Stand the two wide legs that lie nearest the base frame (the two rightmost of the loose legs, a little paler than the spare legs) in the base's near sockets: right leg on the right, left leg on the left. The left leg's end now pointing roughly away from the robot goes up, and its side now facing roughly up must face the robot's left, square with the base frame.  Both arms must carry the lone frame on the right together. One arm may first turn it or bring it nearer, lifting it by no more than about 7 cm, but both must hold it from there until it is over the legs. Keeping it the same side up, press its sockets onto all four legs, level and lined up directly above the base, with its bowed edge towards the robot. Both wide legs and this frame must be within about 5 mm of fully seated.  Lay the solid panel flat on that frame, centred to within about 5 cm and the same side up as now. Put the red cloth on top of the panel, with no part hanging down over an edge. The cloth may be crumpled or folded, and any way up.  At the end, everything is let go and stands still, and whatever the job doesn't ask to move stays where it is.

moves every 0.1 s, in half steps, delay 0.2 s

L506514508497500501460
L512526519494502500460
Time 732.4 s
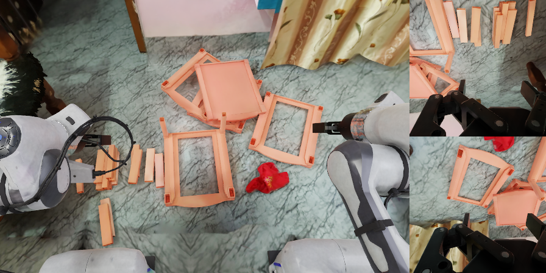C560 R592662352497586550400496500088e583623201 L415666344500589546400499500088e431622196

L529560544487502500460
L544590568480504502460
L561616591474504502460
L571632605468504500460
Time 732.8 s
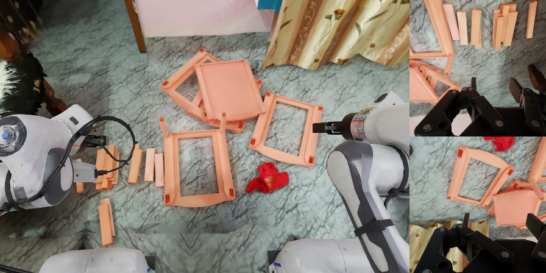C560 R592662352497586550400496500088e583623201 L417672347500590543400499502047e431617202

L575638613466504499468
L574638617465504498482
L572634621466504499493
L572634621466502499500
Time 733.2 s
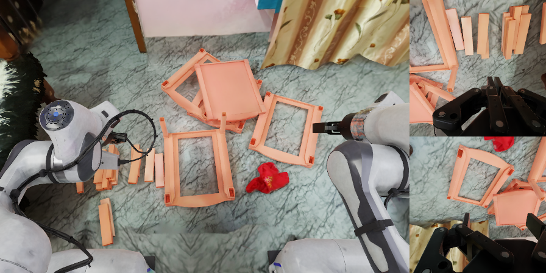C560 R592662352497586550400496500088e583623201 L426692359499596529400498506000e429603225

L575634619467502497500
L576634617469502498500
L574640609473500497500
L572646597477500498500
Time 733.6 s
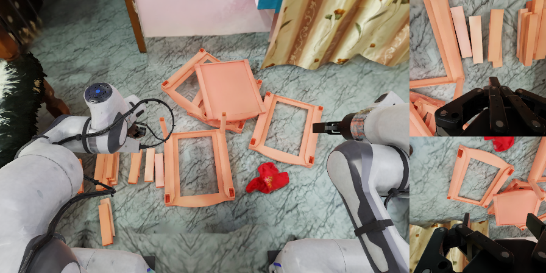C560 R592662352497586550400496500088e583623201 L435712373499599513400498509000e431596258

L567650570484498497500
L560648546491496497500
L543616528497496497500
L528584516
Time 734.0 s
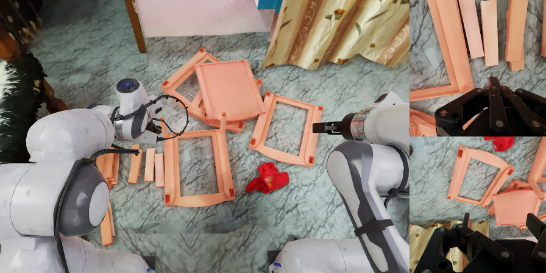C560 R592662352497586550400496500088e583623201 L443735383499600503401499511000e434600285

L517544512
L511518510
L511502510
L510496508
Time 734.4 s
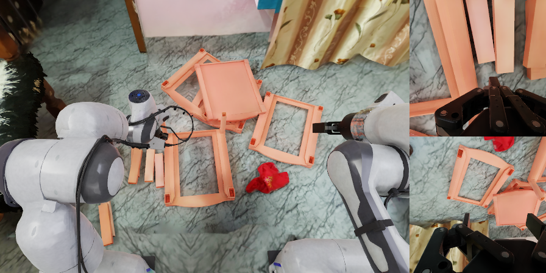C560 R592662352497586550400496500088e583623201 L445747384499600502401499511000e435605296

L510494508
L510496508
L510496508
L511496506
L509496505
L509498503
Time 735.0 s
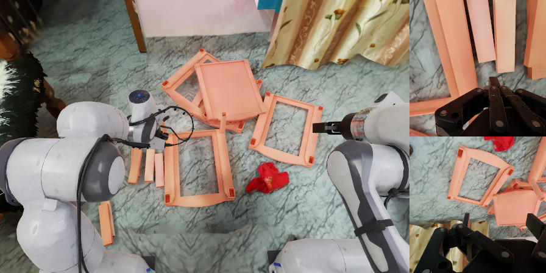C560 R592662352497586550400496500088e583623201 L445747385500600502401499511000e435605297

L506498500
hold
hold
hold
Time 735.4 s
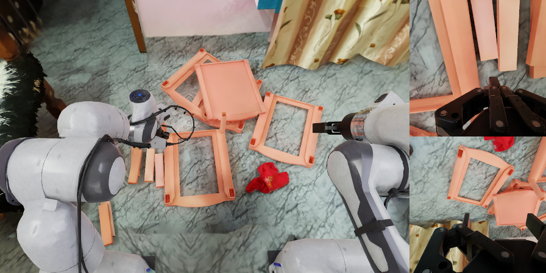C560 R592662352497586550400496500088e583623201 L447746385500600503400500509000e436606297

hold
L500510500
L500520500
L501544503
L501564503
L502572501
L502570501
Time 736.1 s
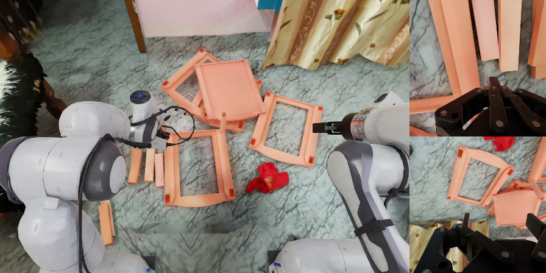C560 R592662352497586550400496500088e583623201 L447749386500600503400500509000e436607299

L501558503
L501546504
L500532506
L500524506
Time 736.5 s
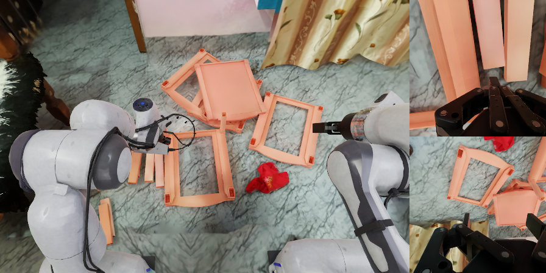C560 R592662352497586550400496500088e583623201 L447759385501600503400500509000e437611305

L500514506
L499508504
L503504499
L505504493
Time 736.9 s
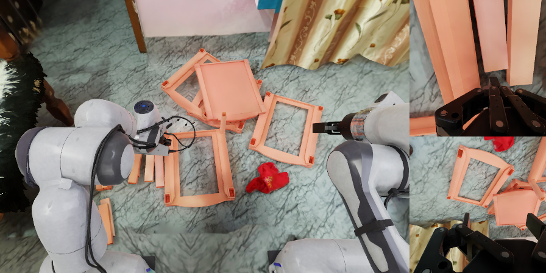C560 R592662352497586550400496500088e583623201 L447761385501600503400500509000e437612307

L506504483
L505504472
L504504459497502501500
L501502449
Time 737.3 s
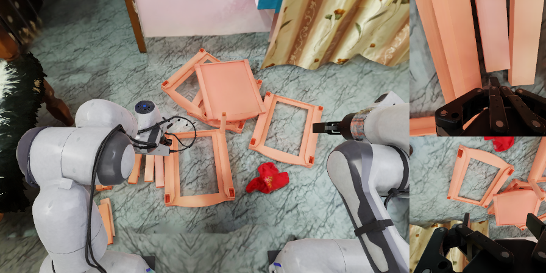C560 R592662352497586550400496500088e583623201 L448762385501600503400501509000e437612307

L498496440495502502500
L496492433493500502500
L495488422491500501500
L494488413491500501500
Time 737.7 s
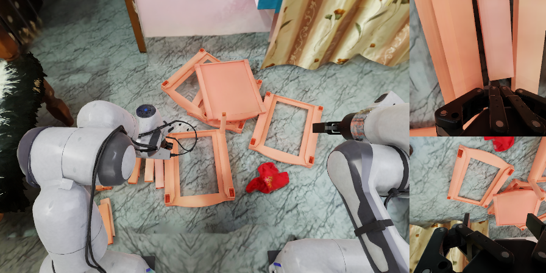C560 R592662352497586550400496500088e583623201 L449763380501600501400500509000e438612306

L494488409489502502500
L494488407489502502500
L496488408489500502500
L496488409489500502500
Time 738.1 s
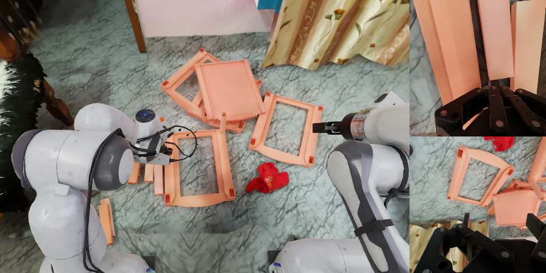C560 R592662352497586550400496500088e583623201 L448763372500600498400500509000e438609303

L496488409489500502500
L496488408489502502500
L496490409489502500500
L496490409489502500500
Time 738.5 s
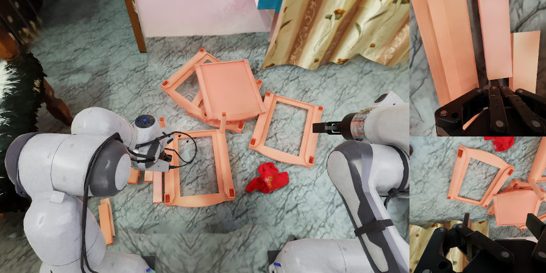C560 R592662352497586550400496500088e583623201 L448763364500600495400500509000e437607299

L495490422489500500500
L496490433491502501500
L494490449493502502500
L497490461493502502500
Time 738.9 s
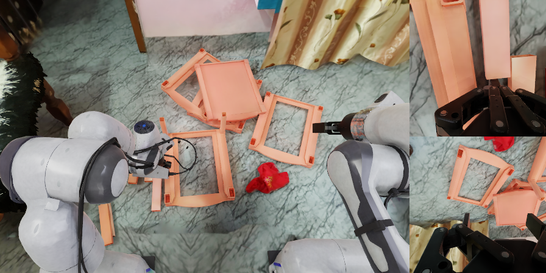C560 R592662352497586550400496500088e583623201 L448763356500600491400500509000e437605296

L497480467
L497468471
L497444473
L498420480
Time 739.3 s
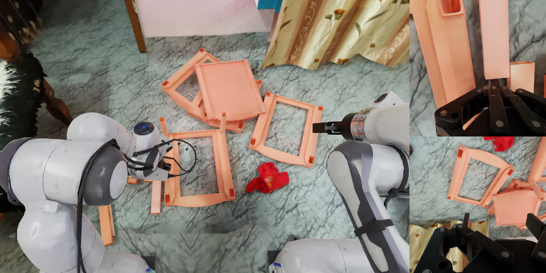C560 R592662352497586550400496500088e583623201 L448763354499599490400500509000e437604295

L497410467489496500540
L496408450481490500540
L494428432473486499540
L493448428468484500537
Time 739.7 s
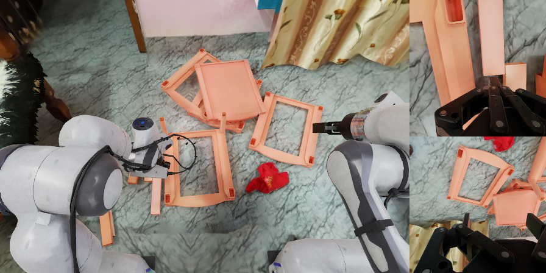C560 R592662352497586550400496500088e583623201 L448755352499599485400500507013e436602289

L491468433470484500525
L491480454479490499513
L489484464483490500500
L488486466483490500500
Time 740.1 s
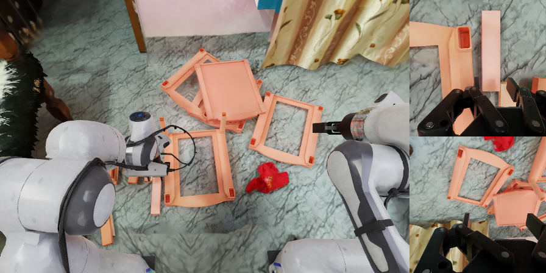C560 R592662352497586550400496500088e583623201 L448750343501596471400501499050e435600283

L488486466483490500500
L487486470485492501500
L488486473485492499500
L488488479487494500500
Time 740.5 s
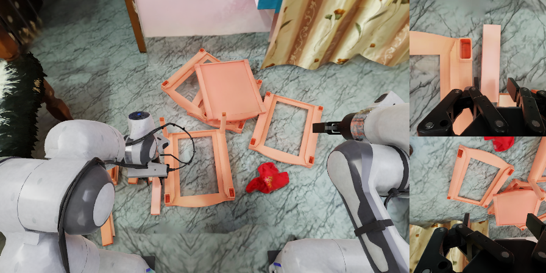C560 R592662352497586550400496500088e583623201 L448749339503594465400501495050e435600283

L488488479487494500500
L488490479487494500500
L490490482489494500500
L489492488492496499500
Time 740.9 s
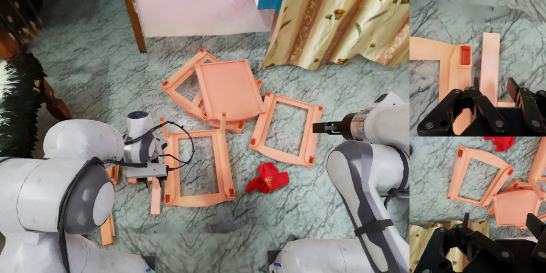C560 R592662352497586550400496500088e583623201 L447748336504592461400501493050e435600283

L490494492494498500500
L489494494
L489494494
L489494494
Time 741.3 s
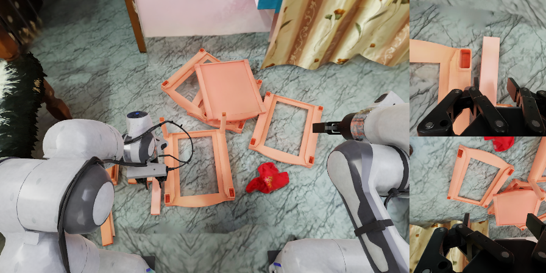C560 R592662352497586550400496500088e583623201 L447748336504591459400501492050e435600283

L491496497
L492496497
L496498499
hold
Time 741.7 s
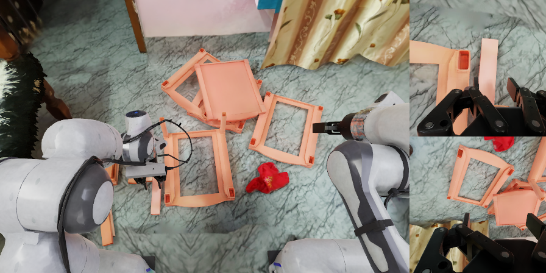C560 R592662352497586550400496500088e583623201 L446748335505590458400501490050e434600283

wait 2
L499508502496504499500
L501516504494508500500
L503532510487512500500
L504548514484516499500
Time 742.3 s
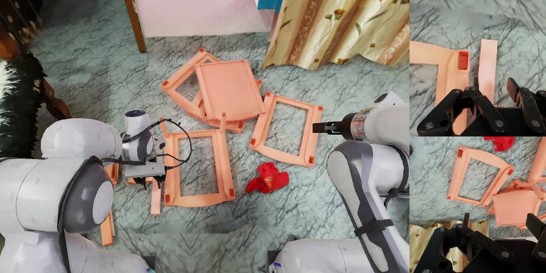C560 R592662352497586550400496500088e583623201 L446747335505590456400501490050e435600285

L504556514485514499500
L502558513489512500500
L499552508493510502500
L500542506497508501500
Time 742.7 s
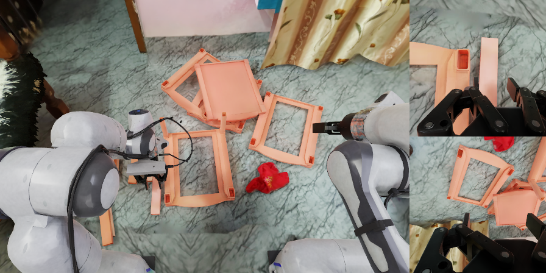C560 R592662352497586550400496500088e583623201 L447753336504587451400502494050e435603292

L498534506501508503500
L497530508504508501500
L495528507504508501500
L494528506504508501500
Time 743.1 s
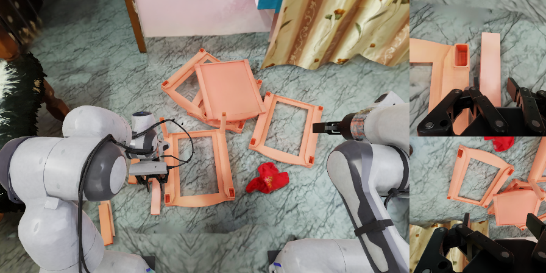C560 R592662352497586550400496500088e583623201 L447757336504585448400501494050e436606298

L494526506504506501500
L492524506504506501500
L494520506504506501500
L494516506504506501500
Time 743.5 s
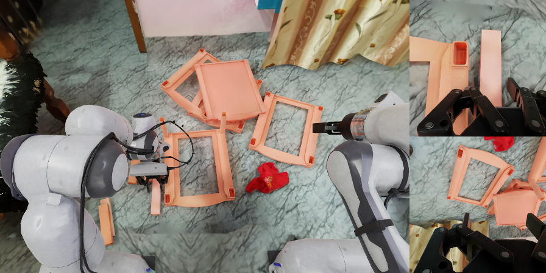C560 R592662352497586550400496500088e583623201 L447759336504585448400501495050e436607299

L494514506504506501500
L494512506504506501500
L494512506504506501460
L494510504504506501460
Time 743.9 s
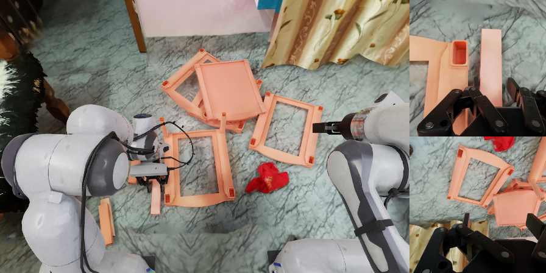C560 R592662352497586550400496500088e583623201 L446760336504586448400501495050e436608300

L497508503502504501460
L498506499502502501465
L498506499502502501468
L500506500502502501468
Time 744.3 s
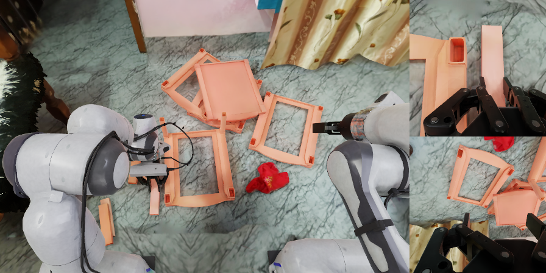C560 R592662352497586550400496500088e583623201 L446761337503586449400501497032e436608300

L500506500502502501468
L500506500
L500506500
L500506500
L500506500
L500506500
L500506500
L500506500
L500506500
L500506500
L500506500
L500506500
L500506500
L500506500
L500506500
L500506500
L500506500
L500506500
L500492500
L500476500
L502438501
L504400499503502499490
L525366500515512488490
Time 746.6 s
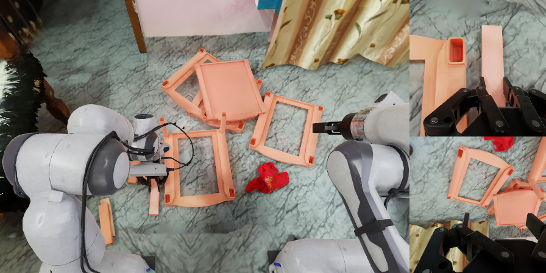C560 R592662352497586550400496500088e583623201 L446761337502586449400501498032e436607299

L549344500525522477490
L572352495537532466490
L589370482544538458490
L598390475548540453490
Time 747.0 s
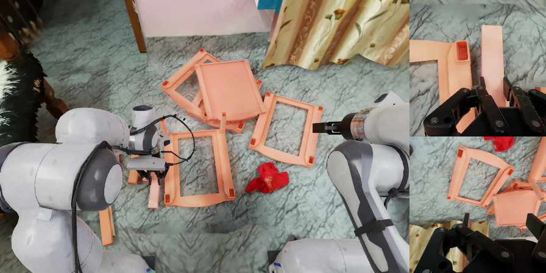C560 R592662352497586550400496500088e583623201 L450746342503591458401508509032e435602287

L600406475551540452490
L596414479553542453490
L597418483553542453490
L597420483553542453490
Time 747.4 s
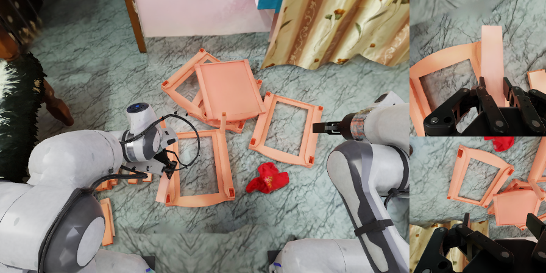C560 R592662352497586550400496500088e583623201 L465732343520596481412526540032e434596266

L600422482551542452490
L600426480551542452490
L603428477549542449490
L607434474549542449490
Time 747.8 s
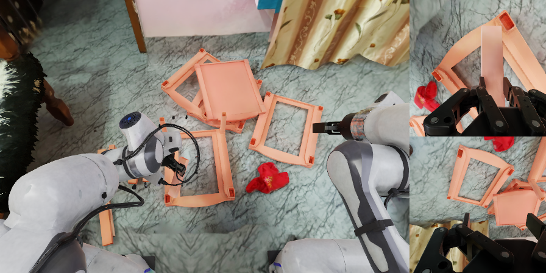C560 R592662352497586550400496500088e583623201 L478725344536593496429530563032e430595255

L608440470549542449490
L614448464549542449490
L618454461548544449490
L623460458548544449490
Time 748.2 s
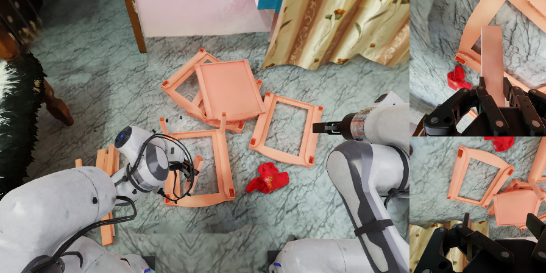C560 R592662352497586550400496500088e583623201 L493720342557582508453524585032e425595252

L625464459548544449490
L625474463542540453490
L625482469535534459490
L610498483526524469490
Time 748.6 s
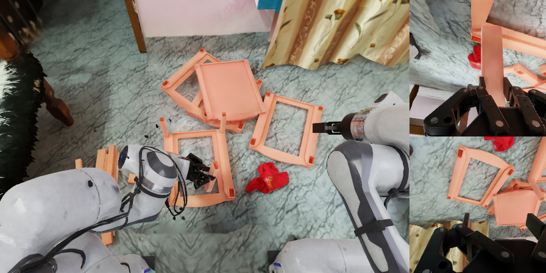C560 R592662352497586550400496500088e583623201 L509717335576565510480508598032e424595256

L600510493517516476490
L574526500508508482490
L554538504505502487490
L538536507501500490490
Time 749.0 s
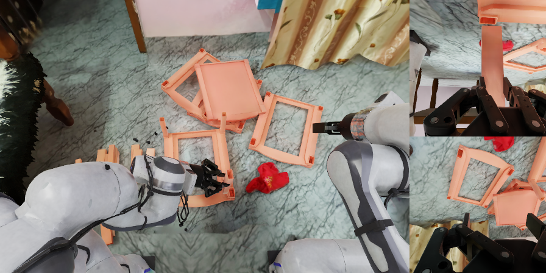C560 R592662352497586550400496500088e583623201 L521720332583555507492498600032e431595263

L532530507500498489490
L529514508500496489490
L526502509500496487490
L524490510500496487490
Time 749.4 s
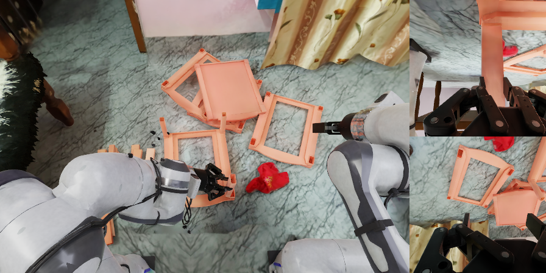C560 R592662352497586550400496500088e583623201 L522728331583556506494498600032e439596269

L524480510500496487490
L523476512502494488490
L521474512502494488490
L521476512500494487490
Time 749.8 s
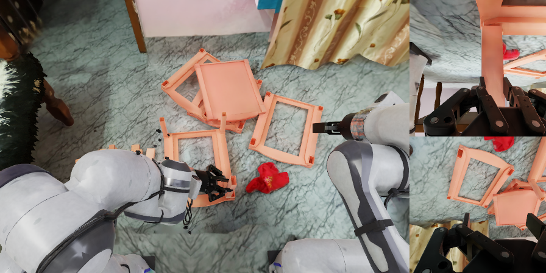C560 R592662352497586550400496500088e583623201 L523730331583556506495498600032e441597271

L520476509500494487490
L518480508501496490490
L511486506500498494490
L506492502
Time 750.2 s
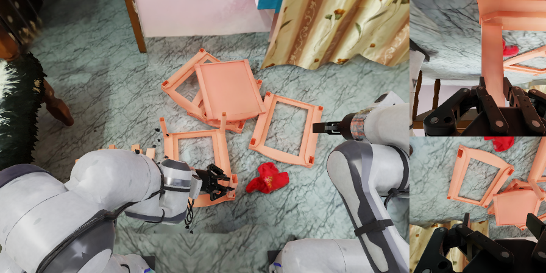C560 R592662352497586550400496500088e583623201 L525728332585552507492498600032e441597271

L502496501
hold
hold
hold
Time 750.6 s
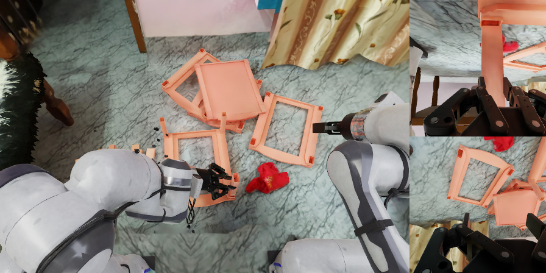C560 R592662352497586550400496500088e583623201 L526727332586551508492498600032e441597271

L498502499
L500506500501498498490
L500510500
L498516499
L497522497
L497524497
L496524499
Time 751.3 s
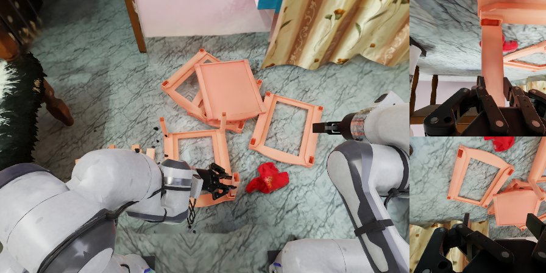C560 R592662352497586550400496500088e583623201 L526728333586550509491498600032e442597272

L496524501
L497518501
L497512503
L499508504
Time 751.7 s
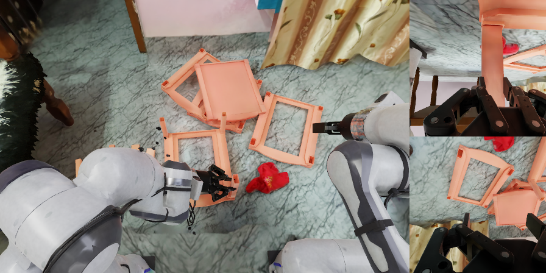C560 R592662352497586550400496500088e583623201 L526730332586550508491499600032e443598273

L499506504
L499506504
L499506504
L499506502
L499504502
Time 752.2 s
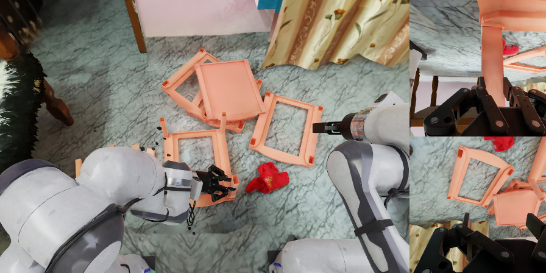C560 R592662352497586550400496500088e583623201 L526731332586550508491498600032e444598274

hold
hold
hold
hold
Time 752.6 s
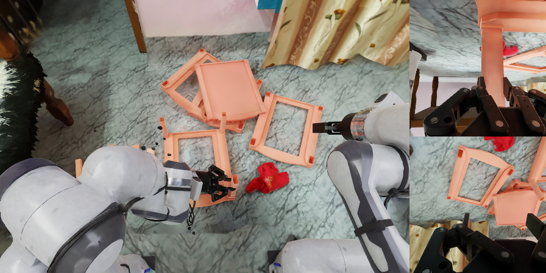C560 R592662352497586550400496500088e583623201 L526731332586550509491498600032e444598274

hold
L494506498
L491510497
L489518496
L486524493
L487522494
L487524494
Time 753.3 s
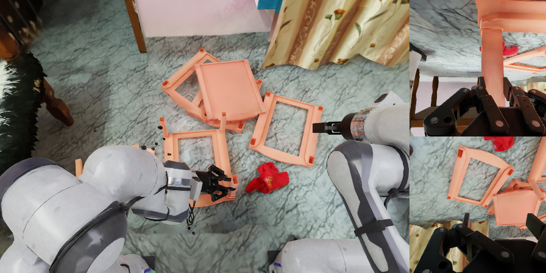C560 R592662352497586550400496500088e583623201 L525732333586550509491498600032e445598275

L490524492
L492520493
L496520494
L496522494
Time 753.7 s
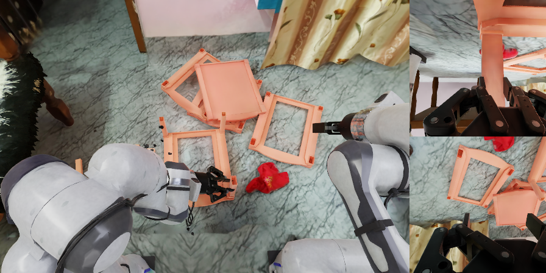C560 R592662352497586550400496500088e583623201 L525734333586550509491497600032e446599277

L499522496
L501524496
L499522496
L499522496
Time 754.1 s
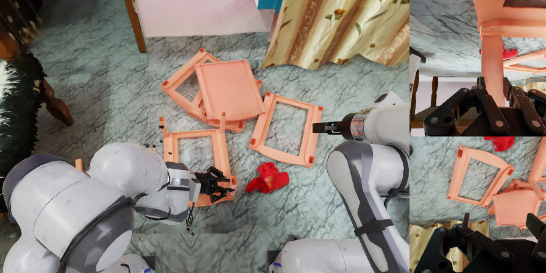C560 R592662352497586550400496500088e583623201 L525735333587549509491497600032e447599277

L499522496
L499520496
L499520496
L499520496
L499518496
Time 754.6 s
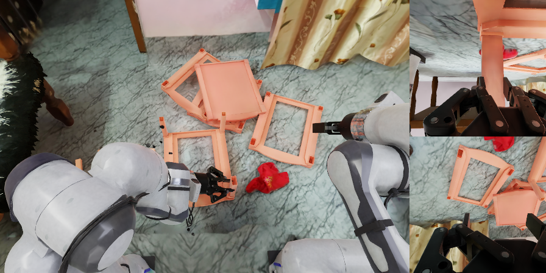C560 R592662352497586550400496500088e583623201 L525735333587549509491497600032e447599278

L498518495
L498516495
L499512496
L498510495
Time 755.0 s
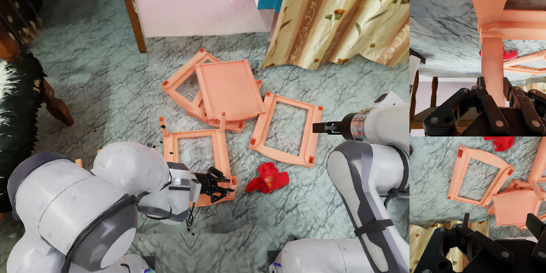C560 R592662352497586550400496500088e583623201 L525736333587549509491497600032e448600278

L498510495
L498510495
L498510495
L498510495
L498510495
L498510495
L498510495
L498510495
L498510495
L499504497499502504528
L500498500499502504528
L490492499499502504528
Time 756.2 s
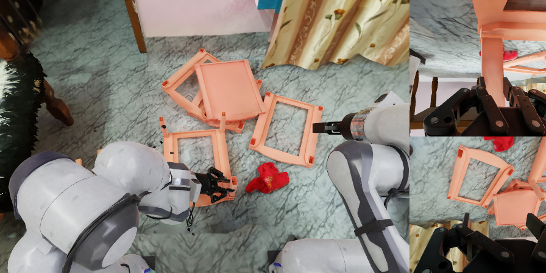C560 R592662352497586550400496500088e583623201 L525736333587549509491497600032e448600279

L480482497499502504521
L456456497499500502509
L432434500497498501500
L402406525487480508460
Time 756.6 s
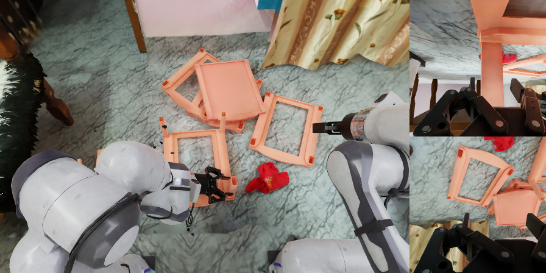C560 R592662352497586550400496500088e583623201 L523738333585552509491497600060e447600278

L384382546477462511460
L378364563471448515460
L381356569469440517460
L382368571467436516471
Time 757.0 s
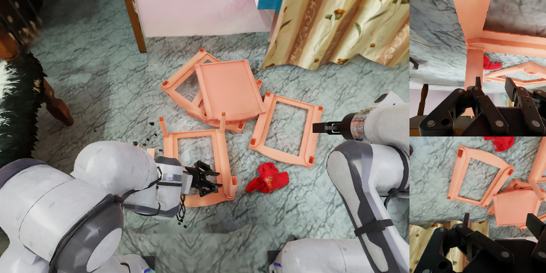C560 R592662352497586550400496500088e583623201 L509732342578561515477505597029e439597272

L381382573469434517482
L381408575468434519495
L378426576467434520500
L376448577467432522500
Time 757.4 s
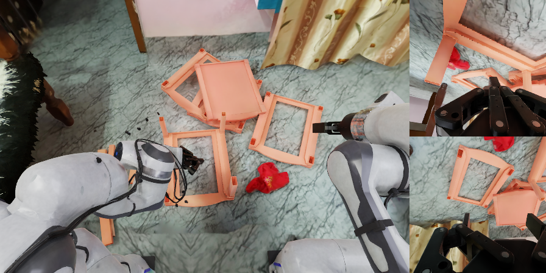C560 R592662352497586550400496500088e583623201 L491719355562574525446517583000e428595260

L372460580468430525500
L369472585467426527500
L367486589467426527500
L369510590467428527500
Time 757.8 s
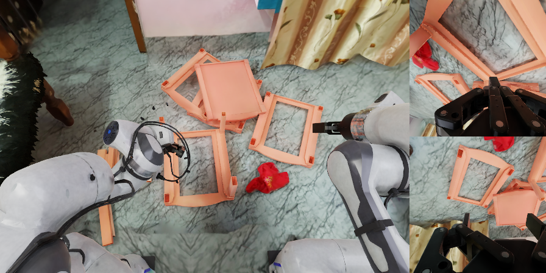C560 R592662352497586550400496500088e583623201 L473716366543586527421521558000e428595258

L373528591465430528500
L377538593465432528500
L378542595465432528500
L382550596467434529500
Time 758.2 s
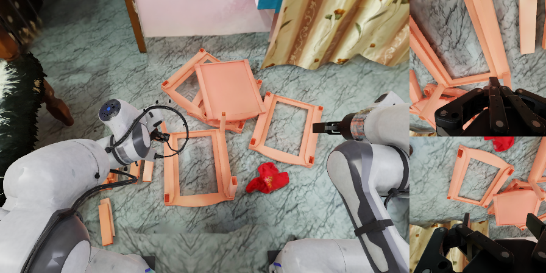C560 R592662352497586550400496500088e583623201 L451722377518597519403514518000e432597269

L382558595469436527500
L416582577480452521500
L446600557488468515500
L472586537496482511500
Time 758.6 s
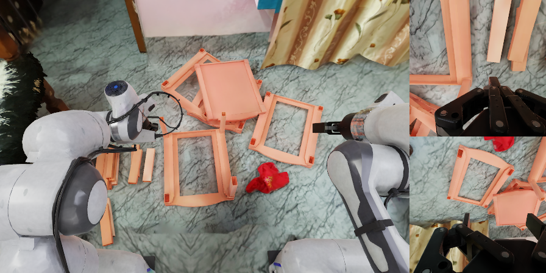C560 R592662352497586550400496500088e583623201 L436732387504600506401505491000e432601286

L486560529504490508500
L490520528508494507500
L491492526511496506500
L491470525511496506500
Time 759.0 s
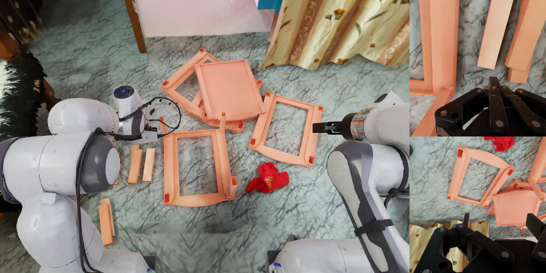C560 R592662352497586550400496500088e583623201 L434750388502600500401502486000e432607300

L492462523511496506500
L490460522511496506500
L491460520511496506500
L491460520511496506500
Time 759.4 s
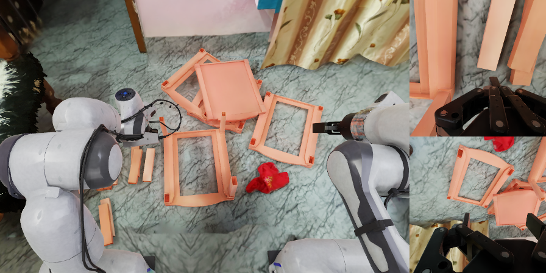C560 R592662352497586550400496500088e583623201 L434751389502600500401502486000e432609302

L491460520509496505500
L493462514507496505500
L494468506505496504500
L497476497
L499488491
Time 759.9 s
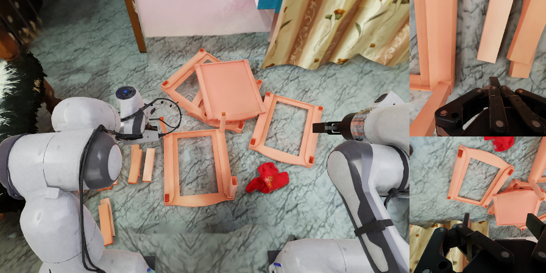C560 R592662352497586550400496500088e583623201 L433748392500600504401500484000e432608301

L501498485
L501504485
L501504490
L501502496
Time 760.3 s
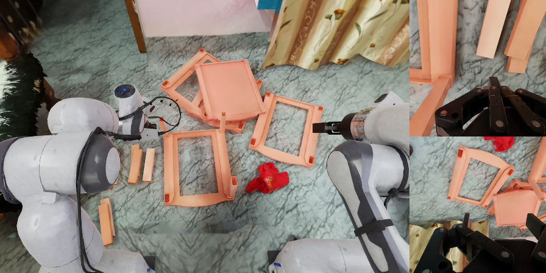C560 R592662352497586550400496500088e583623201 L433746392499600505401500483000e432607300

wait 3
L501508503
L501518503
L502540505
L502562507
L501574509
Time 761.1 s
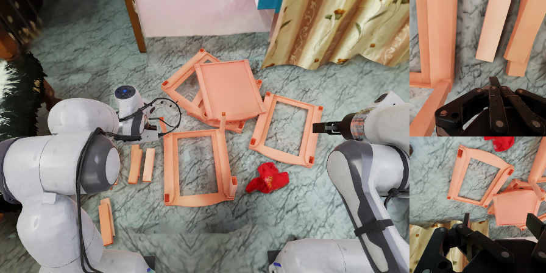C560 R592662352497586550400496500088e583623201 L433747390499600504401500484000e432607300

L501578515
L500574517
L500566519
L501552522
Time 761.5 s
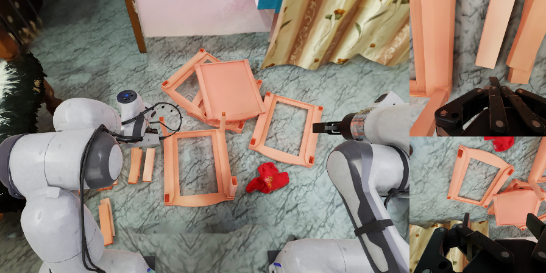C560 R592662352497586550400496500088e583623201 L433754389499600503401500484000e432609303

L500542523
L500532523
L500526523
L500524517
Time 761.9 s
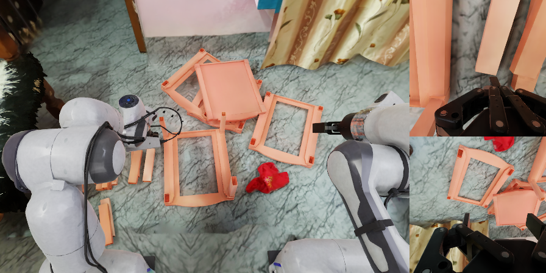C560 R592662352497586550400496500088e583623201 L433758389499600503401500484000e432611306

L499524508
L501524496
L504524482503500499500
L506522466498500499500
L507518456
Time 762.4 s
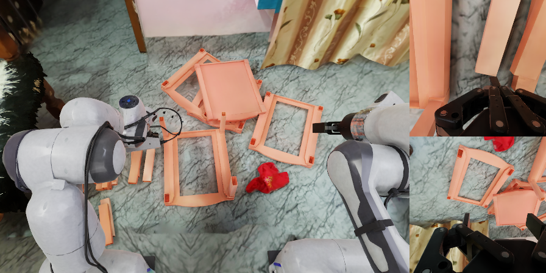C560 R592662352497586550400496500088e583623201 L433759388499600502401499484000e433611306

L510512446496500499500
L512504441495500496500
L513498439495500496500
L514496435495500496500
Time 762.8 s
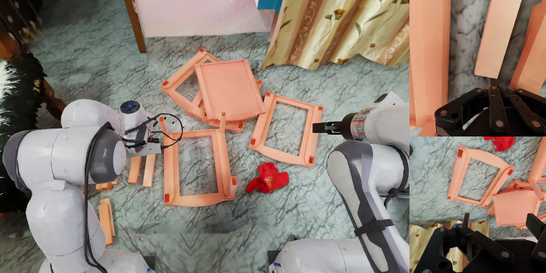C560 R592662352497586550400496500088e583623201 L434762379499600498401499484000e433610305

L517494434493500495500
L520494431493500495500
L520494431493500495500
L522494431491498495500
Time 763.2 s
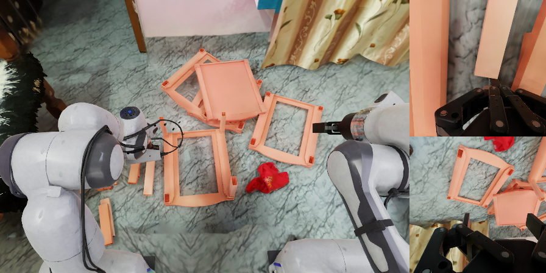C560 R592662352497586550400496500088e583623201 L434762371499600495401498485000e433608302

L522494431491498495500
L522494431492498493500
L523494434492496493500
L522494436492496493500
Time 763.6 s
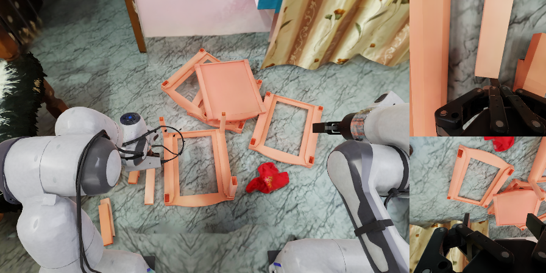C560 R592662352497586550400496500088e583623201 L436762361499599490401498485000e433606298

L520492450494498494500
L519492464498498495500
L515492480500498494500
L516492491500496494500
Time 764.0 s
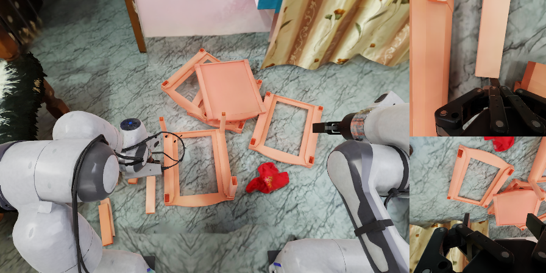C560 R592662352497586550400496500088e583623201 L437762353500599486401498485000e433605295

L516484497502496494500
L515474501502498494500
L514452503500498494500
L513432505500498494500
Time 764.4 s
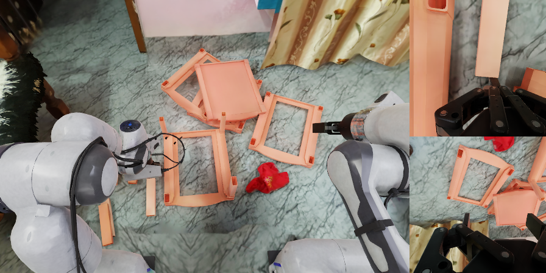C560 R592662352497586550400496500088e583623201 L437761352500599485401498485000e433603293

L515428499488496492540
L515430493479494488540
L517450489469492485540
L515472493465492484540
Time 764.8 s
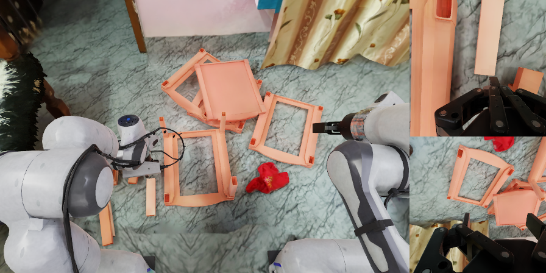C560 R592662352497586550400496500088e583623201 L437753350501598479401497483013e433601288

L513494494465494484535
L511508498466494482523
L513520505474496483511
L514526507472496482500
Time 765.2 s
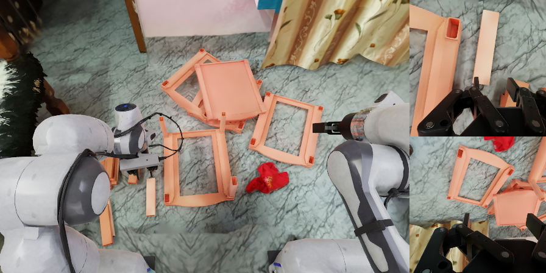C560 R592662352497586550400496500088e583623201 L437746345504593463402496479060e432601287

L515526505471494481500
L516524508475496481500
L516524514479496482500
L516524516483496481500
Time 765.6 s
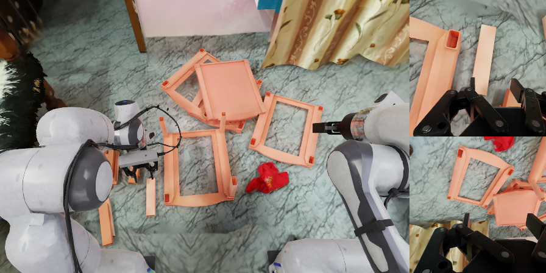C560 R592662352497586550400496500088e583623201 L437746342508586450403495477060e431603292

L517522519489496483500
L516520520495498483500
L516518520497498484500
L517516519499498485500
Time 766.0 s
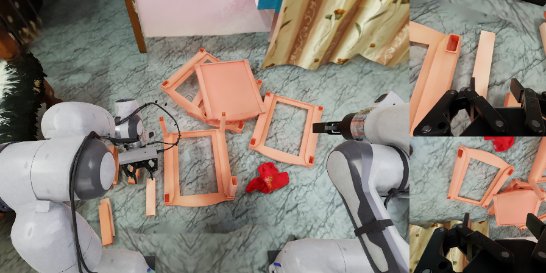C560 R592662352497586550400496500088e583623201 L437747342509583445403495476060e431605296

L517516519499498485500
L513516517500500487500
L509514512499500491500
L506510506
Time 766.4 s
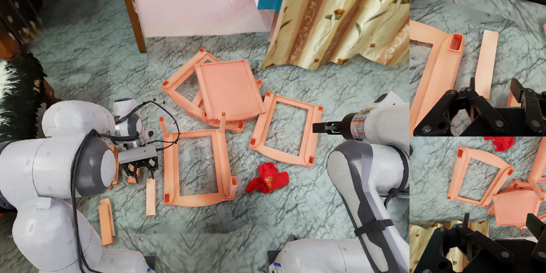C560 R592662352497586550400496500088e583623201 L438748344514582445403499475060e431606298

L506504502
L506498500
L504494499
L503494499
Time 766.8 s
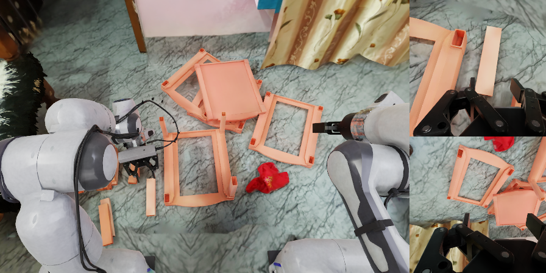C560 R592662352497586550400496500088e583623201 L439750345516581444403501475060e430608301

L499494497
L497494497
L497494497
L499494496
L499494496
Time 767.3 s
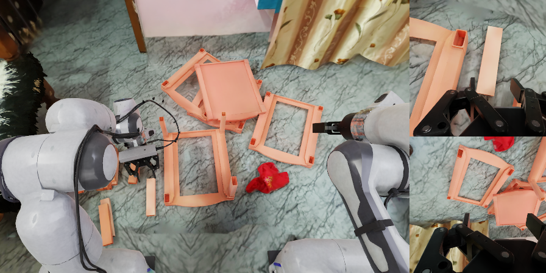C560 R592662352497586550400496500088e583623201 L439750345516581444403502475060e430608301

L501494496
L501494496
L501500490
L504506482501502503500
L507520468
L510532459
L509540461
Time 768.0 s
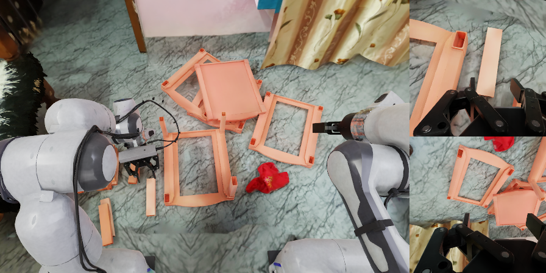C560 R592662352497586550400496500088e583623201 L439750343516581443403502475060e430607300

L508544465
L508544471
L508546477
L508544482
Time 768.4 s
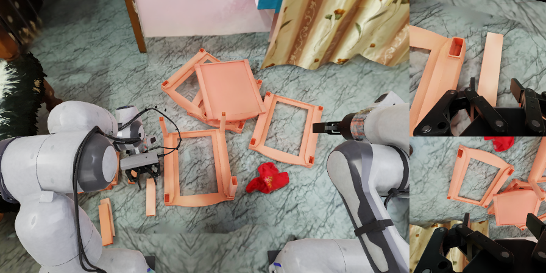C560 R592662352497586550400496500088e583623201 L440754337515581443403501476060e430607300

L507544486
L508540490
L506538494
L507534498
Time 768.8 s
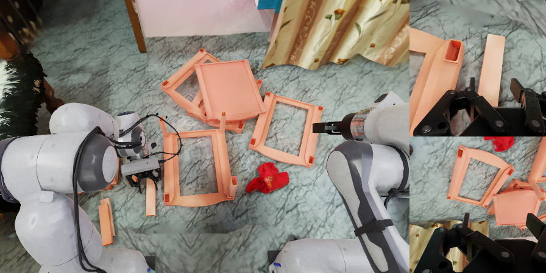C560 R592662352497586550400496500088e583623201 L441757334515581444403501475060e431607300

L506530502
L505528504
L505526504
L505524504500502500460
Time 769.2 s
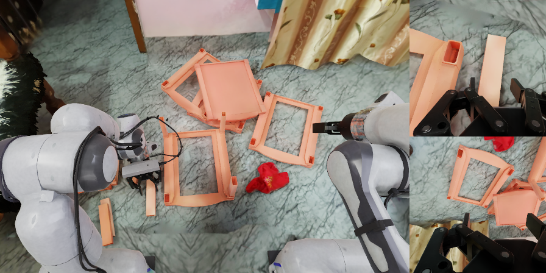C560 R592662352497586550400496500088e583623201 L441759334515582444403501475060e431608301

L504518501500502500460
L501510504500502500460
L498502506500500500460
L495498507500500500467
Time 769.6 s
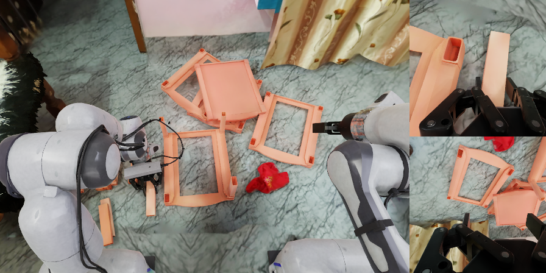C560 R592662352497586550400496500088e583623201 L442762333514582444403501476033e431609303

L495498507500500500467
L496498505500500500467
hold
hold
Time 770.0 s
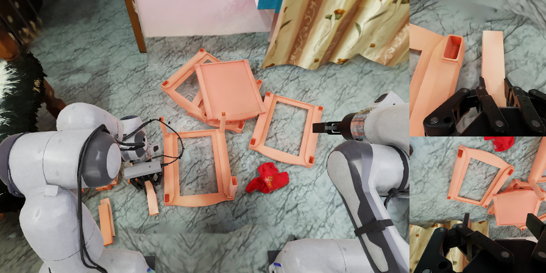C560 R592662352497586550400496500088e583623201 L442762334514582444403501476033e431609303

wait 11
R504508506496502501500 L500482500503502499490
R508516513493502502500 L500466500503504497490
R520540533482506502500 L502420501508508494490
R533562552473508503500 L501378503516512491490
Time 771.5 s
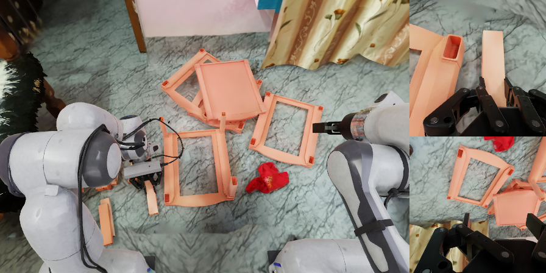C560 R592663352497587550400496500088e583622203 L442761334514581444403501477033e431608302

R546582575465512505500 L507358511532524481490
R556596594458514506500 L510354514546534472490
R561606604453516507500 L516380510554542466490
R564610609451518506500 L516408503559546465490
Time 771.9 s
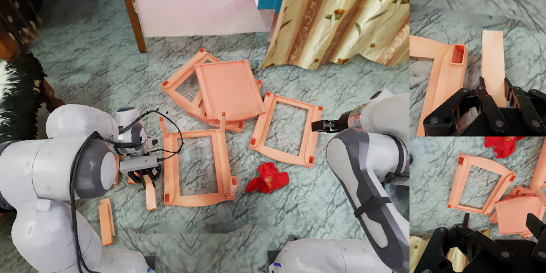C560 R595672358496592539400494504088e584612215 L443747339516585450401512488033e431603291

R560610612451518506500 L515438505561546466490
R554608612451518506500 L515456512561546466490
R547606608451516508500 L514464515561546466490
R544602604450516510500 L512466519561546466490
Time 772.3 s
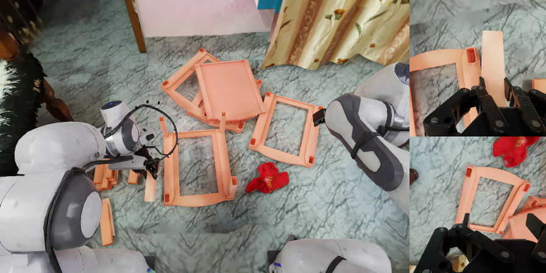C560 R606688371496598517401494513088e585599245 L447735342526592469407532519033e431597273

R543602602452516511500 L514464522561546466490
R545602602452516509500 L516462522561546466490
R545602602452514509500 L516460522561546466490
R547604603452514509500 L516458522560544468490
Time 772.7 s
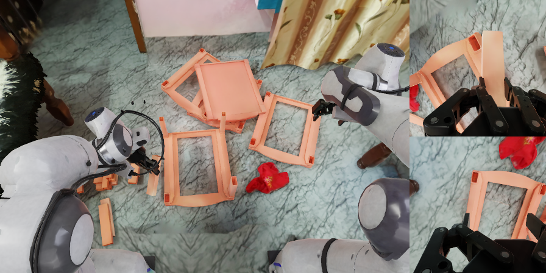C560 R613703384493600494403494522088e587598279 L450732347540591487424541551033e430595265

R549604604452514509500 L516458522560544468490
R552606605454514509500 L517458523560544468490
R551610603456514510500 L519458519559546465490
R549612602457514508500 L522456516557546465490
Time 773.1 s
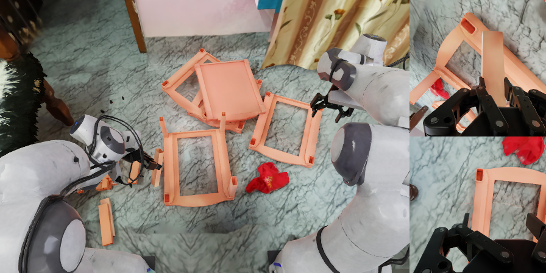C560 R620717396489595472405497530088e589611309 L453727353556583501448534579033e428595263

R536624585466512507500 L522456510557546465490
R523634567475510506500 L521460505555546464490
R505622540483508505500 L519470469547540470490
R494600517490506503500 L517482434538532475490
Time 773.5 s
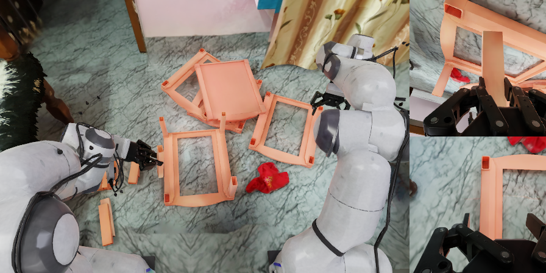C560 R627734407485588456406501534088e594633331 L457720354573567508476515596033e426595263

R484564503497506503500 L512496400522518486490
R480534495499506504500 L509500376511508493490
R482514498501506503500 L508500363507500498490
R482510496503508503500 L505498358506498500490
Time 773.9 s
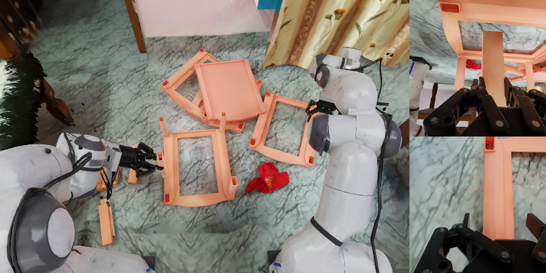C560 R628749408484586451406502534088e597647337 L459720345581558505492503600033e424596259

R482508496501508503500 L499514387506498502490
R483508494501508503500 L494532421507496505490
R483504494501506503500 L491544454504498506490
R482502496501506503500 L490552475502498507490
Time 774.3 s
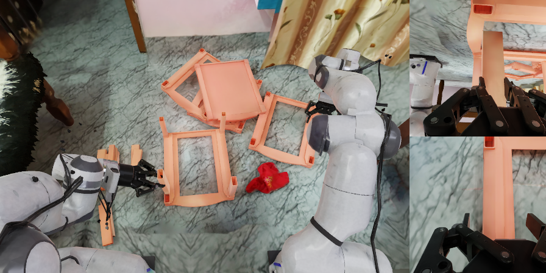C560 R628750408484586452406502535088e597647338 L461721330583555506492502600033e423596250

R482502496501506503500 L489544488500498506490
R482500496501506503500 L493544491499498508490
R485500495 L493538491497498508490
R489496494 L494530494497498508490
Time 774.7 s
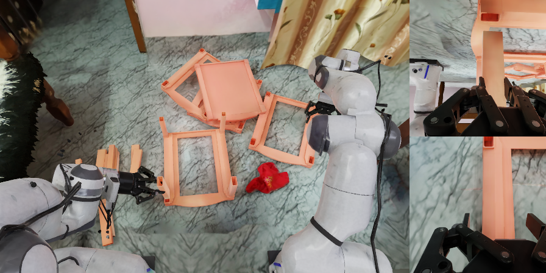C560 R627750408483586452407502536088e597647338 L460725327583555507492500600033e422596249

R493494495 L493522495498498506490
R497492497 L492518497498498506490
R498494499 L492516497498498506490
L492516497498498506490
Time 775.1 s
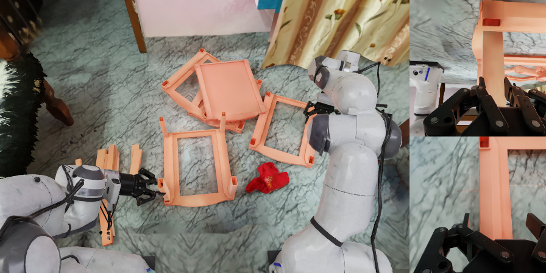C560 R626750407482586453407501537088e597646337 L460727327583556506492500600033e422596252

L495514496
R501504503 L498512495
R502504501 L499508496
R502504501 L501504496
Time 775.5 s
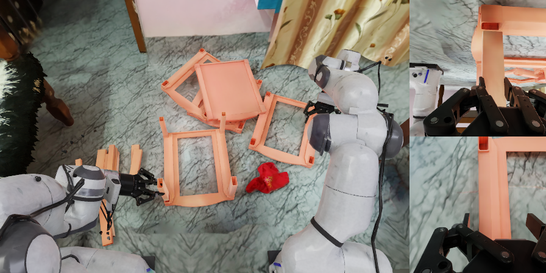C560 R625750407482586453407501537088e597645337 L459728327582558507492500600033e422596252

R504504501 L501502496
R504504501
R503502503
R503502503
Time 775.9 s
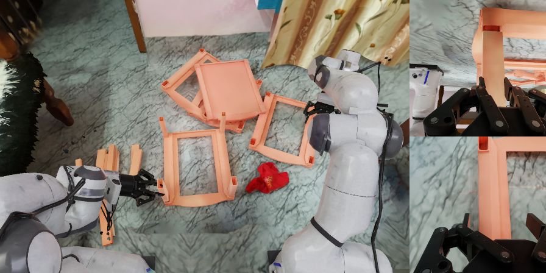C560 R625750407482586453407501537088e597645337 L460729327581558507492501600033e422596253

R503502503
R503502503
R503502503
R501502503
R503502503
R503502503
R501502503 L502502501
R501502503 L502504501502500501490
R502502501 L502510501
L502516501
L500518500
L500522500
L498524499
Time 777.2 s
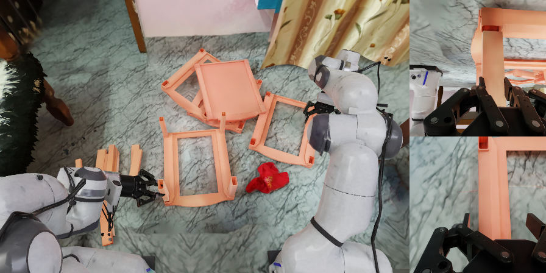C560 R625750408482586453407501537088e597645337 L460730327581558508491499600033e422596254

L498524499
L497520501
L497514503
L498510506
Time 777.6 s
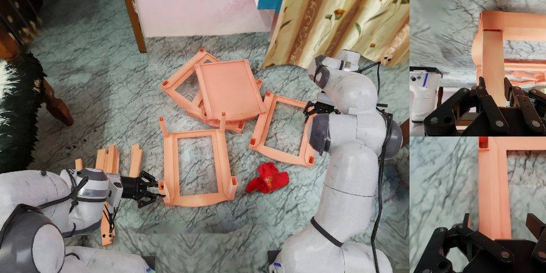C560 R626750408482586453407501537088e597645337 L460732326581558508491499600033e423595256

L497506508
L497506508
L497506508
L495506507
L496504505
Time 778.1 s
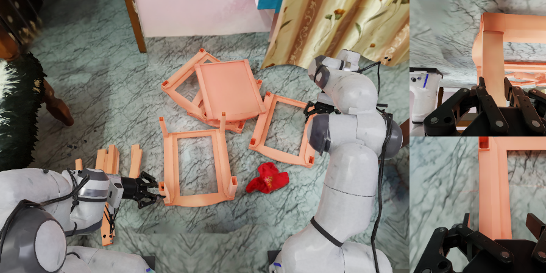C560 R626750408482586453407501537088e597645337 L460733326581558508491499600033e423595258

L497502503
hold
hold
hold
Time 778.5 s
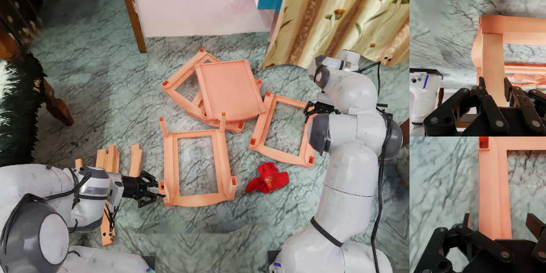C560 R626750408482586453407501537088e597645337 L460734327581559507492500600033e423595260

hold
L501496498
L503496499
L503496499
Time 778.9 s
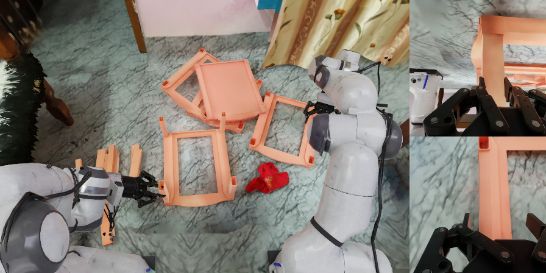C560 R626750407482586453407501537088e597646337 L459734327581559507492500600033e423595260

L503496499
L503496499
R499508497 L502504494
R496518494 L501510492
R492534487 L499516491
R488548481 L499522491
R489546483 L499520491
R486544485 L501524492
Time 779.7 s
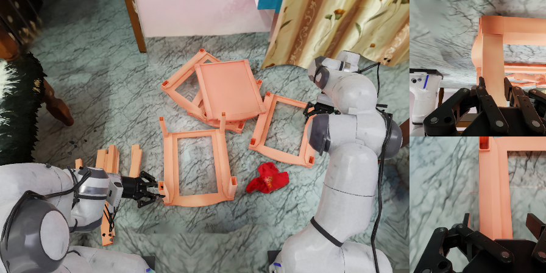C560 R625752406482586452407501537088e597646337 L459734327581558507492499600033e423596261

R486538487 L500524494
R487532489 L500524494
R488526492 L499520496
R488522492 L501520498
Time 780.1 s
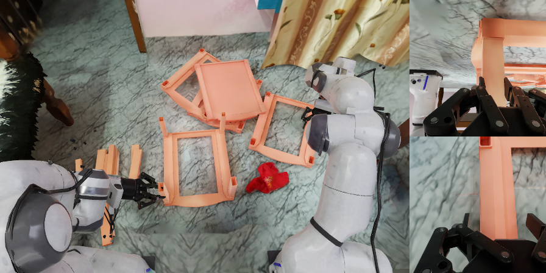C560 R625758404482586451407502537088e596646337 L459736326582557508491499600033e423596263

R488522492 L501518498
R488522492 L500518500
R488520492 L500516500
R487518494 L499516502
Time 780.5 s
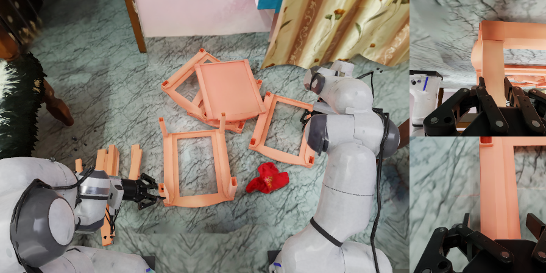C560 R624760402483586451407502537088e596646338 L459737326582557508491499600033e424596265

R487516495 L501516503
R488512498 L501514503
R488510498505498504500 L501514503
R489508500505498504500 L501512503
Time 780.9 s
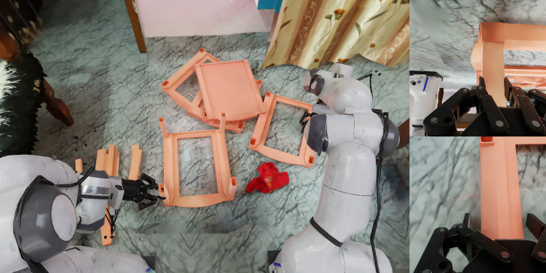C560 R624762401483585451407503537088e595646338 L459738326582557508491499600033e424596267

R489506500505498504500 L501510503
R489506500505498504460 L500510500
R489506500505498504460 L500510500
R490504499503498503460 L500510500
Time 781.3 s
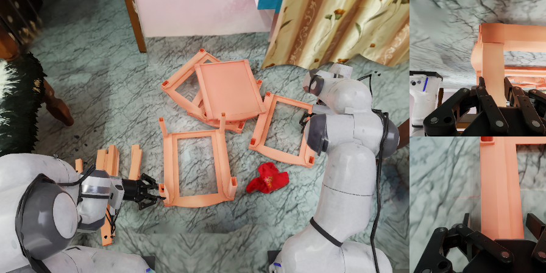C560 R624762401483586451407503537088e595646338 L459738326582557508491499600033e424596267

R492500497503498503460 L500510500
R495498496503498503460 L500510500
R495498496501498503460 L500510500
R495498496501500503460 L500510500
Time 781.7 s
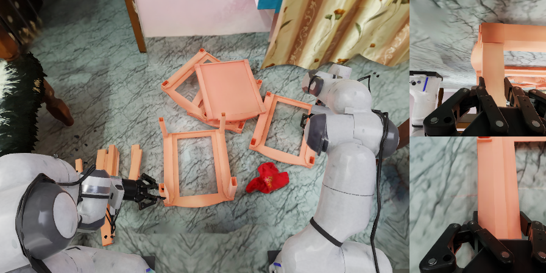C560 R623763402483586452407502537063e595646337 L459738326582557507491499600033e424596268

R497498497 L500510500
L500510500
L500510500
L500510500
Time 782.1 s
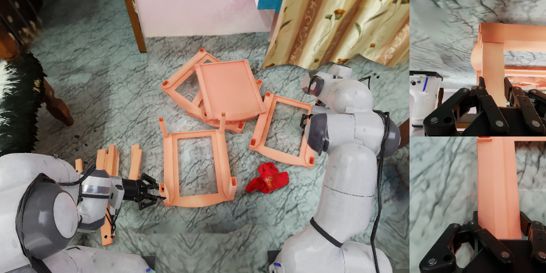C560 R623763401482586453407501536063e595645337 L460738326582557507491499600033e424596268

L500510500
L500510500
L500510500
L498510499
L498510499
L498510499
L498510499
L498510499
L498510499
L498510499
L498510499
L498510499
L498510499
L498504499499500502527
L500498500499500502527
L492488499499500502527
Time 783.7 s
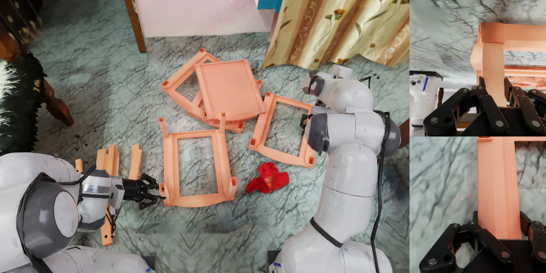C560 R623763401482586453407500537063e595645337 L460738326582557507491499600033e424596268

L482478498499500502521
L462450499497498503537
L446422498496496505528
L468382525482478515528
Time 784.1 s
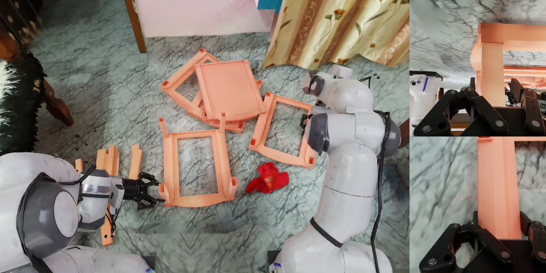C560 R623763401482586453407500537063e595645337 L458738326581558506493500600060e424596265

L502352549472462524515
R504500499 L536338566465450534500e525532246
R510504497 L553338572461446546500e540538277
R519504494 L563354569459442551500e550538327
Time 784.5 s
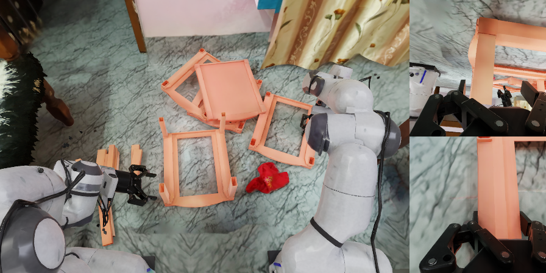C560 R623763401481586453407500537063e596645337 L457725333577563505483513598088e424596251

R529502489 L568372566456438554500e557528386
R539502486 L586400562453436556500
R545502482 L602422559451436555500
R547500480 L624454552453438556500
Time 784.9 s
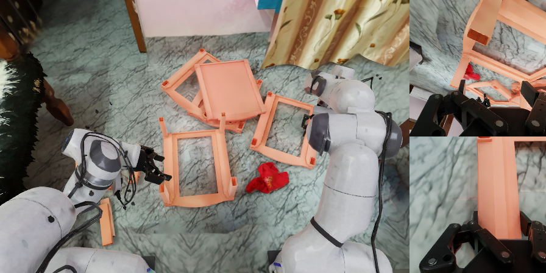C560 R625763400480586453408500539063e597645337 L470707341561579505457528586088e429598234

R548498477501494498490 L639478546454440552500
R543480473501492498490 L649502546455442550500
R536462468501492498490 L652518549456446546500
R524446455499490497490 L653522553458448542500
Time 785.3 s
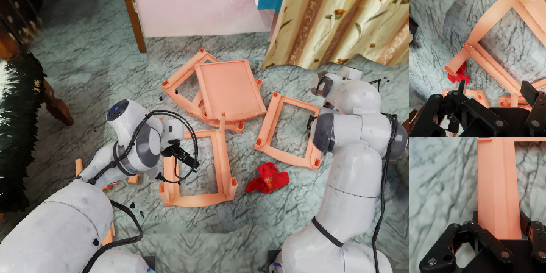C560 R631763398479586454408499540063e599644336 L493700343540592498429532563088e437598239

R516436442499490496490 L652520557459450539500
R506442422499486496490 L654516558458450536500
R500452403499482496490 L658510557458448536500
R497466393500476494490 L662508559460448535500
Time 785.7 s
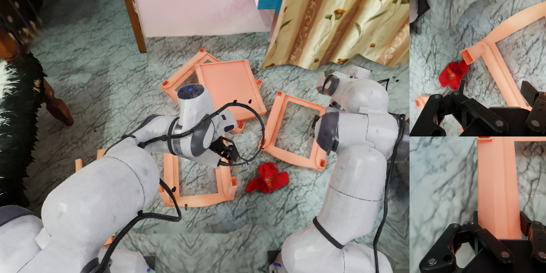C560 R633756394478586454408498540063e599638332 L519704345521596485411526538088e444598263

R494478390501472492490 L666508558460448535500
R493486392501468492490 L669522557462450536500
R494490396503464492490 L667534556464452536500
R496492401503462492490 L646568555474460533500
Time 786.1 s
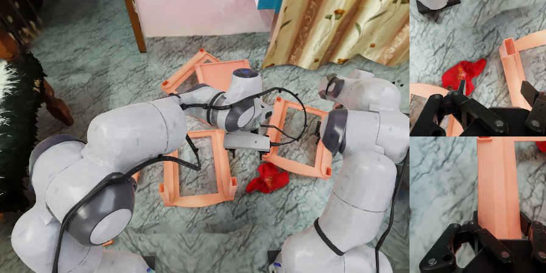C560 R631752379483585451405498531063e596626325 L548707347510593464402515510088e453612297

R498494404505462493490 L624596556484466528500
R499492406505460493490 L588616550495476520500
R498492408504460495490 L560622546504482514500
R496490414504462495490 L527586539507486511500
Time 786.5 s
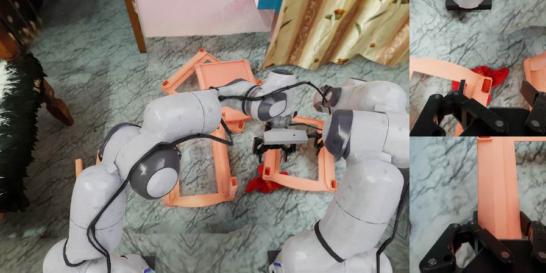C560 R629752368490585449402499518063e593619319 L566723348505588452400505498088e466630313

R496490420504464495490 L511550536512488508500
R500490434506468496490 L499512538515490505500
R501490443506470496490 L495488539517490506500
R506488460506476496490 L492476542517490506500
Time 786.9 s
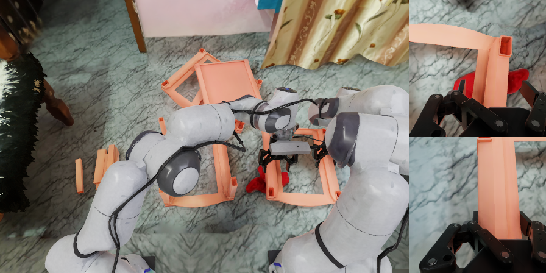C560 R626752355497585448400499504063e591612312 L571740347504586449400502496088e474643317

R508488471506480496490 L490474541517490506500
R512490485506484496490 L490474541517492506500
R515490493504486495490 L488474540517492506500
R518492496504486495490 L488474540517492506500
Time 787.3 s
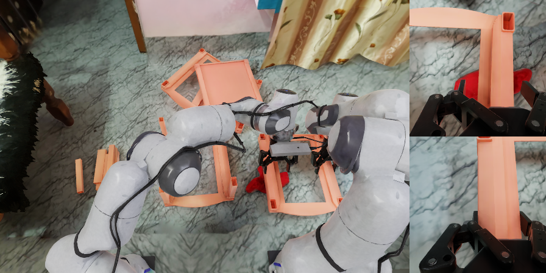C560 R625752351500586448400499499063e590610309 L571740347505586449400503495088e474643318

R518492498504488495490 L488474540517492506500
R518492498504488495490 L489472532513492505500
R517492500504488495490 L488474521509494503500
R513494498503490497490 L490482511504496501500
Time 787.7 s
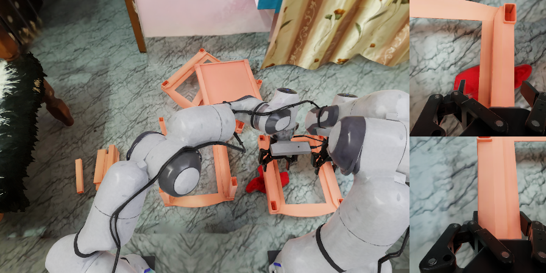C560 R625752351501586448400500498063e590609308 L571739350504589454400501493088e474643317

R507494498503494499490 L490494503
R503496499 L491504495
L494508494
L498508493
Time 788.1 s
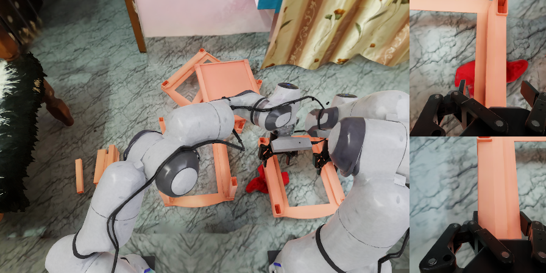C560 R627751350504586450400501494063e589608307 L570736352505590456400501491088e473641317

L501502496
L505498498
L504496499
L504496499
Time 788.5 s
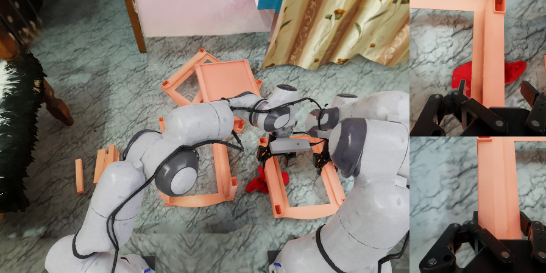C560 R627751350504587450400501493063e589608307 L570737352504590456400500492088e473640317

L504496499
L504496499
L503496499
L503498499
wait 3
L505506493500502500500
L504514489
L507530479
L508546471502502501500
L507556468
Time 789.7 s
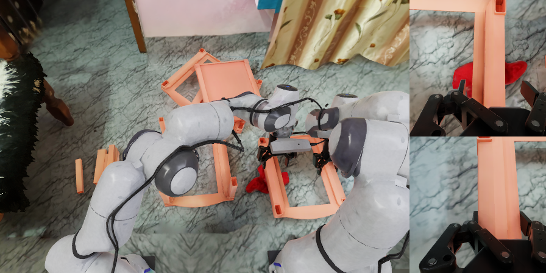C560 R627751350504587450400501493063e589608307 L570737351504590456400501492088e473640317

L507560468
L504554476
L502550482
L501542490
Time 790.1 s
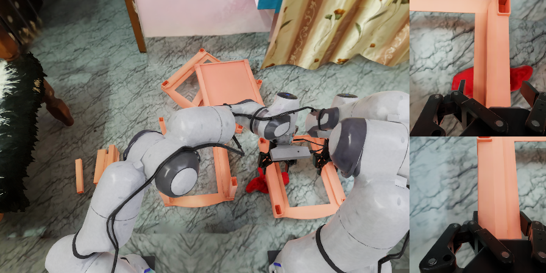C560 R627751350504587450400501493063e589608307 L571743346504590456400501493088e473640317

L502536494
L504528499
L504522501
L506520502
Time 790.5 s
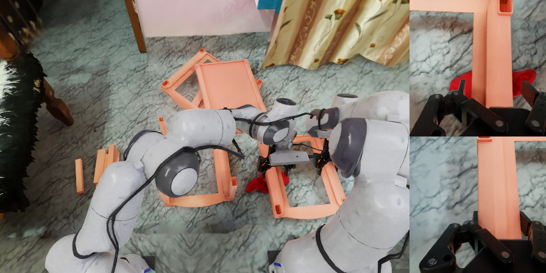C560 R627751350504587450400501494063e589608307 L570746344504590456400501493088e473640316

L506520502
L506520502503500503460
L506518502502500501460
L506512502502500501460
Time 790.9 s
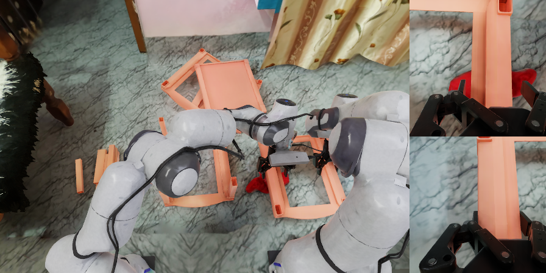C560 R627751350504586450400501493063e589608307 L570747344504590456400501493087e474641316

L505506504500500500460
L497504501499500502460
L497502503499500502460
L497502501499500502460
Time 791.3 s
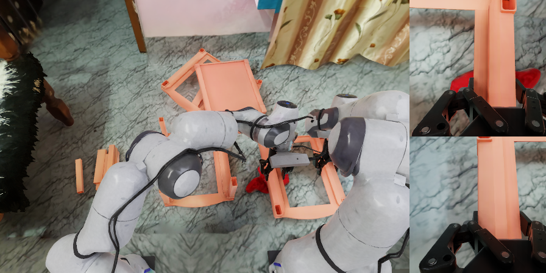C560 R627751350504586450400501493063e589609308 L572749344504590457400501493063e475641316

L497502501
L497504501
L496504501
L496504499
R496498499 L496504499
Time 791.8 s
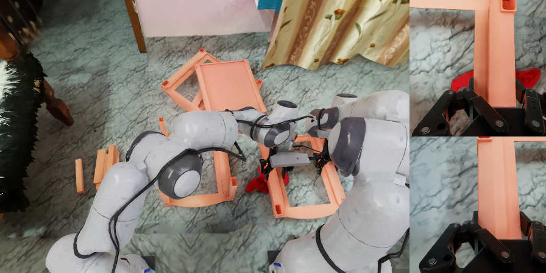C560 R627751351505586450400501493063e589609308 L572749345504590457400501493063e475641316

R496498499 L496504499
R496498499 L496502499
R496498499 L496502499
R496498499 L496502499
R498498499 L496502499
R499498497 L496502499
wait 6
R498482499 L498486499
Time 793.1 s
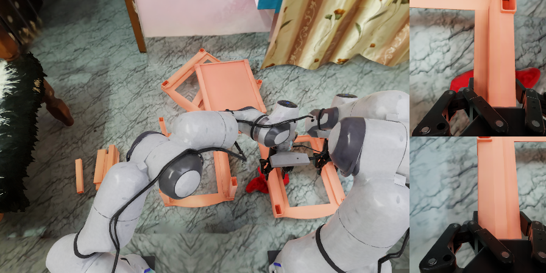C560 R627751351504586450400501493063e589608307 L571749345504590457400501493063e475641316

R498466499 L498472499
R498426499 L498430499
R500384500 L498390499
R500346500 L500352500
R502324501 L501330496
R490318499 L489326496
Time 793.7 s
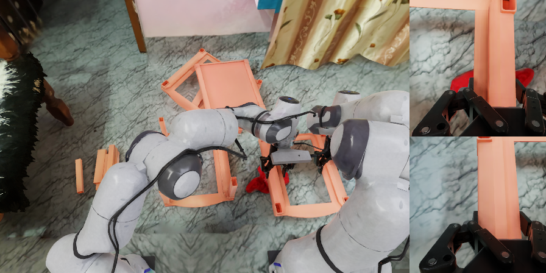C560 R626742351503586449400500495063e589605302 L571739345502590456400499494063e474638314

R479324499 L477332494
R441356505 L439362498
R407384512501496496490 L406392503
R373428517500496494490 L372434508
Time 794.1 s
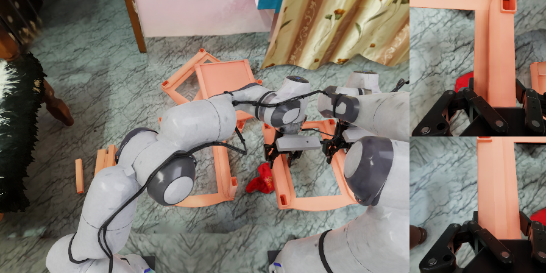C560 R624717351501587450400498495063e588599288 L568715346502590457400499495063e470628310

R350460518498496495490 L349466513
R337484517 L337484513
R336494515 L335492510
R341496512 L340492510506500496490
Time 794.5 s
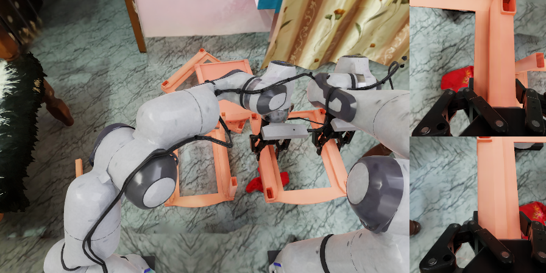C560 R605709354503587451400501494063e585597282 L549707349501589454400498493064e460618305

R344496511 L344492509508500494490
R347496514 L346490510509500493490
R346496516 L348490511511500493490
R347496519 L347490512511498493490
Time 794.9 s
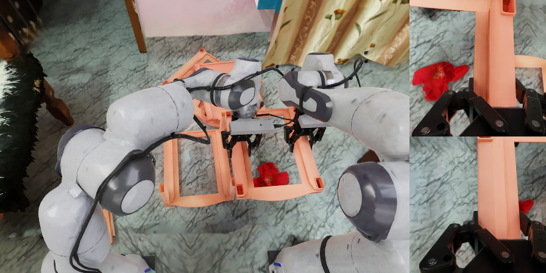C560 R581709357503587451400501494063e581597282 L525707351501588452400497493064e450609298

R346500523 L347492514511498493490
R345502524494498500490 L346494516511498493490
R345504524492498499490 L346494516510498495490
R345506524492498499490 L346494516510498495490
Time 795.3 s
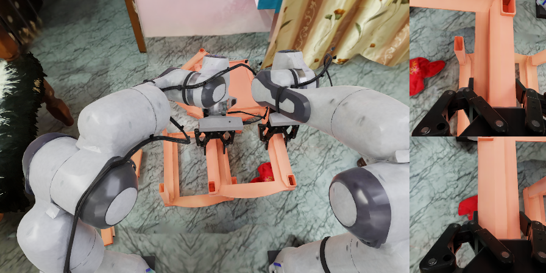C560 R558707359504588453400501494063e577598284 L502706354501588452400498493064e444604291

R345506524492500499490 L345494518512498496490
R343508526491500501490 L345492520511500498490
R343510526491502501490 L342490521513500498490
R371528523491502501490 L371506518513500500490
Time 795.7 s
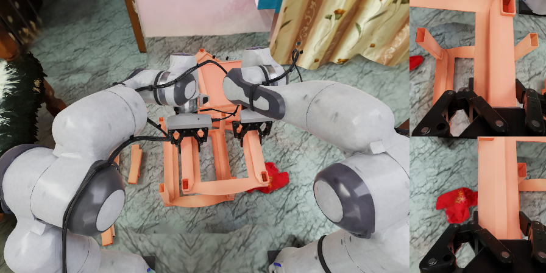C560 R535707362505588453400501492063e571600290 L480707356504587451400500492064e439601286

R402546519492502499490 L402524514513502500490
R443556512492504499490 L443534512513502500490
R471560511492506499490 L471538511513504500490
R486552510494506500490 L485528514515506501490
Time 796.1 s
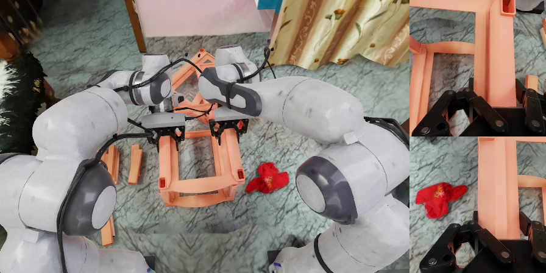C560 R519709363506587452401501490063e566604297 L464710357505587451400500490064e436600284

R492542512496506501490 L488520515513506500490
R491534514497506501490 L490510516513506500490
R491528514497506501490 L490504516512506502490
R491526514499506502490 L490502516512506502490
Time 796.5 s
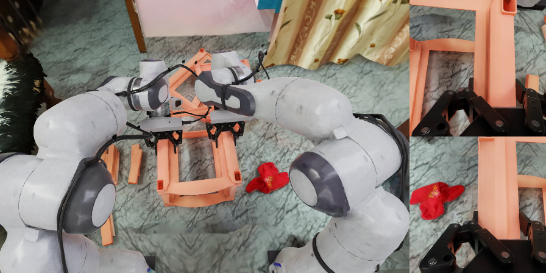C560 R518713363506586450400501490063e564605299 L463713356505588452401500490064e435600285

R491524514499506502490 L490502516512506502490
R491524514499506502490 L490502516510506501490
R494524513 L493500514511504500490
R497518509 L497498509509504499490
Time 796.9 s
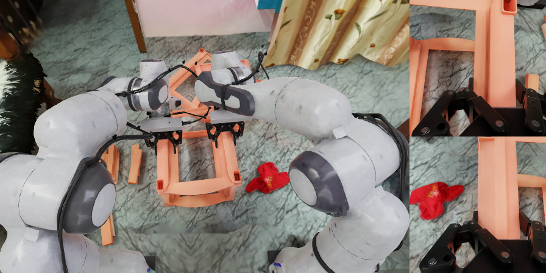C560 R518714363505587450400501491063e564606300 L462714357504588453400500491064e435600285

R499514508 L498494506507504498490
R500508506 L499490502
R501504504 L499488497
R501504503 L500486494
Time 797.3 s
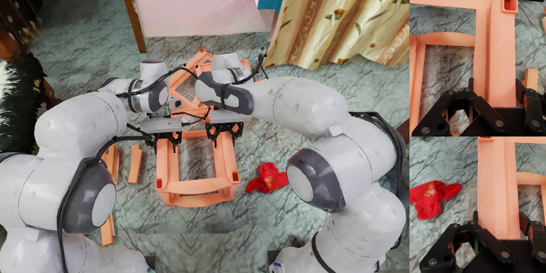C560 R517716364503586449400500493063e564606301 L462715359503590456400499492064e435600285

L501486492
L501488492
R504504501 L503488492
R504504499 L503490491
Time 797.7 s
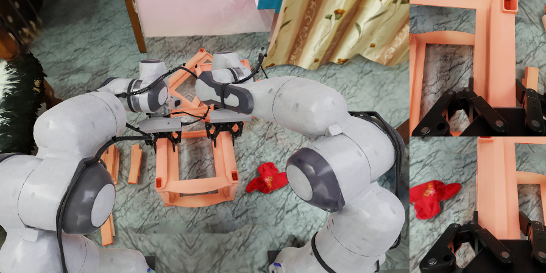C560 R517715365503586449400499493063e564607302 L461715360503590457400500492064e435600284

R504504499 L503492492
R504504499 L503494492
R504504499 L503496492
R504504499 L504498495
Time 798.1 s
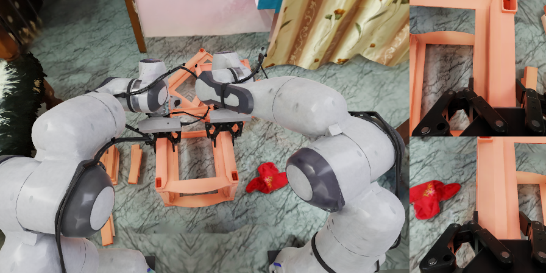C560 R517715365503586449400499493063e564607302 L461714359503590457400500492064e435599283

R506504500 L504500495
R506504500 L504500495
R506504500 L504500495
R506504500 L504500495
R506504502 L504500495
R504504501 L503500497
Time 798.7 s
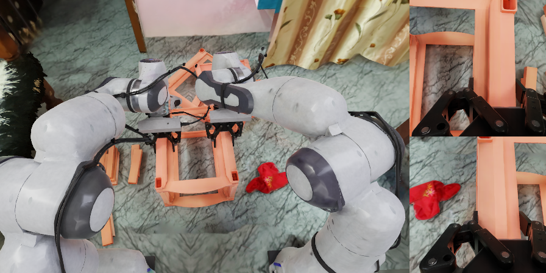C560 R517715364503586449400499493063e564607302 L461714359503590457400500493063e435599283

R503504503
R503502503
R502502505
R502502505
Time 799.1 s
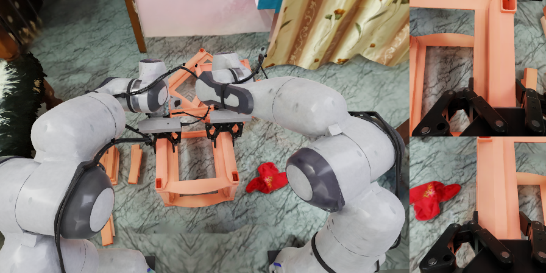C560 R517716364503586449400499493063e564607302 L462713358503590456400500493063e435599283

R503508503 L501506503
R501512503502500501490 L499508502502500501490
R501518503 L501514503
R503522503 L501518503
R503524503 L501524504
R503526503 L500526506
R503520503 L500524506
R501514503 L499522508
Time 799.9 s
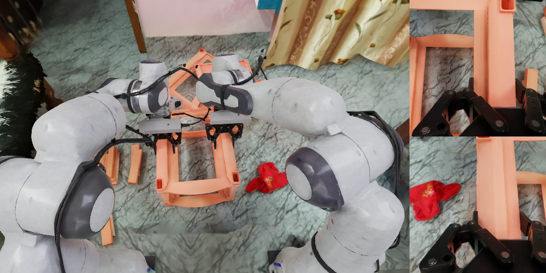C560 R517718364503586449400499493063e563607302 L462714358503590456400500493063e435599283

R502510505 L499518508
R502508505 L499516510
R502506505 L499516510
R502504505 L499516510
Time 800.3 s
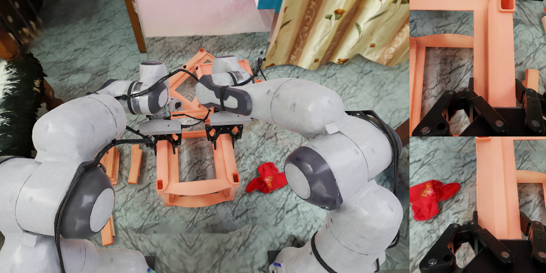C560 R517719364503586449400500493064e563607303 L462715357503590456400500493063e435599283

R501504503 L499516510
L499514508
L497512508
L498508506
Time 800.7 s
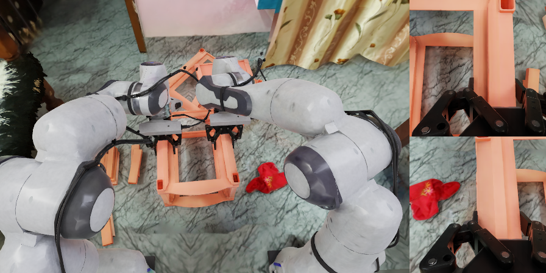C560 R517720365503586449400500494064e563608303 L462716358503590457400501493063e435599283

R501494498 L498506506
R501494498 L497504503
R501492498 L497504503
R501492498 L497504503
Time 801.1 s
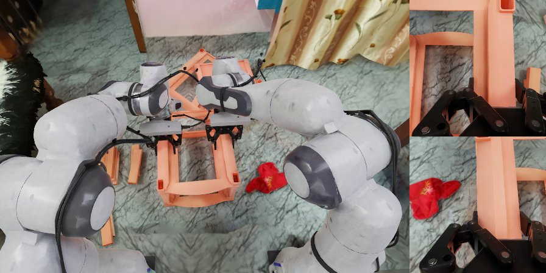C560 R517721365503586450400500494063e563608303 L462717358504590457400501493063e435600284

R501492498 L497504503
R501492498 L497504503
R501492498 L497504503
R501492498 L497504503
R501492498 L497504503
R499492497 L497504503
R499492497 L497504503
R501500498 L497506501
R500508500501500498490 L498508499501500498490
R500514500 L498514499
R500518500 L496520501
R499522497501502496490 L496524499501502496490
R499524497 L496528499
R499524496 L497528497
R499528497 L497530497
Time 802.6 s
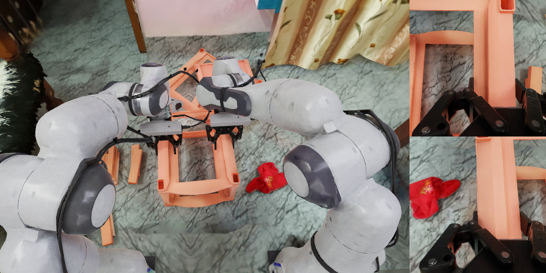C560 R517722365503587450400500494063e563608304 L462718359504590457400501494063e435600285

R499528496 L495530496
R499528496 L495530496
R499528496 L496528494
R499528496 L496528494
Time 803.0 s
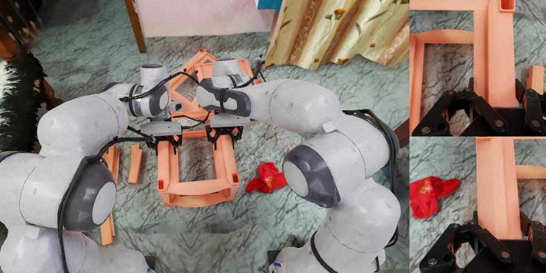C560 R517723365503587450400500494063e563608304 L462720359504590457400502494063e435600286

R499526496 L496528494
R499526496 L496526494
R499526496 L496526494
R499526496 L496526494
R499526496 L496524494
R499524496 L496524494
R499524496 L496524494
R499524496 L496524494
R499524496 L498524495
R499524496 L498524495
R499524496 L498522495
R499524496 L496522494
R499522496 L498522495
R499522496 L498522495
R499522496 L498522495
R499522496 L498520495
R499522496 L498520495
R499522496 L498520495
R499522496 L498520495
R499522496 L498520495
R499522496 L498520495
R499522496 L498520495
R499522496 L498520495
R499522496 L498520495
R501522496 L498520495
R501510498501500496525 L499508497503500497525
R502500501501500496525 L500498500503500497525
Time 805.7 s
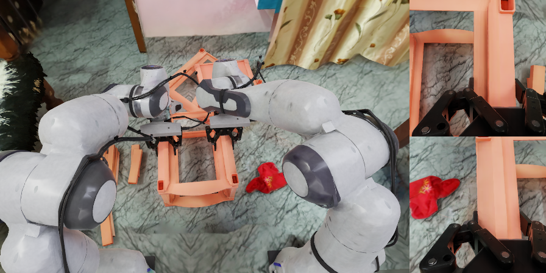C560 R517724365503587451400500494063e563608304 L462721359504590457400502494063e435601286

R502486501501500496525 L500486500503500497525
R500470500501500498520 L500472500503500497520
R494428498501502498507 L504438499505502498508
R494388498 L509404499
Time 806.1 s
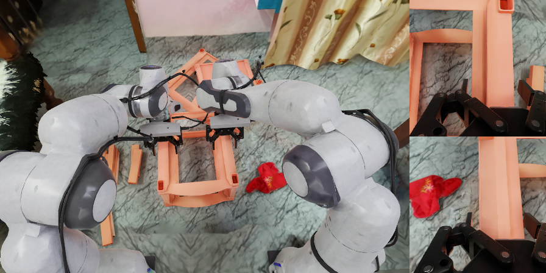C560 R518724365504587451400501494088e563608303 L461721359505590457400502493088e435600286

R512364527508502501460 L521382524513502500460
R530358555518502504460 L535372550520500503460
R556392596532500507460 L555400585532498507460
R574430621538498511470 L570432609539496509470
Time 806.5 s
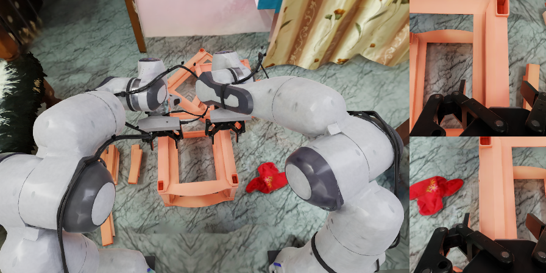C560 R519712370504589454400501493072e565606301 L462711364504592460400502494072e435600285

R583462639542494513485 L580462628543494511485
R583480645544494513494 L588482641545494509495
R580484648544492513500 L592494649544492509500
R575484649544492513500 L595496654544492509500
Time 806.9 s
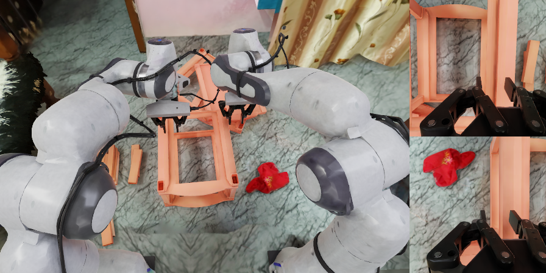C560 R532705391500597475400498493041e569604299 L470703381498598480400497492042e437601286

R575488649544492513500 L593494658542492508500
R574492653544492513500 L595490658542492506500
R573494655544492513500 L595486658544492507500
R570492658546494514500 L593484659545492505500
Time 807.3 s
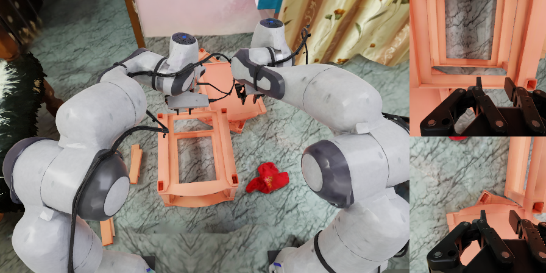C560 R546704415495600500401495488041e572605302 L482704402491600502401492489042e441606295

R564494662545494518500 L591488659545492505500
R560496667544494520500 L588490660545492505500
R550530659538494518500 L579516655539494505500
R540562654533496516500 L571542648535494504500
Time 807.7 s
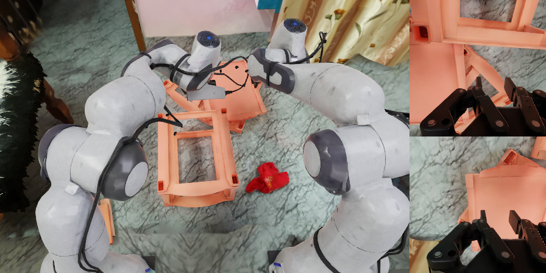C560 R560705437490596525402494483041e575609309 L493705424485596525402489484042e448615306

R512606623521498514500 L549574621523494500500
R489634598512498513500 L532596598515496495500
R472618573507498511500 L515578571509496493500
R467586558502500511500 L507548553506496494500
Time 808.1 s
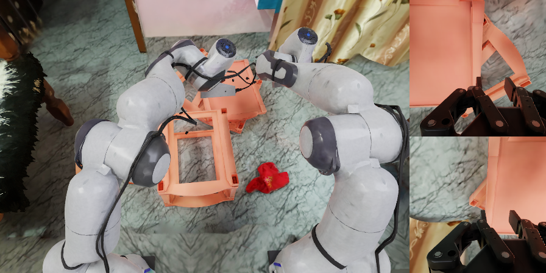C560 R569720454487592537402494481041e578619320 L500718441481591536403487482042e455627317

R469540546502500511500 L506512538506496494500
R472506537502500511500 L510486527506496494500
R477486528503500510500 L512472519506496494500
R480478521503500510500 L512468515506498494500
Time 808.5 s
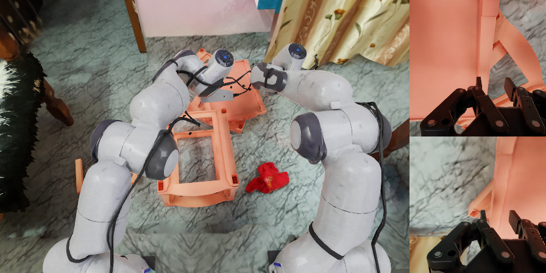C560 R567734460487592537402494480041e578628329 L499729446481591536403487482042e457635322

R480480514501500509500 L511470512506498494500
R481482512500500511500 L511472510505498493500
R480484510500500511500 L511472510505496493500
R480486510500500511500 L510474508505496493500
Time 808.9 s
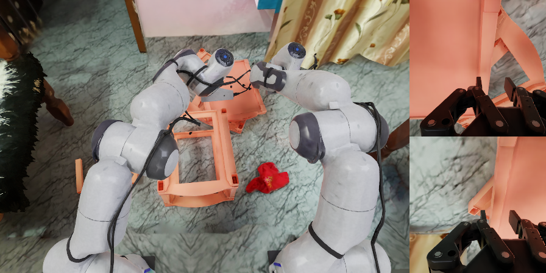C560 R567734461486592538402494480041e578629330 L499728447481591537403487482042e457636323

R484488509499500508500 L509476505504496495500
R490492505 L506484502
R495498502 L505490498
L504494495
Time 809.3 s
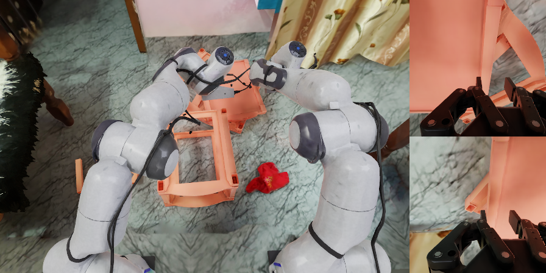C560 R564732462483591538403490480041e578629330 L500726449482591539403489480042e458636323

R500504500 L503498492
L501498492
L500498494
L500498494
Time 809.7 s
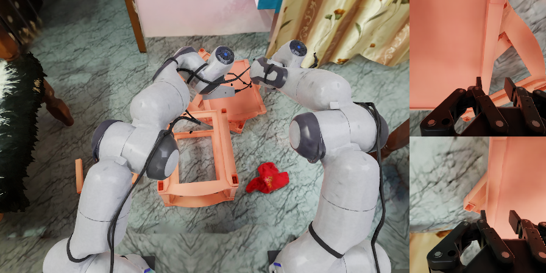C560 R564732462482591538403489480041e578629330 L501725449483590539403490480042e458636323

L498498493
L498500493
L498502493
L498502493
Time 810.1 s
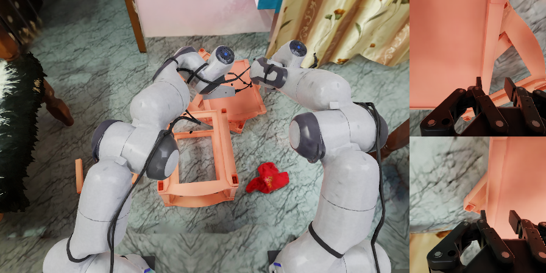C560 R564732462482591538403489480041e578630330 L501725449483590539403490480042e458636323

L498502493
L498502495
L499500496
L499500497
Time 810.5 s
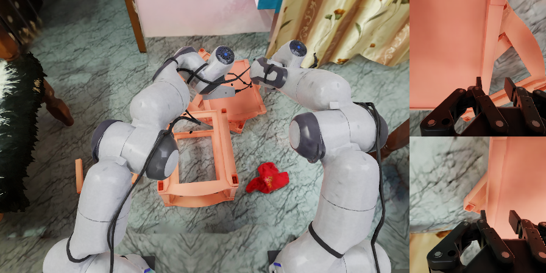C560 R564732462482591538403489480041e578630330 L501725448483591539403490480042e458636322

hold
hold
hold
R499506504 L498508506
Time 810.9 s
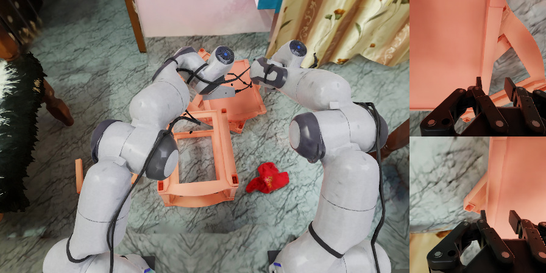C560 R564732462482591538403489480041e578630330 L501725448483591538403490479042e457636322

R497514508 L496516511
R492532518 L495532521
R488548528 L491546531
R487560538 L492560542
R485566543 L495570551
R489558538 L501562553504504499500
R491548533 L504554550504506499500
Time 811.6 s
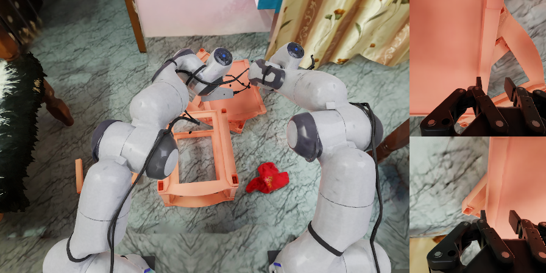C560 R563738464482591537403489480041e577634333 L498730448482591536403489478042e457638324

R493536525 L506542542507506498500
R495528520 L506534538506506500500
R497520516 L507526534506506500500
R495516513 L506522532506506500500
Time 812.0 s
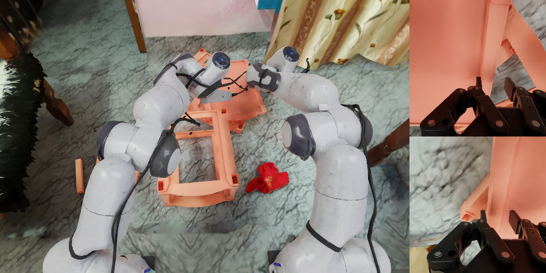C560 R561745467481591536403488479041e577640336 L498737450482592536403490478042e458642326

R498512512 L508518532506506500500
R498508512505502498500 L506516532506506500500
R498506512505502498500 L507514530504506499500
R499506510 L507514530504506499500
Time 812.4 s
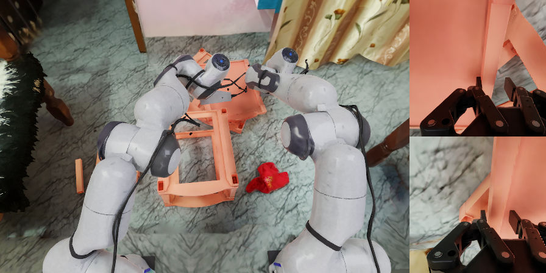C560 R561746467481591536403488479041e577642337 L498738451482591536403490478042e458643327

R499506510505502498460 L507514530504506499460
R499506508505502498460 L507514530504506499460
R498506506503502499460 L507512528504506499460
R497506503501500498474 L507508523504504501474
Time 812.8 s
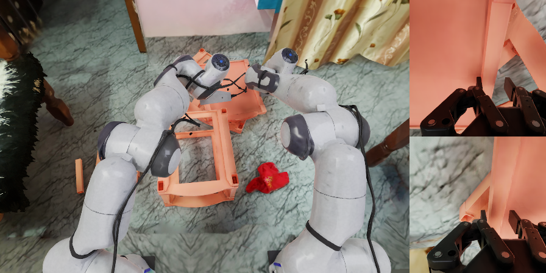C560 R561746468482591538403489480025e577642337 L498739452483591537403490479025e458644327

R497506501500500500475 L502508513502502501489
R498506499498500499475 L504508506
R498508499 L504508499
R498508499 L501508496
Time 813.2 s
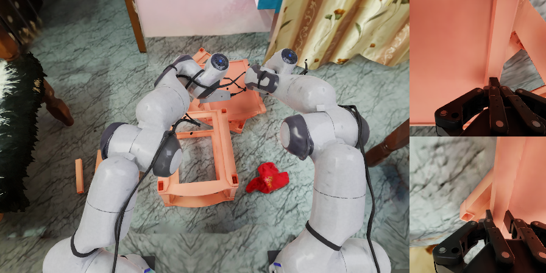C560 R561746469482590539403489480024e577642337 L498739455484591539402491481000e458647328

R498508499 L502508494
R498506499 L502508494
R498506499 L502506494
R498506499 L502506494
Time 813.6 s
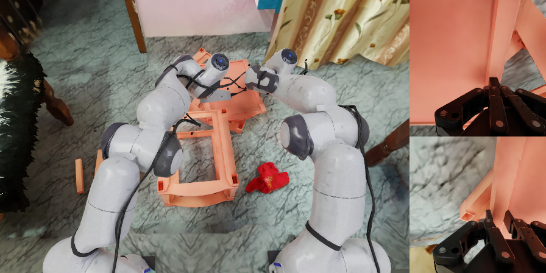C560 R561746469482590539403489479024e577642337 L498739455483591539402491481000e459647328

R498506499 L502506494
R498506499 L502506494
R499506497 L502508494
R499506497 L502508494
R499506497 L502506494
R499506497 L502506494
R499506497 L502506494
R499506497 L502506494
R499506497 L502506494
R499506497 L502506494
R499506497 L502506494
R499506497 L502506494
R499506497 L502506494
R499506497 L502502494
R499506497 L502498494
R499506497 L502498494500500500540
R499506497 L502498494500500500540
R499506497 L502500494500500500540
R499506496 L494500494497498501529
R499506496 L487498494497496503517
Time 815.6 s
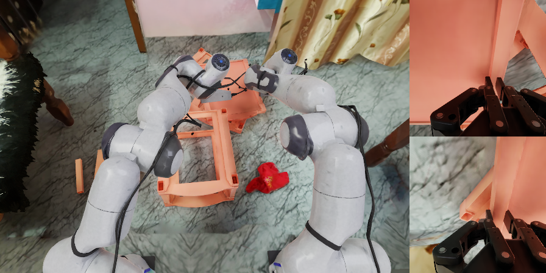C560 R561746469482590539403489479024e577643337 L500739455485590540402492482025e459648328

R499506496 L485498495497496503505
R501504496 L487490495
R501502496 L491484497
R502502494 L491486495
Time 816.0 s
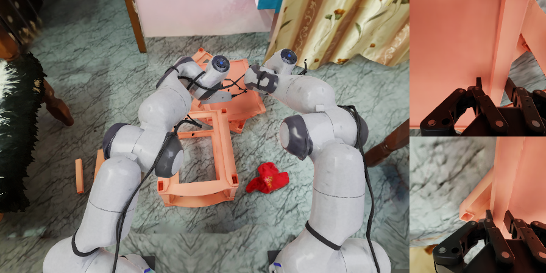C560 R561747469482590539403490479024e576643338 L500740455484591539402491481042e459648328

R502502494 L495486496
R502502494 L499486497
R501502496 L501488496
R501502496 L501490496
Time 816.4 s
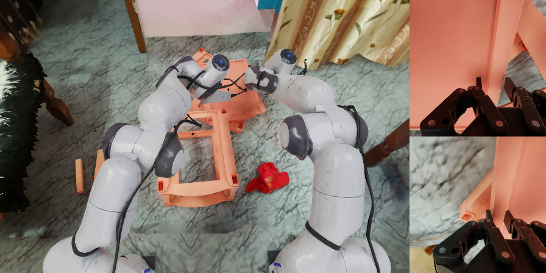C560 R561747469482591539403490480024e576643338 L498740455483591538402490480042e459648328

R501500496 L499496496
R501500496 L500502494
L500510494
L499516496
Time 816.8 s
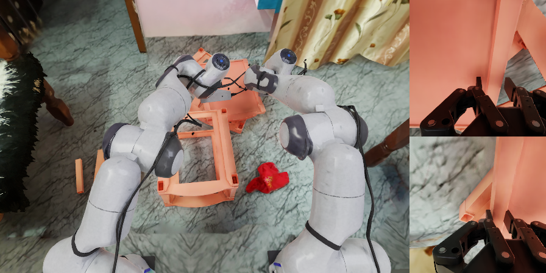C560 R561747469482591538403489480024e576643338 L498739455483591539403490480042e459648328

L499518496
L499518496
L499518496
L501516498
L501514498
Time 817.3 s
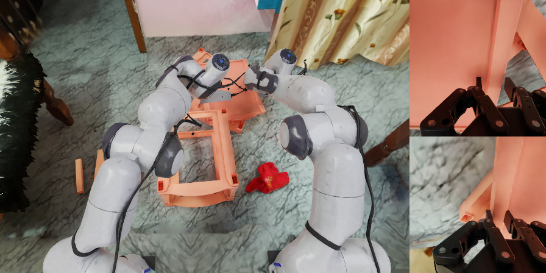C560 R561747469482591538403489480024e576643338 L498740455483591538403490480042e459648328

L500512500
L500512500
L500512500
L502510501
L502510501
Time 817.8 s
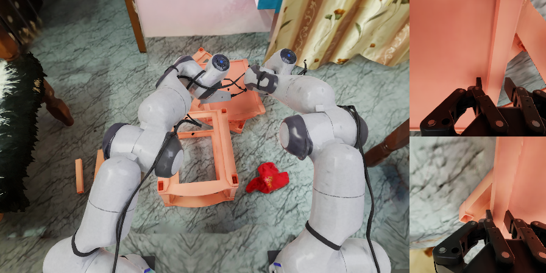C560 R561747469482591538403489480024e576643338 L498740454483591538403490480042e459648328

L502510501
L502510501
L500510500
L500510500
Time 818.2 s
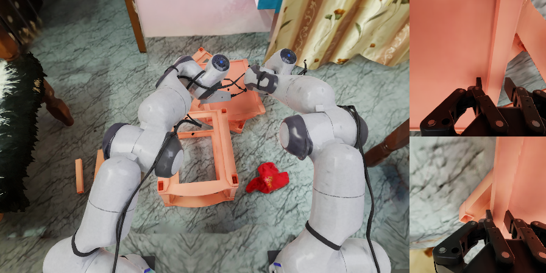C560 R561747469482591538403489480024e576643338 L498740455483591538402490480042e459648328

L500510500
L500510500
L500510500
L500510500
L500510500500500500460
L500510500500500500460
L500510500500500500460
L499510497500500500474
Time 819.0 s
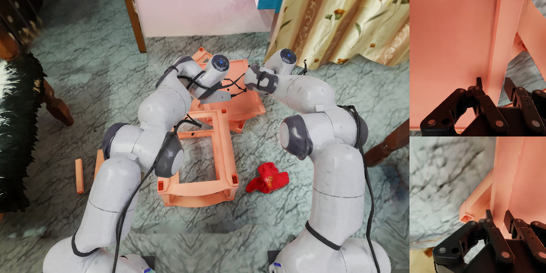C560 R561747469482591538403490480024e576643338 L499740455483591539402490481026e459648328

L499510497500500500475
L499510497500500500475
L499510497500500500475
L499510497
L499510497
L499510497
L499510497
L499510497
L499510497
L499510497
L499510497
L499510497
L499510497
L499510497
L499510497
L499510497
L499510497
L499510497
L499510497
L499510497
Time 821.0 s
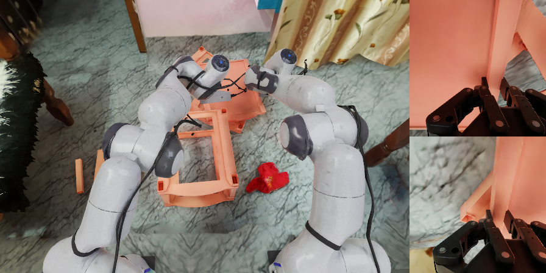C560 R561747469483591538403490480024e577642337 L498740455483591539402490481025e459648328

R500494500 L498498499
R500488500 L500486500
R502470501 L499468502
R501452503 L499452502
R501410503497500497490 L497414501497500497490
R502374501496500494490 L497382501496500494490
R500344500493500491490 L498356499493502491490
R500330500491502488490 L497342501491502490490
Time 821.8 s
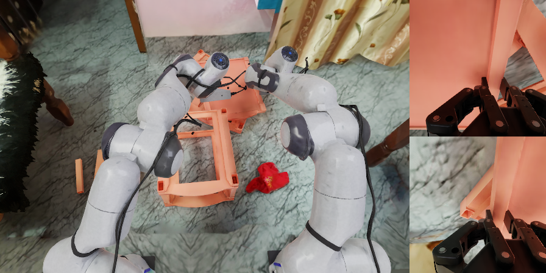C560 R561740469483591538403490479024e576639335 L498734455484591539402492480025e458645327

R501328498489504488490 L496340499491502490490
R500334500490504486490 L497346501491504488490
R492354474490504486490 L489364477491504488490
R482372449491506488490 L478382454493506489490
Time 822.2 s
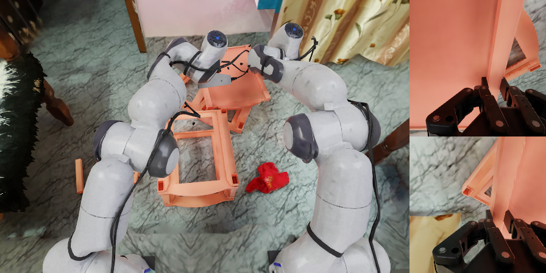C560 R561715468487593534402494479024e575630330 L498713455488593535402495480025e456638324

R466416408493506491490 L463418413494506492490
R454452370494508494490 L450448377496506494490
R448478340495508496490 L445472347497508497490
R446490322497508497490 L442480332499508497490
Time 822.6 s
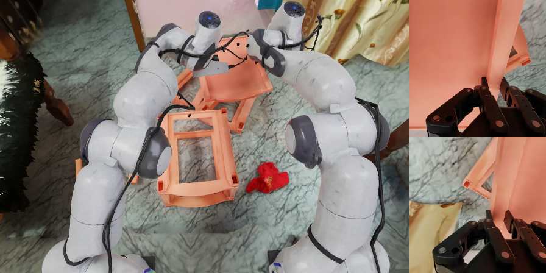C560 R557701461491594532402497481024e573621322 L493700449492594533402498481025e452627317

R446490314499508497490 L443480323501508498490
R448488315499508497490 L446478322501508496490
R449484319501508498490 L446474327503508497490
R449482325501508498490 L449472332504508495490
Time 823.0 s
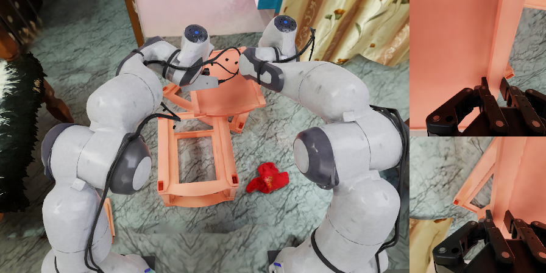C560 R548702437492595531401497483024e572608305 L484701427492595531401497484025e445610301

R449482330503508499490 L448470338506508496490
R449482336503508499490 L447468342506510496490
R448480340504508499490 L446466346507510498490
R447480342504508499490 L445464347507508498490
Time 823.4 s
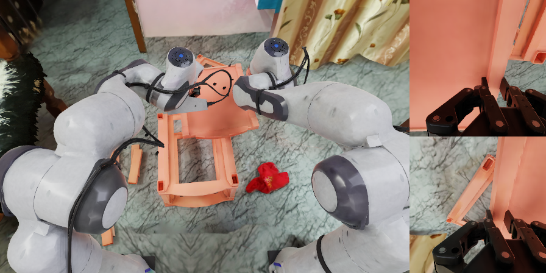C560 R539702412494595530401498486024e574599287 L475702404494595530401498486025e439600282

R446478346504506499490 L446460350509508499490
R445476347506506500490 L446460352510508497490
R445476349506506500490 L444460356510508497490
R444476351506508500490 L444460358510510497490
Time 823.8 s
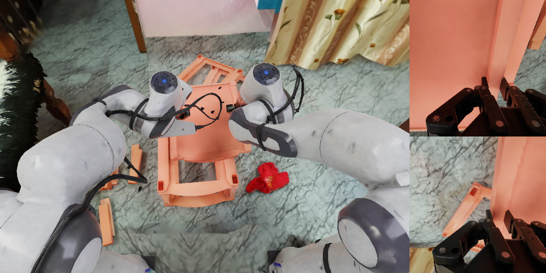C560 R531703387495596529401498489024e578596270 L466703381494596529401498489025e434596261

R455492385506506500490 L457476387511508498490
R469506419506504500490 L471492418511506498490
R486518461506504500490 L489504458511504498490
R496526494506504500490 L498510489510504497490
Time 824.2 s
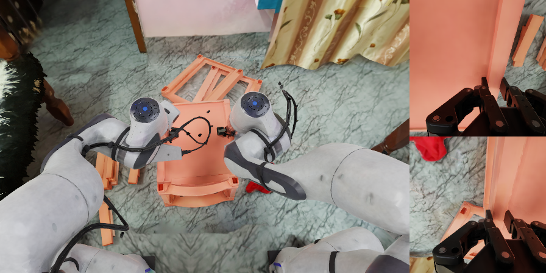C560 R523705366495595530400498491024e581595257 L458705361495596529400498491025e429596242

R500522513 L504506508509504499490
R500516523 L503500516509504499490
R499510527 L502496520506502500490
R499510527 L500500517506502500490
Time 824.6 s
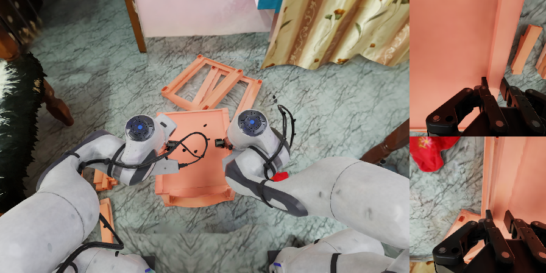C560 R523710362495595531400497491024e582596254 L458709358497595531400499492025e428597238

R497510527 L500500517
R497510527 L501500515
R498510525 L501500515
R498510525 L501500515
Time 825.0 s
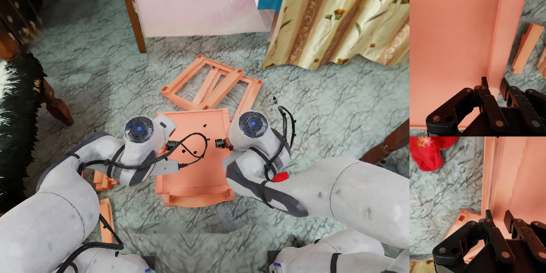C560 R523710362495595532400497491024e582596254 L458709358498595532400500492025e428597238

R498510525 L499500515
R498510525 L499500515
R498510525 L500500513
R498510525 L500500513
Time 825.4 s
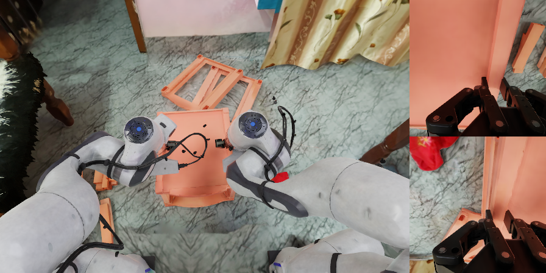C560 R523710363495594533400498491024e582596254 L458709358498595532400500492025e428597238

R498510523 L500500513
R498510523 L500500513
R498510523 L500500513
R498510523 L500500513
R498510523 L500500513
R497510522 L500500513
R497510522 L500500513
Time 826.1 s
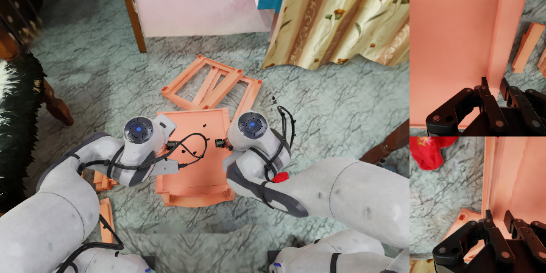C560 R523710363495594533400498491024e582596254 L458709358498595532400500492025e428597238

R497510522 L500500513
R497510520 L500500511
R497510520 L500500511
R497510520 L500500511
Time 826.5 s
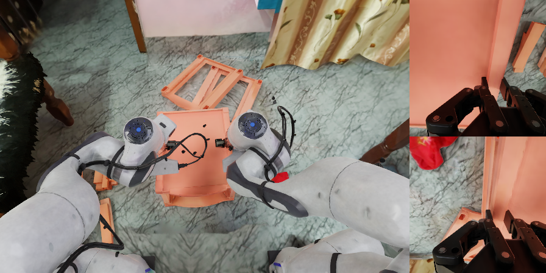C560 R523710363495594533400498491024e582596254 L458709359498594533400500492025e428597238

R497510520 L500500511
R497510520 L500500511
R498510518 L501500509
R498510518 L501500509
R498510518 L501500509
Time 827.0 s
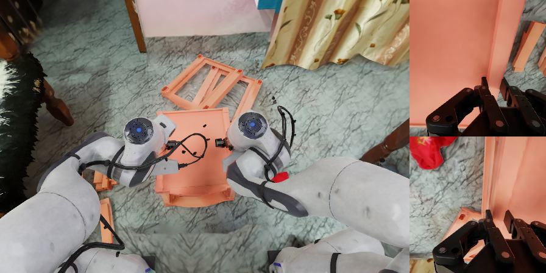C560 R523710363495594533400498491024e582596254 L458709359498594533400500492025e429597238

R498510518 L499500508
R498510518 L499500508
R498510518 L499500508
R498510518 L499500508
R498510518 L499500508
R498510518 L499500508
R499506508496502499520 L499498504499502502520
R503500499496502499520 L498496499499502502520
R503488499496502499520 L498484499499502502520
R499472502498502499514 L500470500499502502513
R504436501497508503540 L498432499
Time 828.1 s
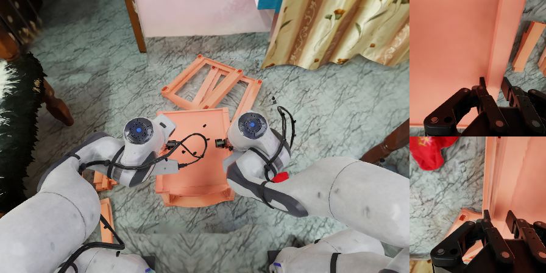C560 R524710362496595532400498491043e582596254 L458709359498594533400500492043e429597238

R510404497494514504540 L494398498
R541400480484540516540 L451378489499504502540
R568402464474566527531 L408370478501504503540
R590422449469586534518 L363382469502504501540
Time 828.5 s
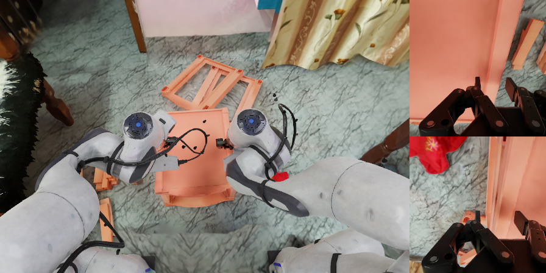C560 R527707361499596528400500497070e583596251 L457702361497595532400500491045e428598235

R599438441466596537505 L339396459502504501530
R598452439465598539500 L334410455501504498518e466554391
R596462436463598538500 L338420454500504500506e471548407
R586482437463600538500 L362430458
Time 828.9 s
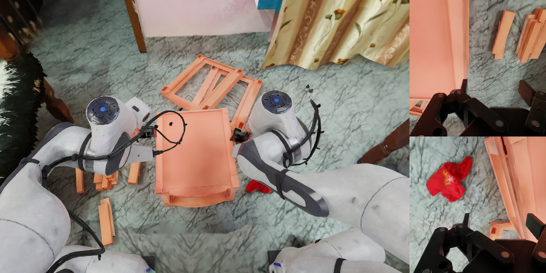C560 R543702354496599510410492542088e588598242 L434689360496594533400500491088e425602225

R575500442465600539500 L382438463501506503500
R539546454470590536500 L417448471501506504500
R509584467473582535500 L442458473499506504500
R476616483479566529500 L470466477498506506500
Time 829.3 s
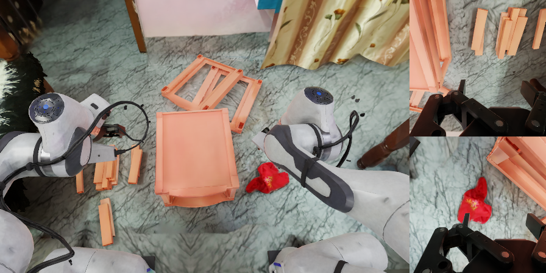C560 R558706345483598495442494581088e588600238 L414683357498594534401501490088e423606218

R460636501481556523500 L484472478498506506500
R459636513486542516500 L493474478498506506500
R464630524487532512500 L495476477499506504500
R472604531492520510500 L495476477499506504500
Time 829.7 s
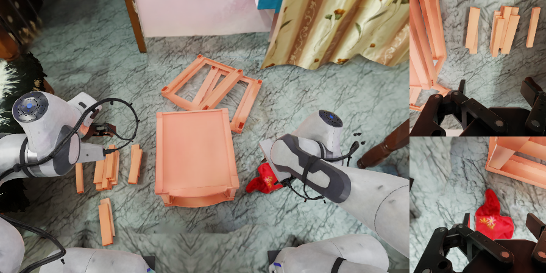C560 R556726339471595492468498595088e587598246 L411681357498594534401501490088e423606217

R479582535497510508500 L495476477499506504500
R484552539502506507500 L496478480499506504500
R486526542504504508500 L500484483
R485504543506504508500 L503492491
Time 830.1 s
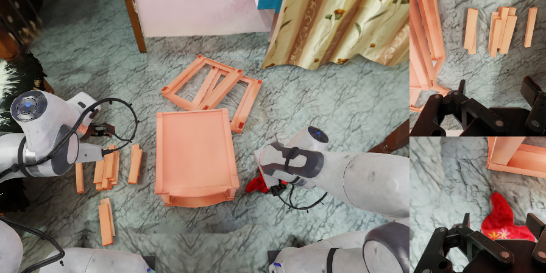C560 R554743337470595490476503597088e583595264 L410679356496594533400499492088e422607216

R484490545506504508500 L506500496
R483482543506504508500 L506506500
R483480543506502508500 L506510502
R482482540506502508500 L505510504
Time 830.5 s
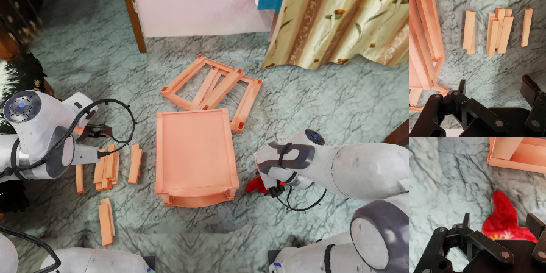C560 R554746338470595489476504597088e582595270 L410677354497594534400499493088e422608213

R482482538506502508500 L503508503
R485486531504502508500 L501504504
R491492520 L498502506
R495498507 L498502506
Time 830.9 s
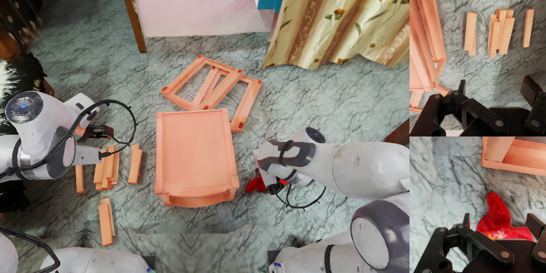C560 R553744342467594492477500597088e582595270 L411678354497594533400499494088e421609213

L498500506
L498500506
L498500506
L498500506
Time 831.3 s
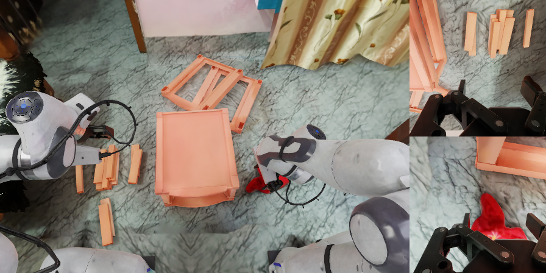C560 R552744343466594492477500597088e582595271 L411678354497594533400499494088e421609213

L498502506
L499502504
L497502503
L497502501
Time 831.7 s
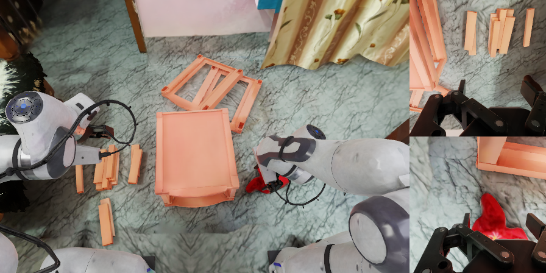C560 R552744343466594491477501597088e582595271 L411678354497594534400499494088e421608213

hold
hold
hold
hold
hold
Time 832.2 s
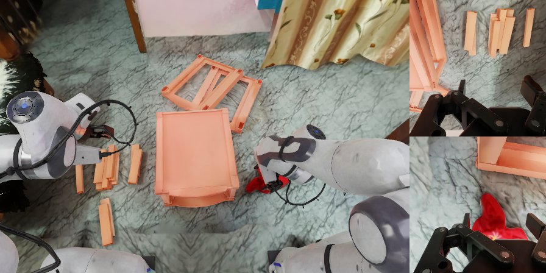C560 R552744343466594491477501597088e582595272 L411678354497594533400499493088e421608214

R500512500500500506500
R500526500498500512500
R503554499496500518500
R506578500493500521500
R509590505493498514500
R509592510492498506500
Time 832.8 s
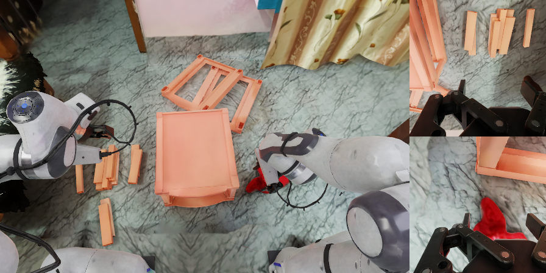C560 R551747341456589492478497597088e580596277 L411678354497594533400499493088e421608214

R509584512494498500500
R505572510494498498500
R502554507
R501538504
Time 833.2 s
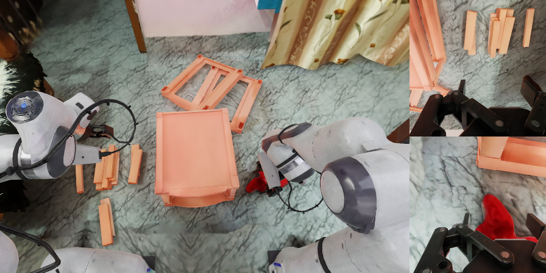C560 R552758342453588490478499597088e575600290 L410678354497594533400499493088e422608214

R499524502
R499514502
R500508500499500497460
R498508499499500497460
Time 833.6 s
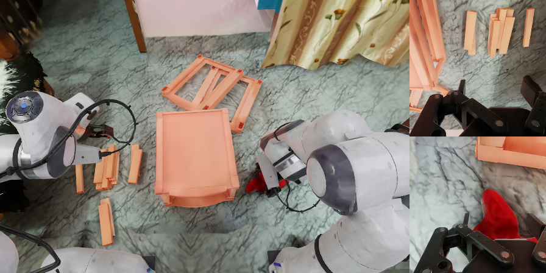C560 R552762343453588489477500597088e573602296 L410678354497594533400499493088e422608214

R499508497499500497460
R499508497499500497468
R501508498499500497483
R504508499499500497492
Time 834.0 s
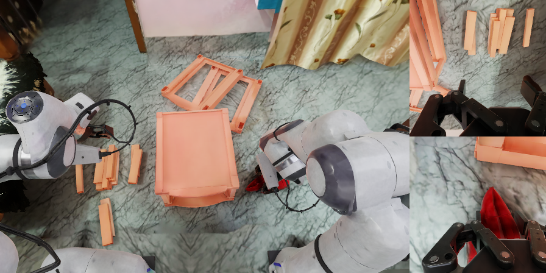C560 R552762343453588489477499597047e572603296 L410678354497594533400499493088e422608214

R504506499
R506504502
R503502503
hold
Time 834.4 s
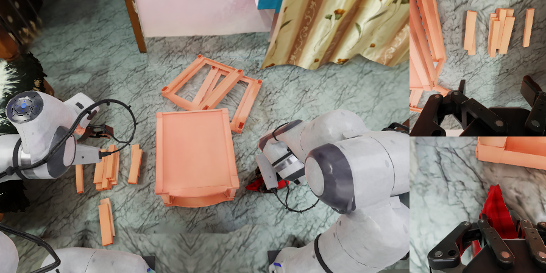C560 R552763342454588489476500597039e572603297 L410678354497594533400499493088e422608214

hold
hold
hold
R500496500500502500460
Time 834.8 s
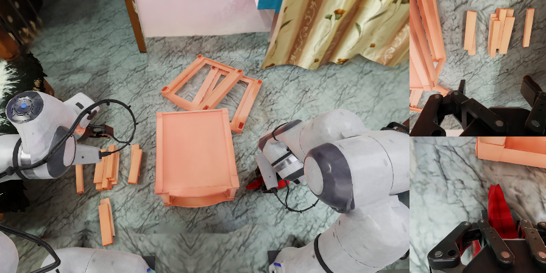C560 R552763343454588489476500597039e572603297 L410678354497594533400499493088e422608214

R500492500500502500460
R500488500500502500461
R501482498500502500476
R501476498499502502478
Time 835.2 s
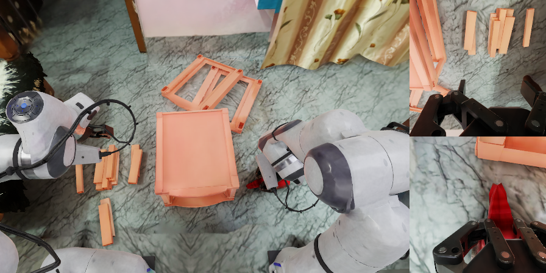C560 R552763343454588489477500597022e572603297 L410678354497594533400499493088e422608214

R499470497499500502478
R499464497499500502478
R499460497
R499460496
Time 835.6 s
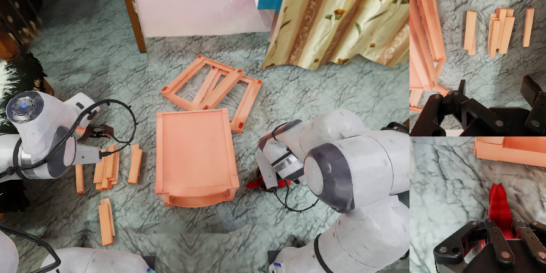C560 R552763343454588489478501597022e572603297 L410678354497594533400499493088e422608214

R500464494
R501468492
R502472488
R503474486
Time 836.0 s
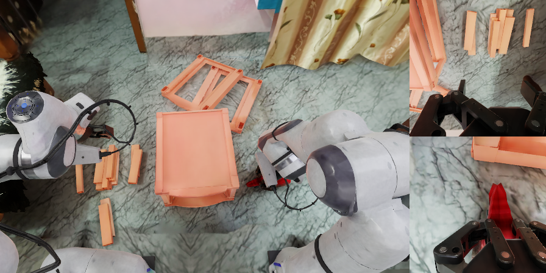C560 R552761344454588489478500598022e573602296 L410678354497594533400499493088e422608214

R503474486
R500474487
R499476491
R498482495
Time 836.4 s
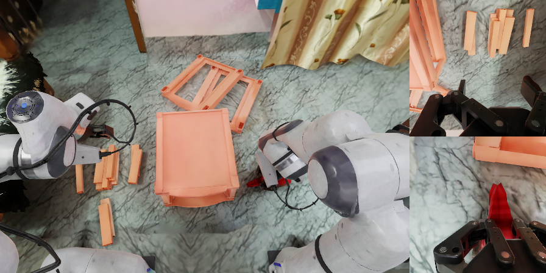C560 R553760343455588488477501597021e573601294 L410678354497594533400499493088e422608214

R498490499
hold
R499504502
R501508503
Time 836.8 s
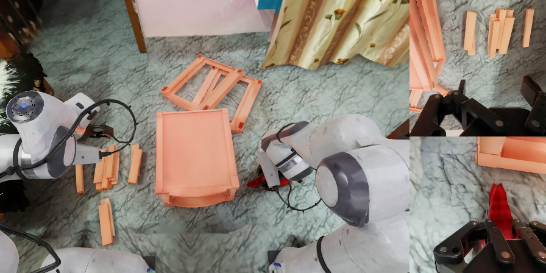C560 R552757342453588489477500597021e575600291 L410678354497594533400499493088e422608214

R501508503
R501508503
R501508503
R501508503
R501508503
R501508503
R501508503
R501496503
R501482504
R501448504
R498416506
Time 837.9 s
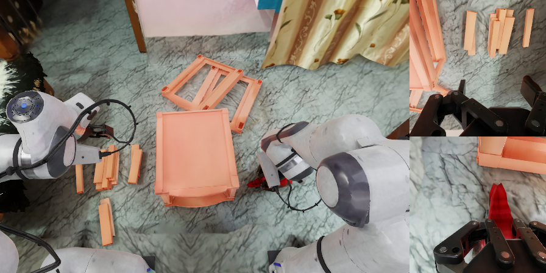C560 R553757342454588487477502597021e576599289 L410678354497594533400499493088e422608214

R494364506
R490322503508504507490
R491294497510504508490
R491282488512504508490
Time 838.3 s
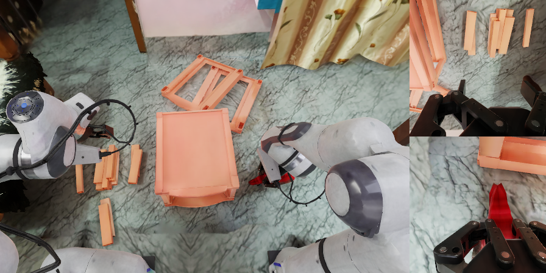C560 R553747344457589484475506597021e580598279 L410678354497594533400499493088e422608214

R491286482511504506490
R492294480511504504490
R493302483509502503490
R493306489508500501490
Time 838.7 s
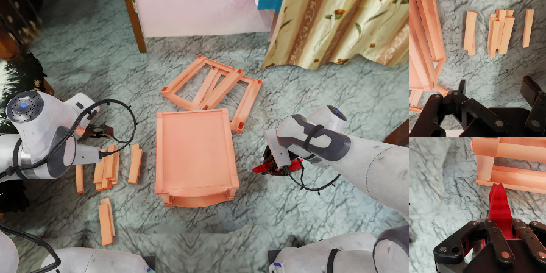C560 R553717344454588486477504597021e588597253 L410678354497594533400499493088e422608214

R491308495506500500490
R490310499506500500490
R451330506
R417352513
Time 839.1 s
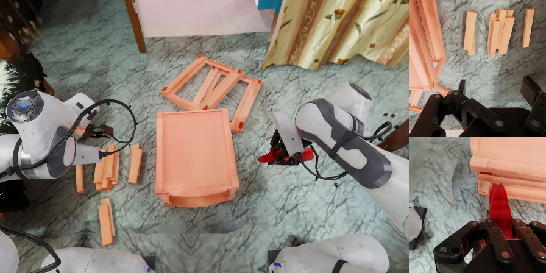C560 R553690343454588487477503597021e590600236 L410678354497594533400499493088e422608214

R371404518
R331444524
R307476526500496506490
R299496536500498506490
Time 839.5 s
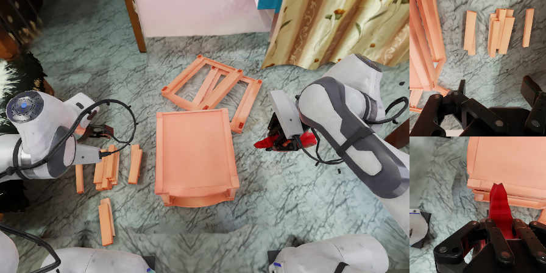C560 R541672345456589490478501598021e589601234 L410678354497594533400499493088e422608214

R298504544499498508490
R297504548497498508490
R295500547497498509490
R294496545497498509490
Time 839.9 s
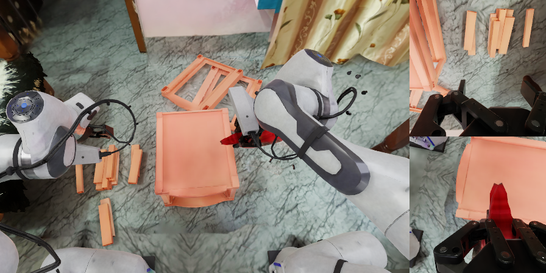C560 R515674348457590490478500598021e585598243 L410678354497594533400499493088e422608214

R296496543497498509490
R300496540496498511490
R339510531496500511490
R378526523496500511490
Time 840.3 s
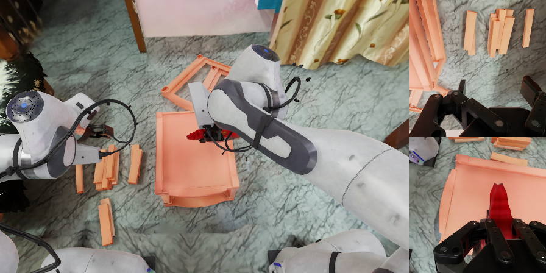C560 R489675354458590490477500597021e578596257 L410678354497594533400499493088e422608214

R423528515499500510490
R451520506499500510490
R464504500499500510490
R468490495500500511490
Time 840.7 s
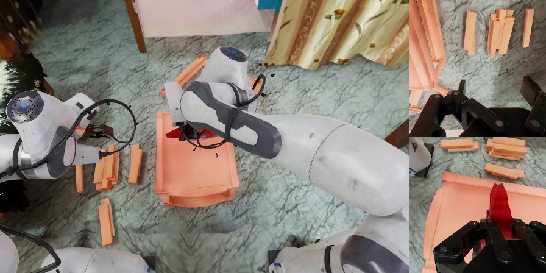C560 R478681357458590489477501597021e573596267 L410678354497594533400499493088e422608214

R468484493500498511490
R468484493500498511490
R468484493500498511490
R468484493500498511490
R475486493501498509490
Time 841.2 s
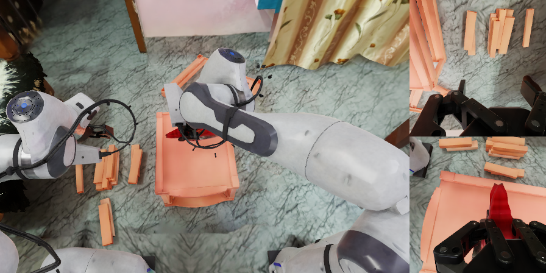C560 R477682358457590489478502598021e573596269 L410678354497594533400499493088e422608214

R482492496502498505490
R492498497
R498500499
hold
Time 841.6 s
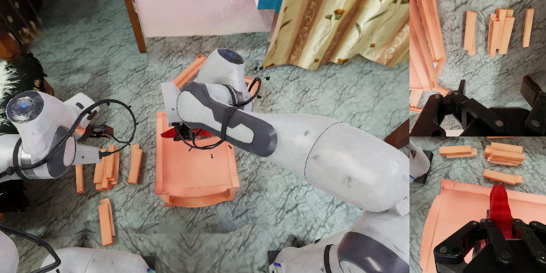C560 R474680357454588489478500597021e572596268 L410678354497594533400499493088e422608214

hold
R504502501
R504502501
R504502501
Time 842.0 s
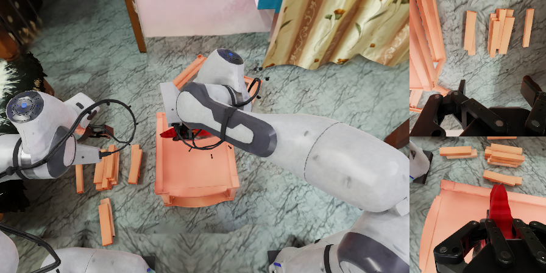C560 R474680357454588489477500597021e572596268 L410678354497594533400499493088e422608214

R504502499
R504502499
R504502499
R504502499
R504514501
R504528501
R502546501
R500562500
R496572499
R492576499
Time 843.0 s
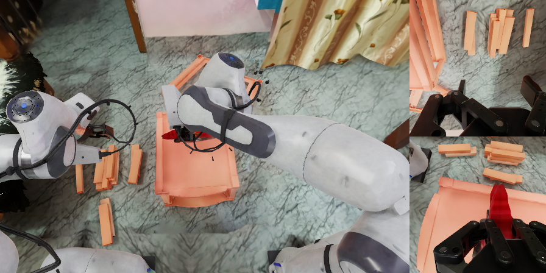C560 R475686357454588490478499597021e572596270 L410678354497594533400499493088e422608214

R490576499
R488574498
R489570496
R489566496
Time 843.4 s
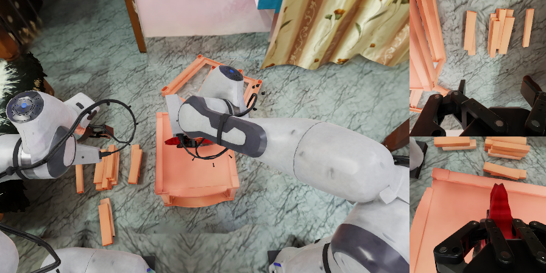C560 R475696357454588490478500598021e570596273 L410678354497594533400499493088e422608214

R489552496
R489540496
R487522495
R487510495
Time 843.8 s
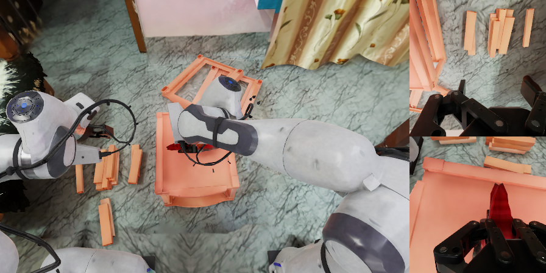C560 R476705357454588490478500598021e569597276 L410678354497594533400499493088e422608214

R487502495
R487500495
R487500495
R489500496
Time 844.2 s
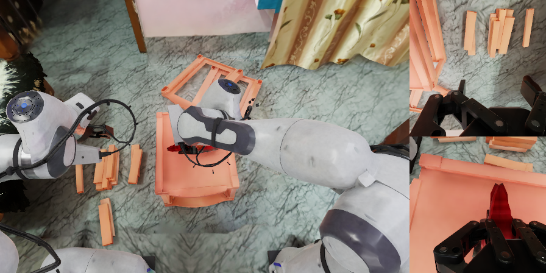C560 R475706357454588490478500598021e568597277 L410678354497594533400499493088e422608214

R492500497
R496500501
hold
hold
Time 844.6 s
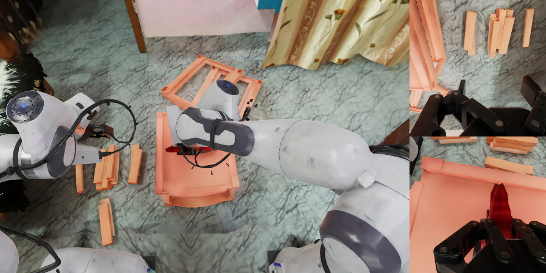C560 R474706356454588490477500597021e568597277 L410678354497594533400499493088e422608214

hold
hold
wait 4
R500500500497500501540
R502500501497500501540
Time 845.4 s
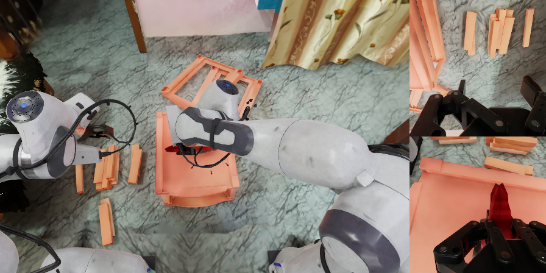C560 R474706357454588490477500597021e568597278 L410678354497594533400499493088e422608214

R502488501498500499540
R503476499500498500540
R504444499498498499540
R508416496498498499533
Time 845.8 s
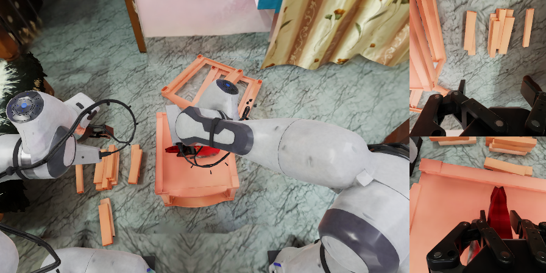C560 R473705357453588490478500597055e568597278 L410678354497594533400499493088e422608214

R512388496499500497520
R522372493499502496508
R535366491501504492500
R548370491501504490500
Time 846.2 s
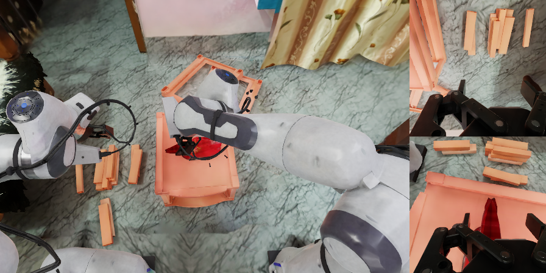C560 R470693358450586487475500597088e569597275 L410678354497594533400499493088e422608214

R594396497501504490500
R637424503501504490500
R674458510501506490500
R696480509503504491500
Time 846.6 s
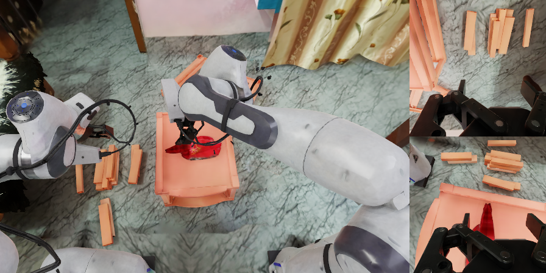C560 R476675359450586487476501597088e573596269 L410678354497594533400499493088e422608214

R702496505503502491500
R702502496503500491500
R697502493503500491500
R694502491503500491500
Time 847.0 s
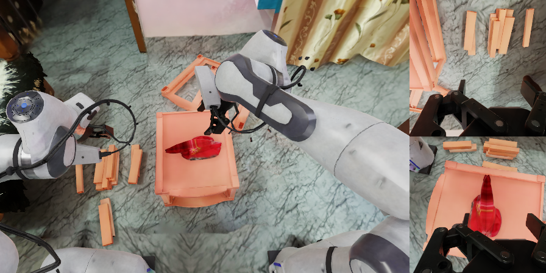C560 R502672365450586488477501597088e579595262 L410678354497594533400499493088e422608214

R691500493503500491500
R689500492503500491500
R683500492501500492500
R677500490501500492500
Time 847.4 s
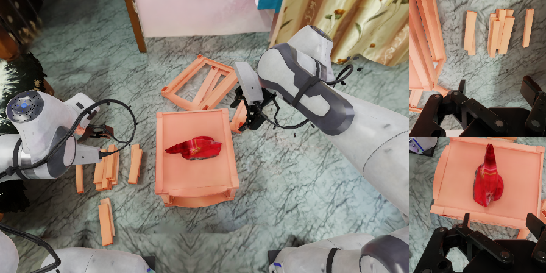C560 R529672368450586489477500597088e582595258 L410678354497594533400499493088e422608214

R653498488501498492500
R631496489501498492500
R594494486499498491500
R569496486499498491500
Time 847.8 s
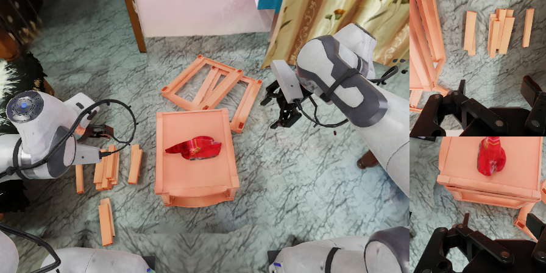C560 R552672370450586490478499598088e584595257 L410678354497594533400499493088e422608214

R544498484497498490500
R529502483497498490500
R523504483497498490500
R522504484497498490500
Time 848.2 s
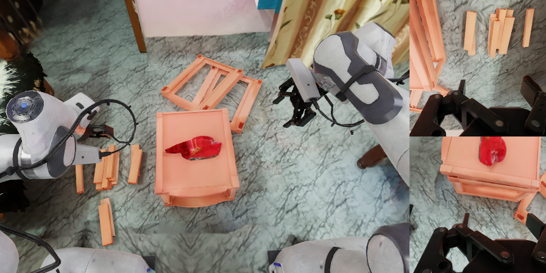C560 R558671370450586491478498598088e585595257 L410678354497594533400499493088e422608214

R522504484497498490500
R522504484497498490500
R518502485498498493500
R512498489
R507496492
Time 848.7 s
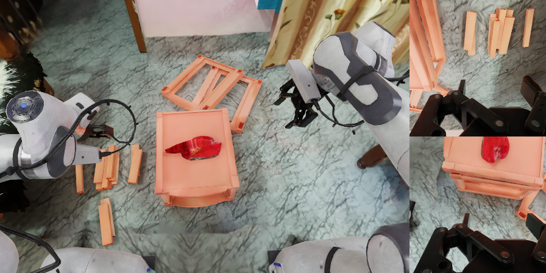C560 R560672369453587489477500597088e585595257 L410678354497594533400499493088e422608214

R502496494
R499496496
R499496496
R499498496
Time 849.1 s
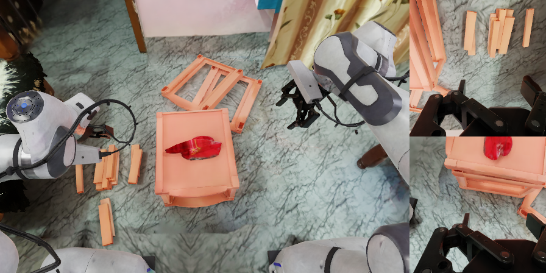C560 R561672369453588489476500597088e585595257 L410678354497594533400499493088e422608214

hold
hold
R499504497
R499504497
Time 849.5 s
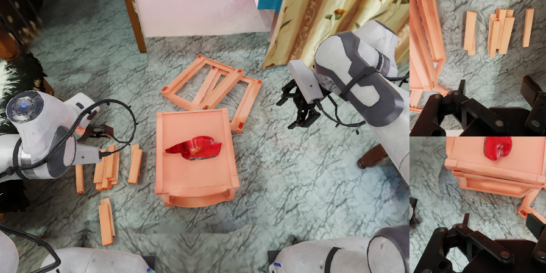C560 R561671368453588489476500597088e585595257 L410678354497594533400499493088e422608214

R499504497
hold
hold
hold
hold
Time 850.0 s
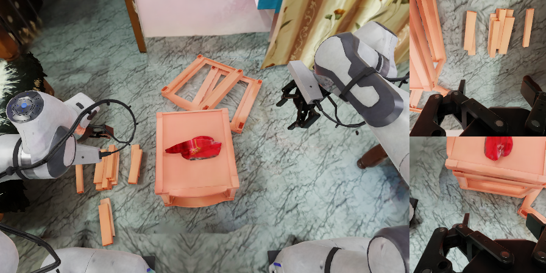C560 R561671368453588488477500597088e585595256 L410678354497594533400499493088e422608214

hold
hold
hold
hold
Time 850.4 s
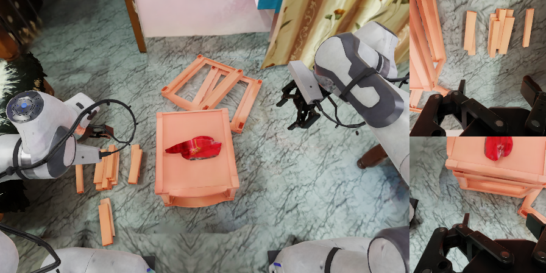C560 R561671368453588489477500597088e585595256 L410678354497594533400499493088e422608214

hold
hold
hold
hold
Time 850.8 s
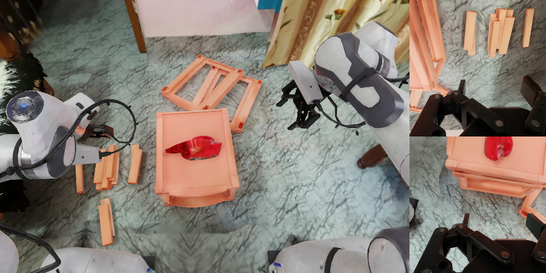C560 R561671368453588489477500597088e585595256 L410678354497594533400499493088e422608214

hold
hold
hold
hold
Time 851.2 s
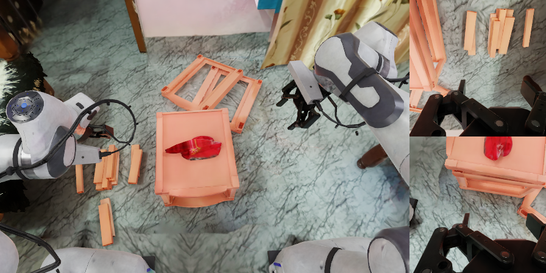C560 R561671368453588489477500597088e585595256 L410678354497594533400499493088e422608214

done
